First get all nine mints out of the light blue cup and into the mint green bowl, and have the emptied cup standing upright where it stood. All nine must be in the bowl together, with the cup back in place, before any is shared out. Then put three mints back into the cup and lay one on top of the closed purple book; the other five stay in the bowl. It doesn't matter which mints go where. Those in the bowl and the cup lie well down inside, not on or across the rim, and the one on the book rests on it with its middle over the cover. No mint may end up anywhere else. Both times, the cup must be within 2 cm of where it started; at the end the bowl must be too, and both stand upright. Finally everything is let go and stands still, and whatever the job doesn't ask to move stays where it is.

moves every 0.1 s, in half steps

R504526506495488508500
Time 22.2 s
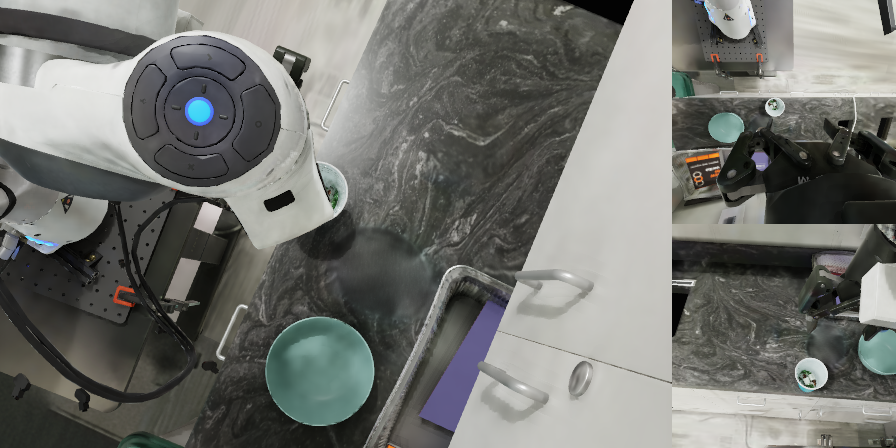C584 R483655290497597523538480590088e366589291

R509550511489476517500
R518586521480458530500
R524614526475446538500
R534626527473438544500
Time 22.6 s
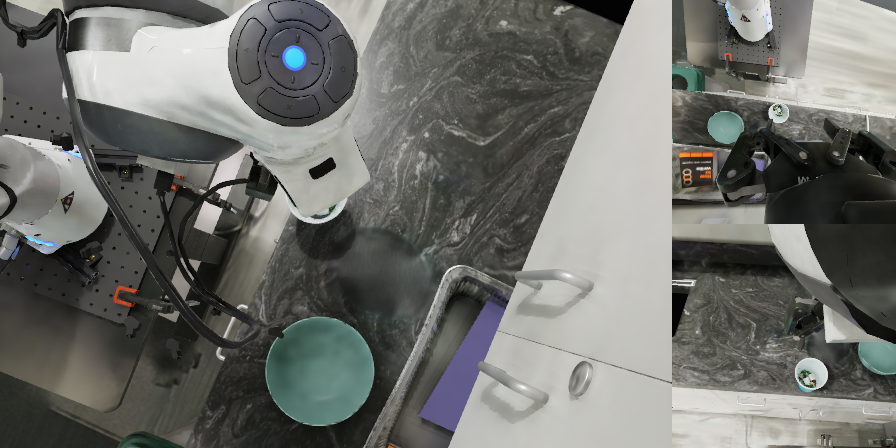C584 R483665292485598515527489596088e372587290

R542626529471434546500
R546624527472432548500
R548620526474434548500
R546618527474434550500
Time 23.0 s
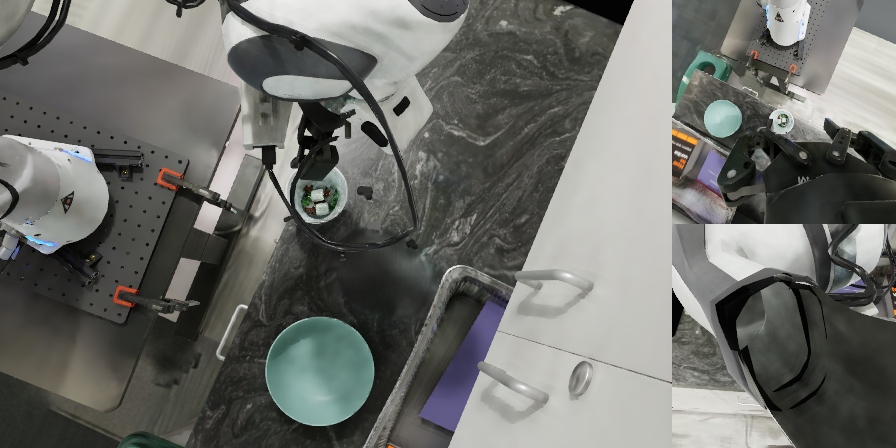C584 R486688297462592489491508599088e399587289

R548616526474434550500
R550622526472436550500
R552630530472436550500
R552636528472436550500
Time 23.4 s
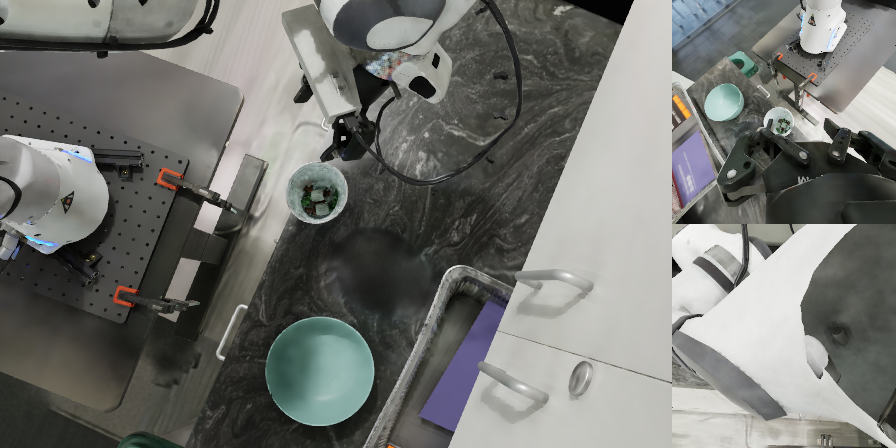C584 R490707301450578462457516589088e425595291

R552640524472436548500
R547634514470438548500
R543628507470438548500
R536612497469440546500
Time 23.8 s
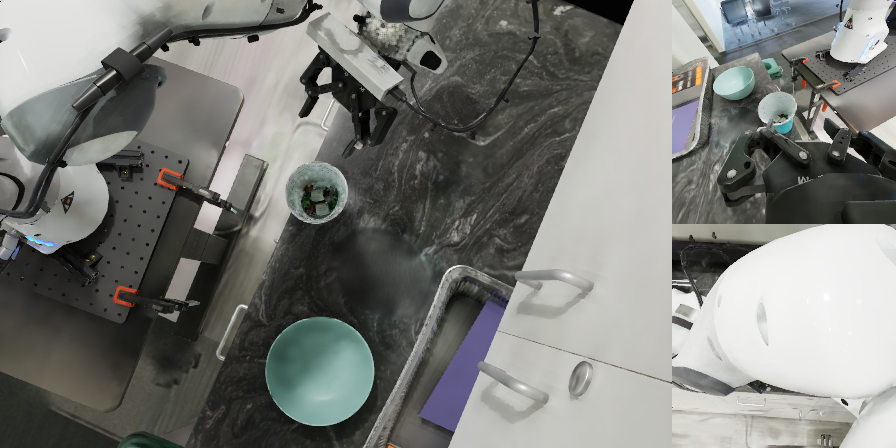C584 R493728303452559435427514567088e446612299

R531600490469440546500
R524584478469442544500
R522574470469442542500
R520544476478460530500
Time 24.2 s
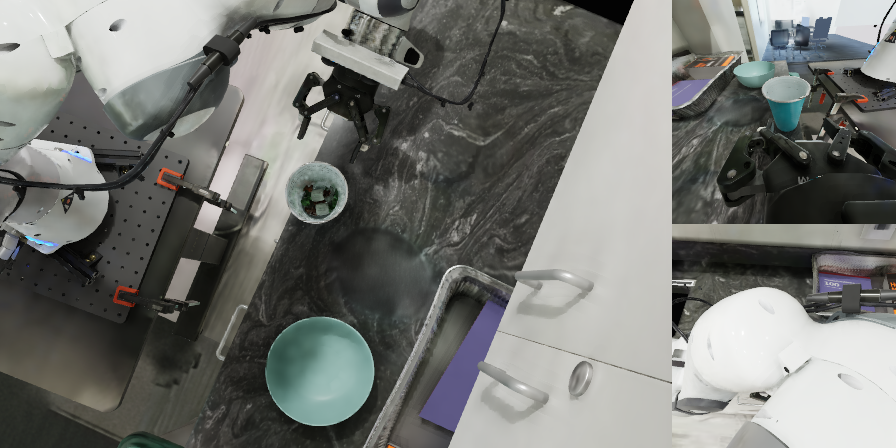C584 R494744300464540416409504541088e455627307

R519518487485478519500
R522494494491490509500
R526480496494496504500
R524480496
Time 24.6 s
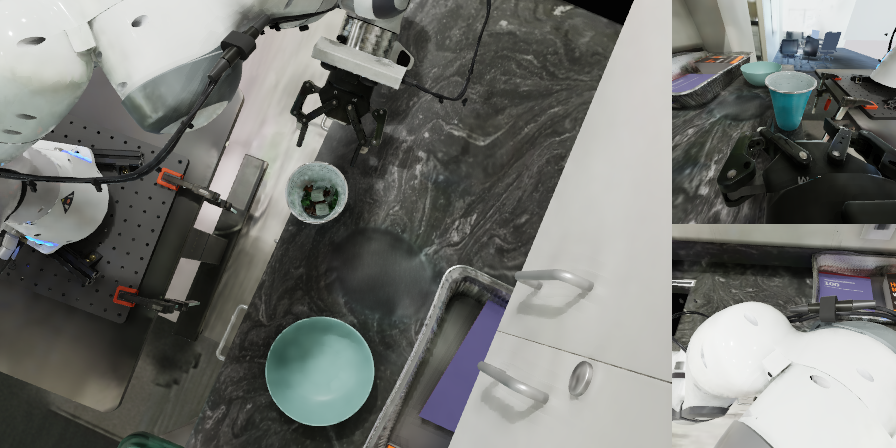C584 R494746299467536413406500535088e457631310

R520482496
R514488499
R508494499
hold
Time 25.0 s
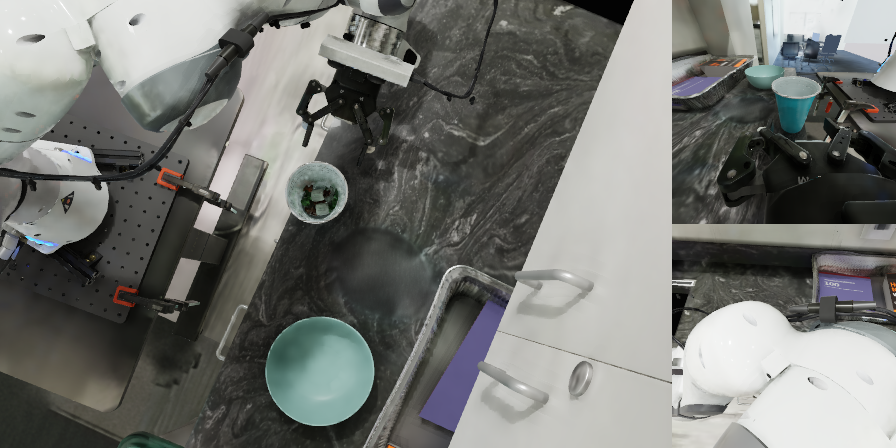C584 R496744299467534412406500535088e456631310

hold
R498504500
R498504500
hold
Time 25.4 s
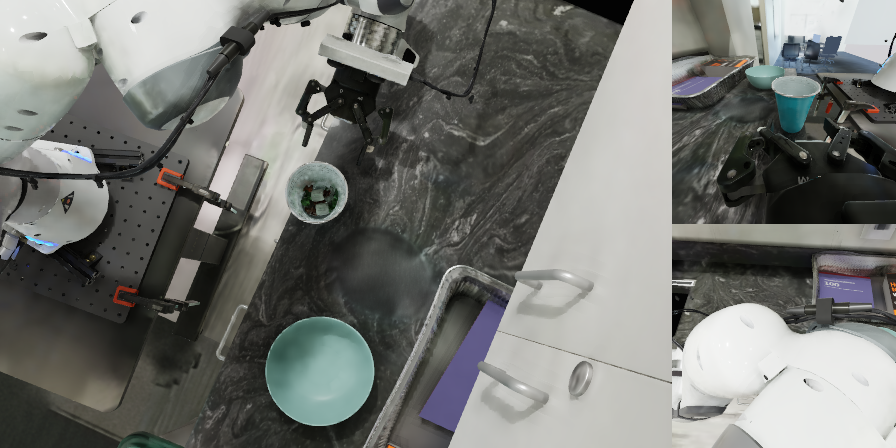C584 R496744299468533411406500534088e457632310

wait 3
R495506484
R490510471
R482520449
R475526438
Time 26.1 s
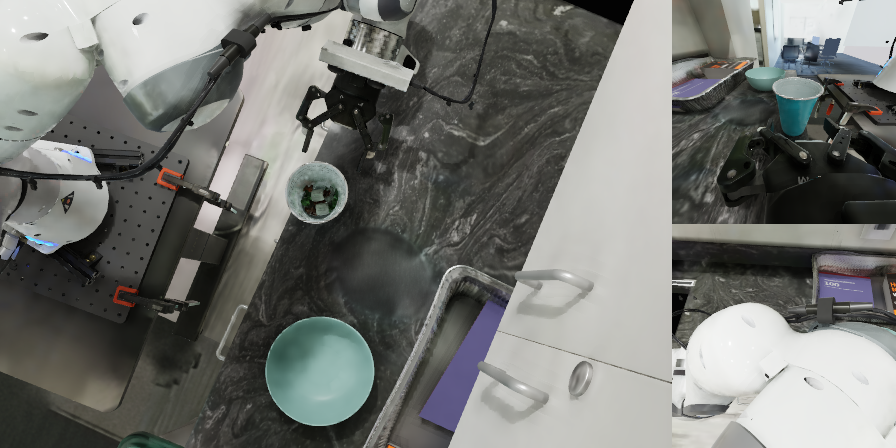C584 R496745296467532411406500534088e457632310

R476528446
R476528450506500498500
R479524457506500496500
R479522461506500494500
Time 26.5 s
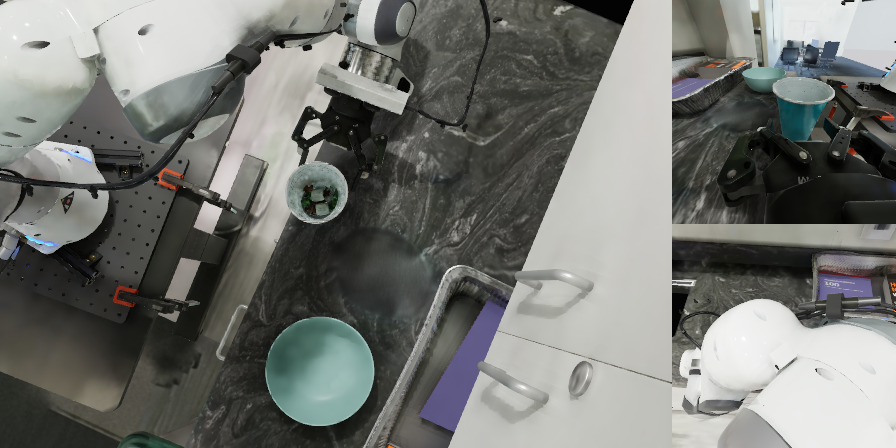C584 R494748288466530411406498535088e458632307

R479518465508500493500
R480516473508500493500
R482512477508500493500
R482508477506498494500
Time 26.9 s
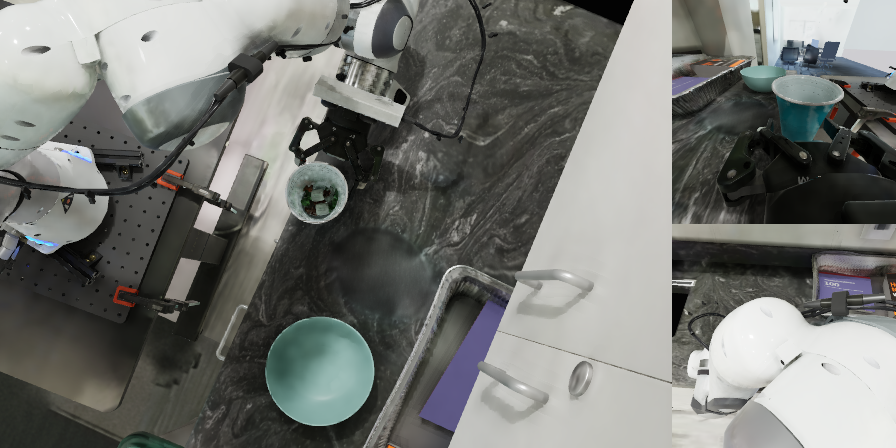C584 R493750285466530411406498535088e458632306

R482508477505498492500
R482508477505500492500
R482508479507500491500
R485504483507500491500
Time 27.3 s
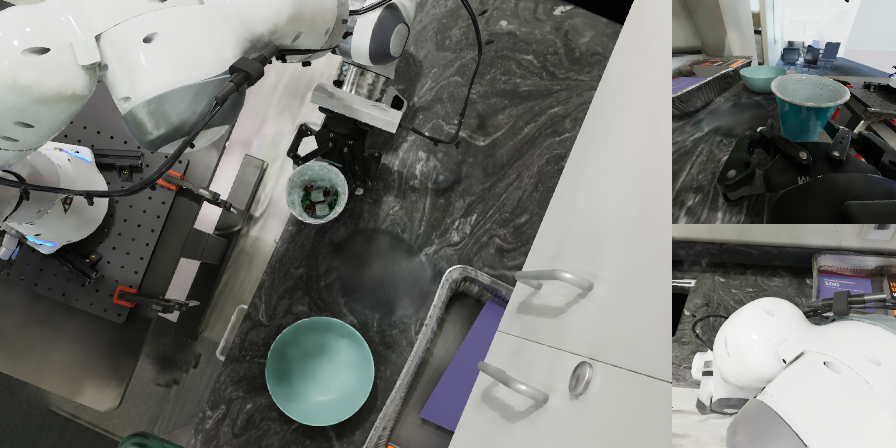C584 R492751283467530411406498534088e458632305

R485502487508500493500
R487500491508500493500
R487500493508500493500
R488502495508500493500
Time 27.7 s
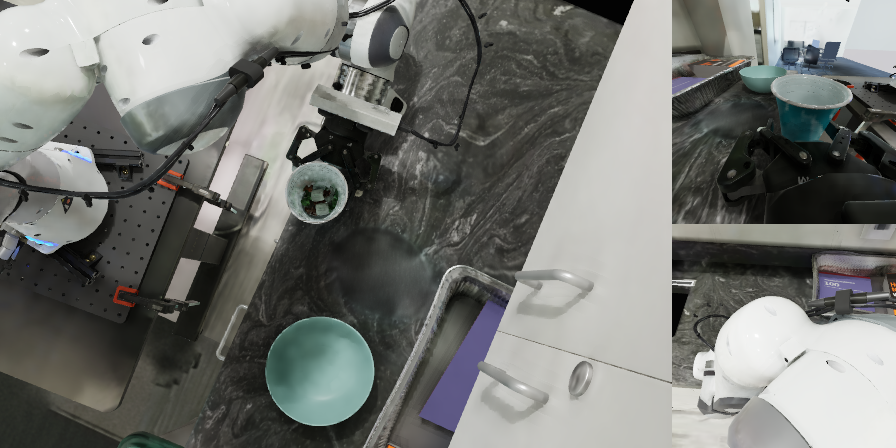C584 R492751282467530411406498534088e458632305

R488502495508500493500
R487500493506500494500
R488498495
R488500497
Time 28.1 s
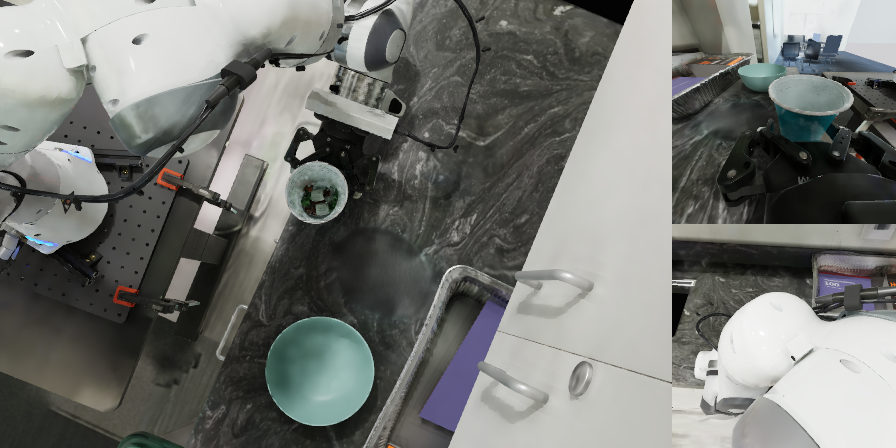C584 R491751281467534412406500535088e457629304

R492502501
R496504502
R500504504
R502502504
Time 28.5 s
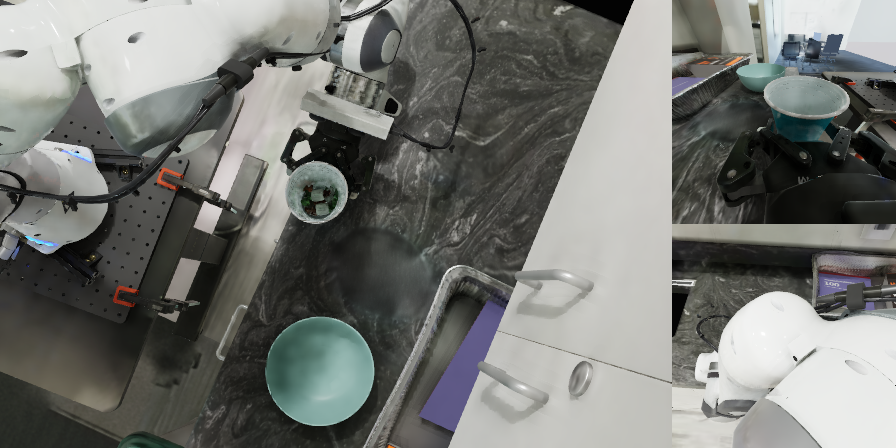C584 R490751281468534412406500534088e457628304

R502502502
hold
hold
hold
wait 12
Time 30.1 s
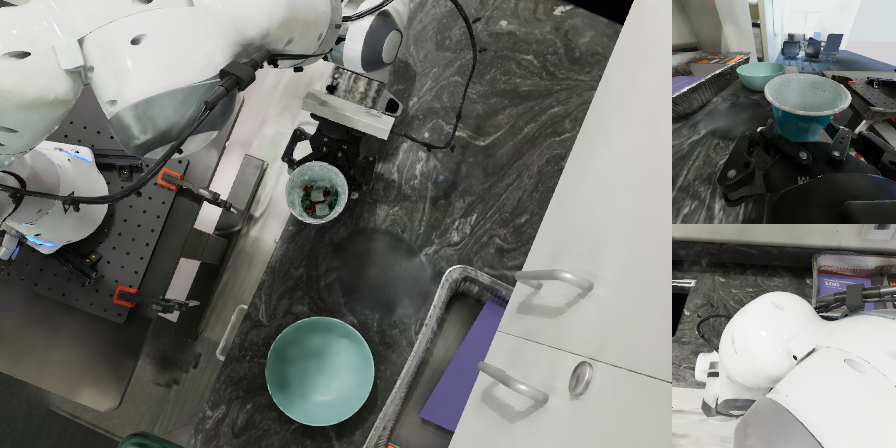C584 R490752281468534412406500534088e457628303

hold
hold
hold
hold
hold
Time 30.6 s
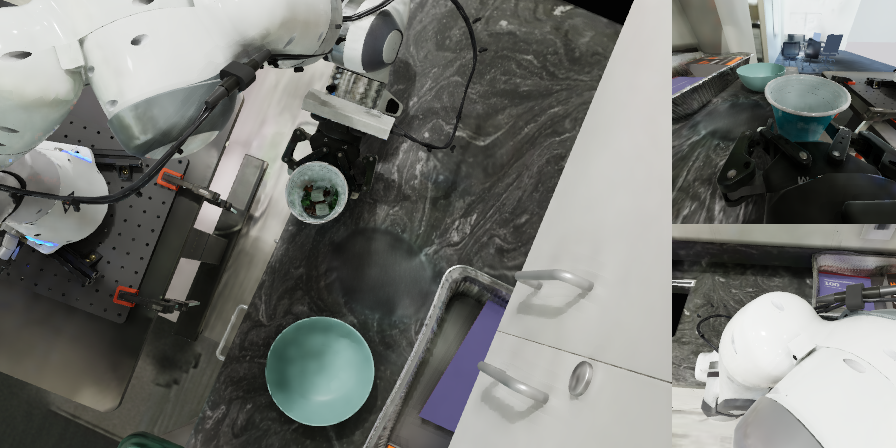C584 R490751281468534412406500534088e457629303

hold
hold
R500500500500500500462
R500500500500500500462
R500500500500500500464
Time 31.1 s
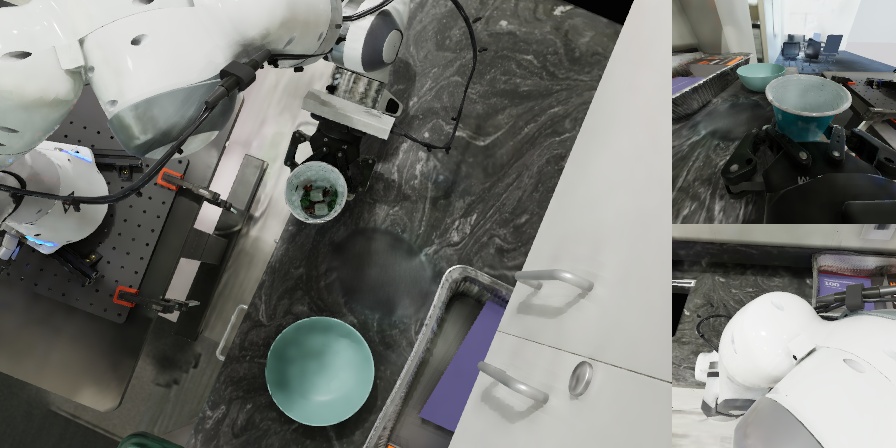C584 R490751281468534412406500534075e457629303

R500500500500500500475
R500500500500500500476
R500500500500500500476
R500500500500500500476
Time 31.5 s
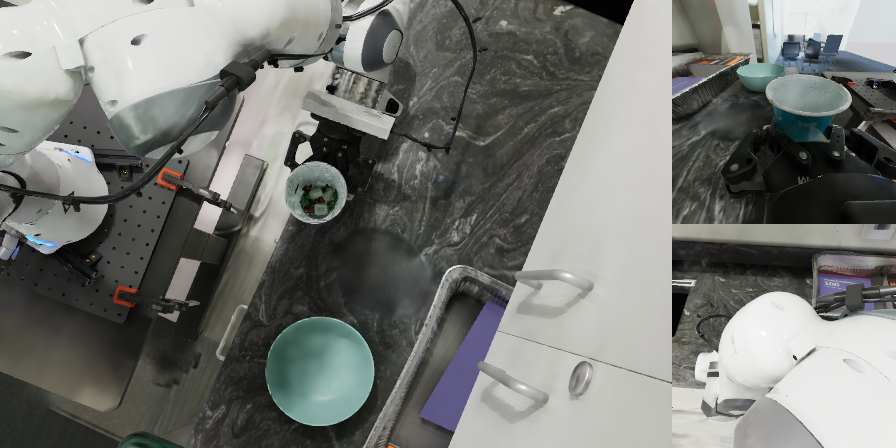C584 R490751281468534412406500534075e457628303

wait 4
R502478502508500497490
R504454504514500495490
R510454499529500490490
R512458493543500487490
R508470479553500484490
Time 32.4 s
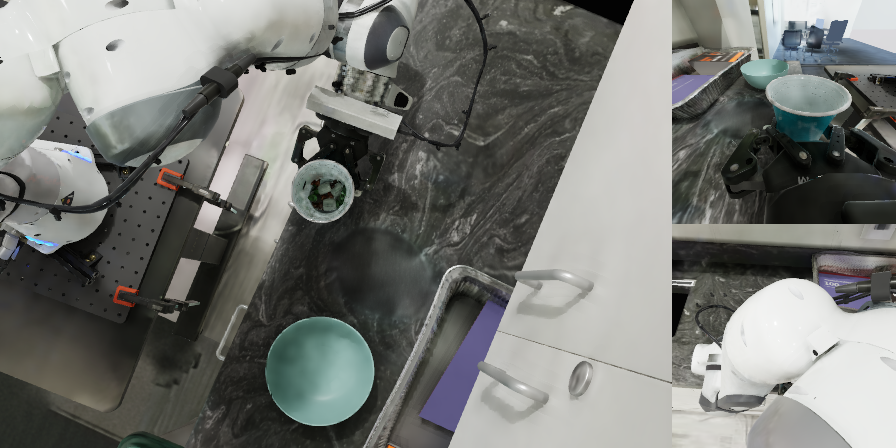C584 R494748282470544416406502534075e454622299

R502476468559500483490
R497482458561500483490
R495486454561498483490
R492490450561498483490
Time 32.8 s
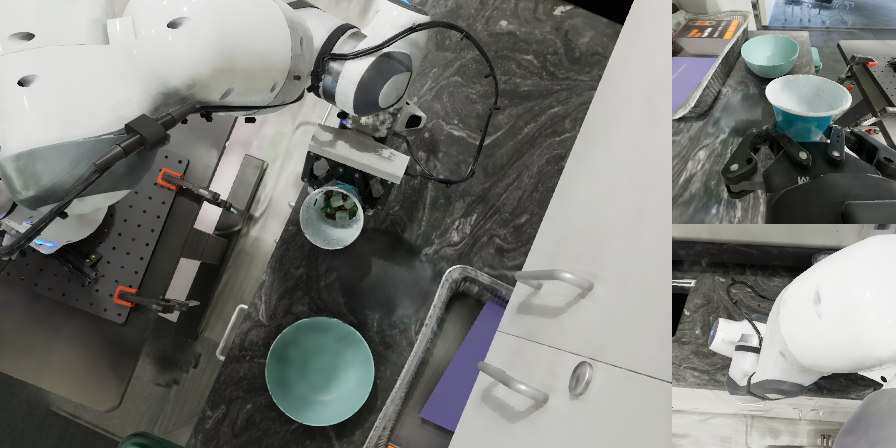C584 R499747277474565428406501535075e447611289

R492492448559498481490
R492492446559498481490
R494490444559498481490
R496486442559498479490
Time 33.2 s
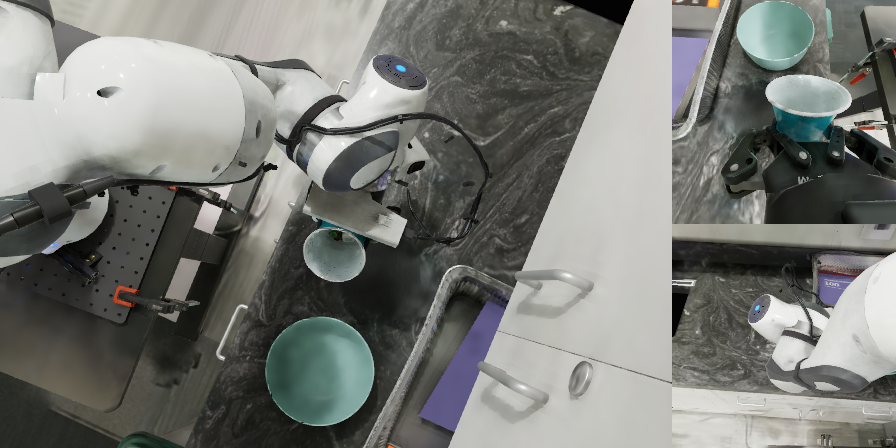C584 R501748266481586452406499535075e437602278

R499482440559498479490
R501476440558498477490
R504470442556498478490
R504464446554498476490
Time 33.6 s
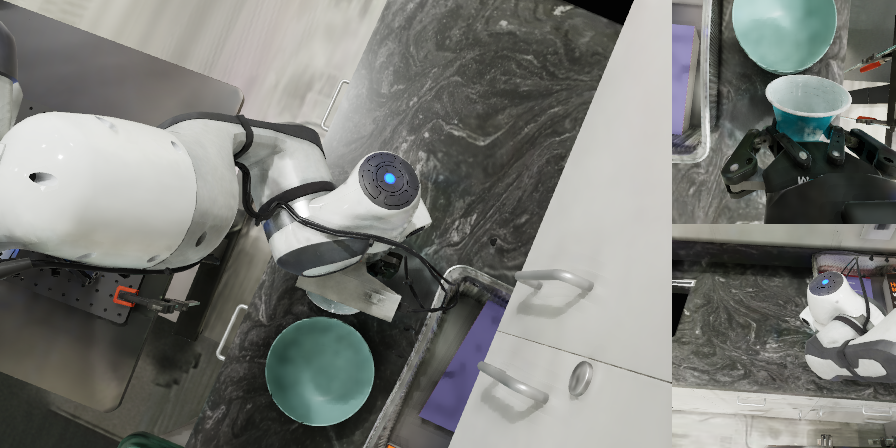C584 R503747256488597479407496536075e429598269

R504460450554498474490
R503458458552496472490
R501458460550496472490
R497460466548496472490
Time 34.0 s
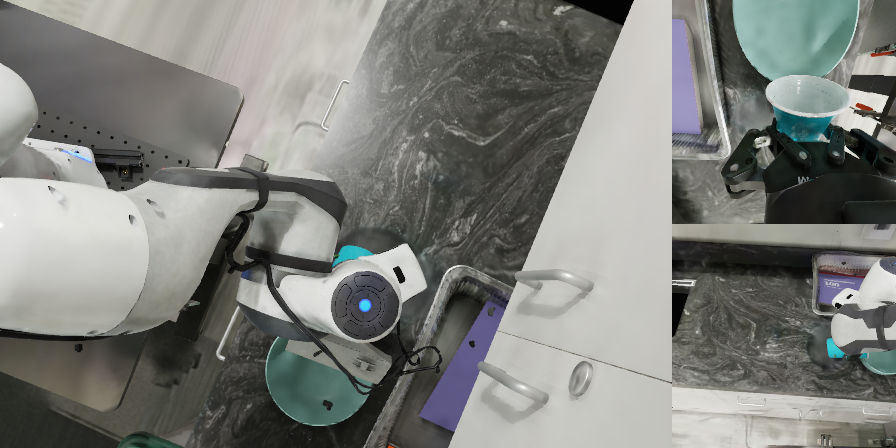C584 R504742249498600508407495536075e423597262

R496462472546498472490
R494466478542498477490
R491470485539498479490
R495472490535498483490
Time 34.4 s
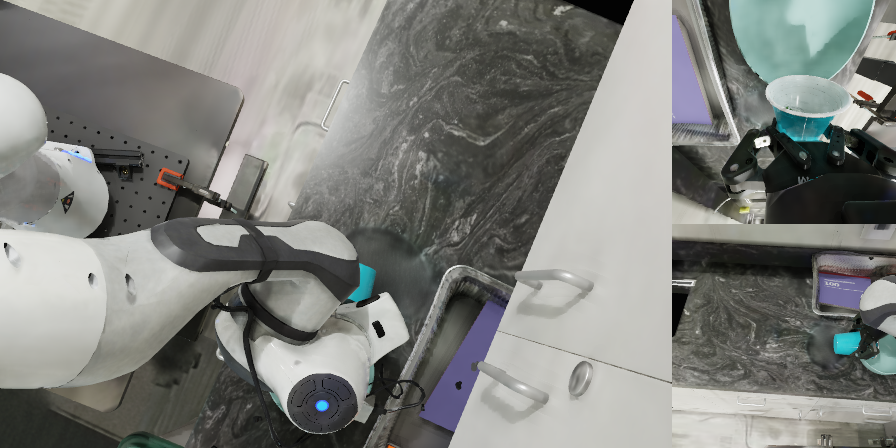C584 R503738246508595529406497535075e417596256

R499476492531498484490
R503480492529498484490
R503486490529500484490
R503488488527500486490
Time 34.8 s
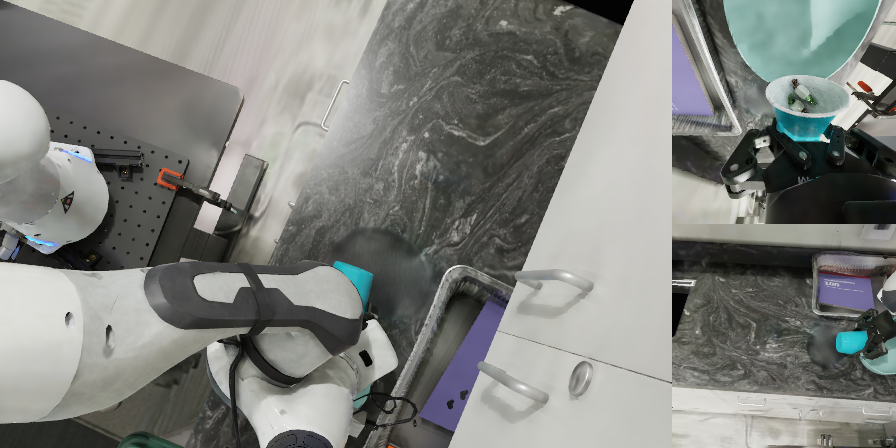C584 R502736245513590542406497534075e415597253

R503488486527500486490
R505490486527500486490
R507492487527502486490
R507494485529502484490
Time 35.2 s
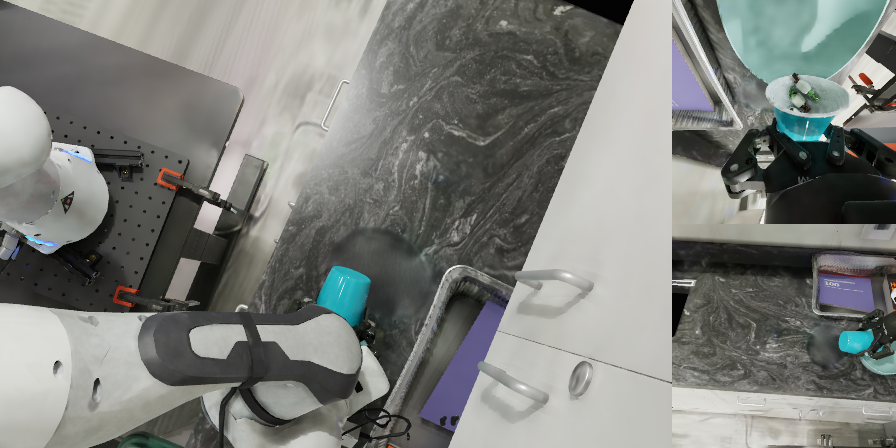C584 R502734243516583553406497533075e413599247

R505496486529502484490
R505498482531502484490
R504500480533502481490
R504502478535502481490
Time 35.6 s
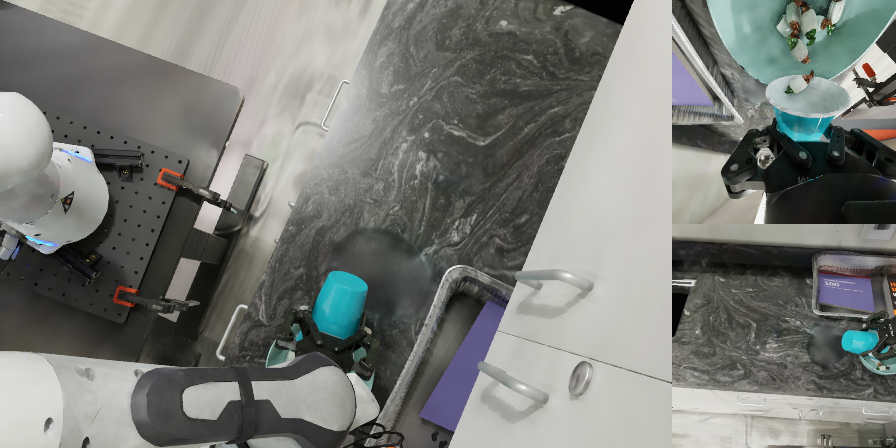C584 R501734242520574564406497533075e412603240

R504504478535502481490
R506504479529504484490
R509504483521504488490
R509504489511504491490
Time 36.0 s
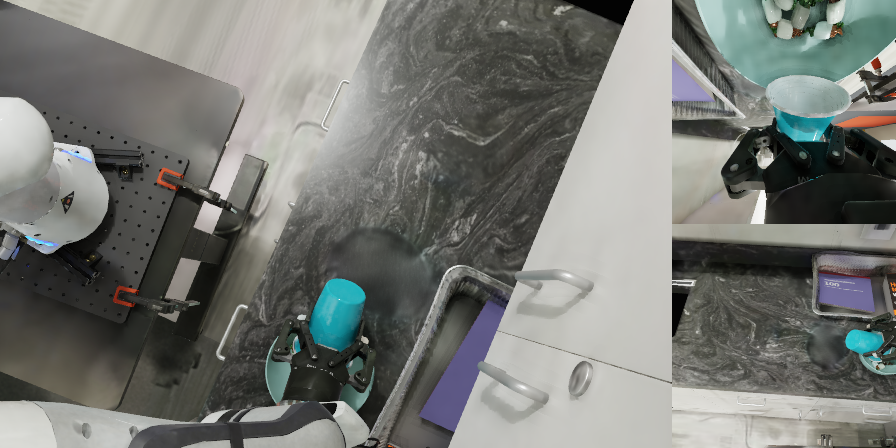C584 R500735240524564573406497533075e410608232

R508500493506502494490
R506498496502502494490
R504496496
R502498496
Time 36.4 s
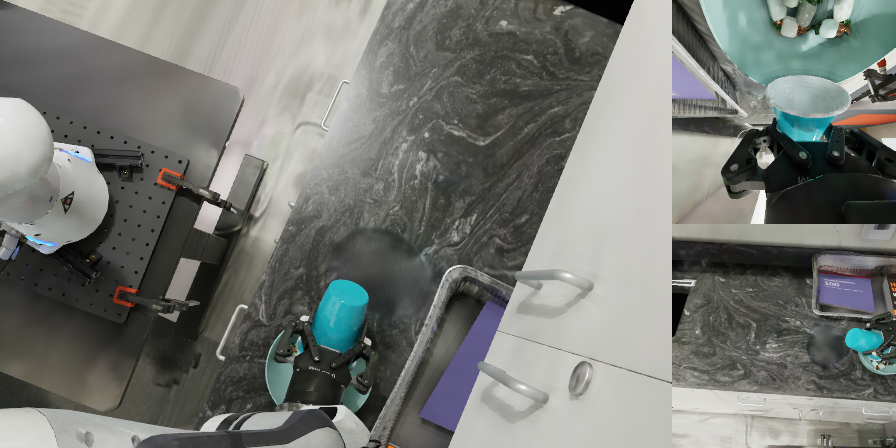C584 R502735239525562574406498534075e410610231

R498500496
R496502496
R496502498
hold
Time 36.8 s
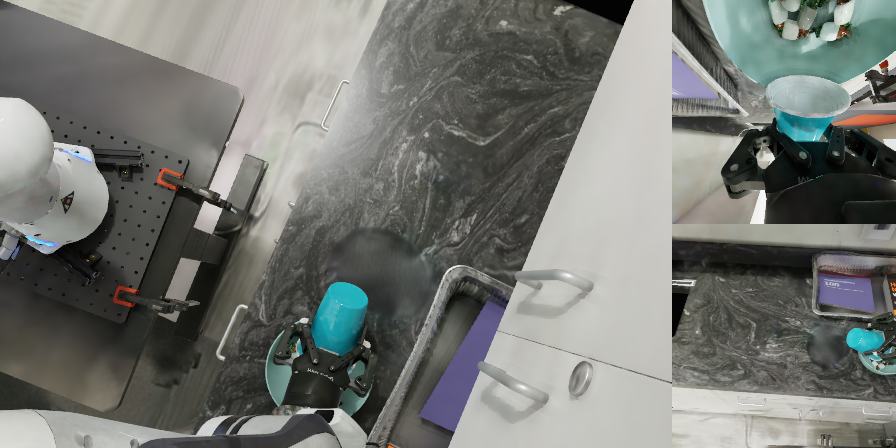C584 R501735238527561574406499534075e410610231

hold
hold
hold
hold
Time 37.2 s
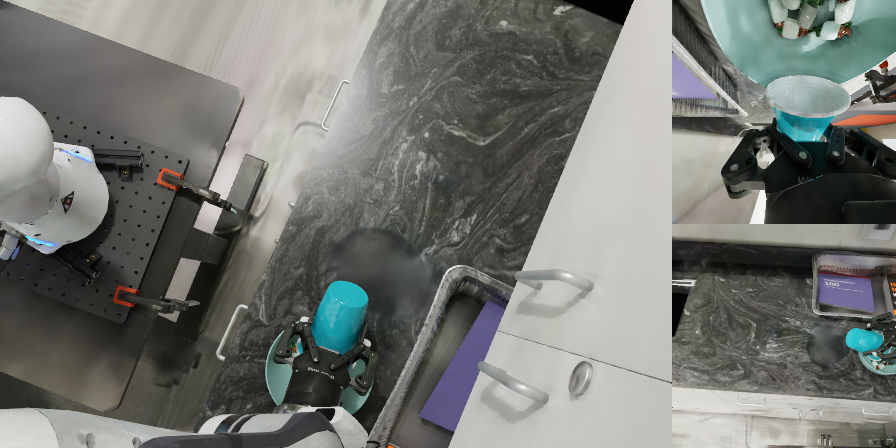C584 R502735239526561574406499534075e411609231

R500492504488500505490
R501486510479500508490
R504486520459500515490
R504490530442502523490
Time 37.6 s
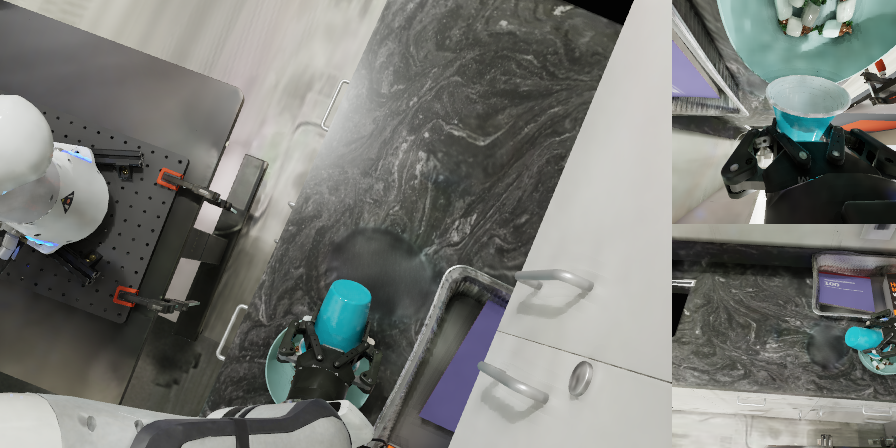C584 R503733239525565571406500533075e411607234

R503502536430502527490
R497512536422502530490
R488524527418502532490
R485532517420504530490
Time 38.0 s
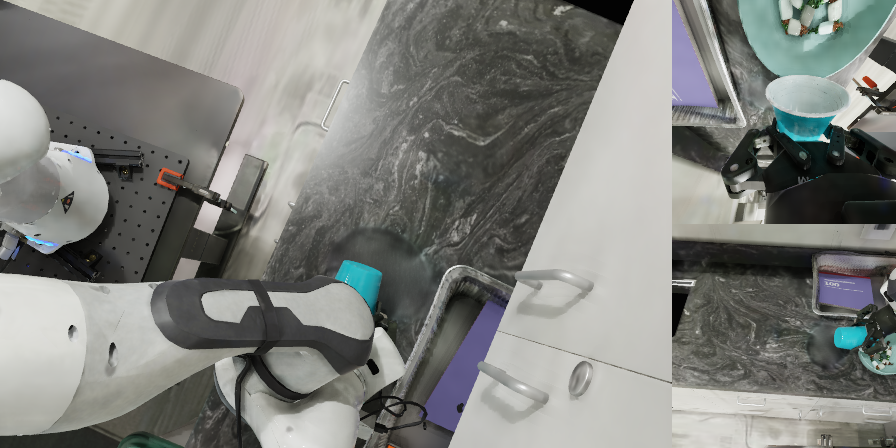C584 R506734246513590542405499532075e416597253

R483538515422504528490
R485542517424504524490
R484544533423504522490
R486542551425504520490
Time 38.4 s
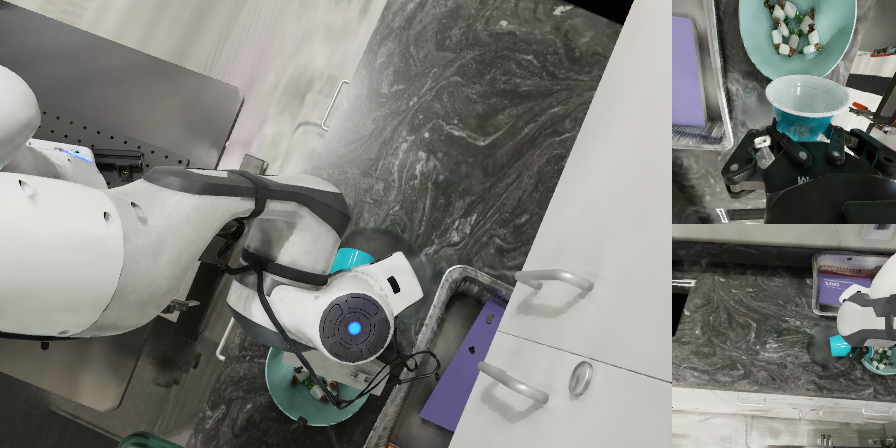C584 R503739250497600505406496533074e421595265

R485538569427504518490
R484534581427502516490
R479530588429502517490
R479528590429502519490
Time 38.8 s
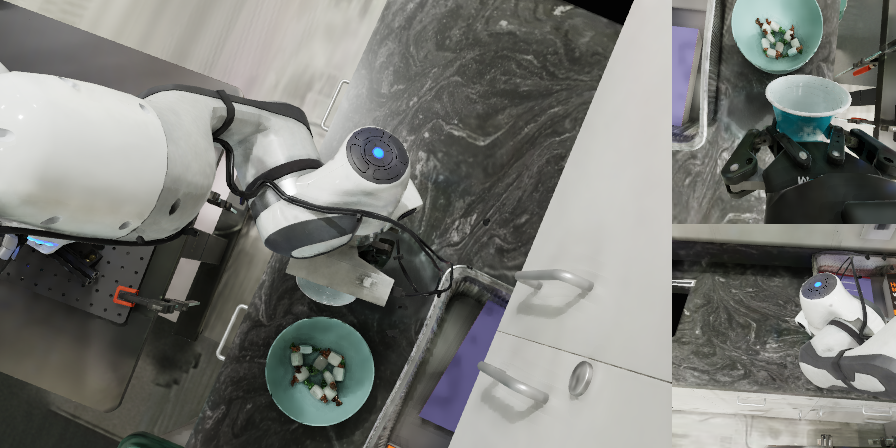C584 R498742262486594468406497534074e426596276

R484526585429502519490
R490524581429500519490
R494526573429500519490
R495528567429500519490
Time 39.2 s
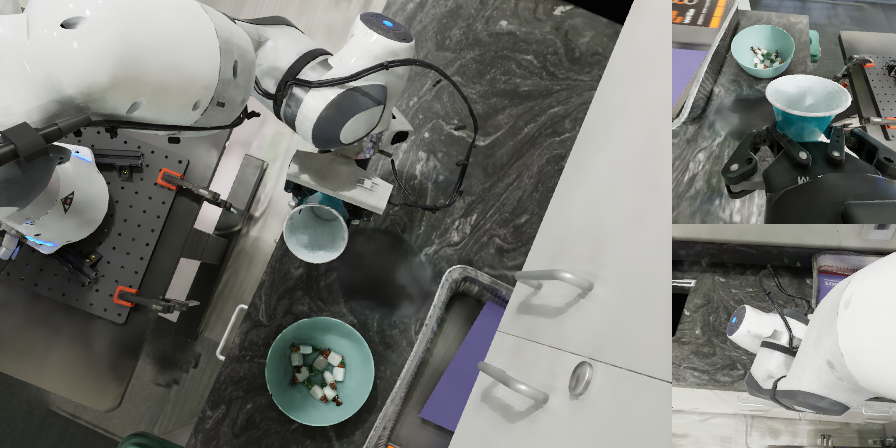C584 R492741275475574438406497534074e435601287

R500532552433500517490
R503536542435498517490
R506550524439498515490
R507560512443498514490
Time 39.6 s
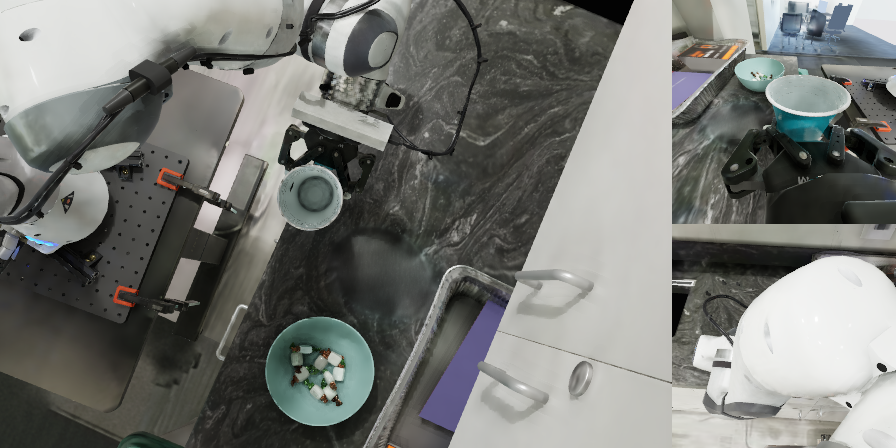C584 R489741281468548418406497535074e447613298

R512572503459498509490
R518580499472498504490
R522568496484498499490
R522548496492498497490
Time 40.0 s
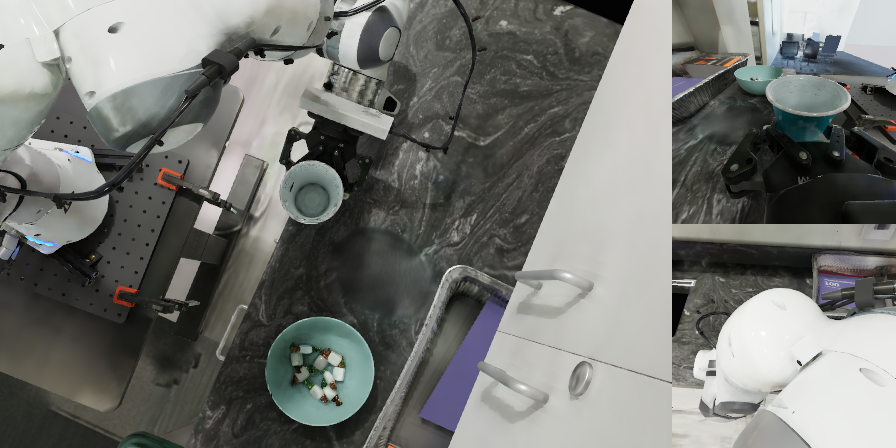C584 R488748281466535413406497535074e455624304

R520532498496498494490
R518524503496498494490
R514522503498496494490
R512524503498496494490
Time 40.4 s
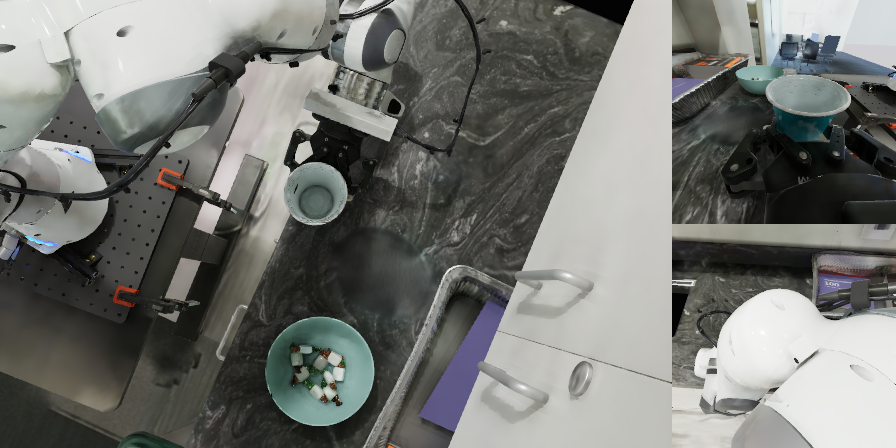C584 R490748281466534412407499536074e456626304

R506524504
R502522504
R502514504
R502506502
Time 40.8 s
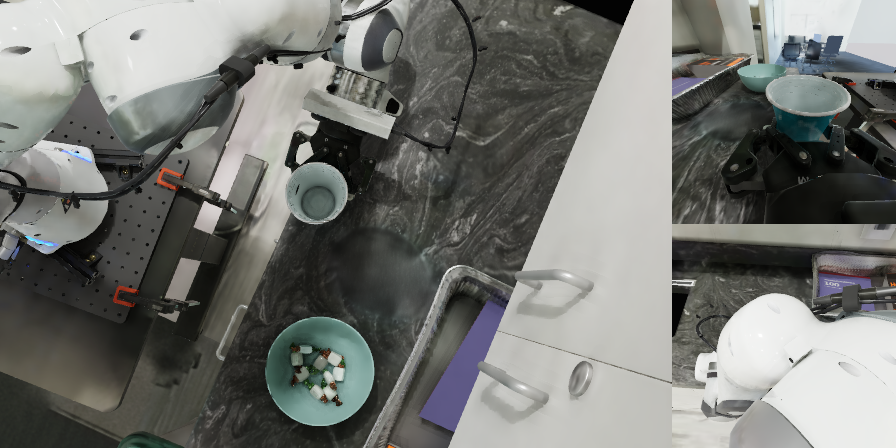C584 R490751281468533411406500534074e457629304

hold
hold
hold
hold
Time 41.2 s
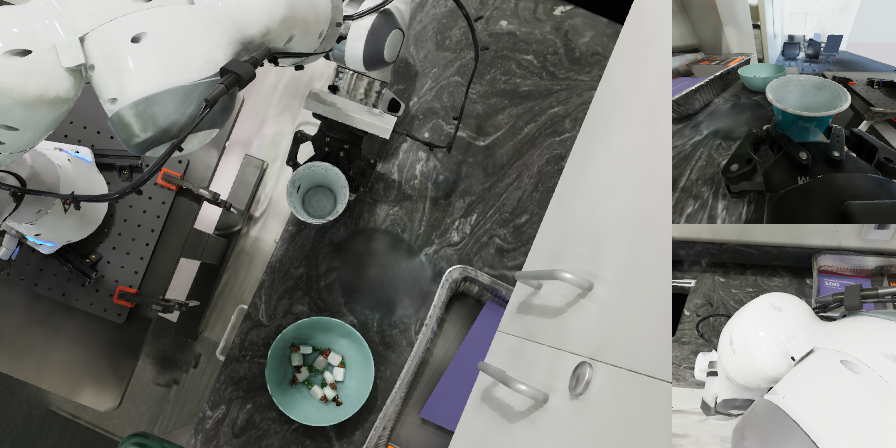C584 R491751281468534411406500534074e457629304

hold
hold
hold
hold
R498502500500500500514
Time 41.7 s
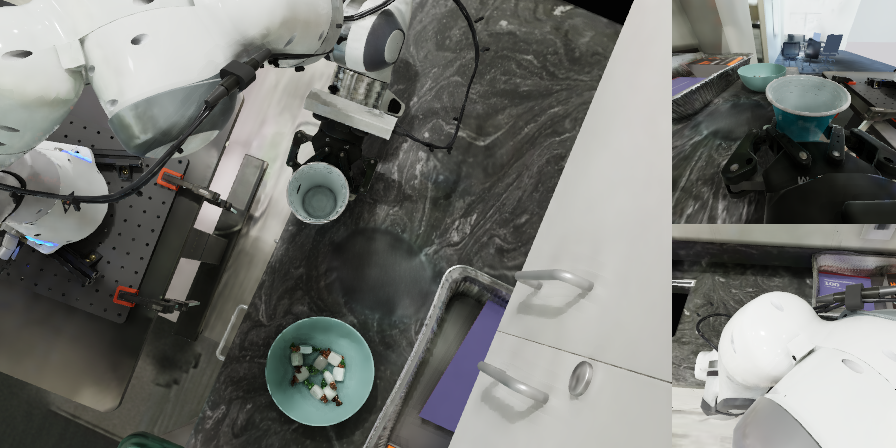C584 R491751281468534412406500535074e457629304

R498502500500500500514
R498502500500500500514
R498500500500500500507
hold
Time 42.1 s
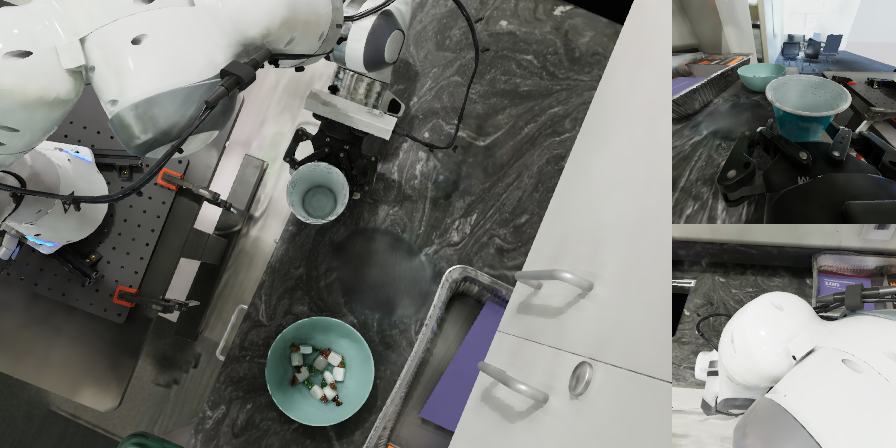C584 R491751281468534412406500534088e457628304

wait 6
R508486523504500500500
R516470549506500498500
R525434570514502495500
R531396586517504493500
R521358565525510490500
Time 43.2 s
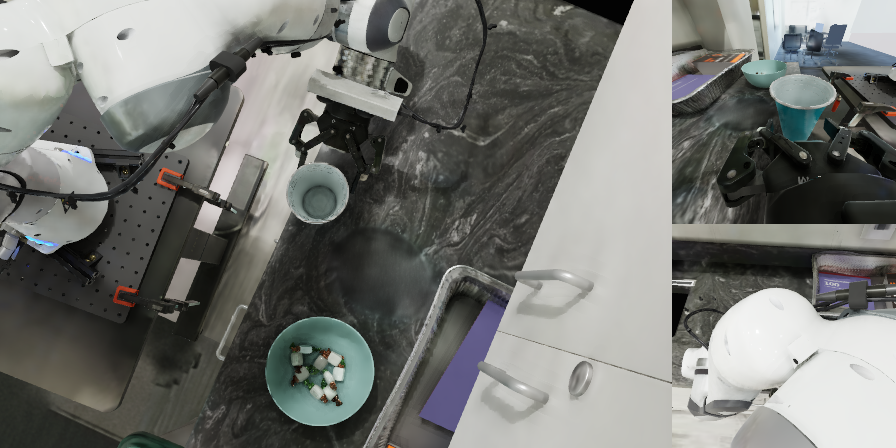C584 R494746290470541414406503534088e454624303

R511332537529514490500
R496344474535518489494
R482366419539520489494
R472416390537516489488
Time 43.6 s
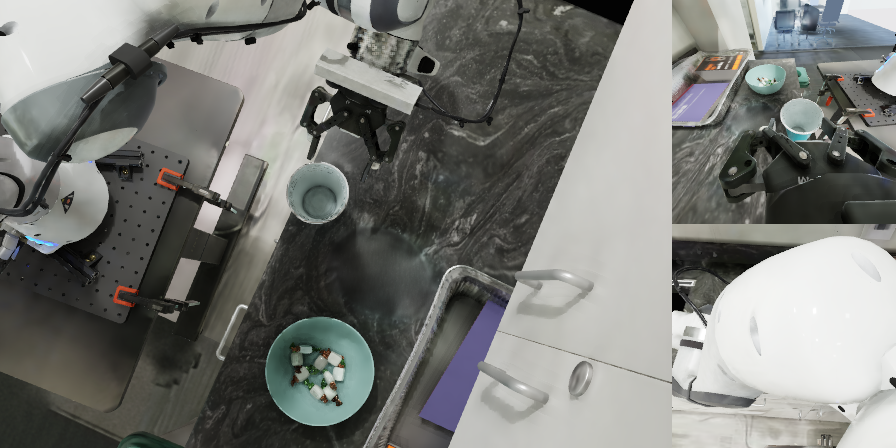C584 R499726288467555423409504542081e443609297

R465456382533514491493
R462482393528510494495
R467494432520506496500
R471496440520504496494
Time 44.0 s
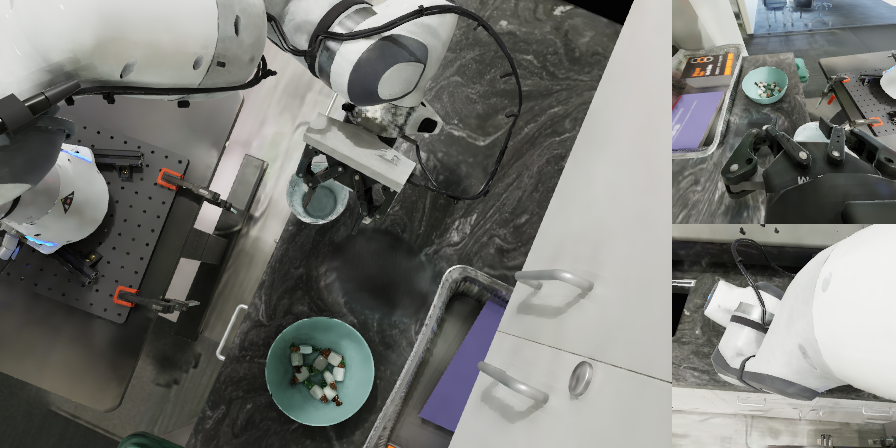C584 R496723272466565432412504548075e433599288

R477496440522504494494
R480494425524506494493
R481490437520506496500
R483490433522506494493
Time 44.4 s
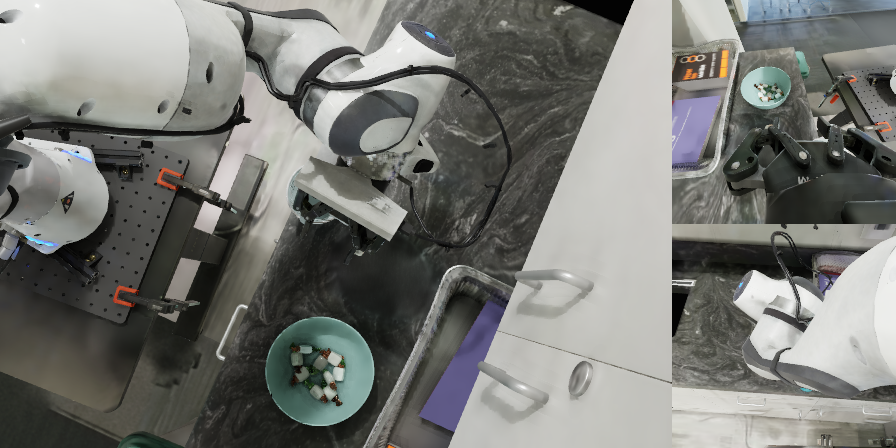C584 R495724261466571438414503551069e428596284

R485492433522506494493
R484494423523506492494
R485492441520504494500
R485492437522504494494
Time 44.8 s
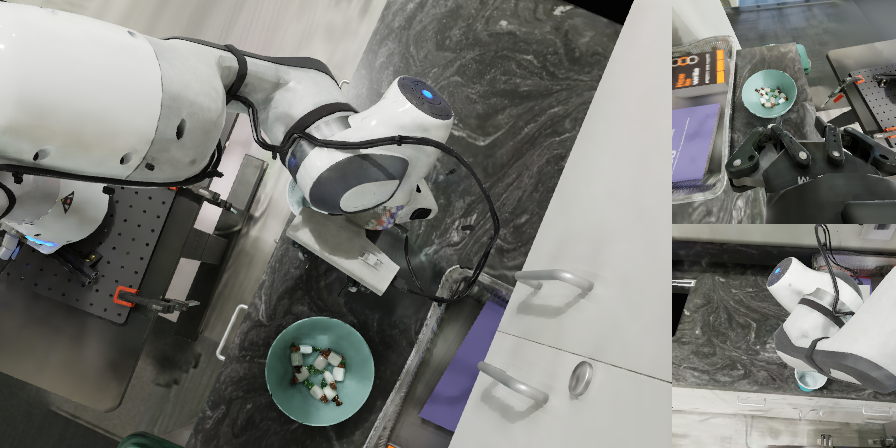C584 R494724249467577445416502554062e425594280

R487492435521504492494
R486494425523506492494
R487492441520504494500
R489492437521504492493
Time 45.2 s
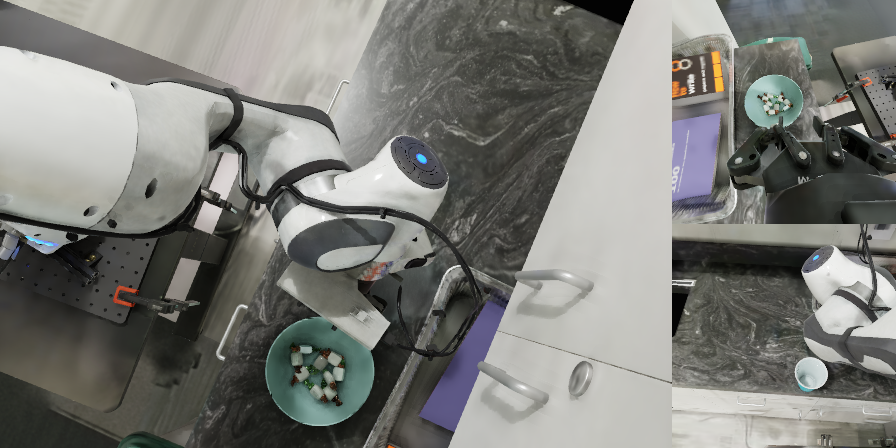C584 R493724238468582452418501557055e422593277

R491494436521504492493
R490494427525506490495
R492494442519504492500
R491506440521506492492
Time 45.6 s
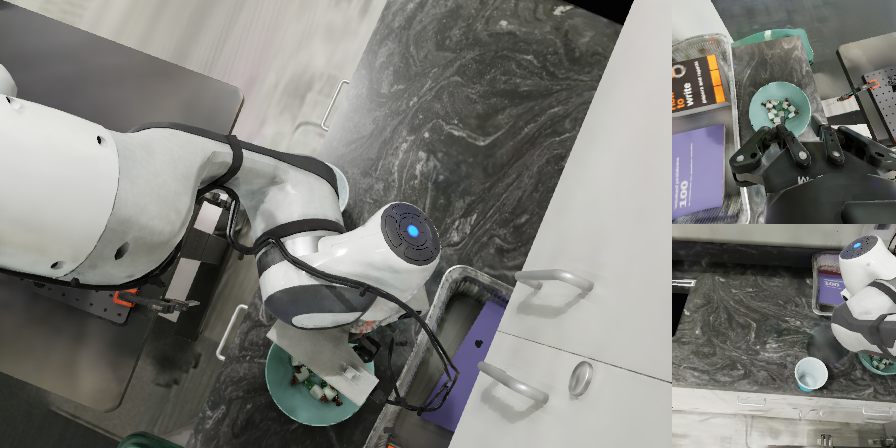C584 R491725227469587461420499560049e420593273

R491518440523506490492
R491530433527506488492
R494526448521504490500
R493546458523504490493
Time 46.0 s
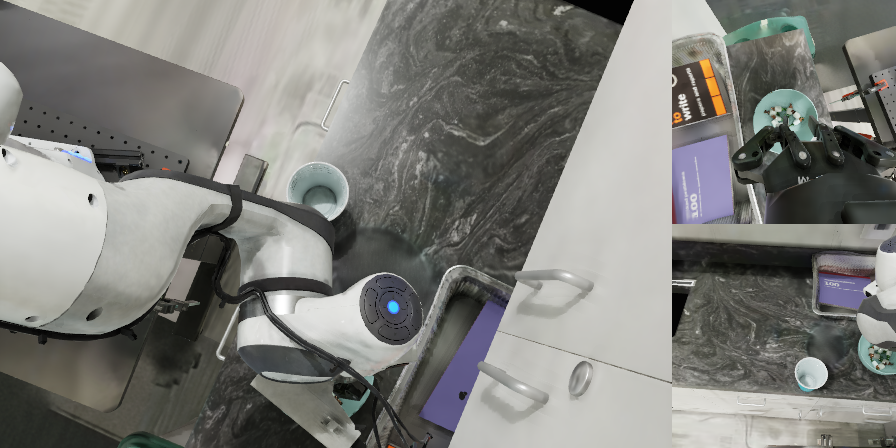C584 R489728217473591470423498563041e420593269

R494562472523504490493
R494574478523504490492
R494568480521504492500
R495562484518502495500
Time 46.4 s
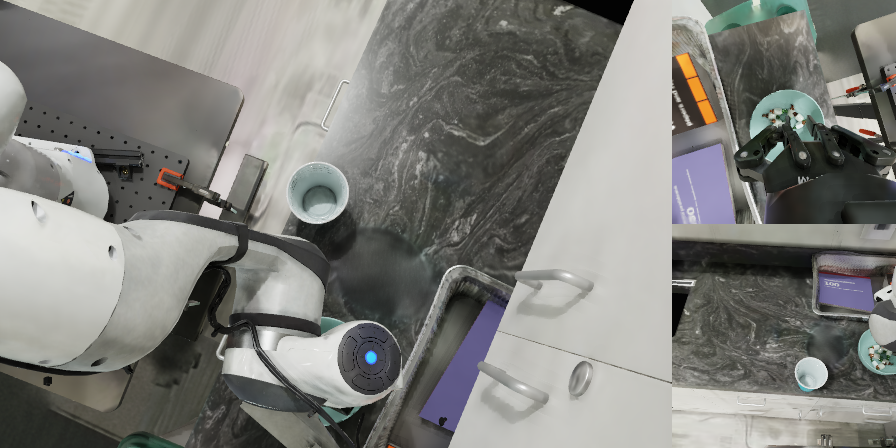C584 R487737213475595479425495566033e422596265

R499550490514502495500
R504540494510500495500
R506534496508500495500
R506528496508498495500
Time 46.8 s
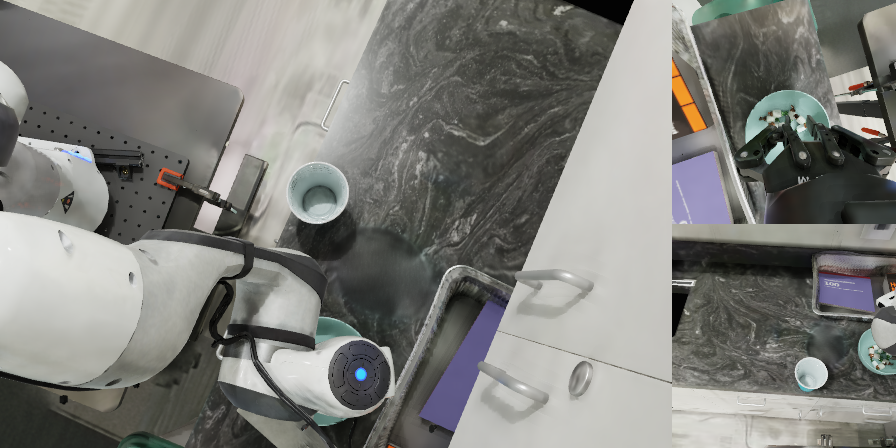C584 R486743213476596483426494567033e425598262

R504524496508498495500
R502522494508498497500
R502522494508498497500
R502522494508498497500
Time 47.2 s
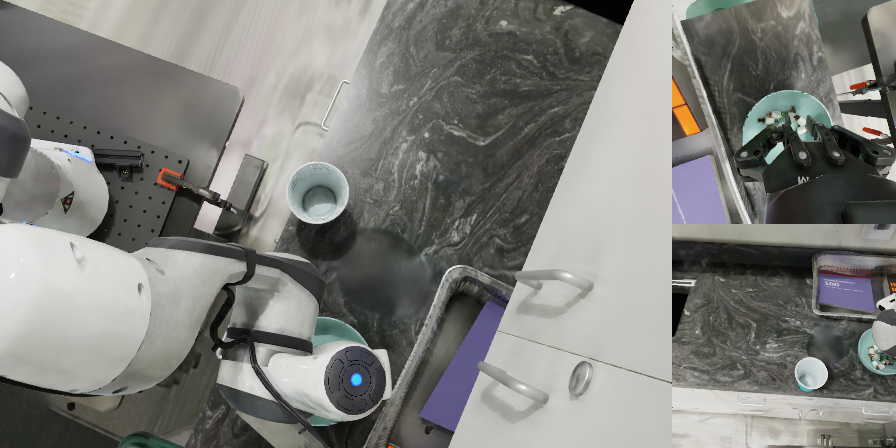C584 R485746212477596484426493567033e426599260

R504516496506498496500
R506510496506498498500
R508506497
R508502497
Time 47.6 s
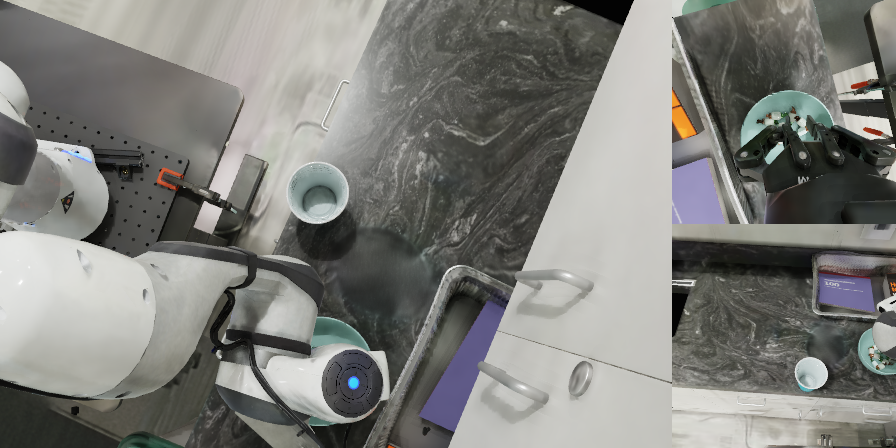C584 R485748212477596485426493567033e427600259

R508502497
R508502497
R508502495
R506502494
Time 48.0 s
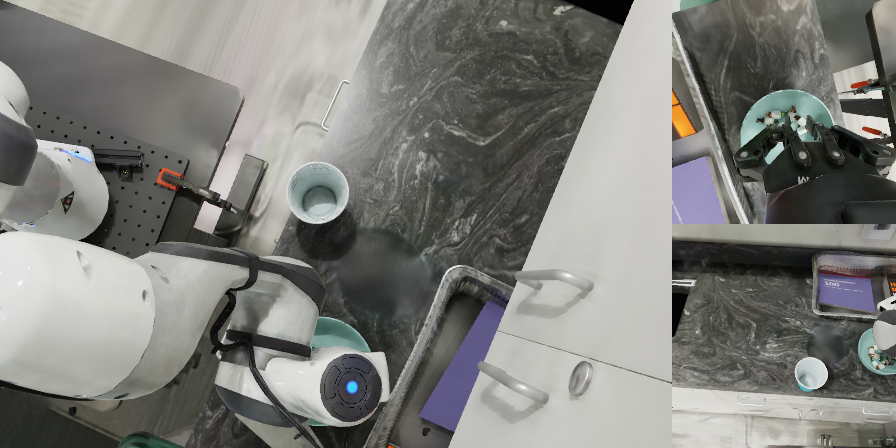C584 R485748212478597487426492566033e427600259

R506502496
R506502498
R504502500
hold
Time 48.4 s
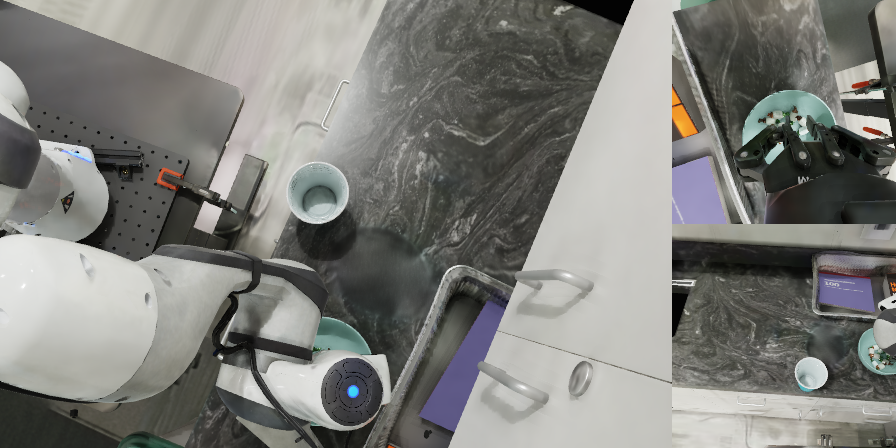C584 R486748212478597487425492566033e427600259

hold
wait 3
R494516500
R488534499
R490534499
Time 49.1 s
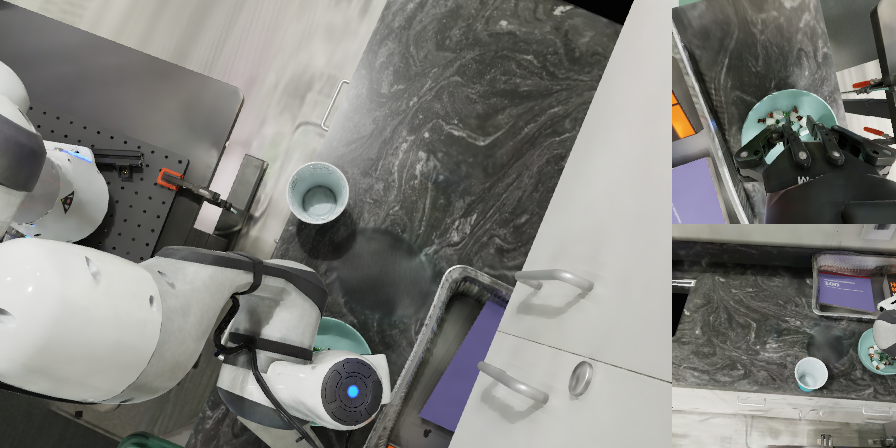C584 R485750212478597487425492566033e428601258

R486540497
R486540495
R488528495
R490526495
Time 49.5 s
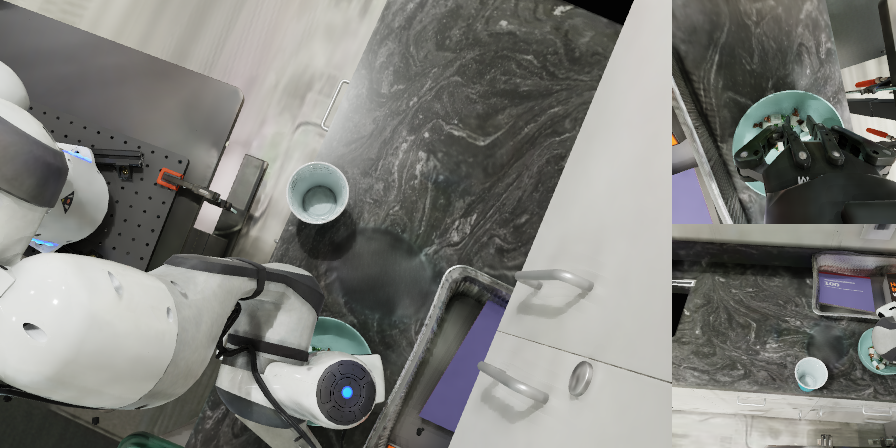C584 R484755212478597489426491566033e431604256

R489524493
R491522493
R491516493
R493510492
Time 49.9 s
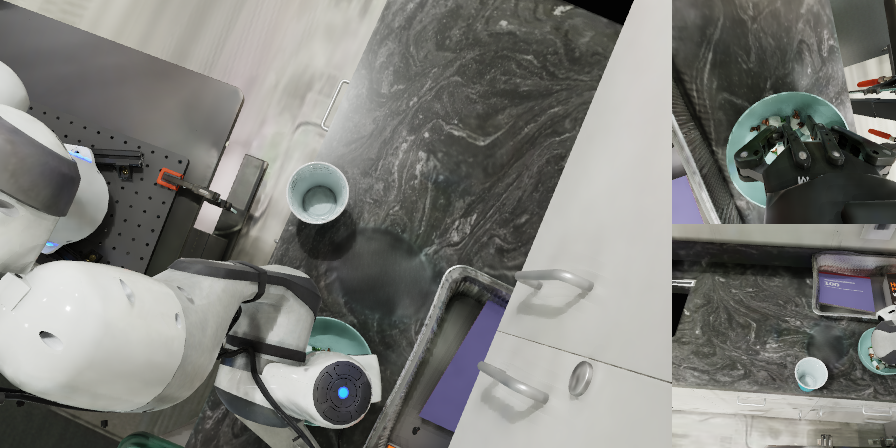C584 R483759212478597489426491566033e432605255

R496502494494498500500
R498500494494498500500
R500502498494500500500
R502506502494500500500
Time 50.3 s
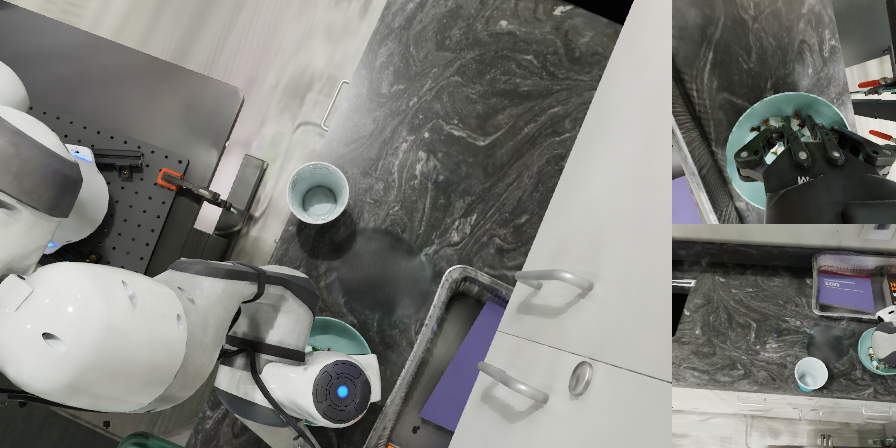C584 R483759211478597489425491566033e432605255

R504510506
R507514510
R505512508
R502508504
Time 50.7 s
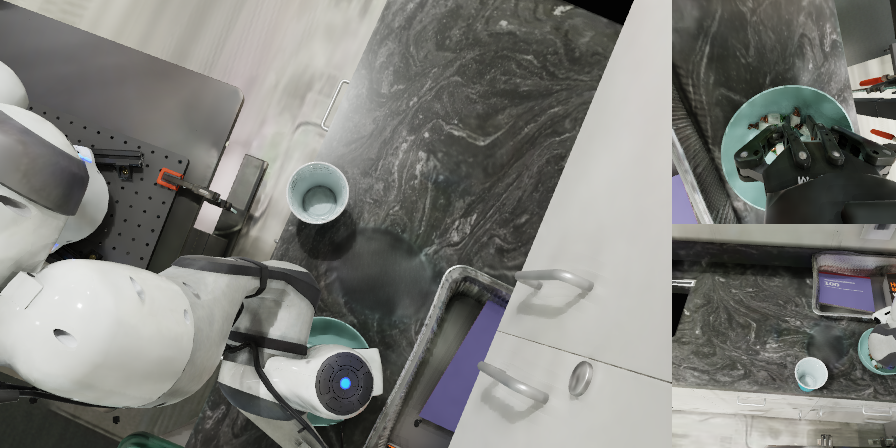C584 R484760213478597488425491566033e433606255

R502504498
R502502494
R500502494
R500502494
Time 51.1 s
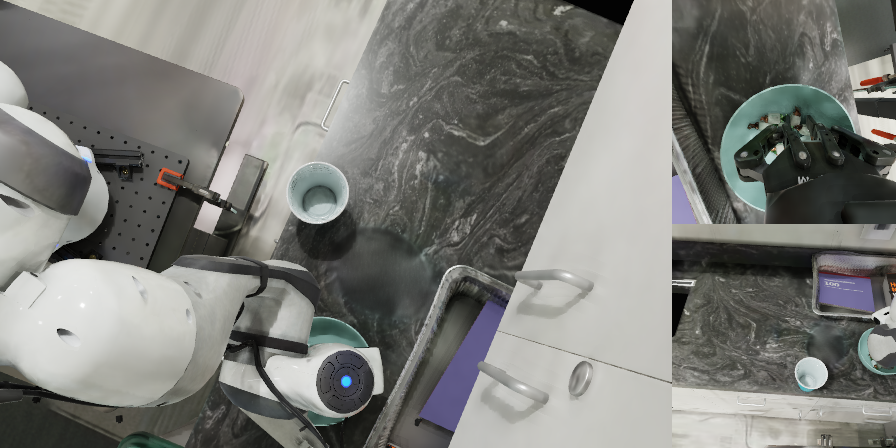C584 R484761213478597488425492566033e434606255

hold
hold
hold
R500500500500500500467
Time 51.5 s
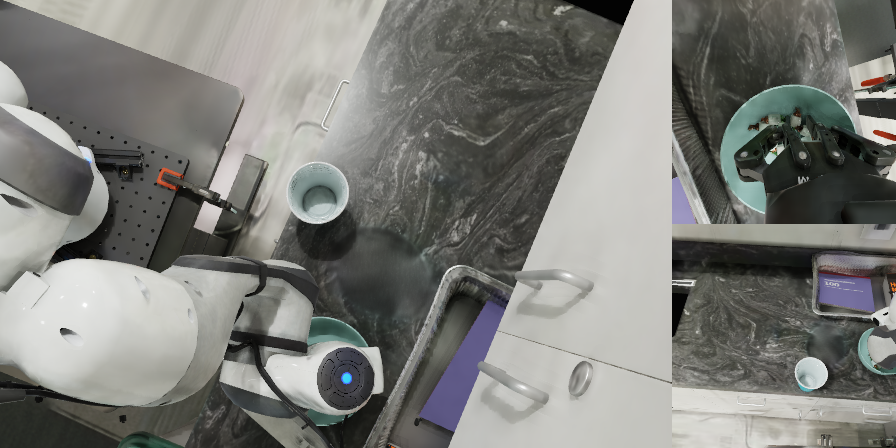C584 R484761213478597487426492566032e434606255

R500500500500500500467
R500498500500500500470
R500500500500500500480
R500500500500500500482
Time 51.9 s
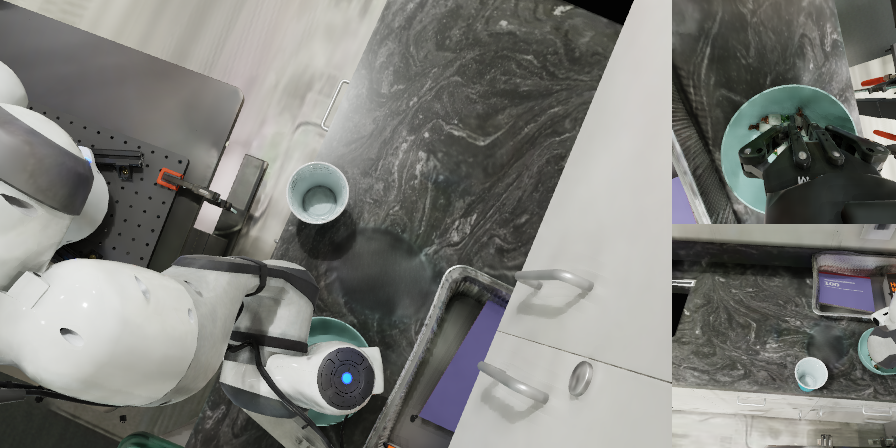C584 R484761213478597487426493566018e434606255

R500500500500500500482
R500500500500500500482
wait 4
R504484504
R506466506
R515440513502500498490
R520414523506500494490
R527388538513500485490
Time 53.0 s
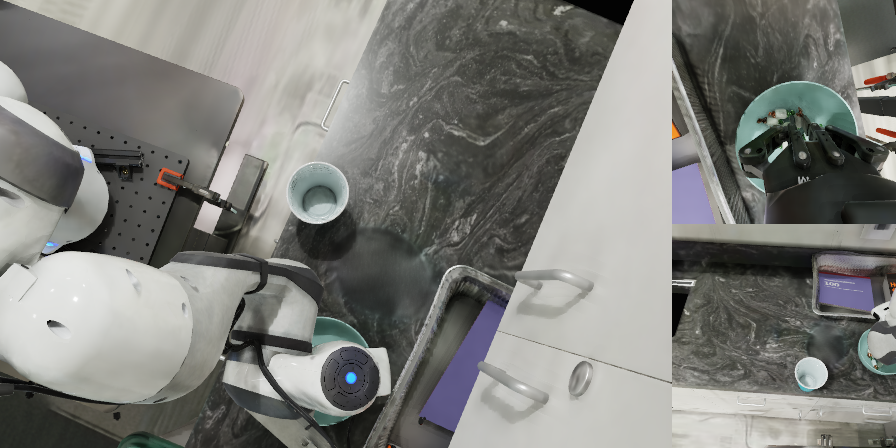C584 R489756213482597486425496566018e432604257

R530372554520502478490
R527364562526500472490
R519364567528498470490
R500400552523496480490
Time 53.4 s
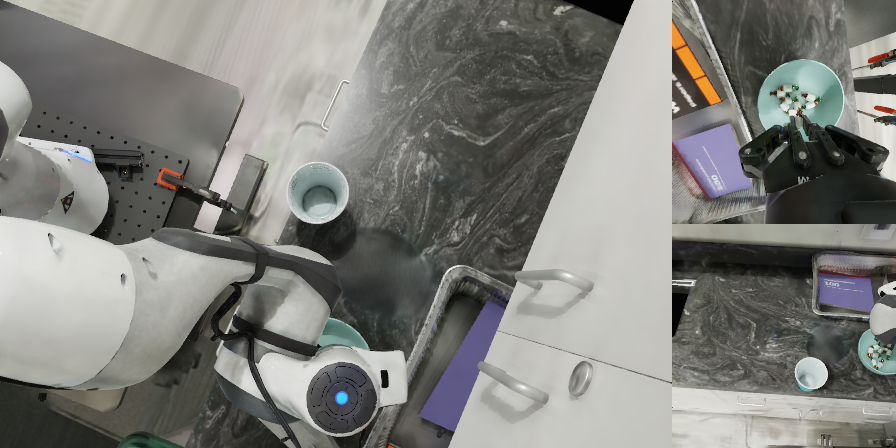C584 R498739218497600495426501568018e423597261

R481436540515496491490
R472468528510496499490
R472488524508496501490
R474494522508496501490
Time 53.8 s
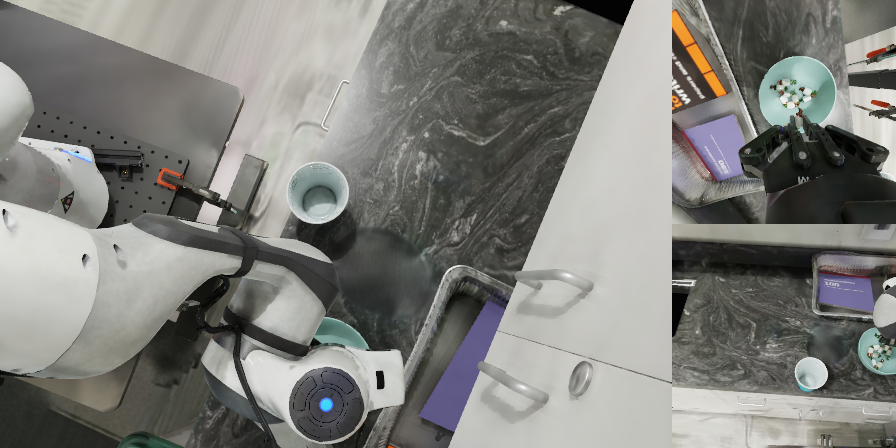C584 R498734220500600497426502567018e418594264

R477492520508496501490
R481490515506498502490
R487488509
R492490505
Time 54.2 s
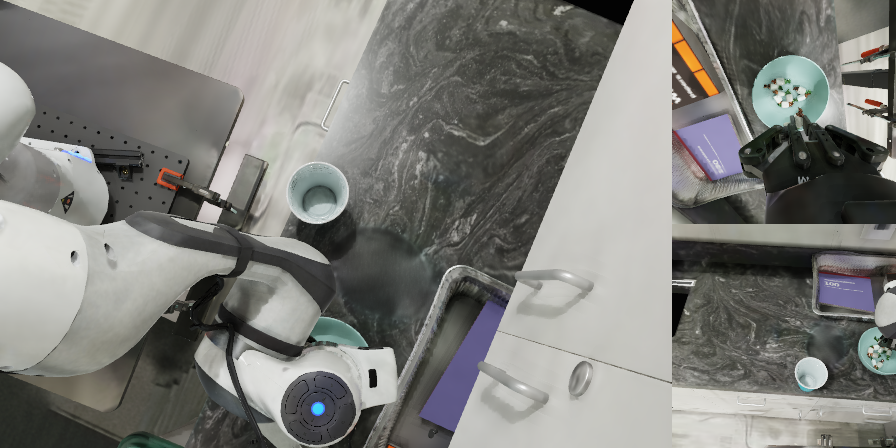C584 R496734222499600500425499567018e417593265

R496494502
hold
hold
R504504500
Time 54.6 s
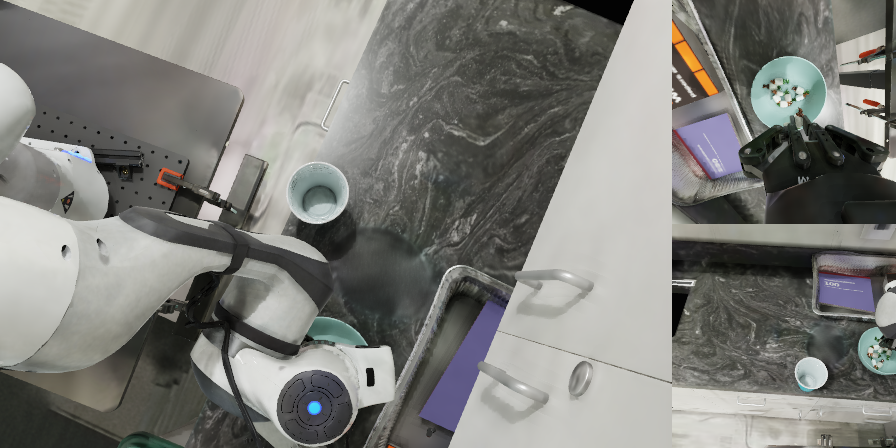C584 R495733223499600500425499566018e416593266

R504504500
R504504498
R504504498
R504504498
R504504498
R504504498
R504504498
R504504498
R504502498
R504502498
R506500498
R506500498
R506500498
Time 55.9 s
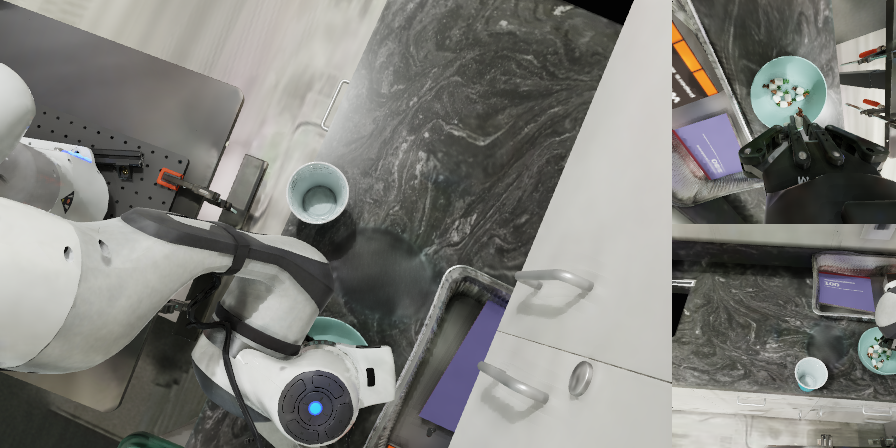C584 R495733223499600500425499566018e416593265

hold
hold
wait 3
R498486528500496500490
R496474554500490500490
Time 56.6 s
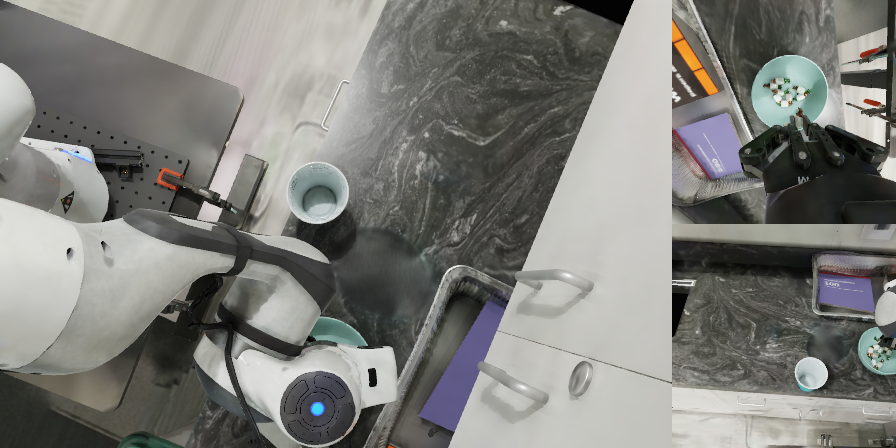C584 R496733223499600501425499566018e416593266

R491458597500484500490
R484444630500480500490
R471442651500476500490
R462446659498476500490
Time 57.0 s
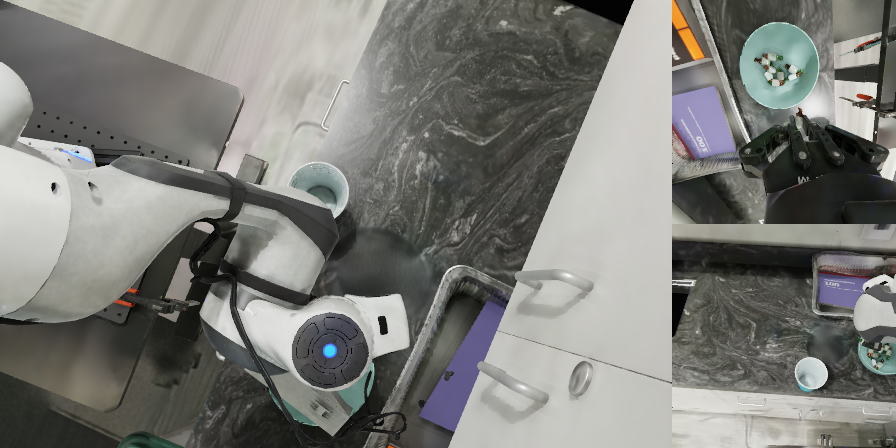C584 R499729237499600501420499560018e414591271

R456462658498476500490
R454474656496476500490
R454484654496478500490
R457488652496478500490
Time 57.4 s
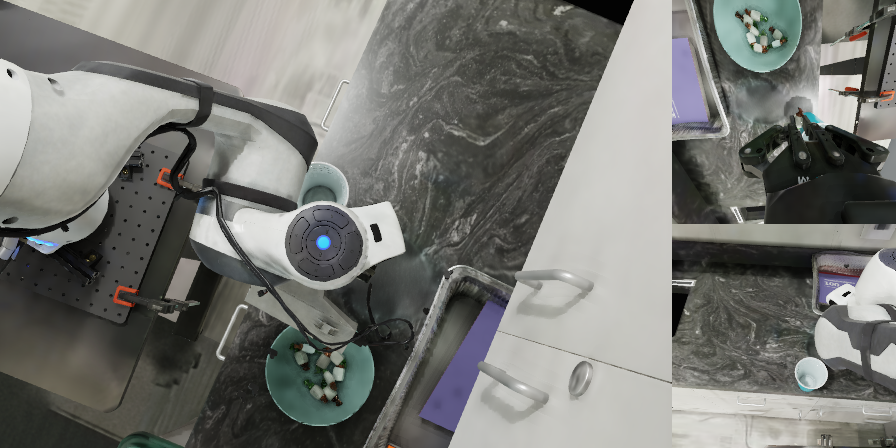C584 R496726264499600501412498547018e406588282

R461500643498480500490
R464510635498480498490
R469542591498488498490
R476570550496494496490
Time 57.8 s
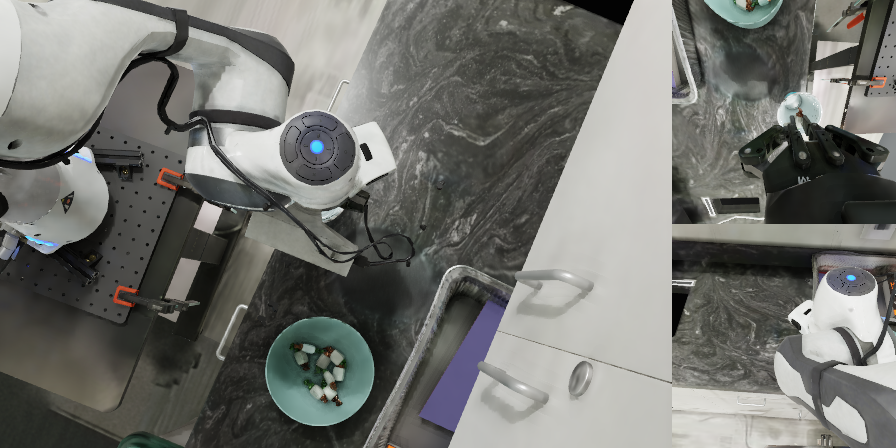C584 R493728284498600501407498537018e405587286

R481584515
R488594499
R492582497
R496568494
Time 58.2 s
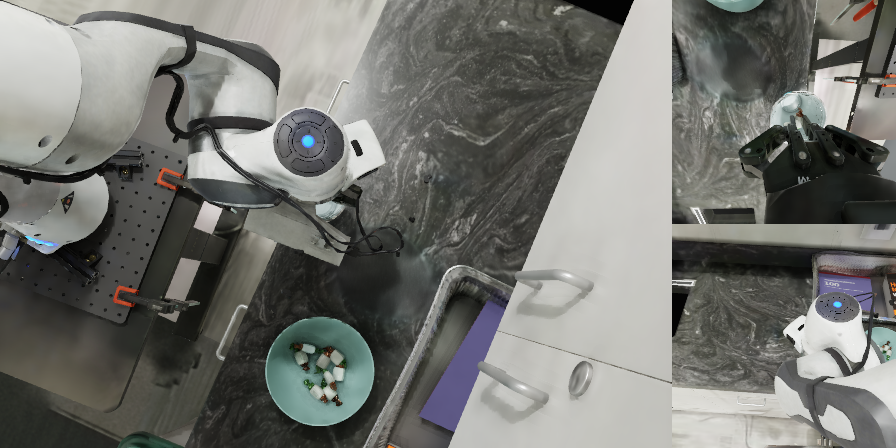C584 R492739286498600501407498537018e412589283

R497544492
R499524490
R501510492
R501502492
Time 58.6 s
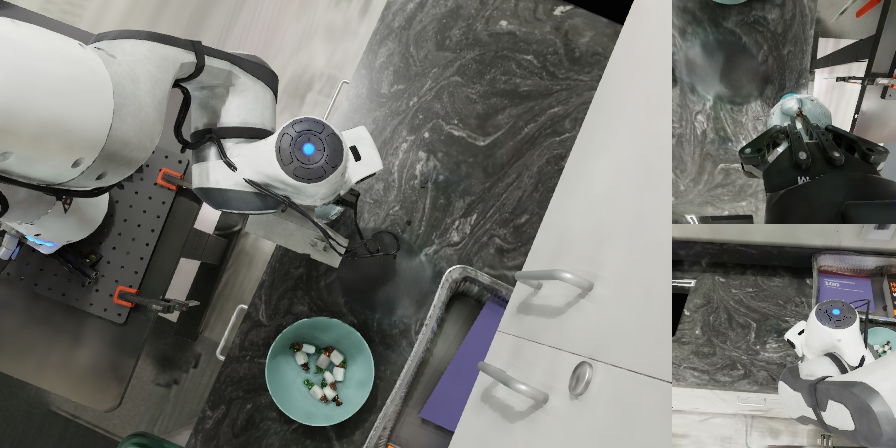C584 R491743286498600501407498538018e417591281

R501500492
R501500492
R499502492
R498502494
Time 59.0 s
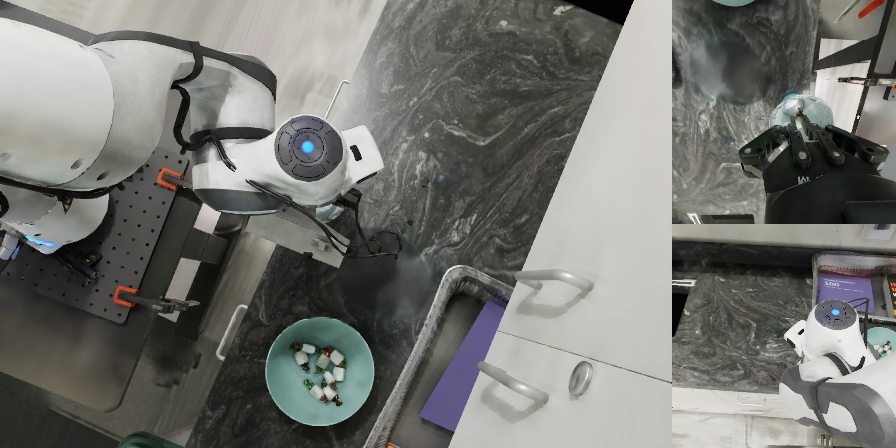C584 R492743286499600500407499537018e417591281

R496502496
R494502498
R494502498
R496502498
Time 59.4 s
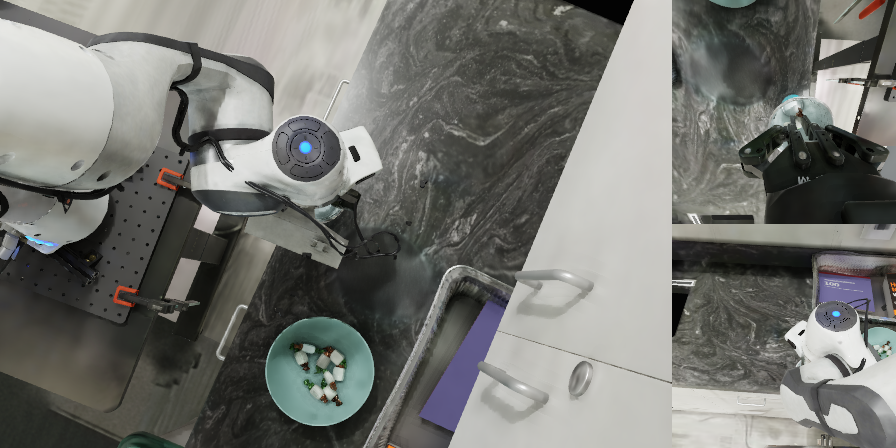C584 R492743285499600500407500537018e417591281

hold
hold
hold
hold
R500498502500500500514
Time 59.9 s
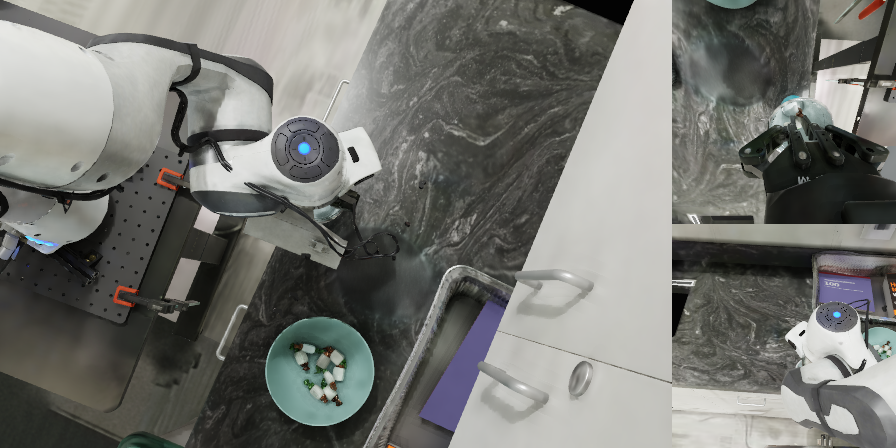C584 R491743285499600500407500537018e417591281

R500498502500500500507
R500498502500500500507
hold
hold
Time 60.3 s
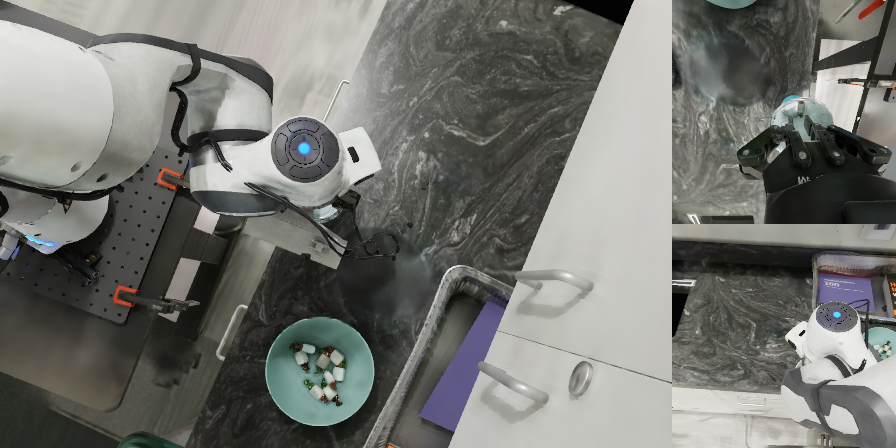C584 R491743285499600500407500537025e417591281

hold
hold
hold
hold
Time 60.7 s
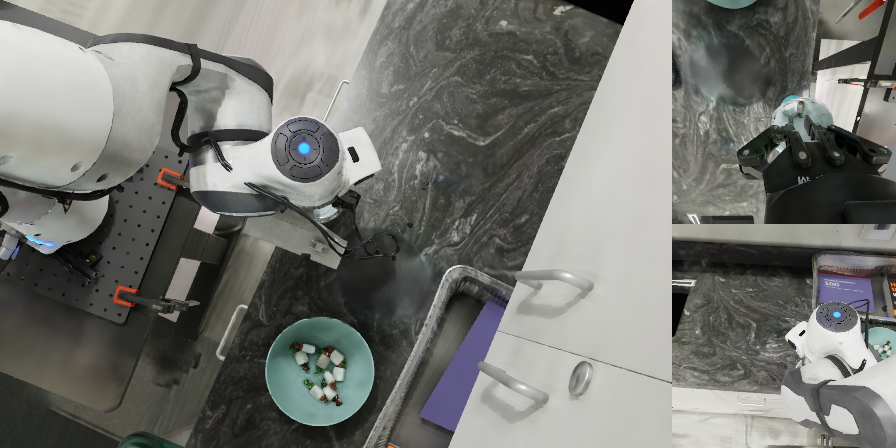C584 R491743285500600500407500537025e416590281

hold
R500468500
R502440500
R501400486502498502500
R498370470
R494390426502490506506
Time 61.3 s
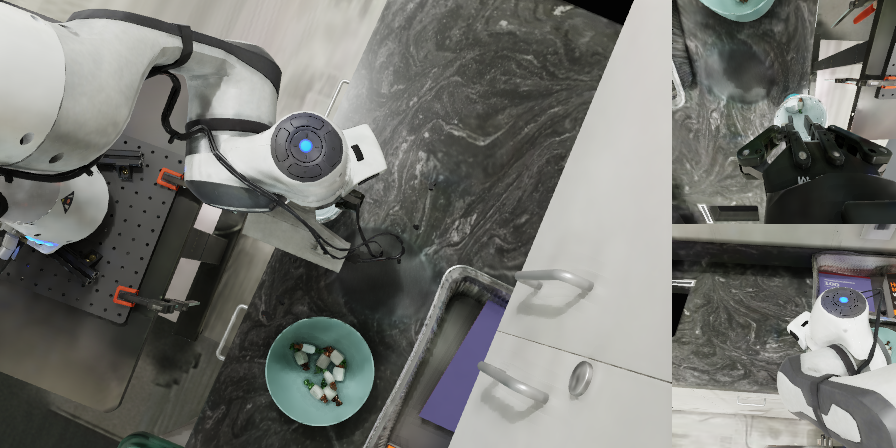C584 R493732283500600500407500538025e408588284

R492422392503484508506
R488464365505480512500
R487492353509480513500
R492508348511478515500
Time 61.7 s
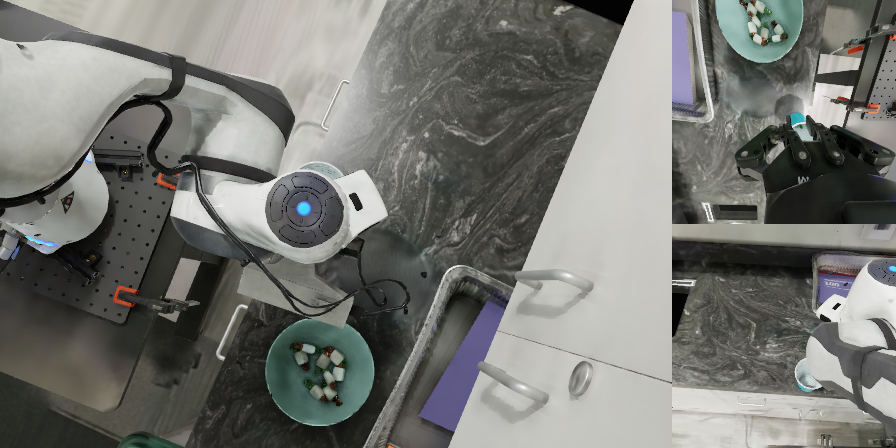C584 R491725263498600499405498532031e402587284

R497514350509478515500
R503516351509476515500
R505518351509476515500
R505520349509476515500
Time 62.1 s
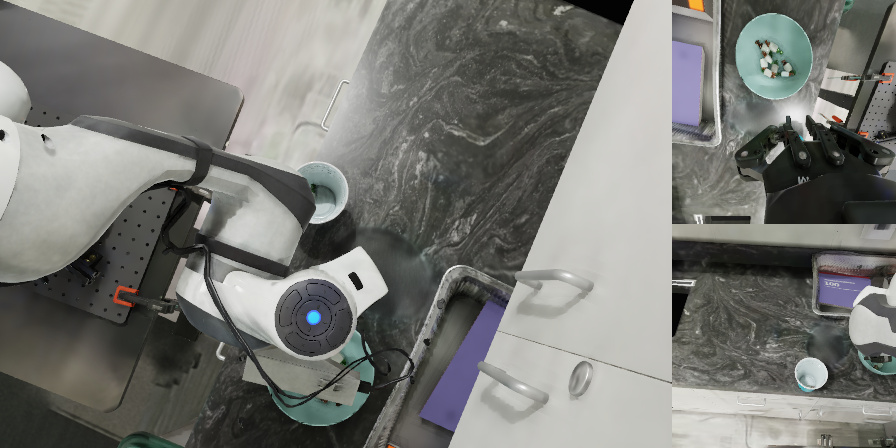C584 R490726241493600500403494523031e407588276

R504522347511476515500
R500550364511474515500
R497580378511472517500
R490616421511474517500
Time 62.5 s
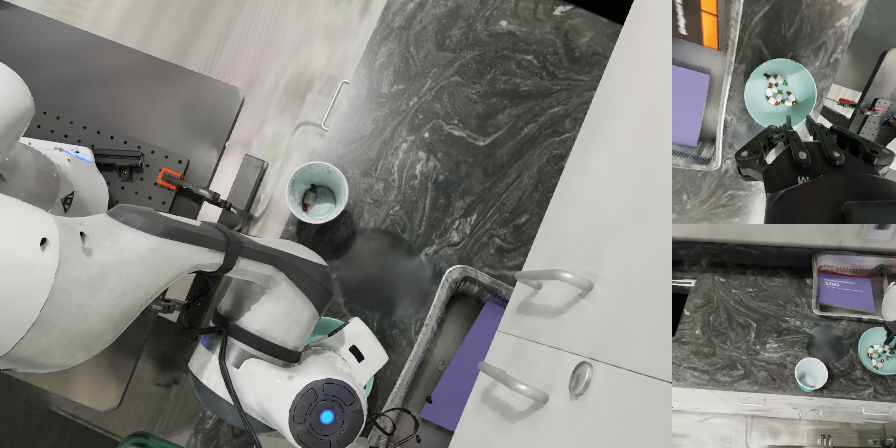C584 R488731221488599501402488513031e415592266

R487640457511476517500
R491634483509482511500
R497618492504486506500
R501576490502490502500
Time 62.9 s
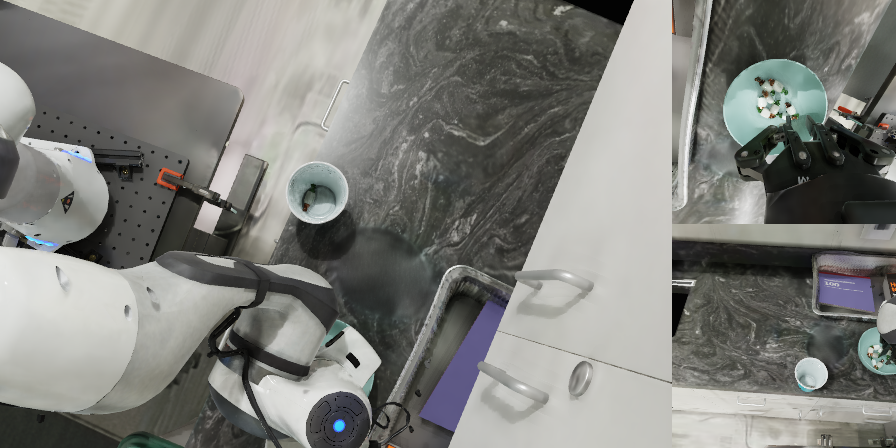C584 R485749219482598504402482506031e424599257

R505540488502492500500
R509514485500494500500
R509504485
R507502485500494500500
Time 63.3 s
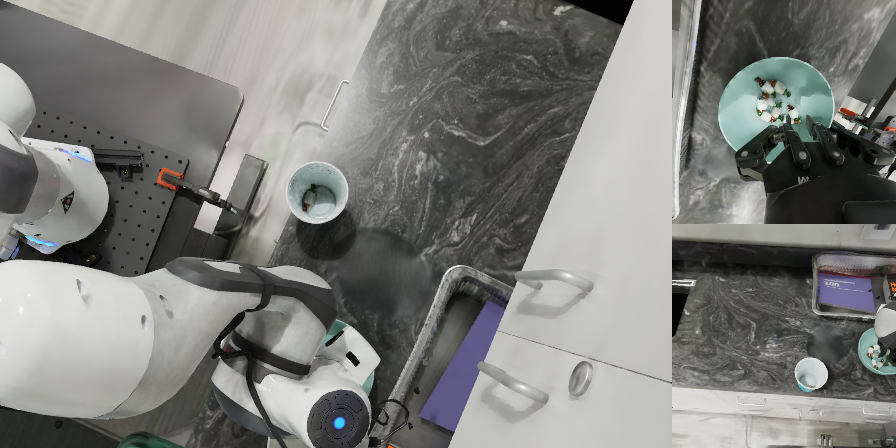C584 R486752219483598504402482506031e426601255

R505504488
R503506490
R502506496
R502506500
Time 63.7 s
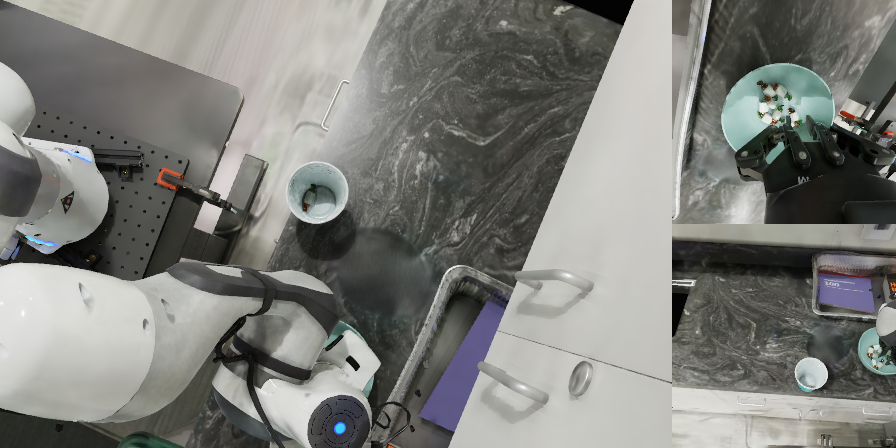C584 R486752217483598504402483504031e427602255

R500504502
hold
hold
hold
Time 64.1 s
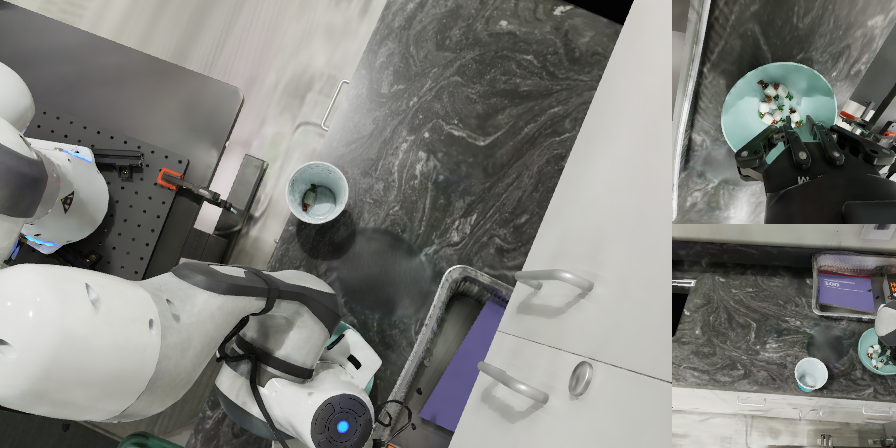C584 R486753217482598504402482503031e428602255

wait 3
R496512504
R494522504
R492528505
R492532505
R496530502
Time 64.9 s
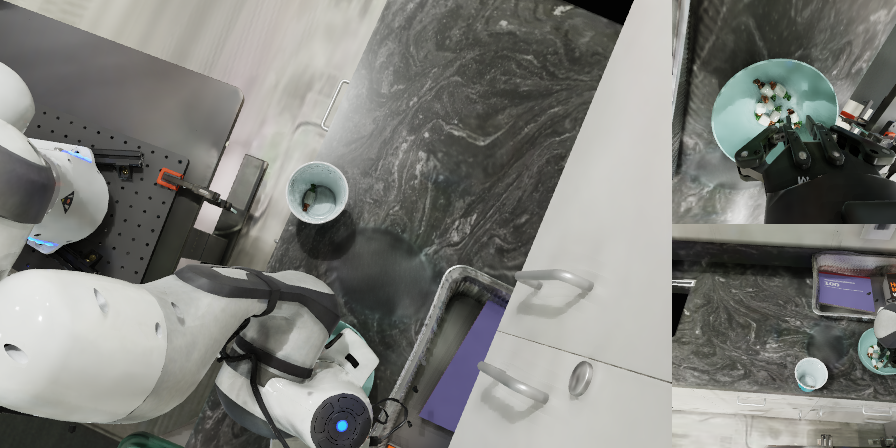C584 R485755218481598505402481503031e429604254

R500528500
R502526498
R502526498
R502526498
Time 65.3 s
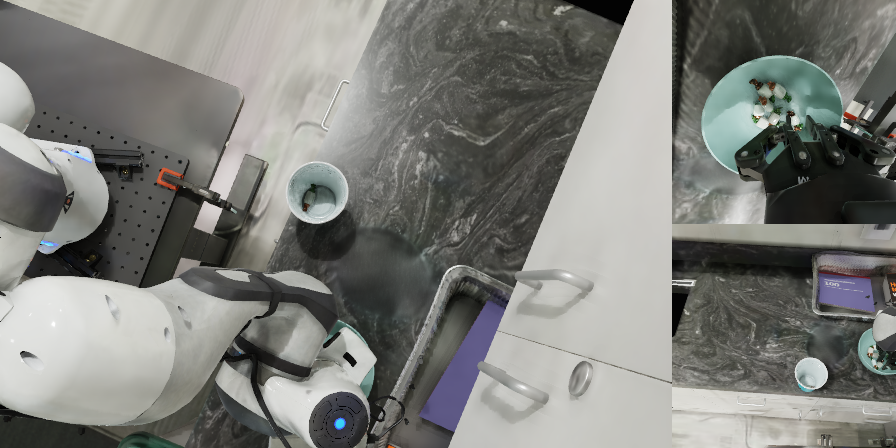C584 R484758218481598505402481503031e430605252

R504522498
R504516498
R506510498
R506508498
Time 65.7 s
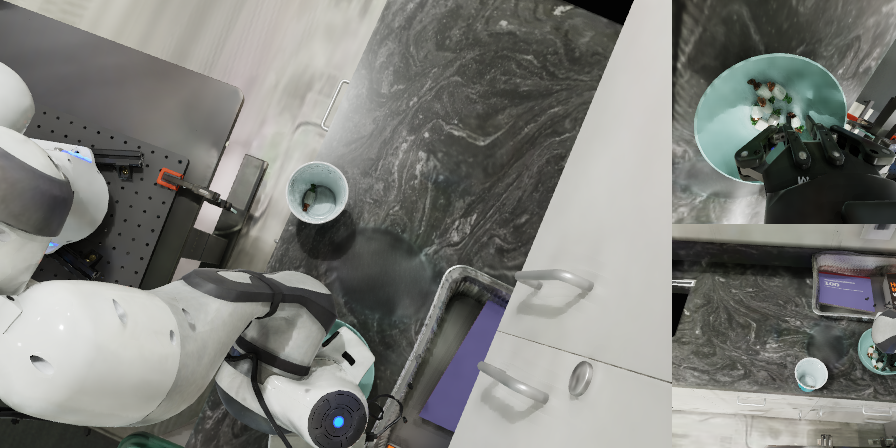C584 R484760218481598505402481503031e431606252

R506506498
R506506498
R504506498
R502504500
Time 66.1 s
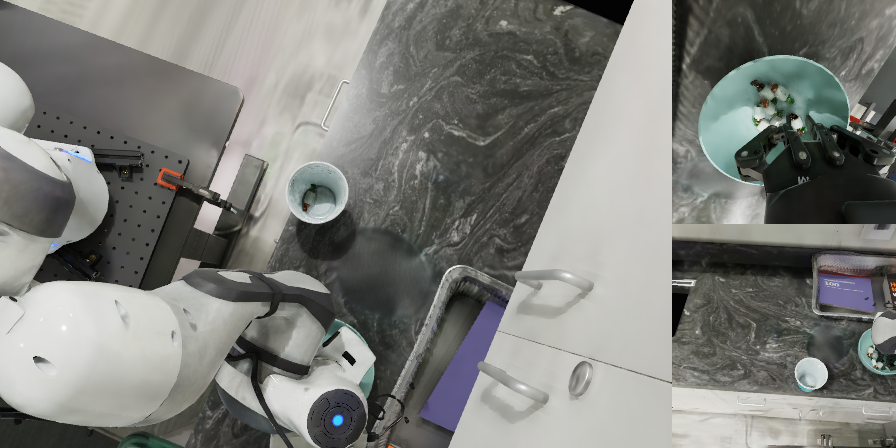C584 R485761218482598504402482502031e431606252

hold
hold
hold
hold
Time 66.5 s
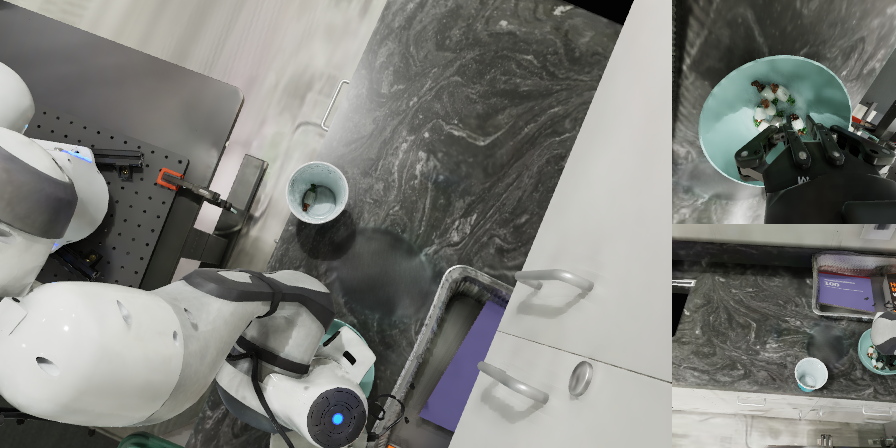C584 R485761218482598504402482503031e431606252

hold
hold
hold
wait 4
R498498500500500500469
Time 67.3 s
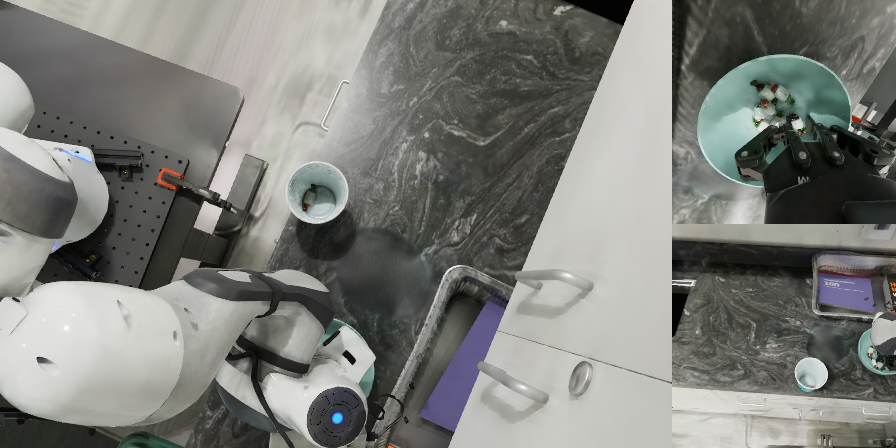C584 R485761218482598504402482503030e431606252

R498498500500500500469
R498498500500500500472
R498498500500500500481
R498498500500500500482
R498498500500500500482
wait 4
R502482500
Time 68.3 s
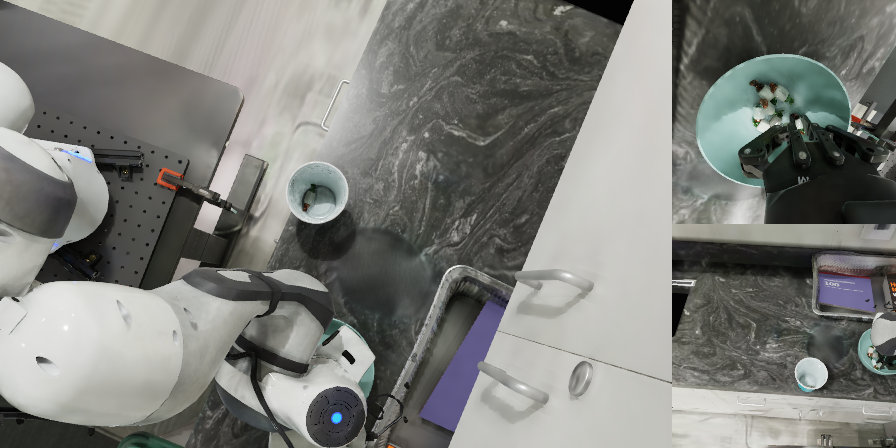C584 R484761218482598504402482503019e431606252

R506466500
R512440501
R517420507500500498490
R526398520499500490490
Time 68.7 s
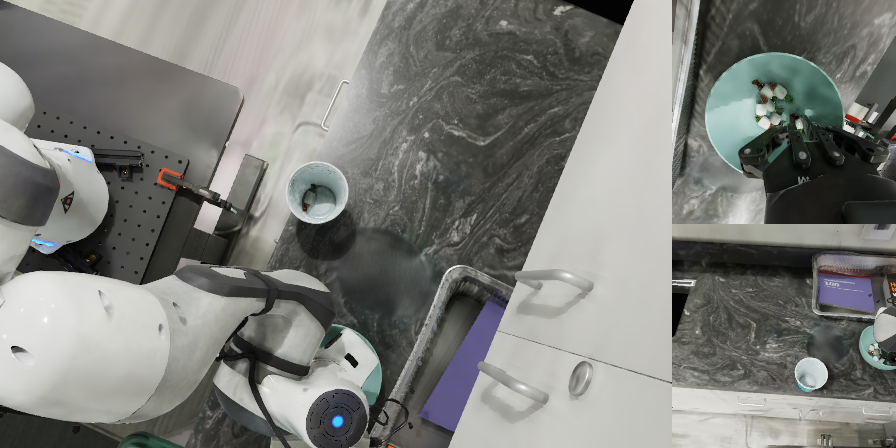C584 R487755216484599502401484503019e428603254

R533384534499500482490
R534376546500500476490
R534372552500500474490
R519408539500500480490
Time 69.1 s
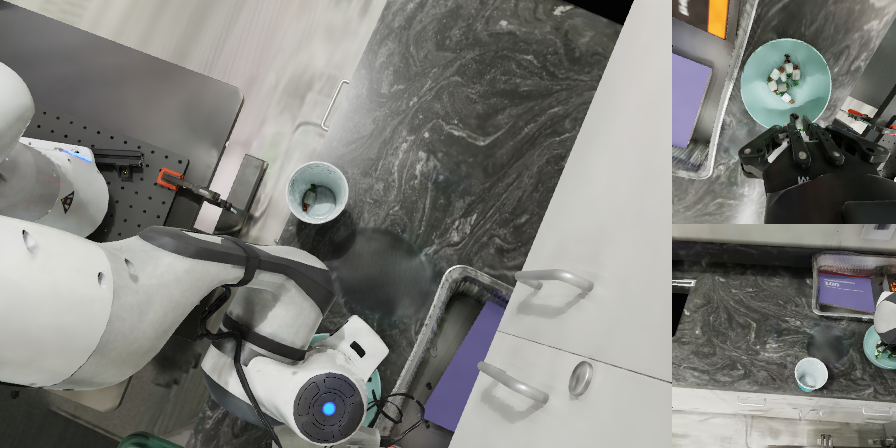C584 R493738221495600499400495504019e420595262

R508444525503498486490
R499480514503498492490
R499500508506498496490
R502506506506498498490
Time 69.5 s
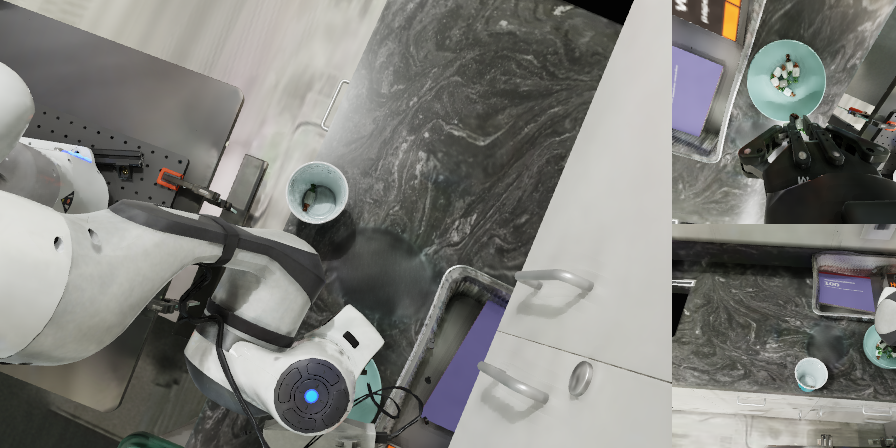C584 R492733223498600497400498504019e415592267

R506504506508498497490
R508502503506498498490
R508502501
R508502499
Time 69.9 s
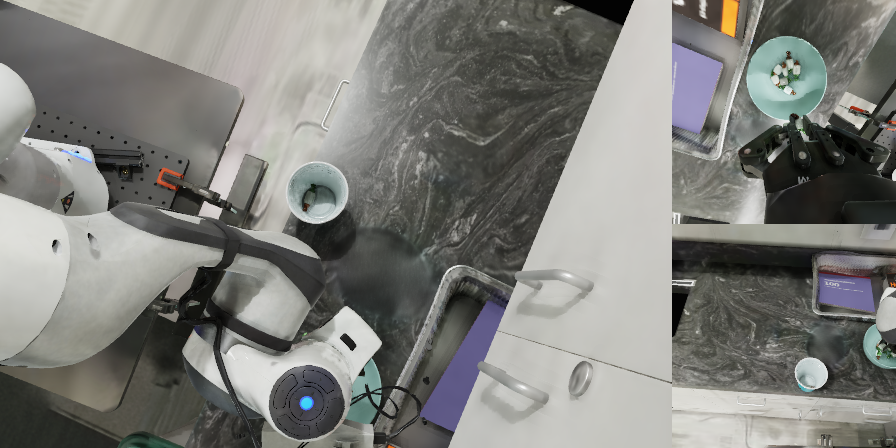C584 R492733223499600500400499503019e414592267

R508502499
R508502499
R506502498
R506502498
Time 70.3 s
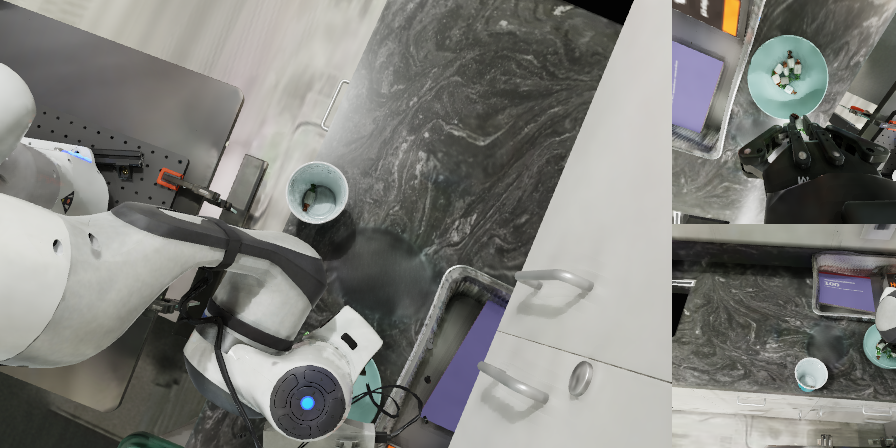C584 R493733224499600500400499503019e414592266

R504502498
hold
hold
hold
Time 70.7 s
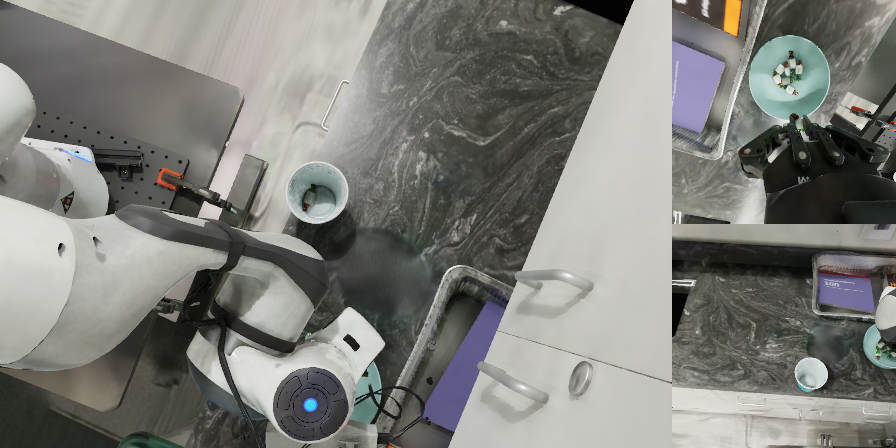C584 R494733223499600500400499503019e415592266

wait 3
R496486526500508500490
R496474552500516500490
R493458595500528500490
R488442627498536502490
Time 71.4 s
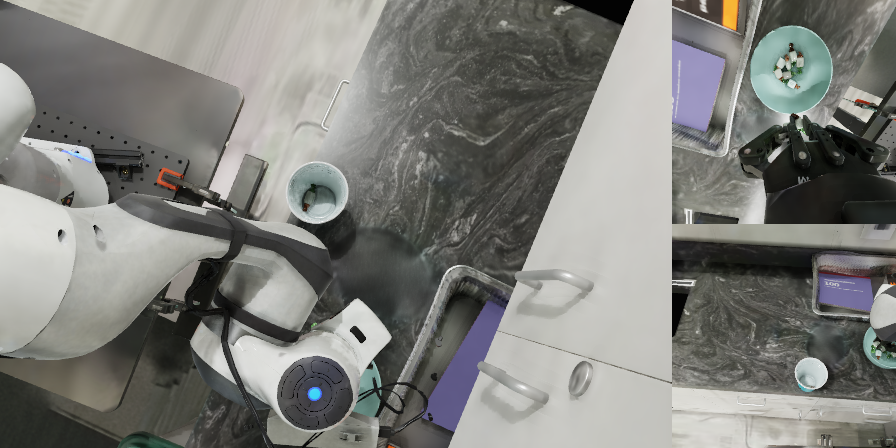C584 R496732229500600501401500510019e414592268

R478442652498540502490
R470448661496542502490
R464462661496544502490
R460476658496546502490
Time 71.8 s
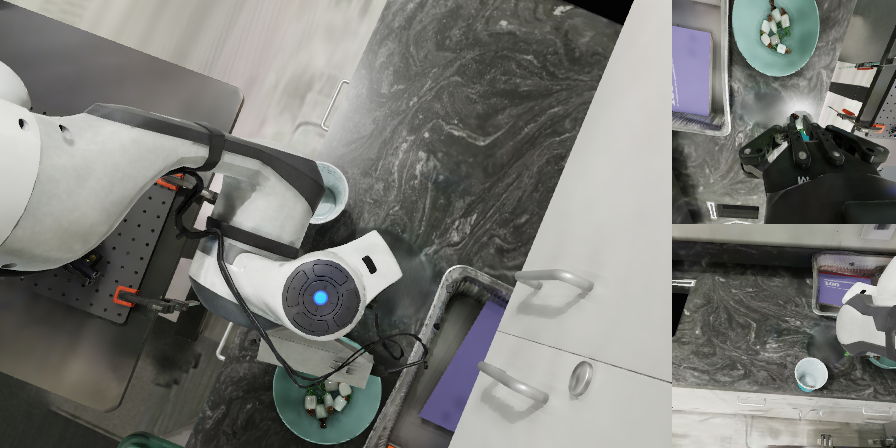C584 R496726252500600502404499529019e408588278

R460484654496546502490
R463490649496546502490
R467500643496546500490
R470510635496546500490
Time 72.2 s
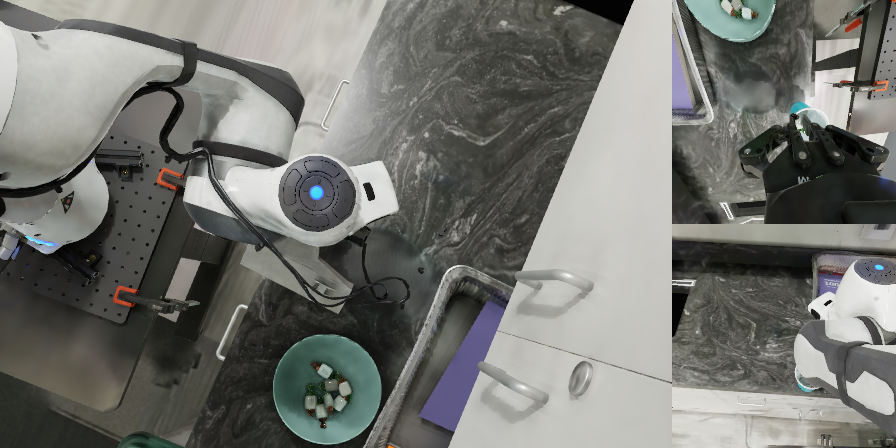C584 R494726276498600502412497548019e404587285

R473540594496534498490
R480568554496522496490
R483582517496512496490
R488590501496508498490
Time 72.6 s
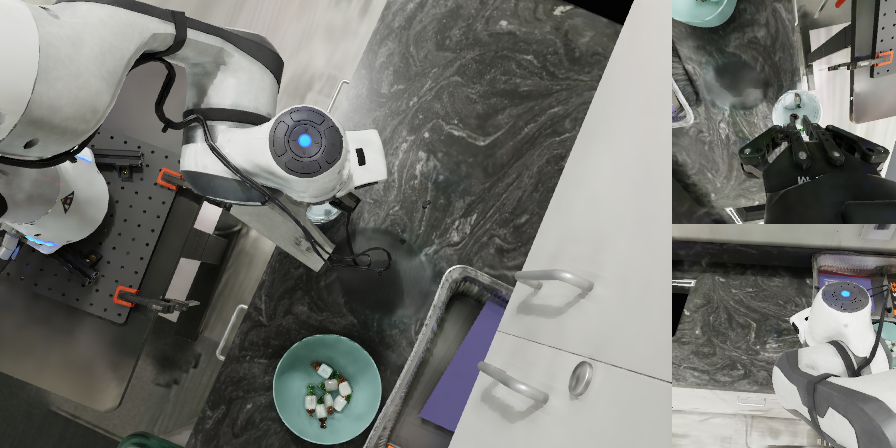C584 R492733286499600501418499557019e407588286

R492580497
R496568494
R498544494
R498526494
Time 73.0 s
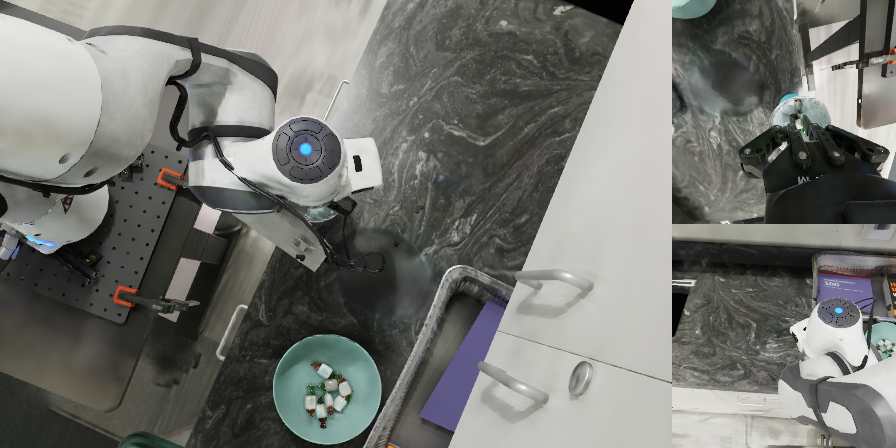C584 R491742286498600502418498558019e415590281

R500510494
R502504494
R502502494
R502502494
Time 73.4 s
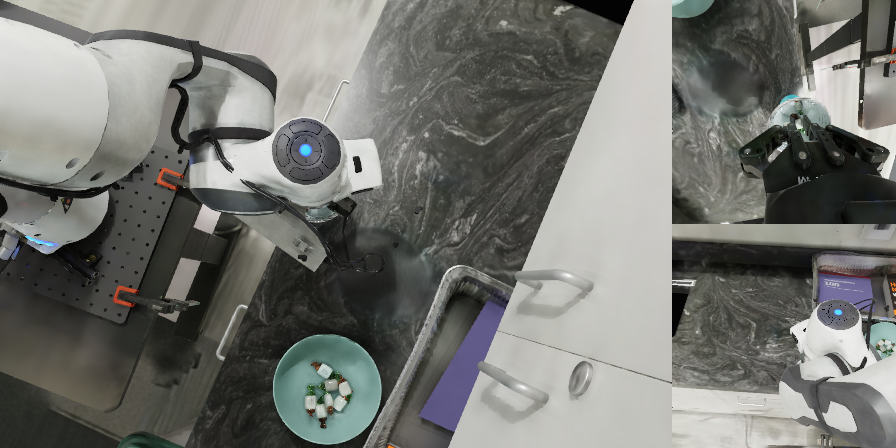C584 R491742286499600501419498558019e416590281

R500502496
R498502498
R496502500
R496502500
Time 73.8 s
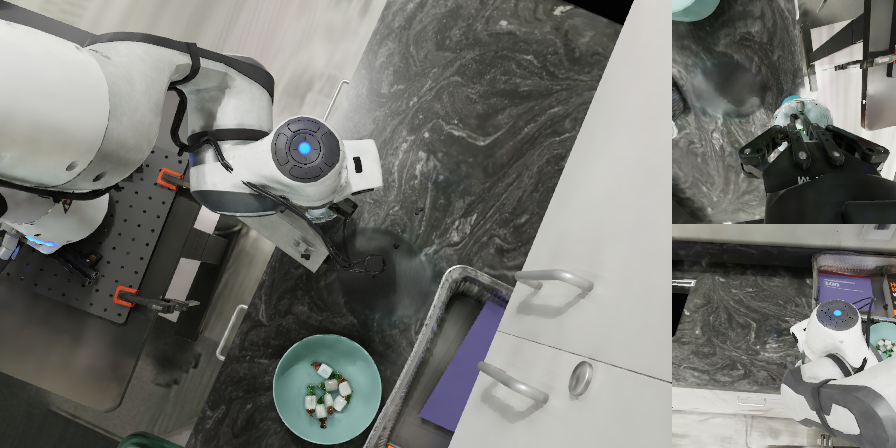C584 R492742285499600500419500559019e416591281

R494502502
R496502502
hold
hold
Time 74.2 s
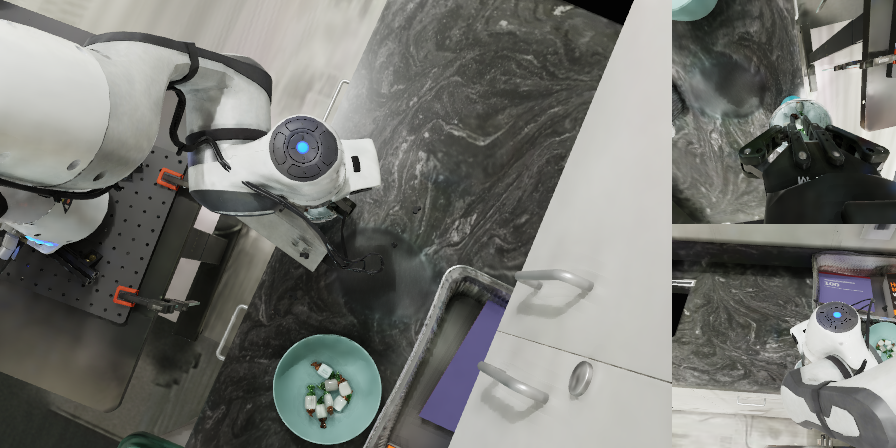C584 R491743285499600500419500558019e416591281

hold
hold
R500498498500500500514
R500498500500498500508
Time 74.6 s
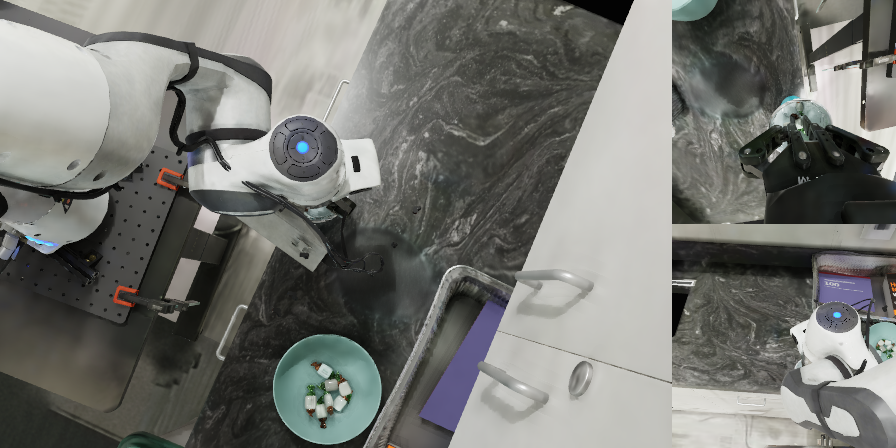C584 R491743285499600500419500558022e416591281

R500498500500498500508
hold
hold
hold
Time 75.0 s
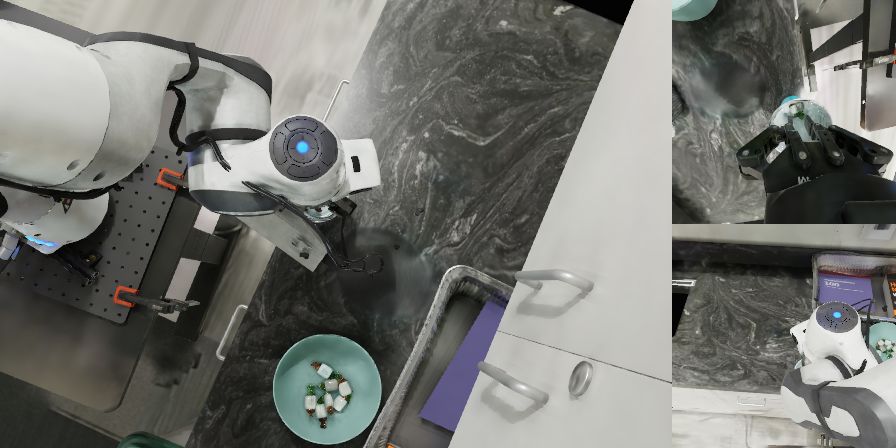C584 R491743285499600500419500558026e416591281

hold
hold
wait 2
R500468500
R502438500
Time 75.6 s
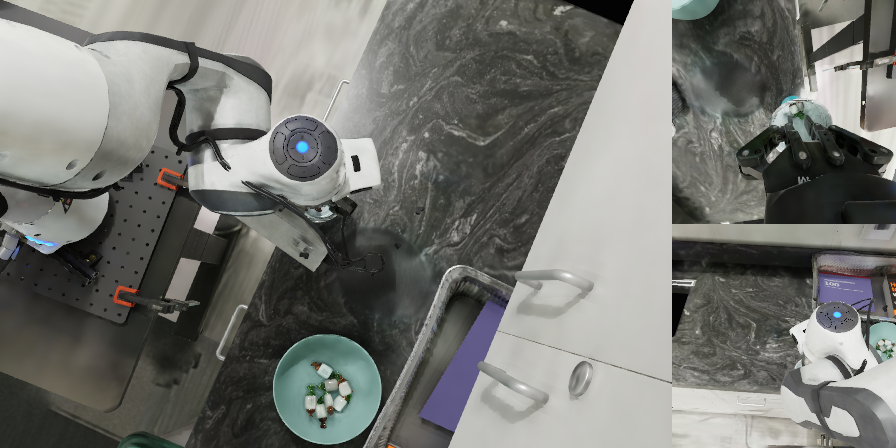C584 R492742285500600500418500558026e414590282

R501400484500504500500
R496372470500508502500
R490394427498522502500
R485428389498532500500
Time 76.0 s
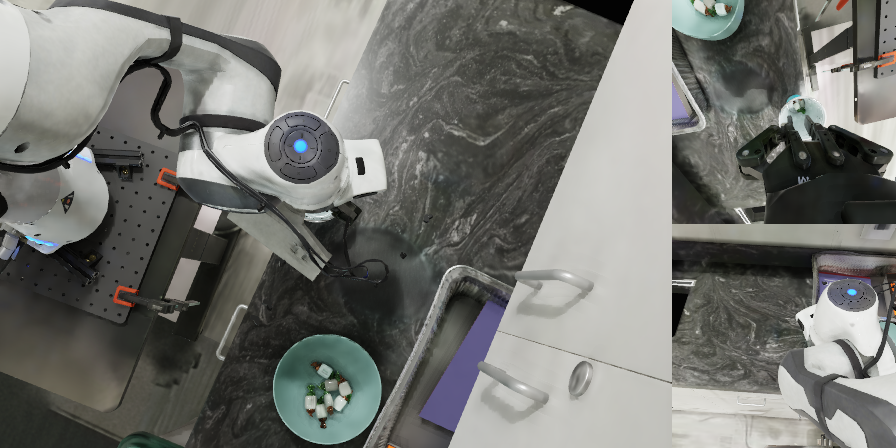C584 R493728280502600498421502561026e404587286

R479468359498540500500
R474498346500544502500
R472514346500546502500
R478518345500546502500
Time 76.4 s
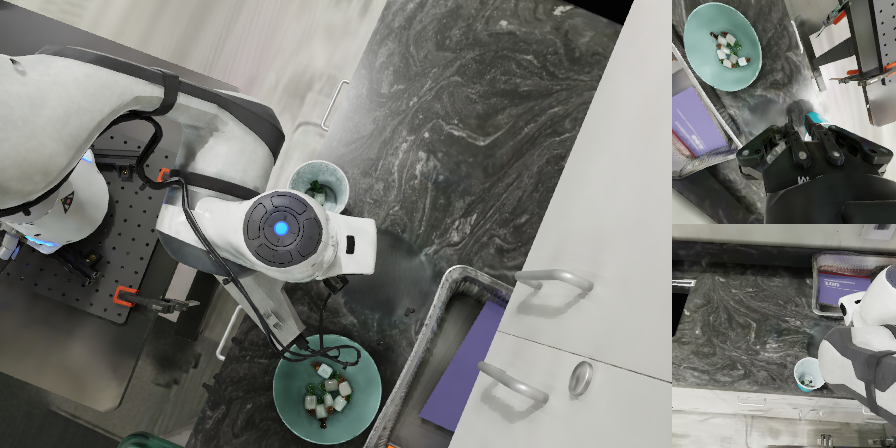C584 R490725257502600497435504576026e401586284

R484522349498546500500
R494526348498544500500
R504550369498546498500
R509574387498550498500
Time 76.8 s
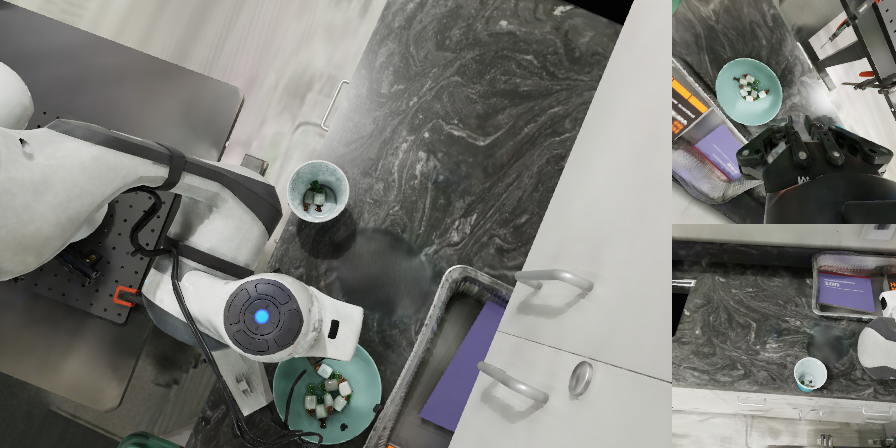C584 R487728236503600494452507588026e404587278

R513592429500538500500
R515598461502524502500
R519574481504514502500
R517546489502510500500
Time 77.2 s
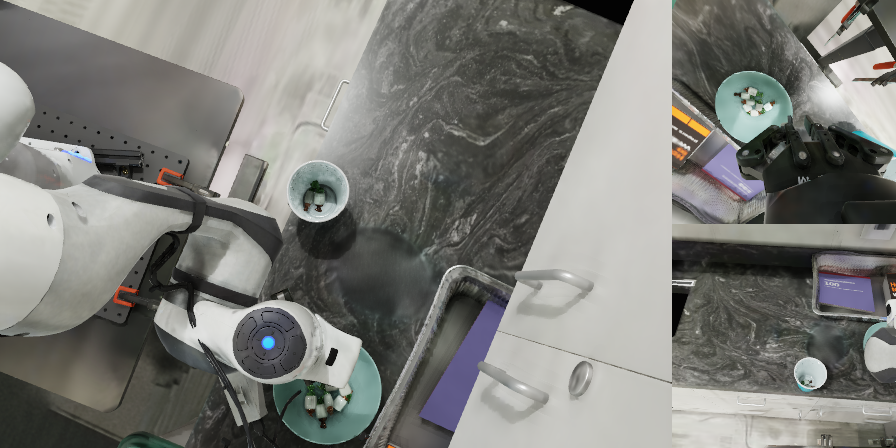C584 R487739231502600494461506592026e412591269

R517522489502508500500
R513510487500506500500
R511504487500506500500
R509506489500506500500
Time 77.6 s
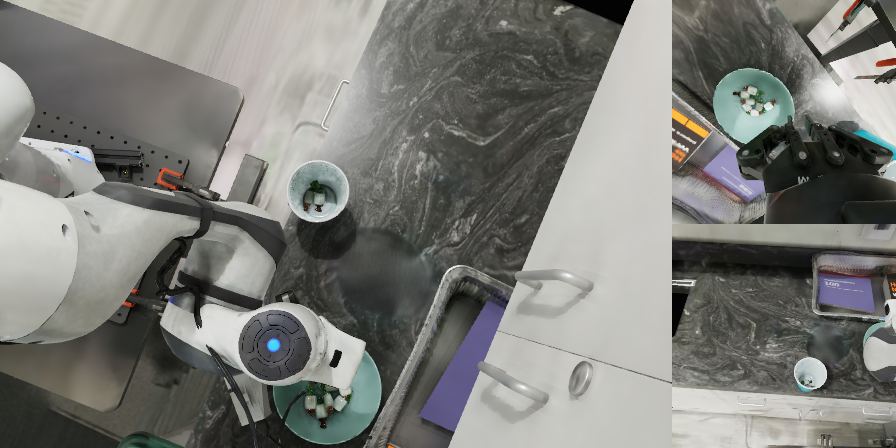C584 R488740230502600494463506593026e414592268

R505508492
R502508494
R500506496
hold
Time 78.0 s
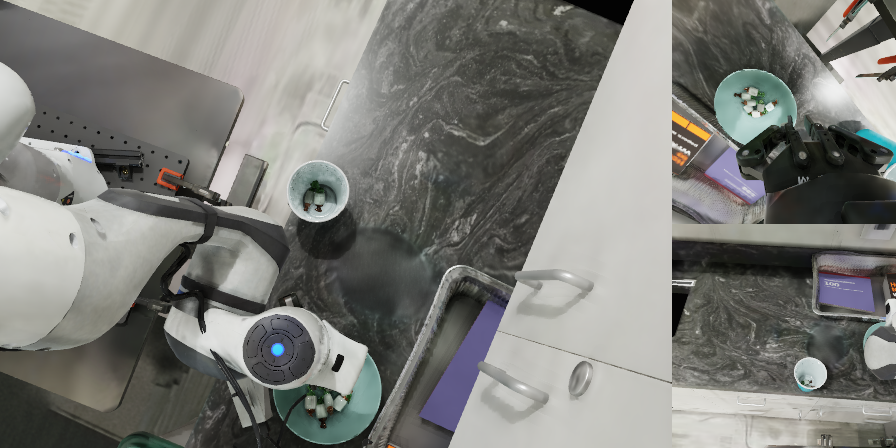C584 R488741229502600494464506593026e415592266

hold
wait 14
R498512500
R498522500
R498532498
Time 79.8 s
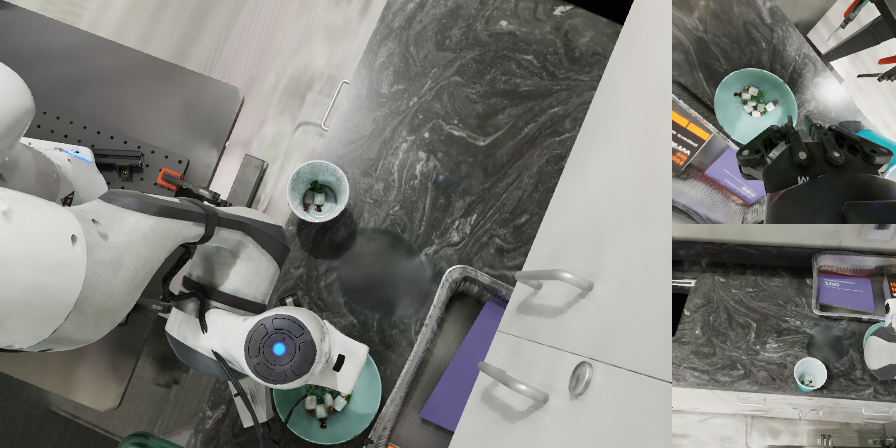C584 R489742229502600494464506593026e416593266

R500532498
R500536498
R500536496
R502536496
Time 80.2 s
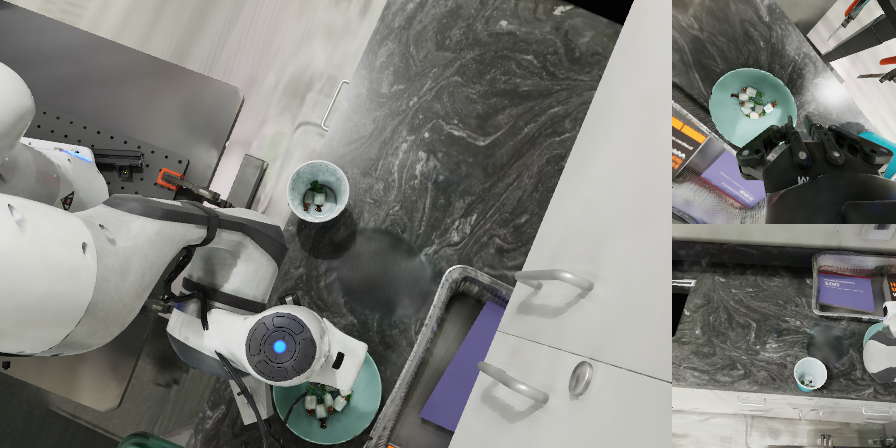C584 R488744229501600494464506593026e417594265

R502536496
R504536496
R504534496
R506528496
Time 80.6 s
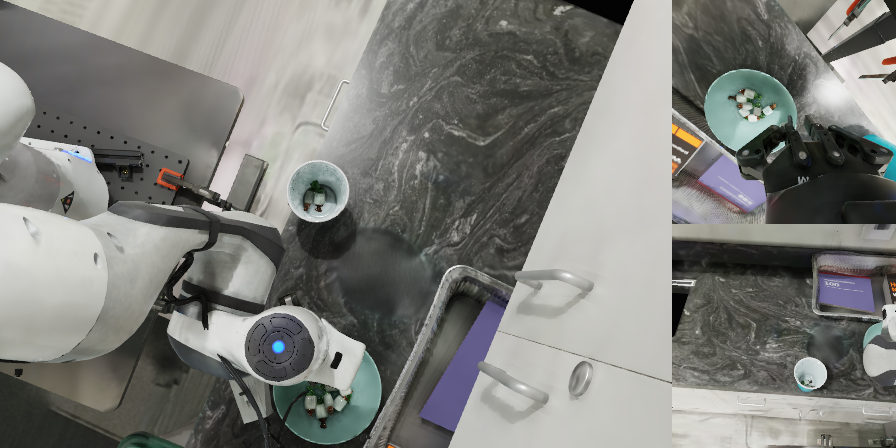C584 R488747229501600494464506593026e419595263

R506522498
R508518497
R508516497
R508516495
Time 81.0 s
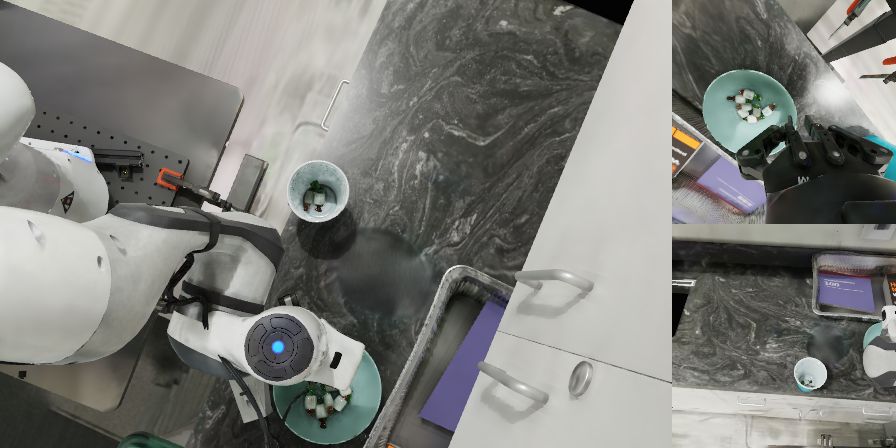C584 R488748229502600494464506593026e420595263

R508516497
R508514497
R508510497
R506506498
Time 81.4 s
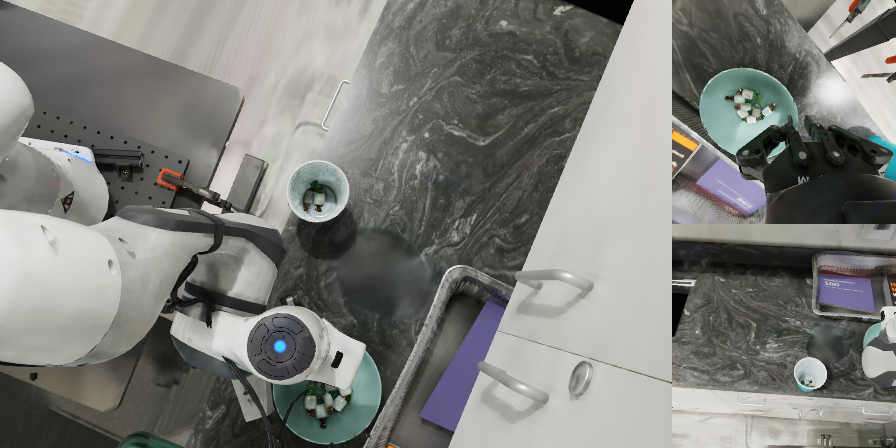C584 R488750229502600494464506593026e421596262

R504502498
hold
hold
hold
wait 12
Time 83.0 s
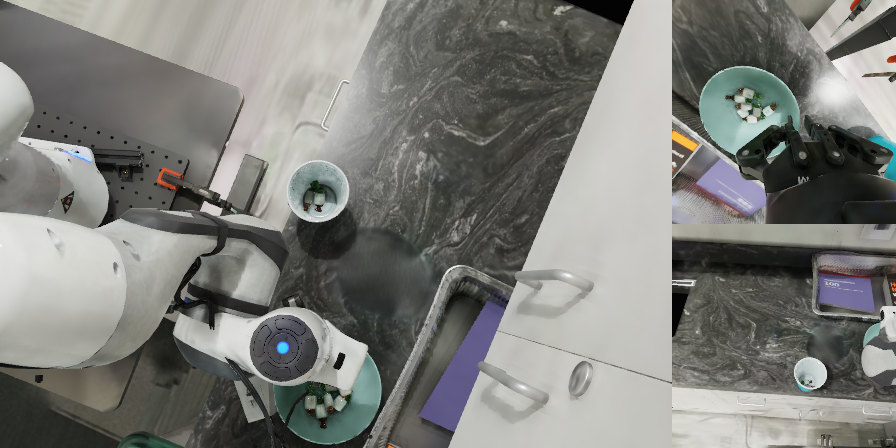C584 R489750229502600494464506593026e422596261

R498498500500500500474
R498496500500500500474
R498498500500500500476
R498498500500500500486
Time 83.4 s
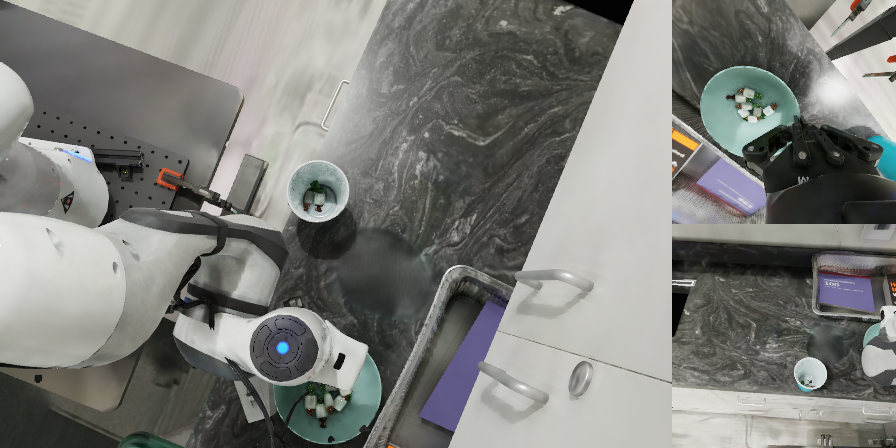C584 R489750229502600494464506593005e422596262

R496498500500500500495
R494502502
R494504502
R494504504
R494504504
R494504504
R494504502
R493504509
R489502515
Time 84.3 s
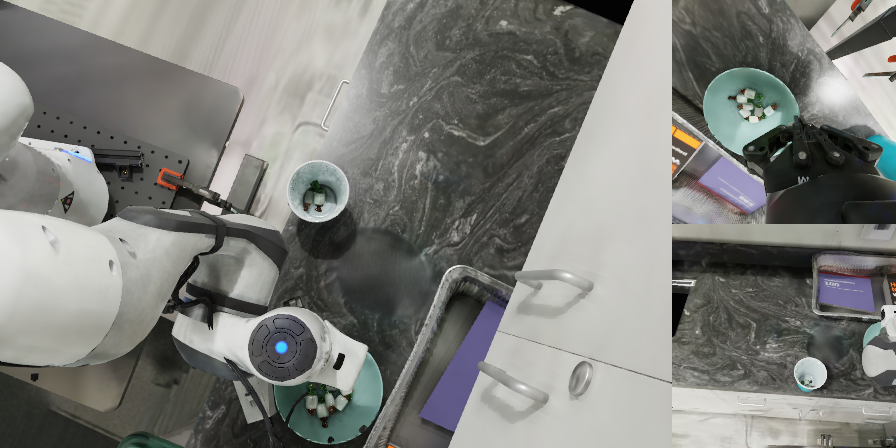C584 R489749229502600494464507593005e421596262

R486502523
R486504529
R486504531
R488504531
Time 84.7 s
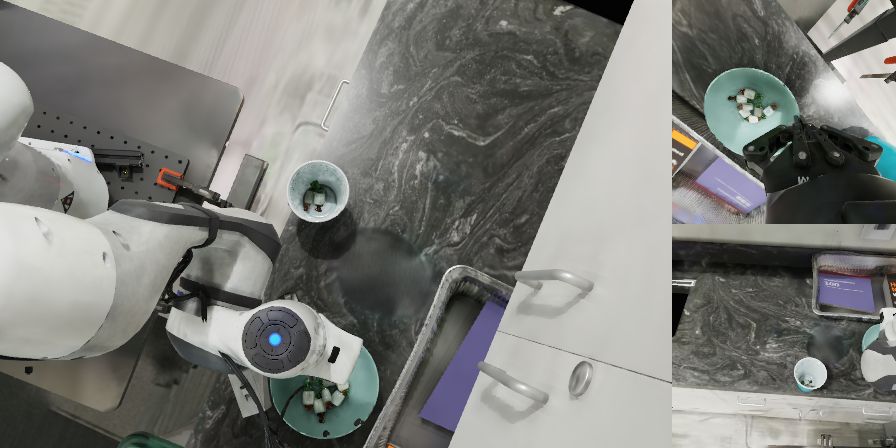C584 R487749231502600494464507593005e420595263

R490504529
R490506529
R492506529
R494506525
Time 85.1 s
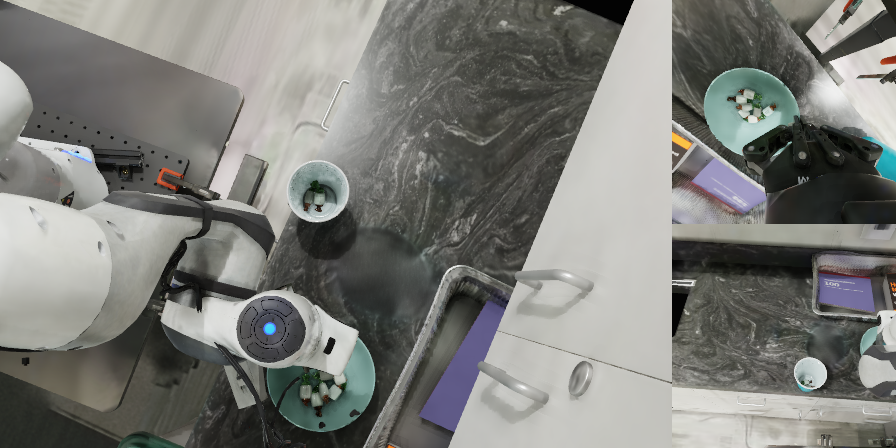C584 R486749233502600494464507593005e419594264

R496506520
R499506514
R501506512
R501506510
R501506510
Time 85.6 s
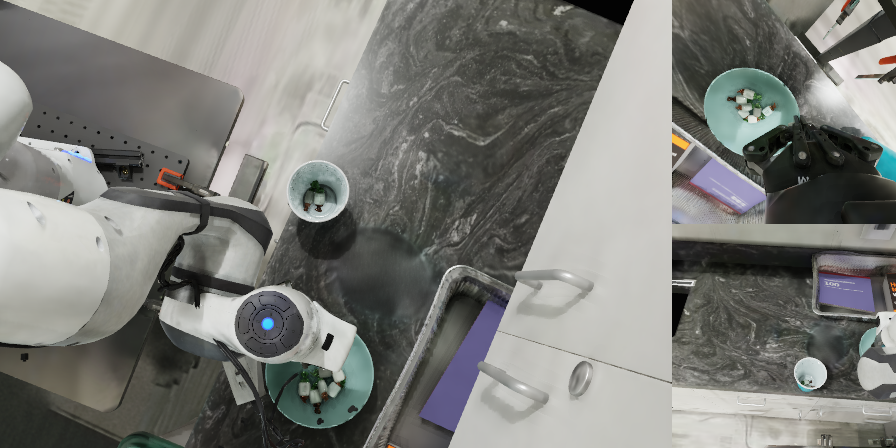C584 R485749234502600494464507593005e419594265

R501506510
R501506508
R501506508
R501506508500500500522
R501506508500500500522
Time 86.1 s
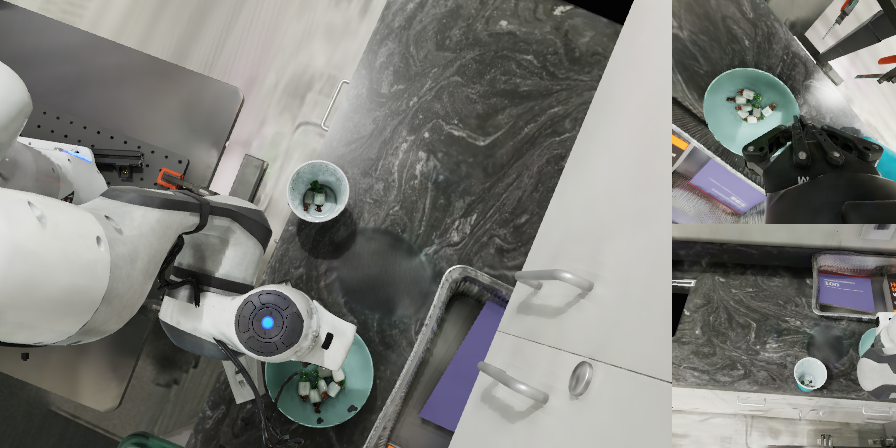C584 R485749235502600494464506593011e419594265

R502504506500500500520
R512498497500500498511
R515496489
R515496487
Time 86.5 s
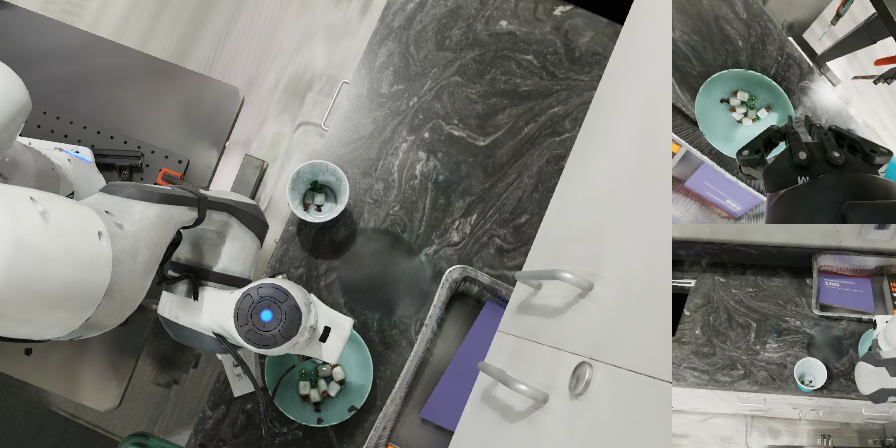C584 R484750237501600494464506593026e419594265

R513496489
R511498489
R505500492
R502502494
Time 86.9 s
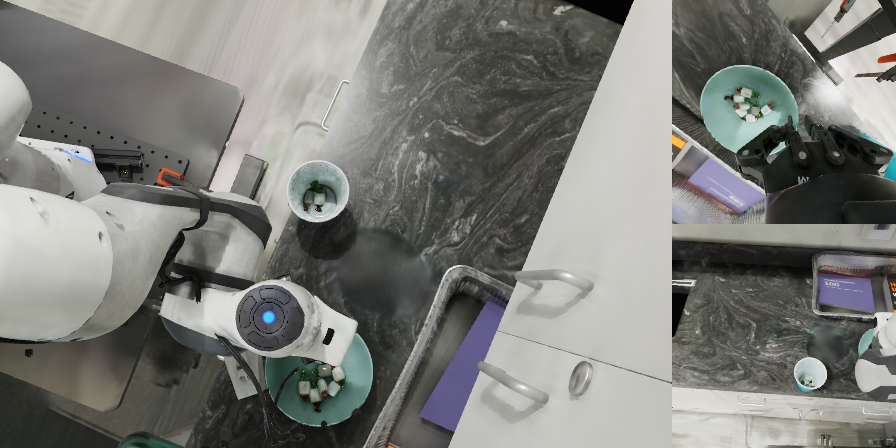C584 R486749236502600494464507593026e419594265

R498504496
R498502498
R498470498
R500436498
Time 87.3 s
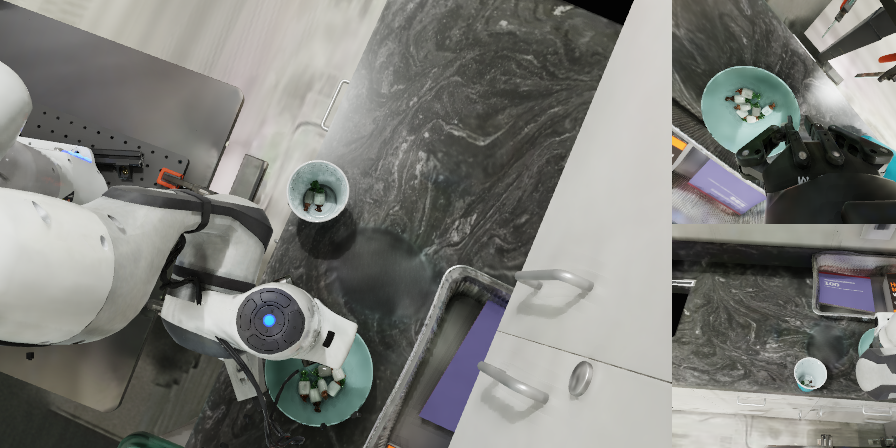C584 R486749235503600494465507593026e419594265

R501432492502514502500
R499434486502530502500
R498452480504542502500
R498470476506552504500
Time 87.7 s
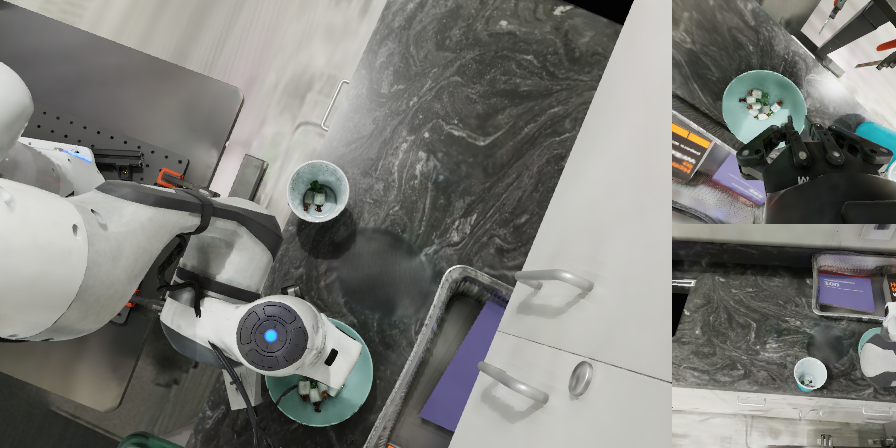C584 R488742232503600494478506597026e416592267

R500484474508556503500
R504492470508558503500
R508498469510558503500
R510506469510560503500
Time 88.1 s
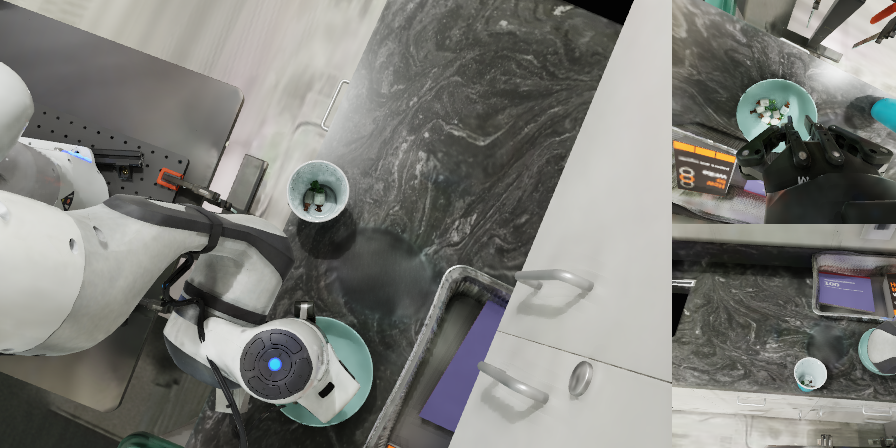C584 R489741226503600496506504600026e416593266

R510512473510560503500
R510516475510560503500
R511520483510560503500
R511522487510560503500
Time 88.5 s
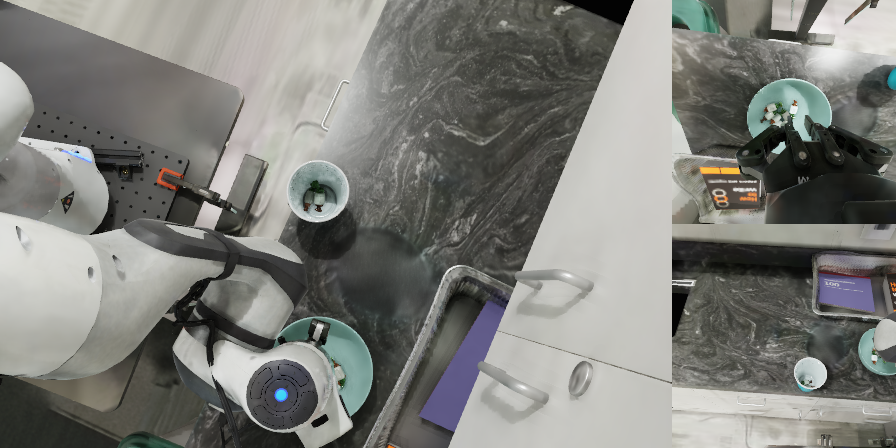C584 R490743220503600498534501594026e419595263

R510526495510560503500
R508528501510556503500
R509522507508542501500
R509520511506530502500
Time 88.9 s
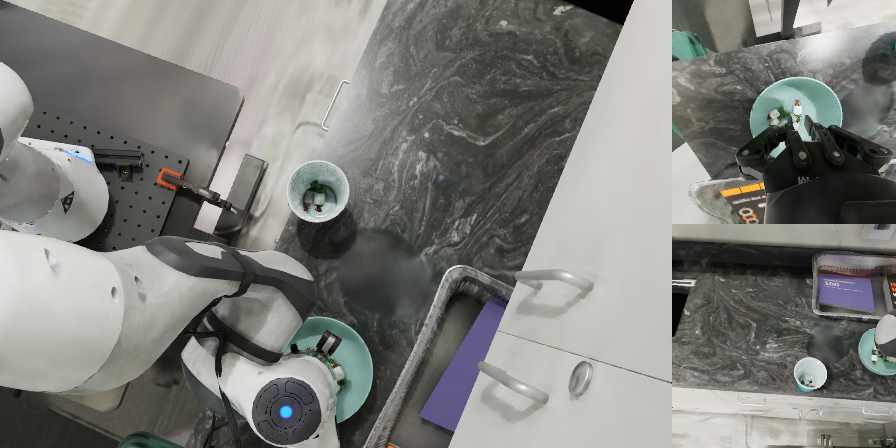C584 R491747218502600501555498584026e422597260

R509518513504520502500
R509516513504516500500
R509518511504514500500
R509518511502514500500
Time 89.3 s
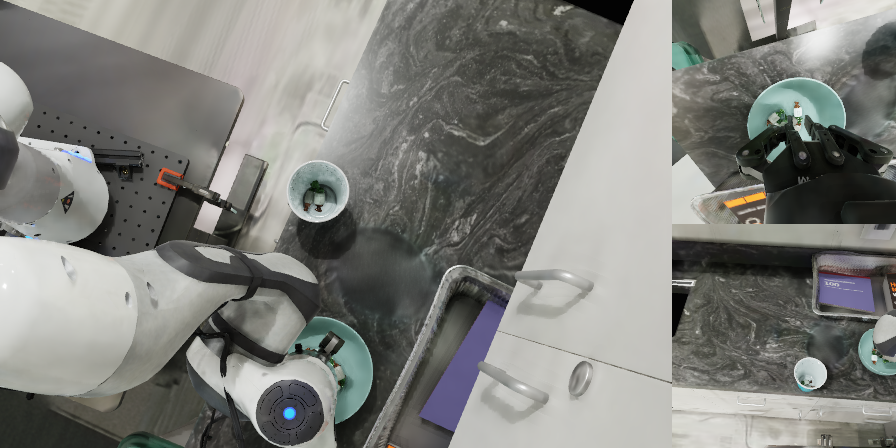C584 R491750219501600503562497578026e424599259

R509518509502512500500
R509512509502510498500
R509506509502506498500
R509500509
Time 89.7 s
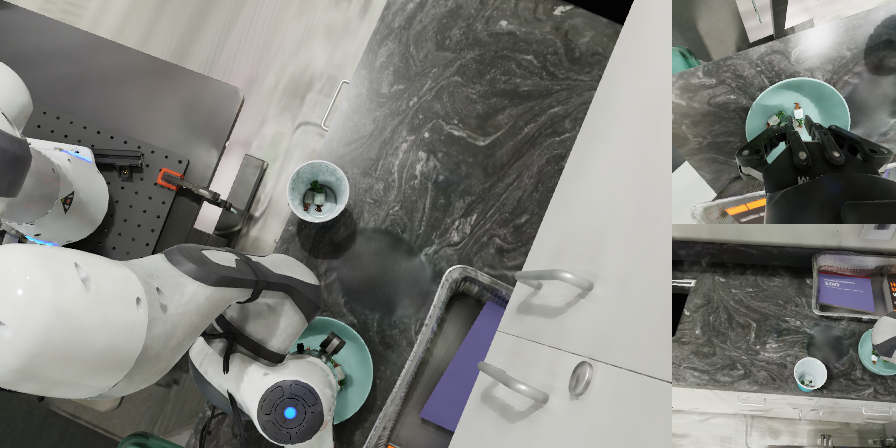C584 R491752219502600503564496576026e426600258

R509496509
R509496509
R507496510
R507496510
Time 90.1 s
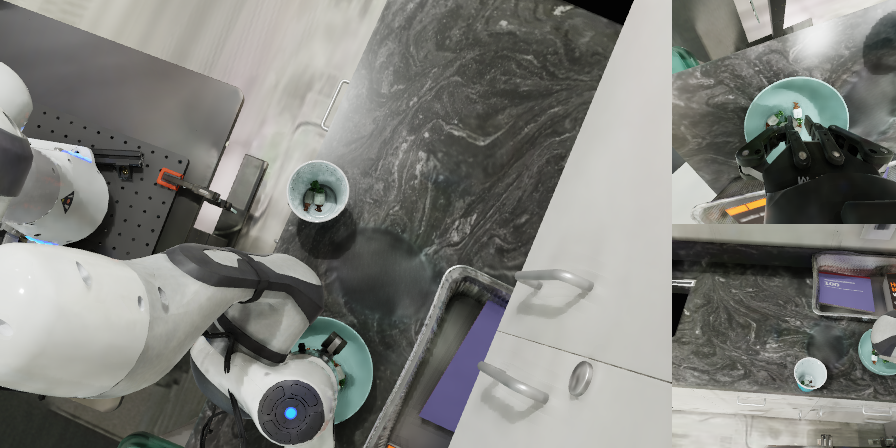C584 R491752219502600504565496576026e426600258

R505498508
R502498504
hold
hold
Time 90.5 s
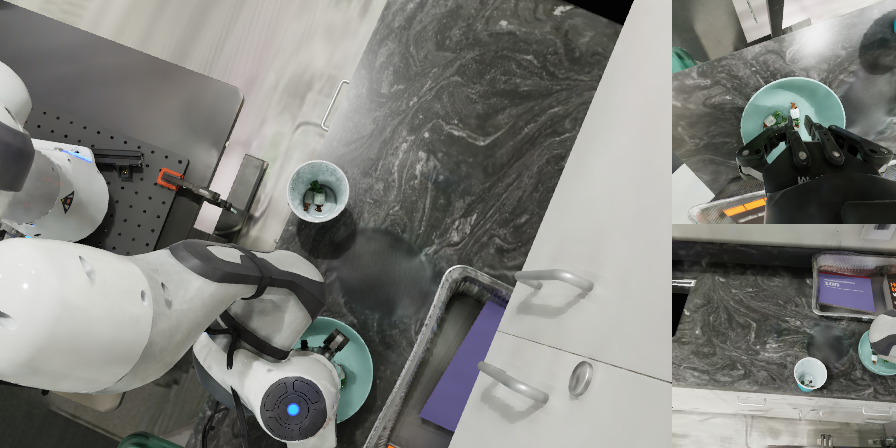C584 R492752220502600504565496576026e426600258

R498498498
hold
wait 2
R498514502500496500506
R498526504500492500506
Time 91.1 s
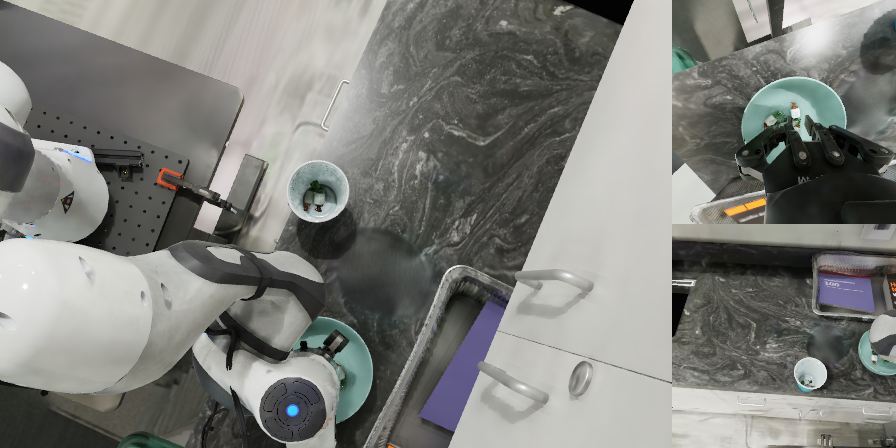C584 R492752220502600504565496575030e427600258

R498532504500490500505
R498540504500490500500
R498540504500490502500
R500536504500492502500
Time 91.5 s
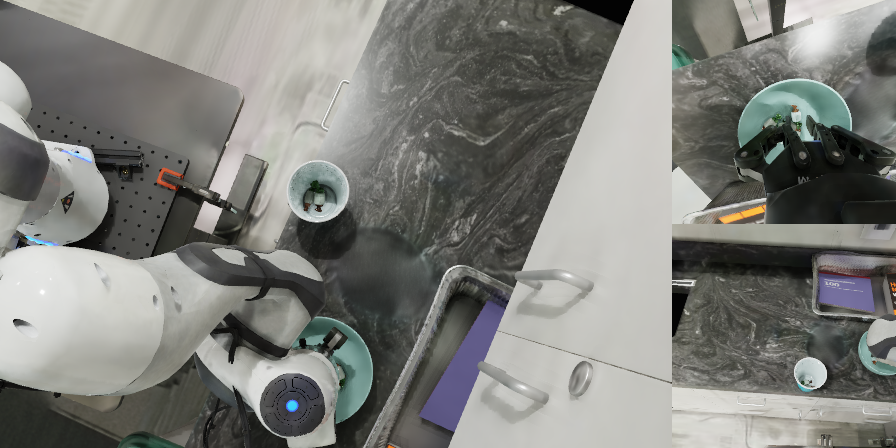C584 R491756220502600504564496577033e428602257

R502528502500492500500
R504526498500494500500
R504526496500494500500
R504528498500494500500
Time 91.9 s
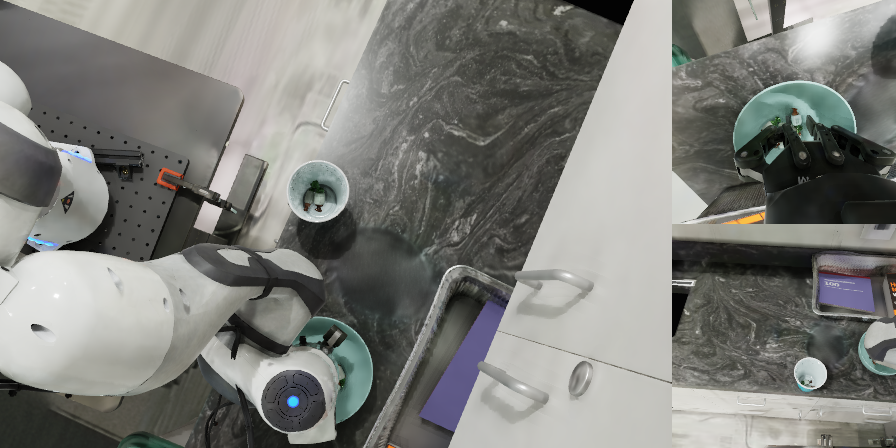C584 R491759221502600504564496577033e430603256

R504526498500494500500
R502522498500494500500
R502516498500494500500
R504512498500494500500
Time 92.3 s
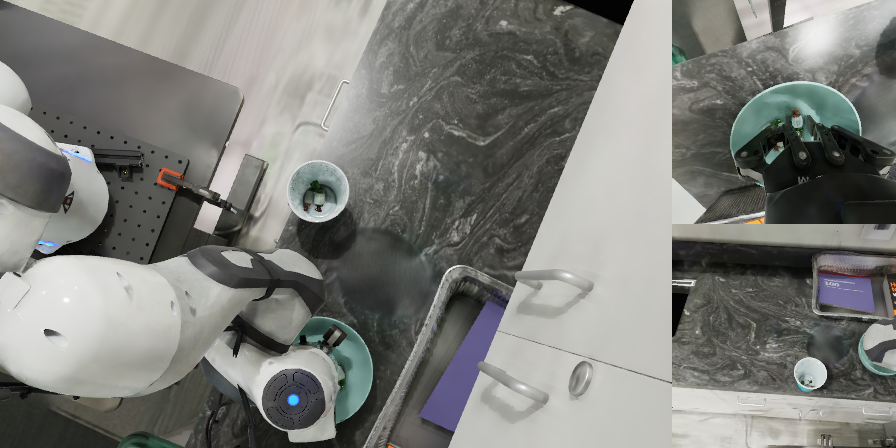C584 R491760221502600504564496577033e431604255

R504510498500494500500
R504510498500494500500
R502508498
R502508498
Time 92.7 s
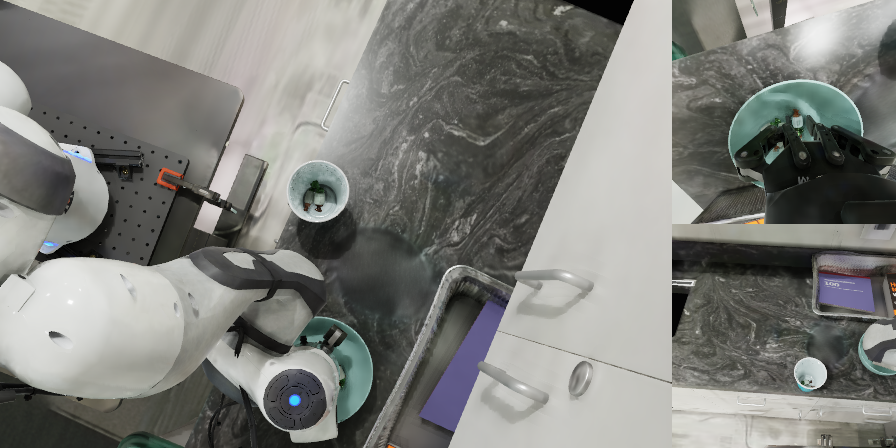C584 R492761221502600504562496578033e432605255

R500504498
hold
hold
hold
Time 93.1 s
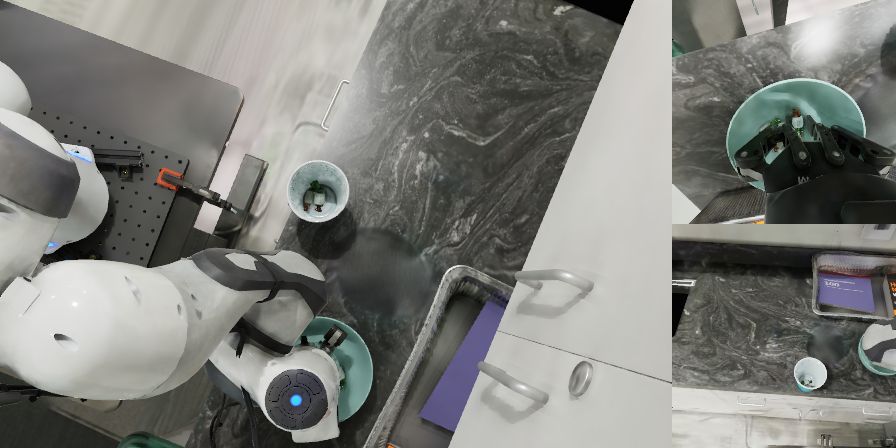C584 R492762221502600504562496579033e432605254

R498498500500500500468
R498498500500500500468
R498498500500500500471
R500498500500502500481
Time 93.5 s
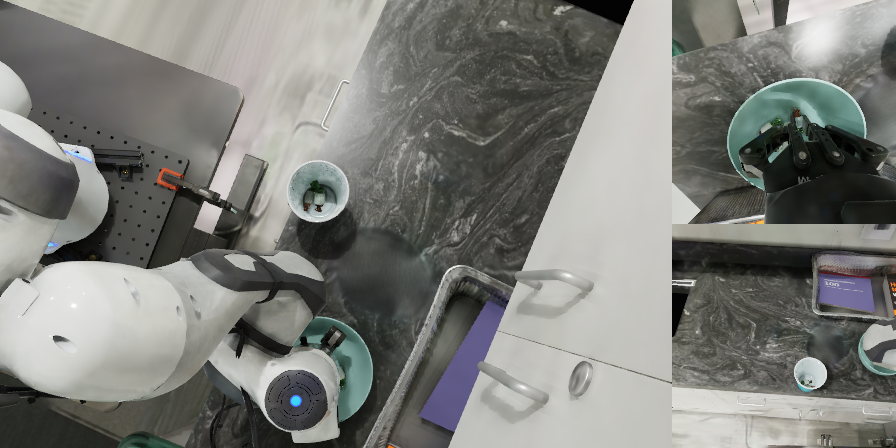C584 R492762220502600504561496579017e432605254

R500498502500502500483
R500498502500502500483
R500498502500502500483
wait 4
R500482500
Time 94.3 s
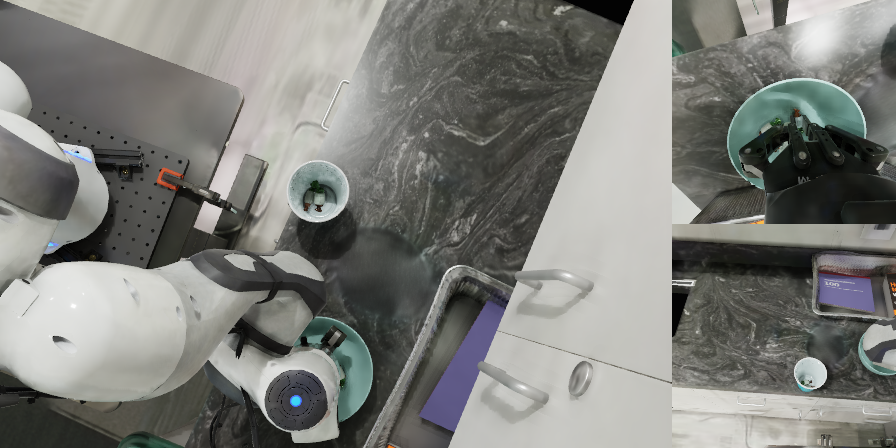C584 R492762220502600504562496579017e432605254

R498466500
R500440498
R500420500
R500394500500500504490
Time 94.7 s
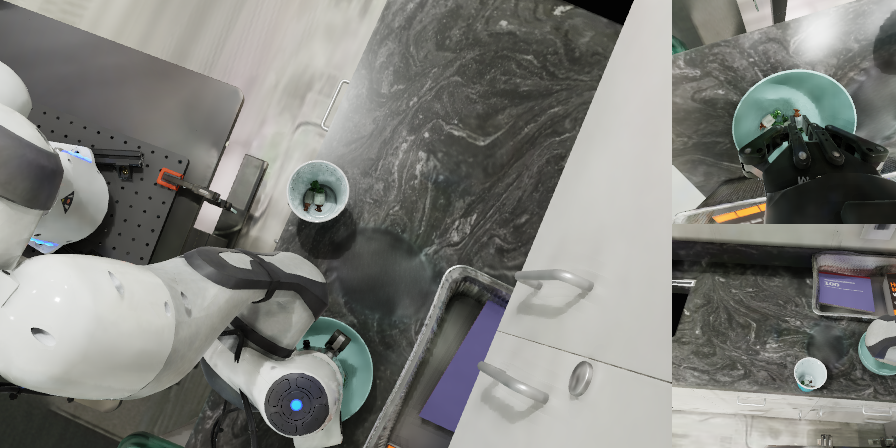C584 R494756219504600502562496578017e429603256

R502378500498500506490
R504368498499500508490
R508364497497498508490
R502402500499498508490
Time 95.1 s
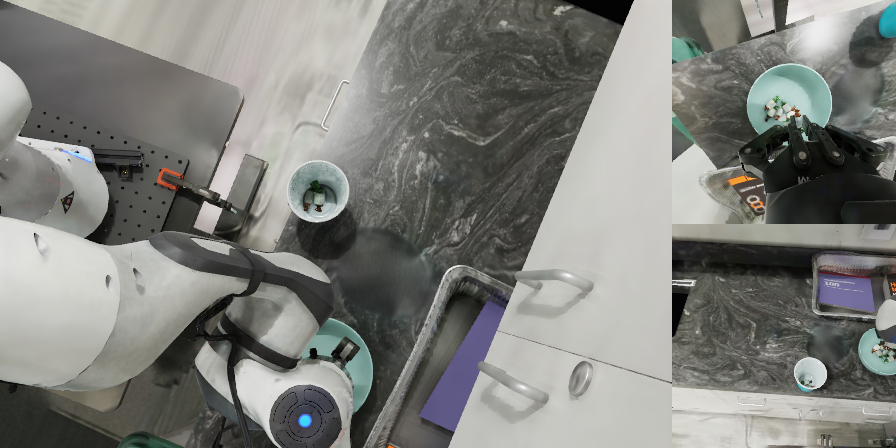C584 R497738217503600501562498579017e421596262

R496440504499500508490
R488476507501500508490
R488496507503500508490
R488500507502500506490
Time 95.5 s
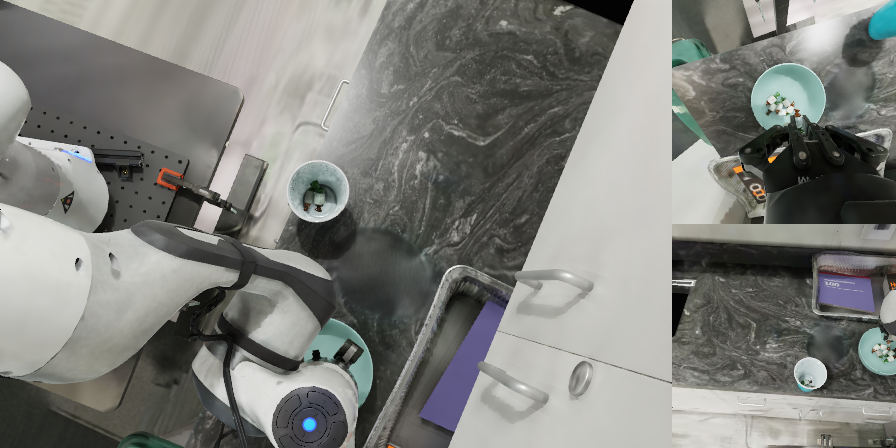C584 R497733217502600500562499578017e418594265

R490500507502500506490
R494500506
R498498504
R500496502
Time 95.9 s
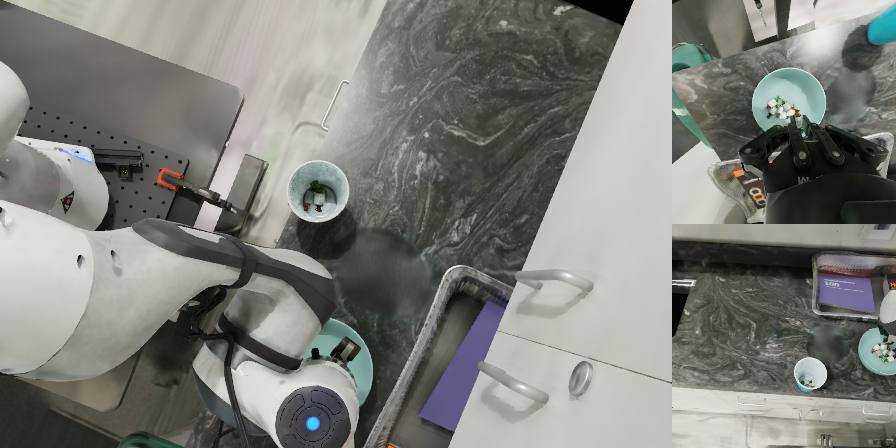C584 R496734218500600501562500579017e418594265

R502496500
hold
hold
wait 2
R498488530500498500490
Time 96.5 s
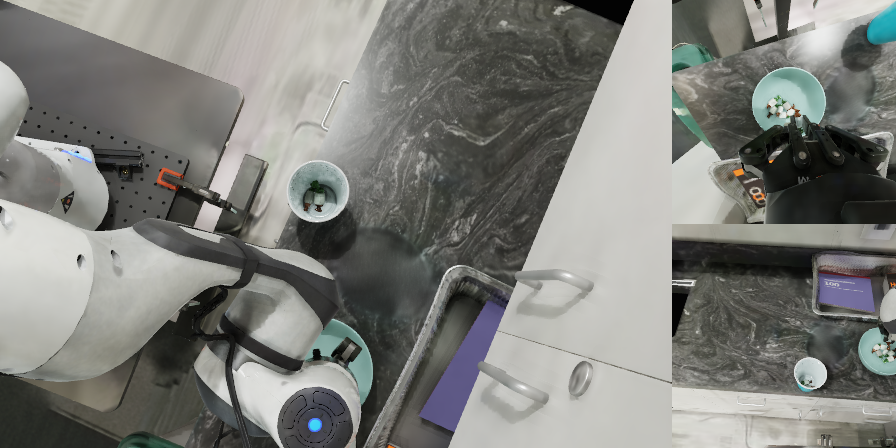C584 R496733218500600501562500579017e418593266

R496476558500496500490
R492460601500494500490
R486448633500492498490
R478450656500490498490
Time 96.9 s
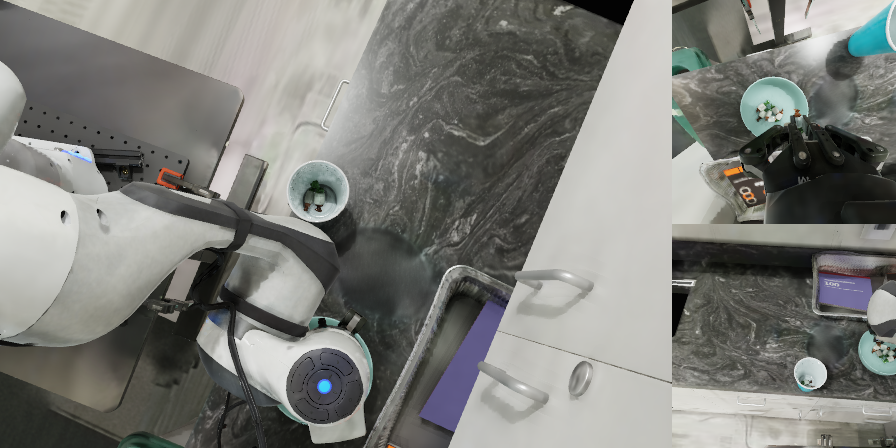C584 R498729230499600501559500580017e414591271

R473458667500490498490
R469474667500490498490
R467486667500492498490
R468496665500492498490
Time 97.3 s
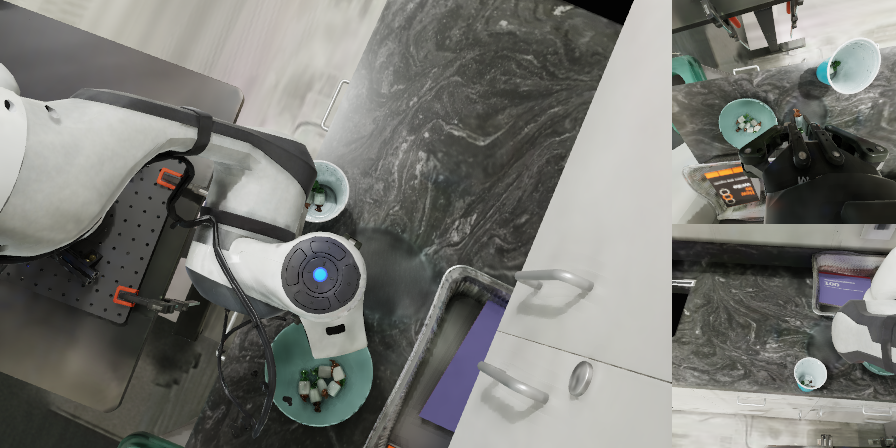C584 R496725255498600500554501584017e406588280

R470498663500494498490
R474504660502494496490
R476508658502494496490
R481540618502496496490
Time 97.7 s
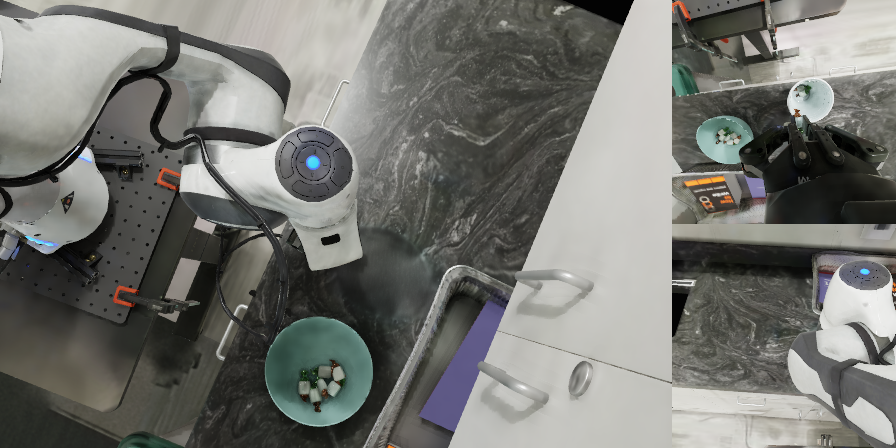C584 R493725279497600500551501586017e402587285

R486570579
R493590537502500494490
R499604512
R502596504
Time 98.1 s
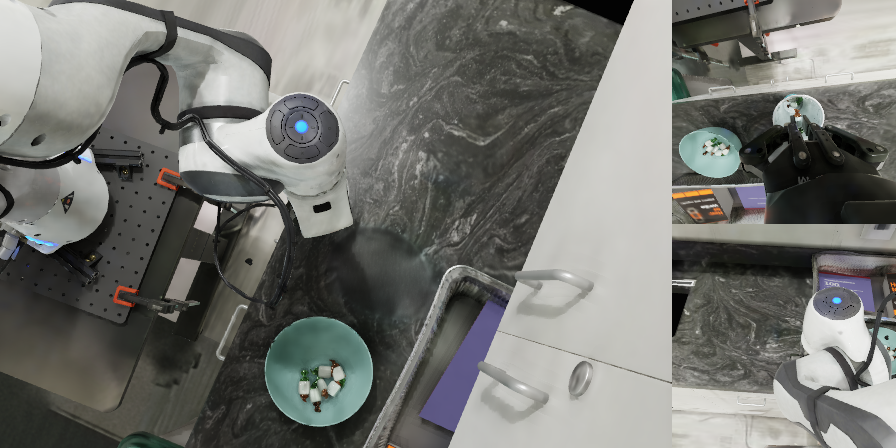C584 R491734286498600499550501586017e407588285

R506582502
R508556499
R510534497
R510520497
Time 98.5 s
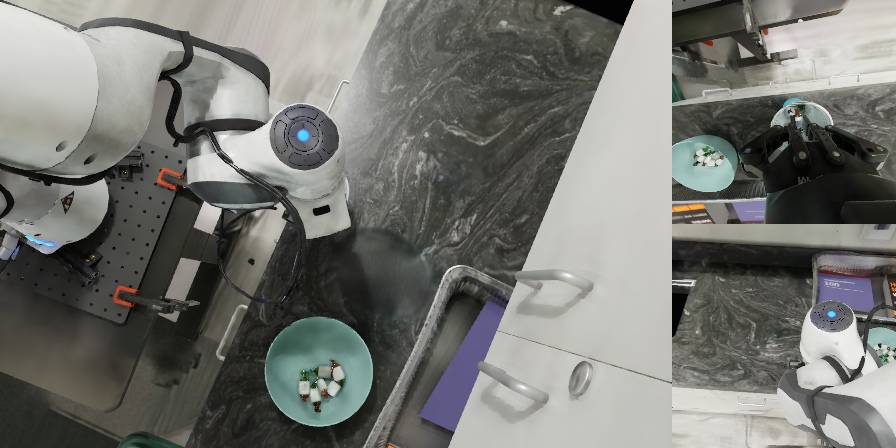C584 R490741286498600500550501586017e414590283

R512512497
R510510497
R504508498
R502506500
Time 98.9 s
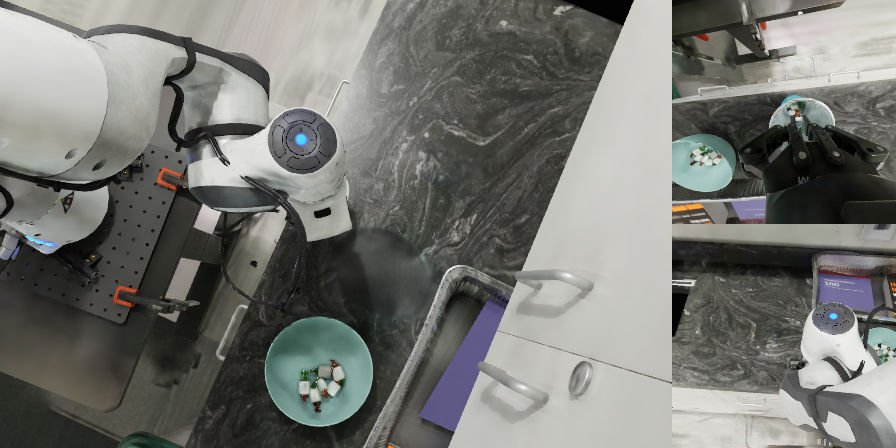C584 R492743286500600500550500586017e416590283

hold
hold
R500498504
R500498504
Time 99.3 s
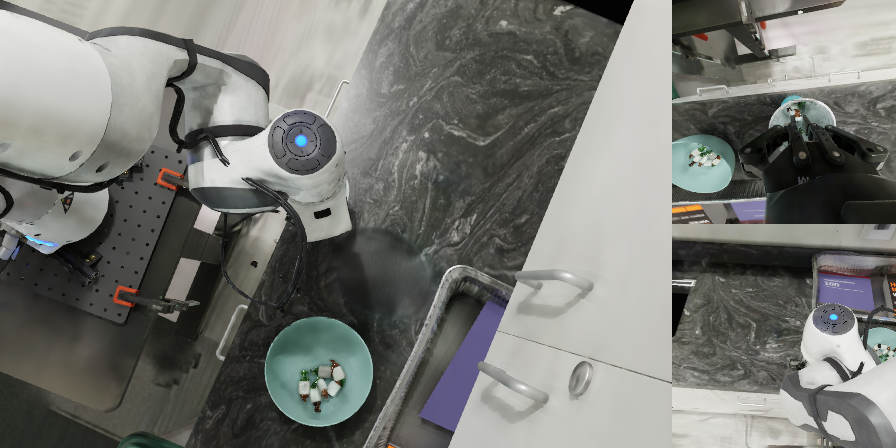C584 R492743286500600500550500587017e416591282

hold
hold
hold
R500498498500500500514
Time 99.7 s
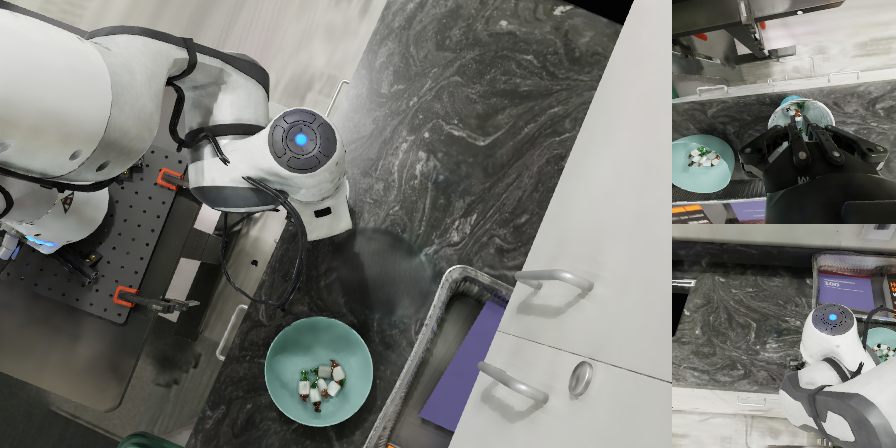C584 R492743286500600500550500587017e416591282

R498498498500500500510
R498498500500500502510
hold
hold
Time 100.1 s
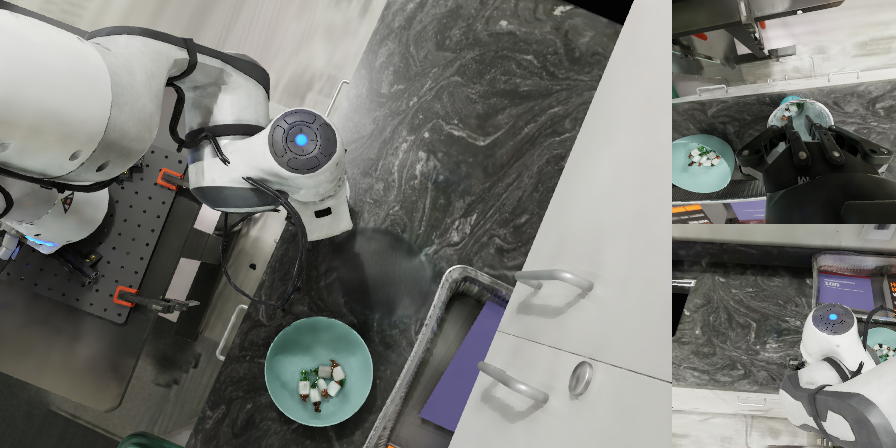C584 R492743286500600500550500587027e416591282

hold
hold
hold
hold
hold
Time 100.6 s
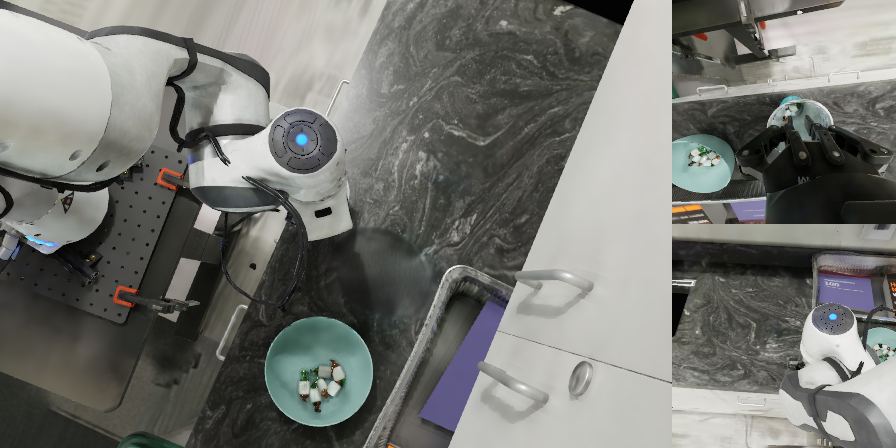C584 R492743286500600500550500587027e416591282

hold
R500468500
R502438500
R503400484
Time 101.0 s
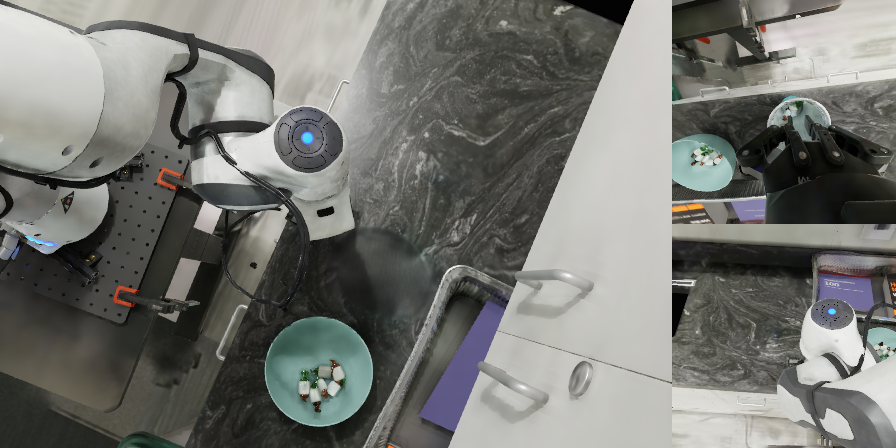C584 R492740286498600501551500586027e413590283

R501372466
R496396420500494496500
R491432382500492496500
R487472355502490496500
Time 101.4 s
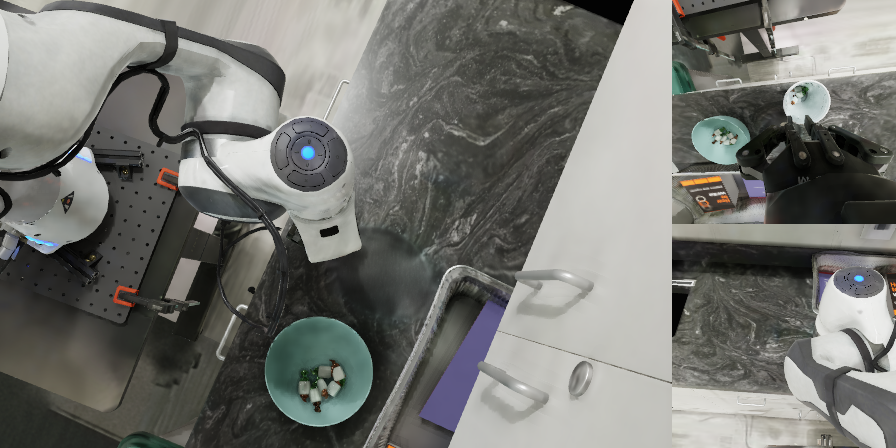C584 R494725275499600499549501587027e402587285

R484500343504490500500
R486514345504490500500
R492518348502490500500
R501518350502490500500
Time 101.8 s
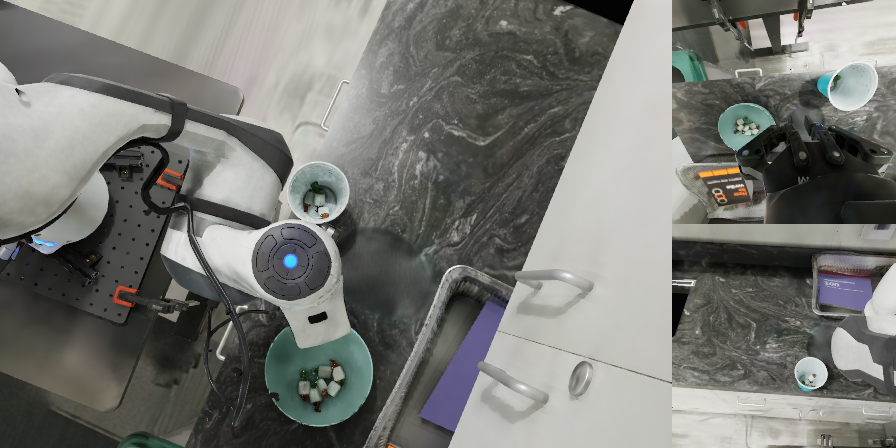C584 R490725252500600500547500588027e402587281

R506520347502490500500
R508522343500488500500
R508526341500488500500
R507556355500486502500
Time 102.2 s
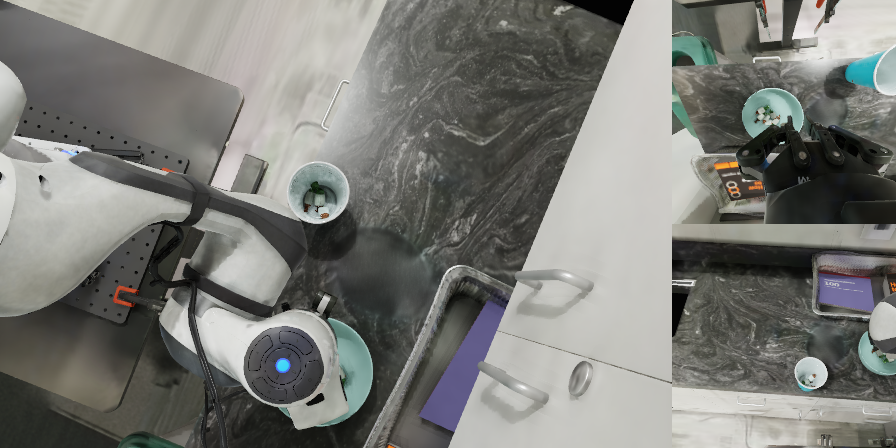C584 R490726230500600501544499590027e408589274

R508586371500486502500
R509624411500486502500
R516650445498488500500
R518646471498490498500
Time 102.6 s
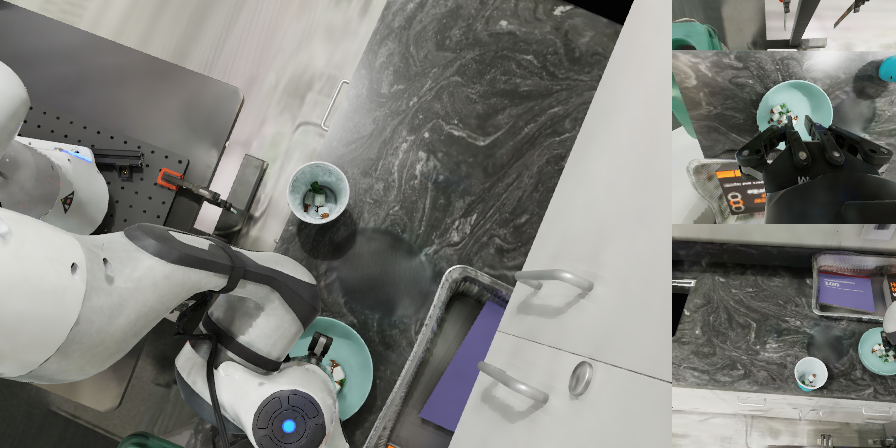C584 R489740218498600502540499592027e418594264

R517628483498492496500
R517584485498494496500
R517544485496496494500
R517518485496496494500
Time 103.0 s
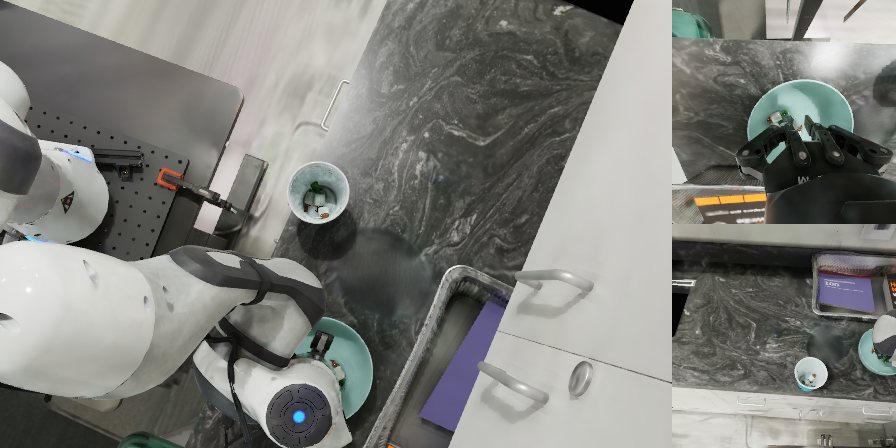C584 R489753217497600503539499592027e427600258

R515504487496496494500
R513502489496496494500
R509504491496496494500
R507506491
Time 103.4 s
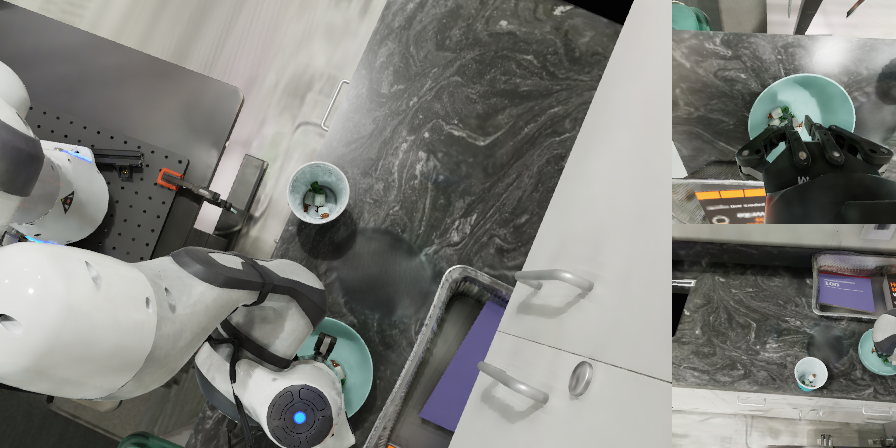C584 R491752216499600501538499593027e427601258

R502506496
R498506498
R498504500
hold
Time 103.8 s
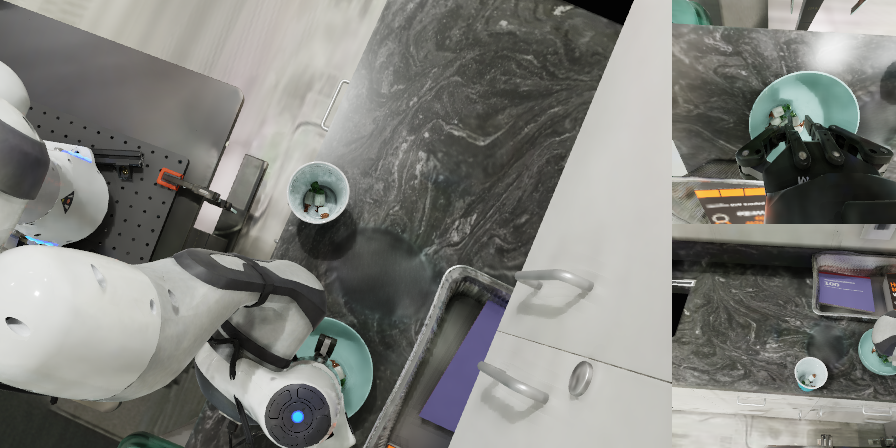C584 R491753215500600500537500593027e428601258

hold
hold
hold
hold
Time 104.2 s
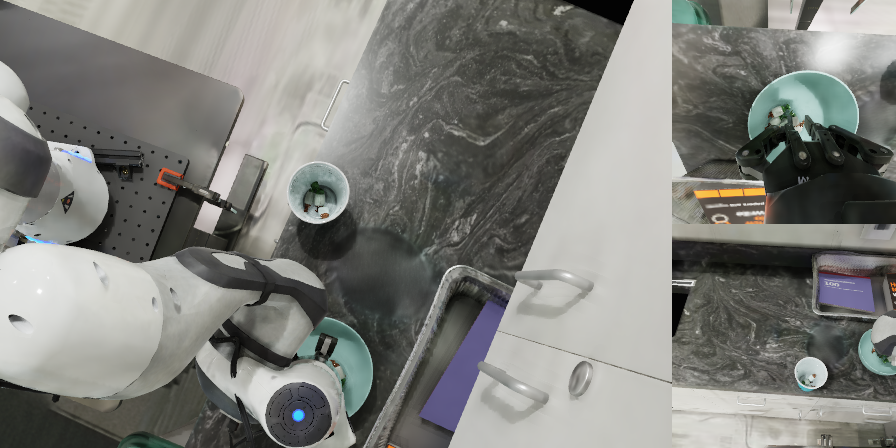C584 R491754216500600500537500593027e429602258

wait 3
R496512502
R496526502
R496536502
R500540500
R502542500
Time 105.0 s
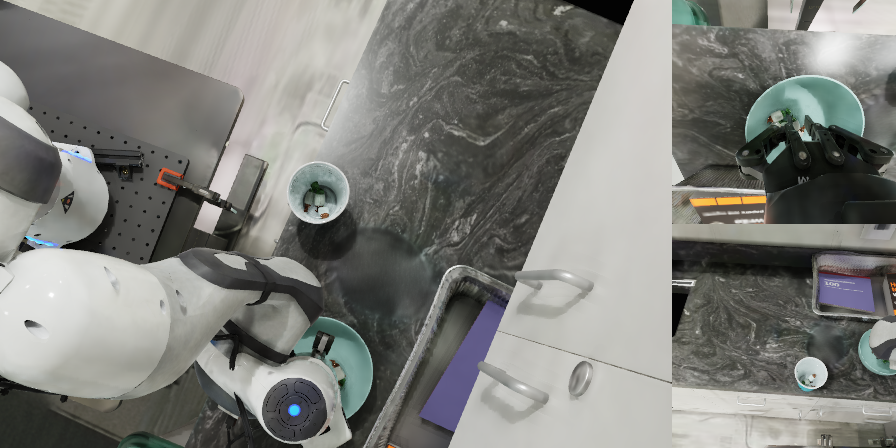C584 R490757216500600500537500593027e430603257

R504538498
R506530498
R508520495
R510512495
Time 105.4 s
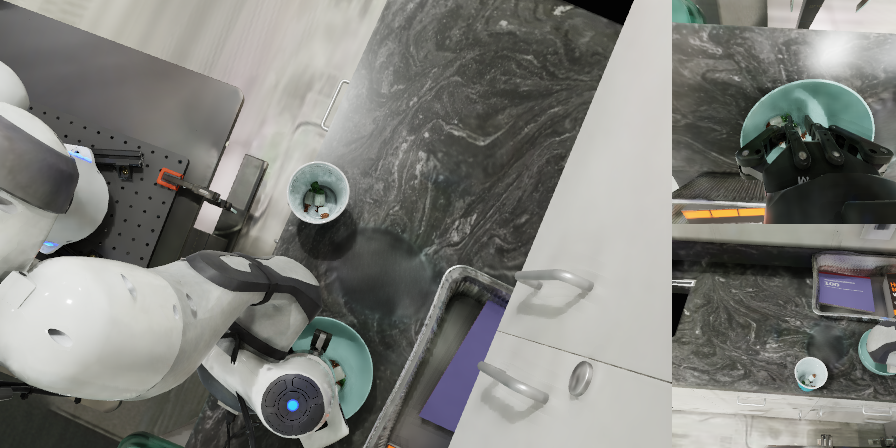C584 R489761217500600500537500593027e432605256

R512506495
R512504495
R517504493
R519506492
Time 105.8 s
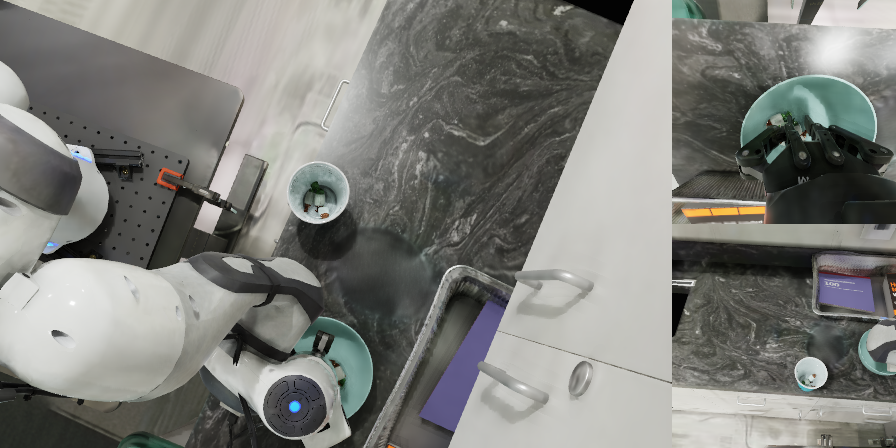C584 R490761216500600500537500593027e432605255

R518506495
R518504497
R518504497
R518502499
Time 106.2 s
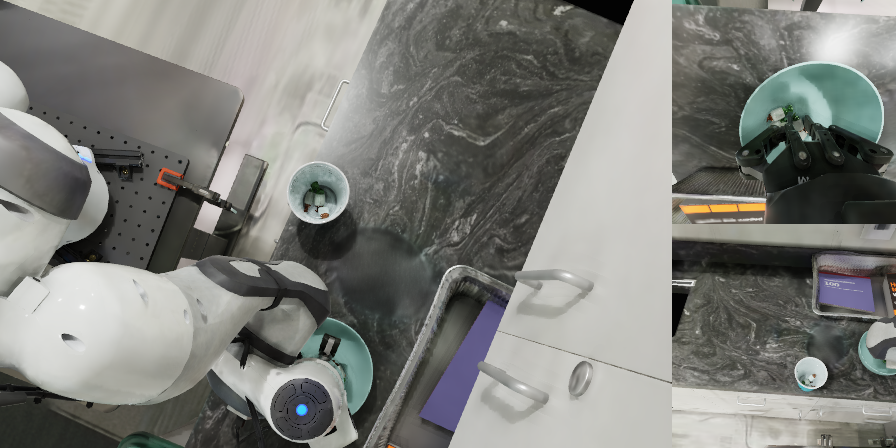C584 R493761214501600499537500593027e434606255

R512502499
R506502504
R500500504504502504500
R498500506504502504500
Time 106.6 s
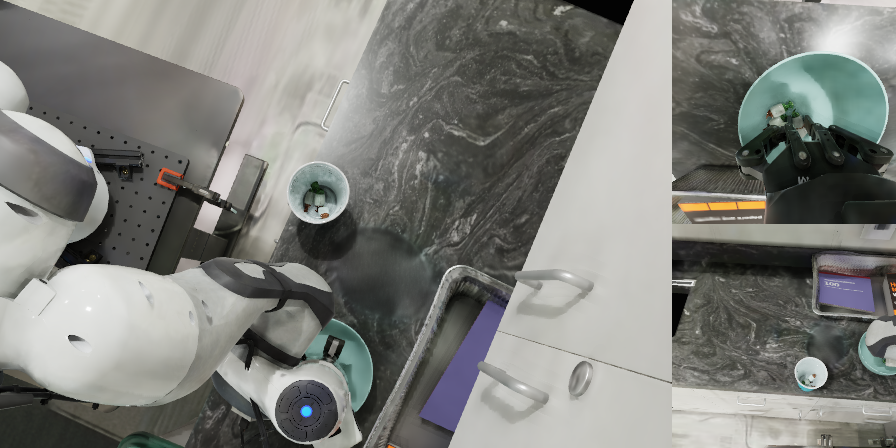C584 R495762214502600499537500593027e434607254

R498498506504502504500
R496498506504500504500
R498498506
R498498504
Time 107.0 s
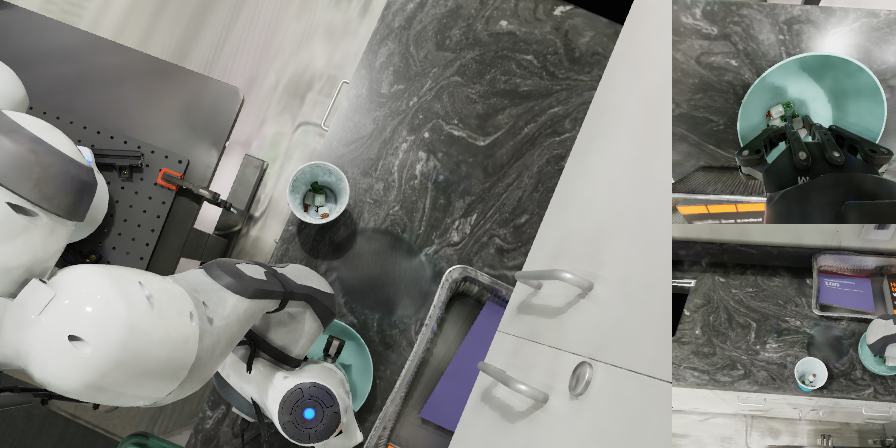C584 R494762214500600500537500593027e434607254

hold
hold
hold
hold
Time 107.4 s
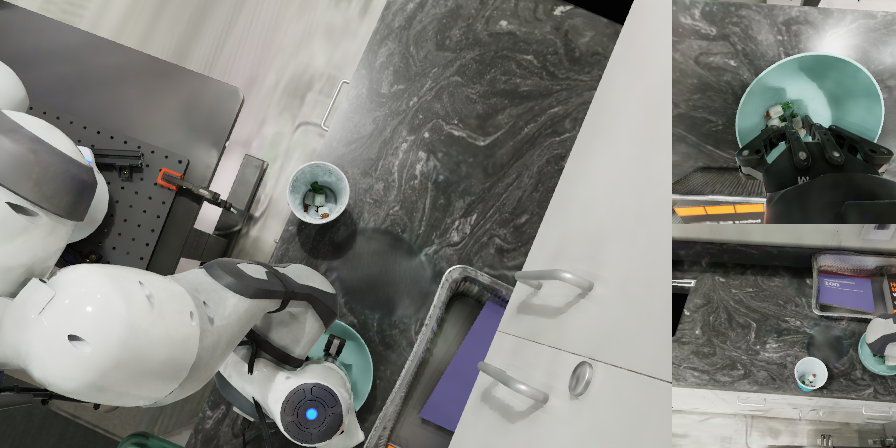C584 R494762215500600501537499593027e434607254

R498500498500500500474
R498500498500500500474
R500500500500500500476
R500500500500500500481
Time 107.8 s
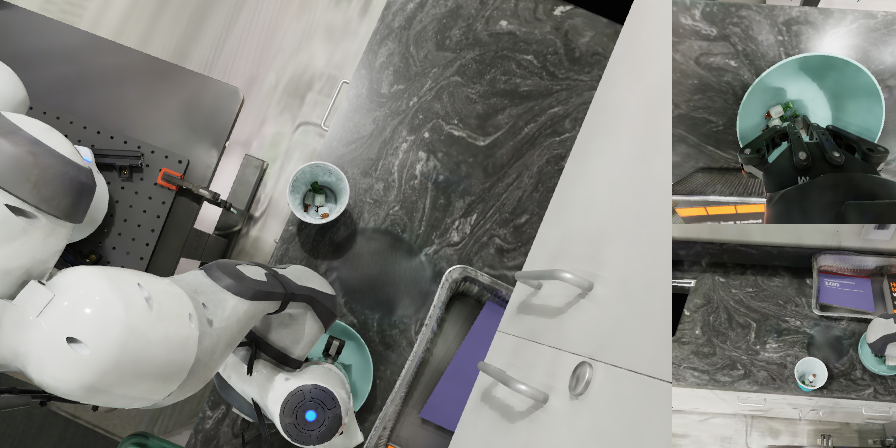C584 R494762214500600501538499593019e434607254

R500500500500500500481
R500500500500500500481
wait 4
R500484500
R500468500
R502442500
R504418502
R512392503
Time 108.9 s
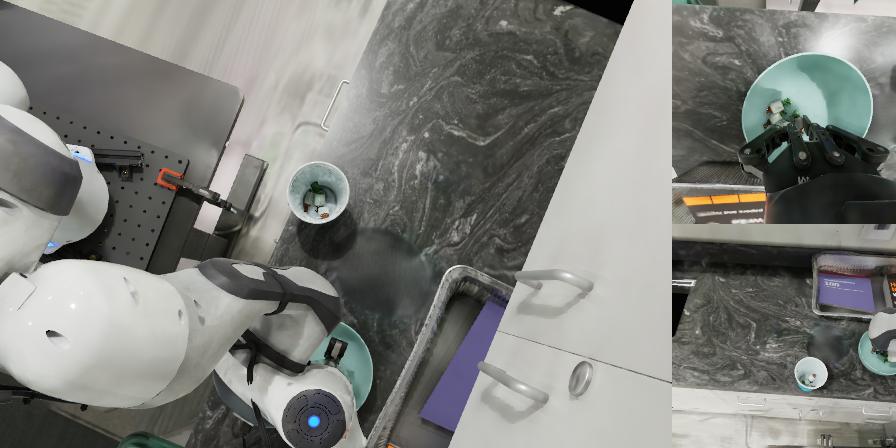C584 R495756214500600502538499593019e431604256

R518374505
R525366506
R527364508
R519404509
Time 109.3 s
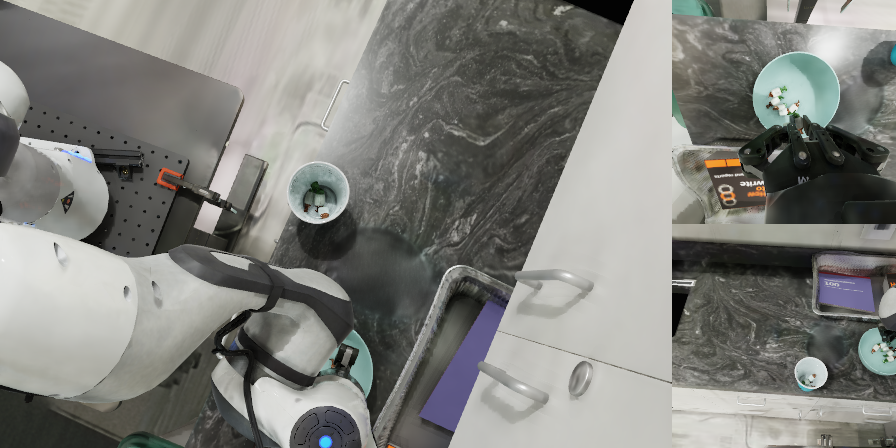C584 R500738214500600502536498593019e424598261

R509442509
R501478510
R497496508
R496502506
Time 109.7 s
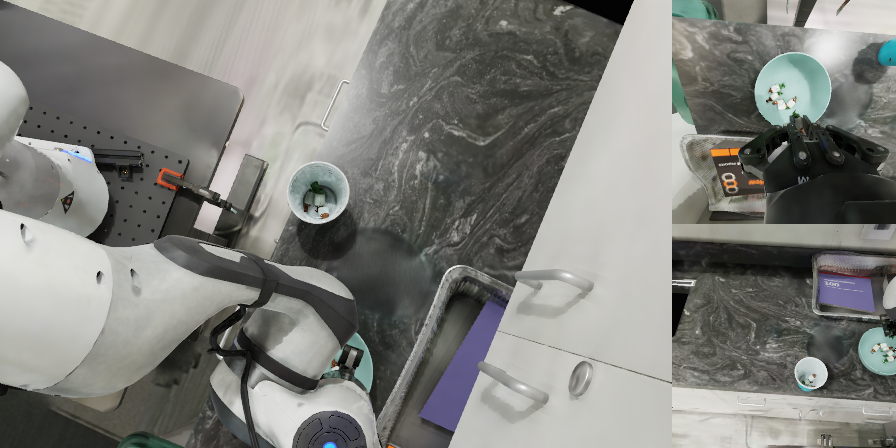C584 R501733214501600502536498593019e421596263

R496502506
R496502506
R496500502
R494500498
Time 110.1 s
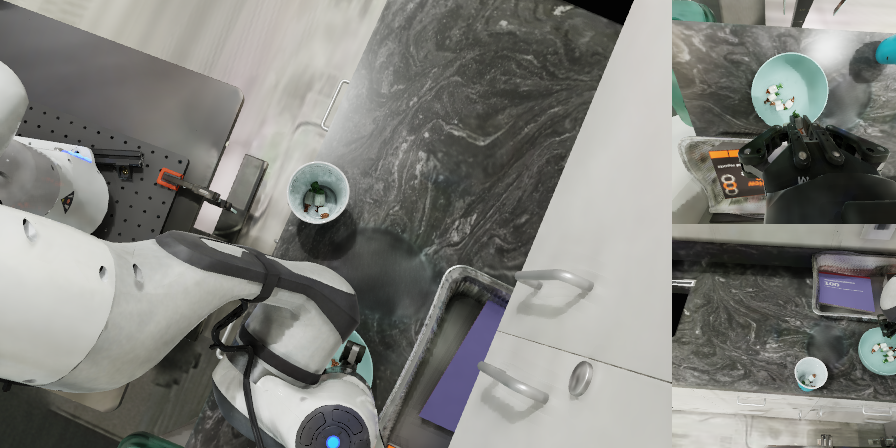C584 R501733215500600502538498593019e421596264

R494500494
R494498494
R496498496
hold
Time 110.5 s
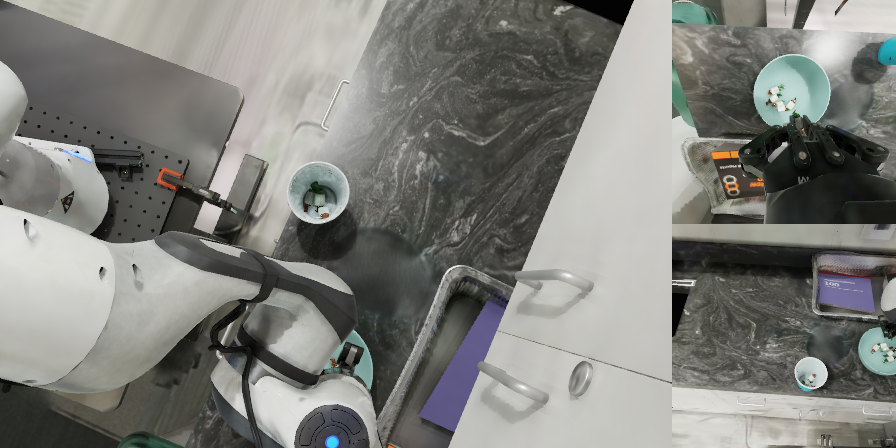C584 R500734215500600501538499593019e421596264

hold
hold
hold
hold
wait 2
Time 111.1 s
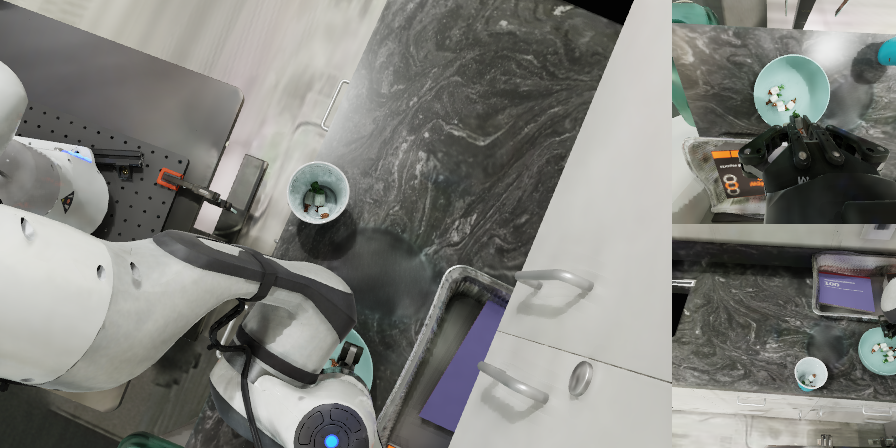C584 R500733215500600501538499593019e421595264

hold
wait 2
R530502500495500490490
R556502500491498483490
R592504501486496471490
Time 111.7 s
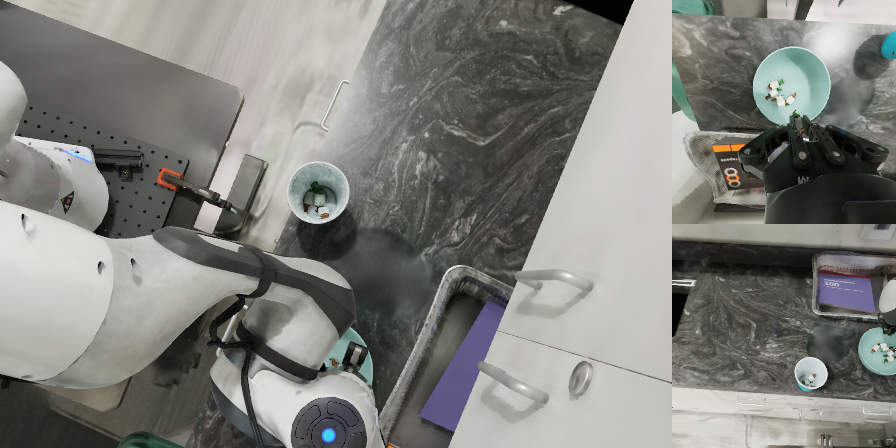C584 R504732214505600498537500593019e422596264

R619510503483496463490
R635516504481496457490
R641524503483496455490
R644528499483496455490
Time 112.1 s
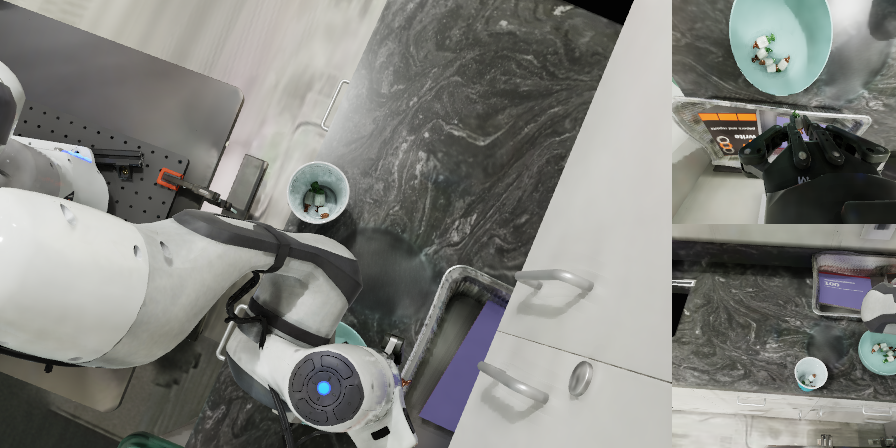C584 R522731215527596487534503594019e426598264

R646528495483496455490
R653530478487498467490
R658532464494500478490
R654548448499502492490
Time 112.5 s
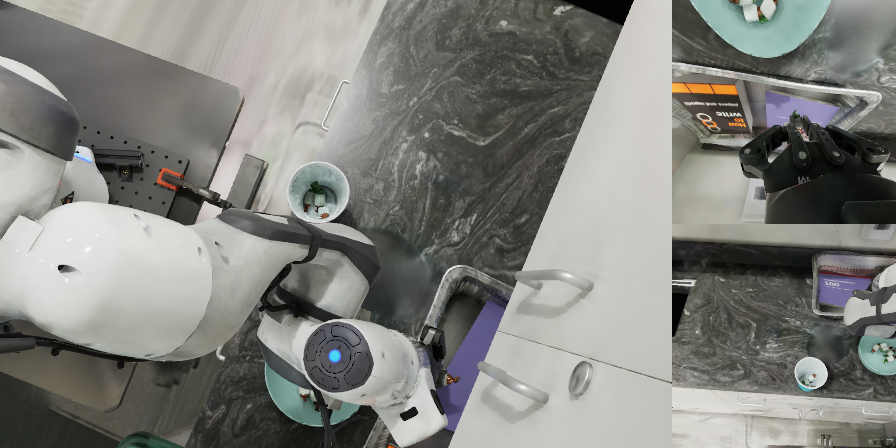C584 R540733215542589482532504595019e436605262

R650562436502504500490
R620590441504504506490
R597610451505502508490
R569608463504502506490
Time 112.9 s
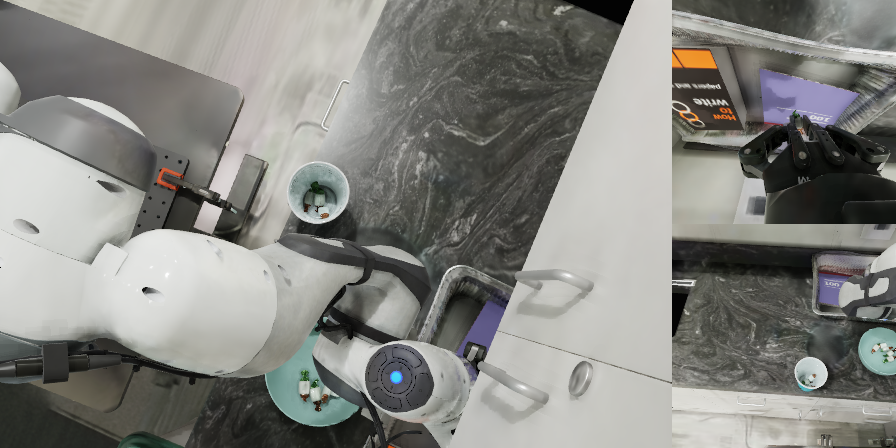C584 R555741210541589482532504595019e446616258

R550598472504502504490
R534576477
R527556482
R521536484
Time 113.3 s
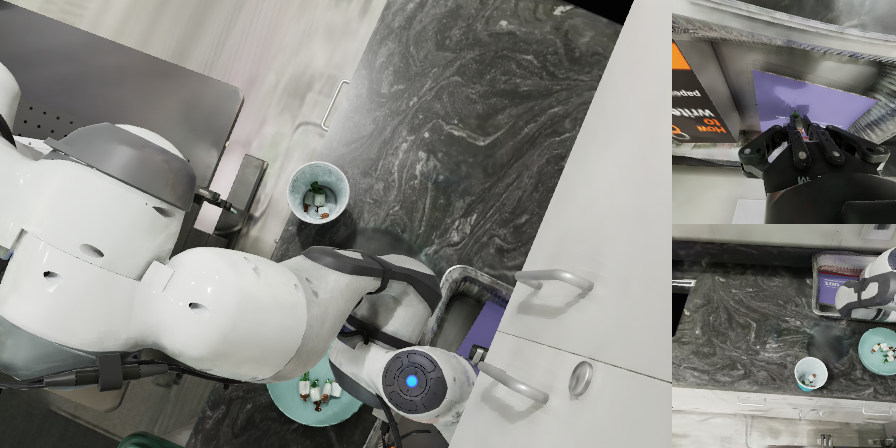C584 R558750208540590483532504595019e451624255

R519526487
R515520487
R513518487
R513518489
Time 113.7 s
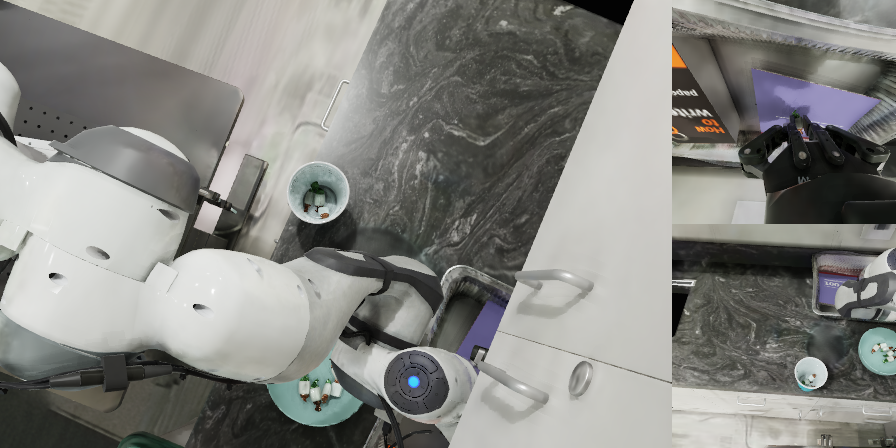C584 R558751208540590483532504595019e452625255

R513518489
R511518489
R507516491
R504510494
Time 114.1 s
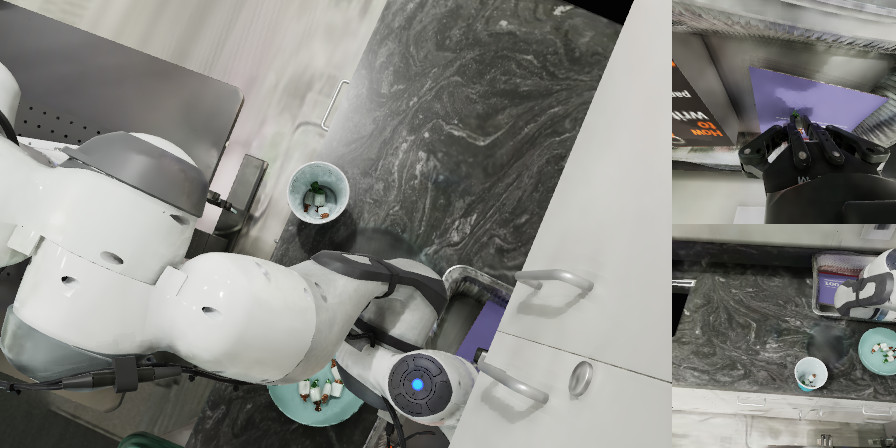C584 R560753207540590483534503594019e453628254

hold
R498496498
R496494500
R494494500
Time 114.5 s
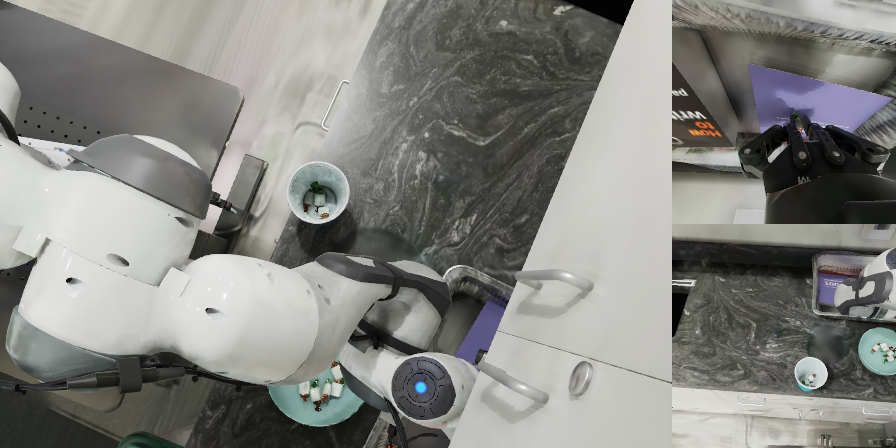C584 R561754206540590483533503594019e453629254

R494496502
R494496502
R494496504
R494496504
R494496504
R494496504
R494496504
R494496504
R494498504
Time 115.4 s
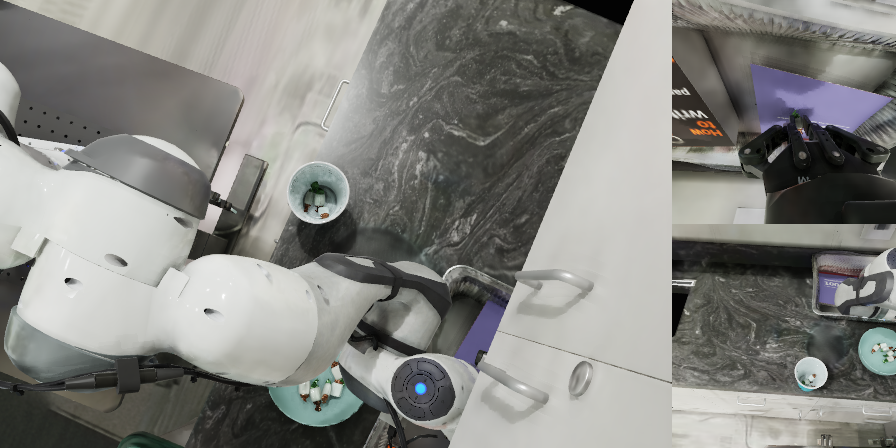C584 R560753206540590483533503594019e453629254

R496498504
R496500502
hold
hold
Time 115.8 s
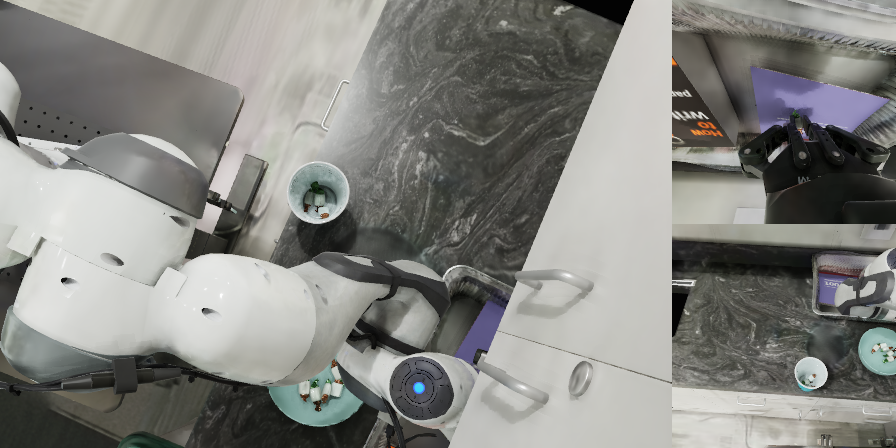C584 R560753206540590483533503594019e453628254

R500500500500500500516
R502500500500500500516
R502500500500500500516
R502500500500500500508
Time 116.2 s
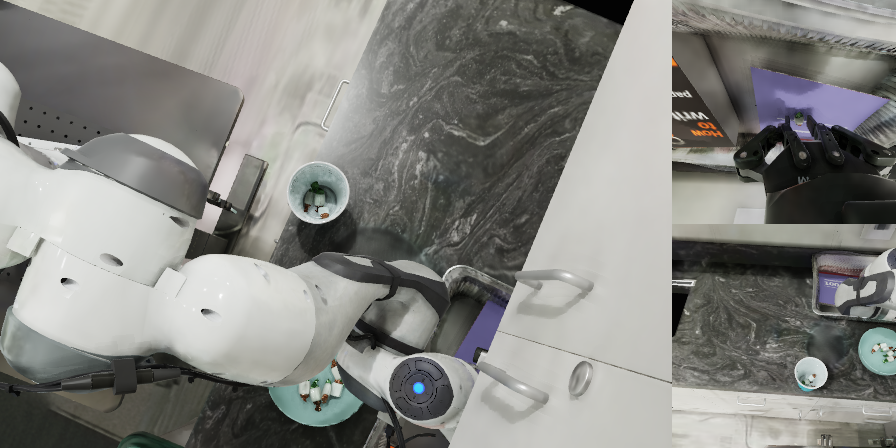C584 R560753206540590483533503594035e453628254

hold
hold
hold
hold
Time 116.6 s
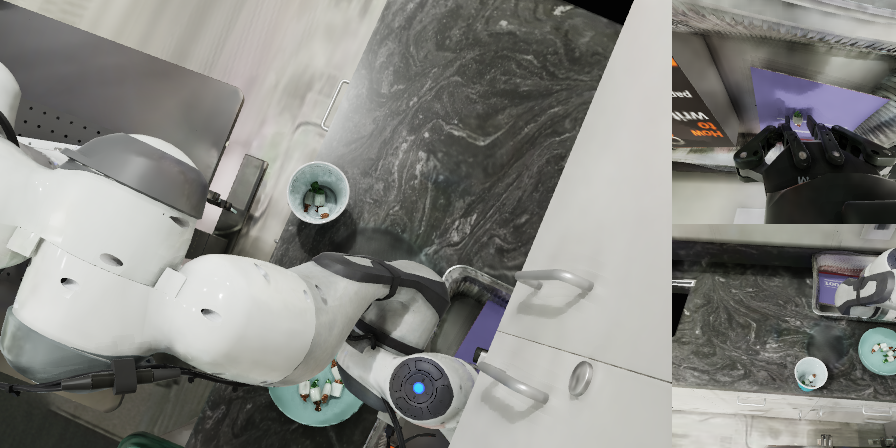C584 R560753206540590483533503594035e453628254

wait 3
R496476502
R492450505498500498500
R481416510498500496500
R467390515498500496500
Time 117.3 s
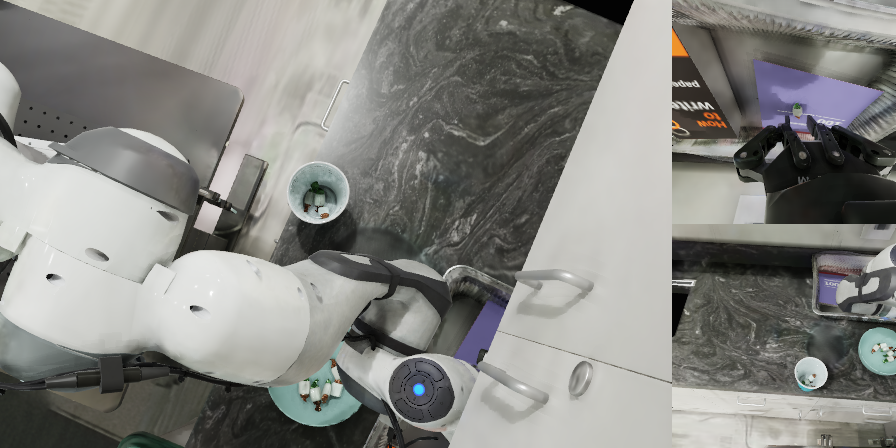C584 R560746206542589483533503594035e450624255

R438390527498500494500
R413400539
R386426551498500494500
R370446556496500494500
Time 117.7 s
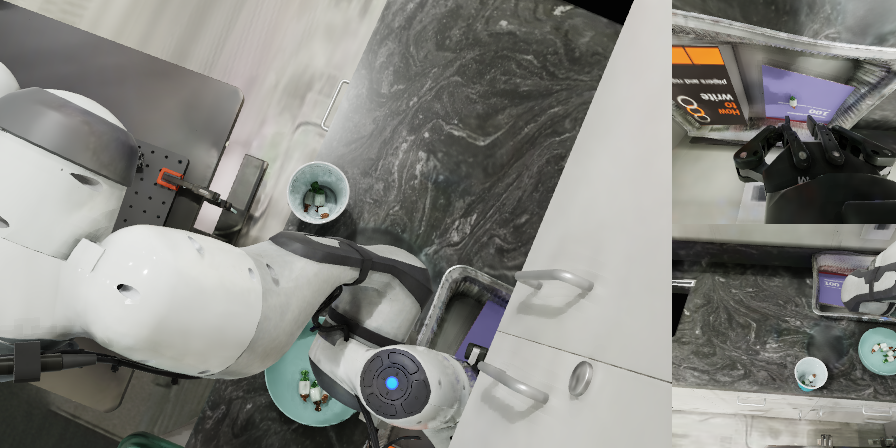C584 R551733210543588482533503594035e442611259

R397468544496500494500
R430482527498500494500
R463488513498502494500
R486492501498502494500
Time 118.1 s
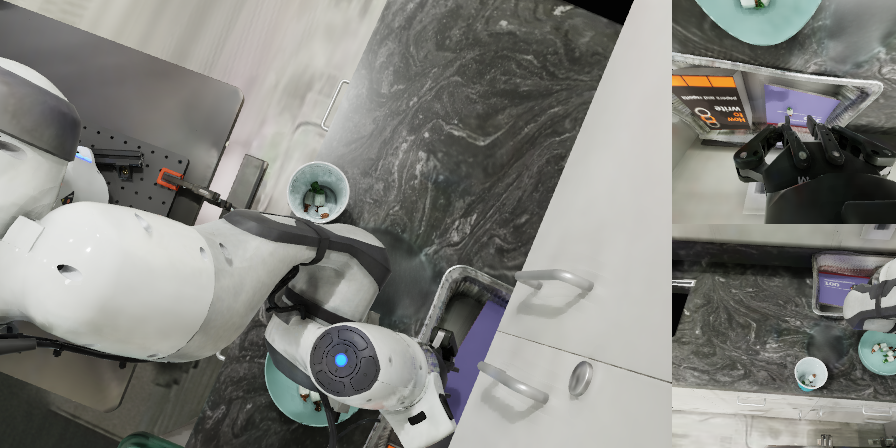C584 R541730215543588482533503594035e435604262

R496496498498502494500
R500496496498502494500
R502496496
R502498498
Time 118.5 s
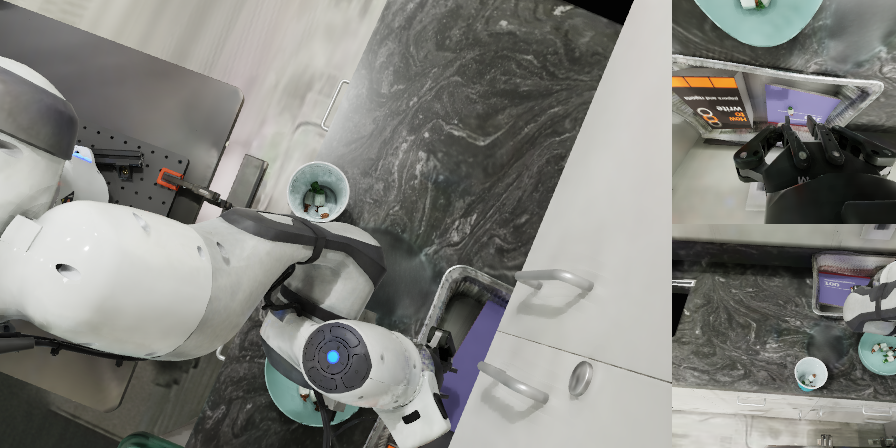C584 R540730215545587481534503594035e434604262

hold
hold
hold
hold
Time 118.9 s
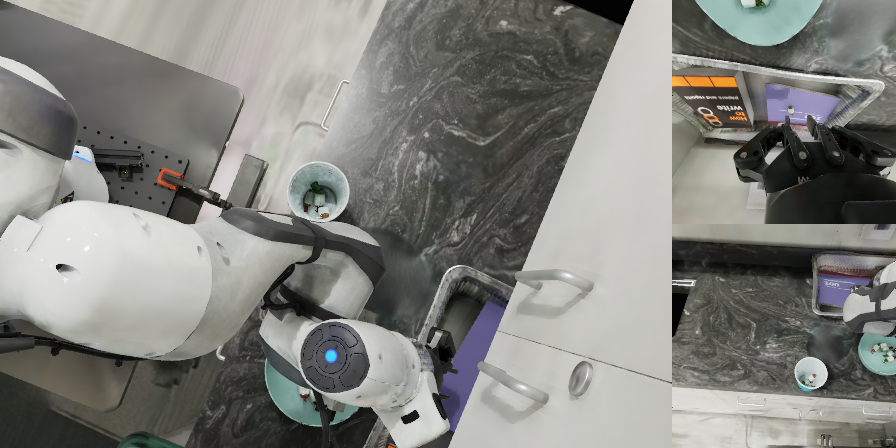C584 R540729215545587481534503594035e434604262

hold
hold
hold
hold
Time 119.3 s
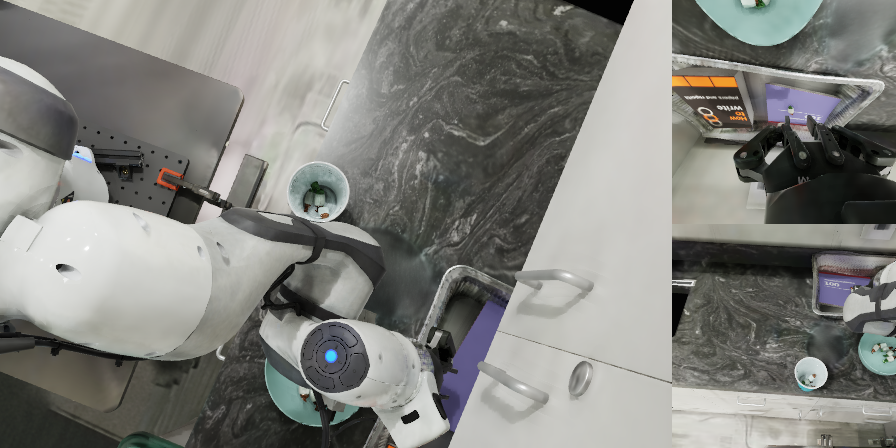C584 R540729215545587481534503594035e434604262

hold
hold
hold
hold
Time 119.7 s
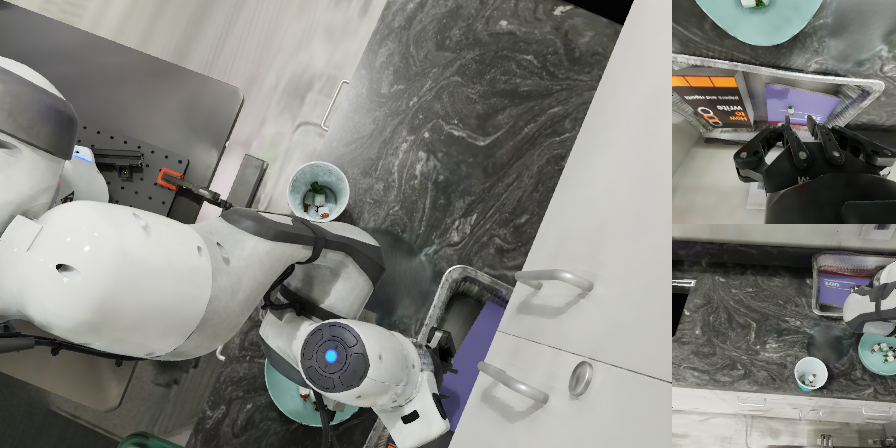C584 R540729215545587481534503594035e434604262

hold
hold
hold
hold
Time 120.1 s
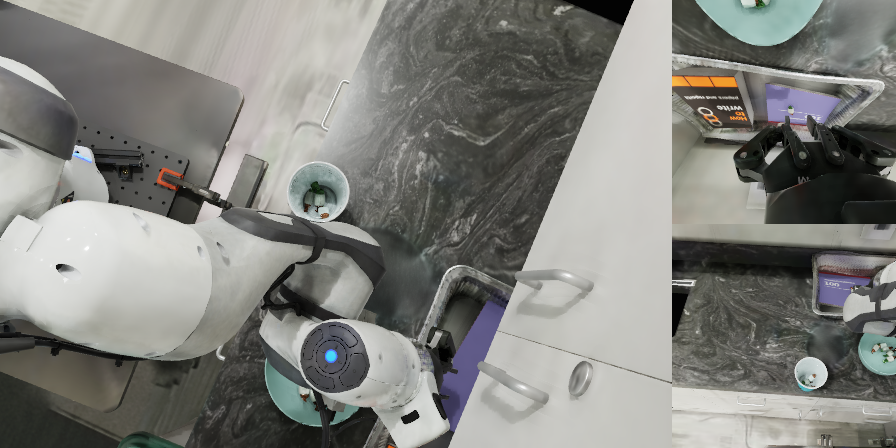C584 R540729215545587481534503594035e434604262

done
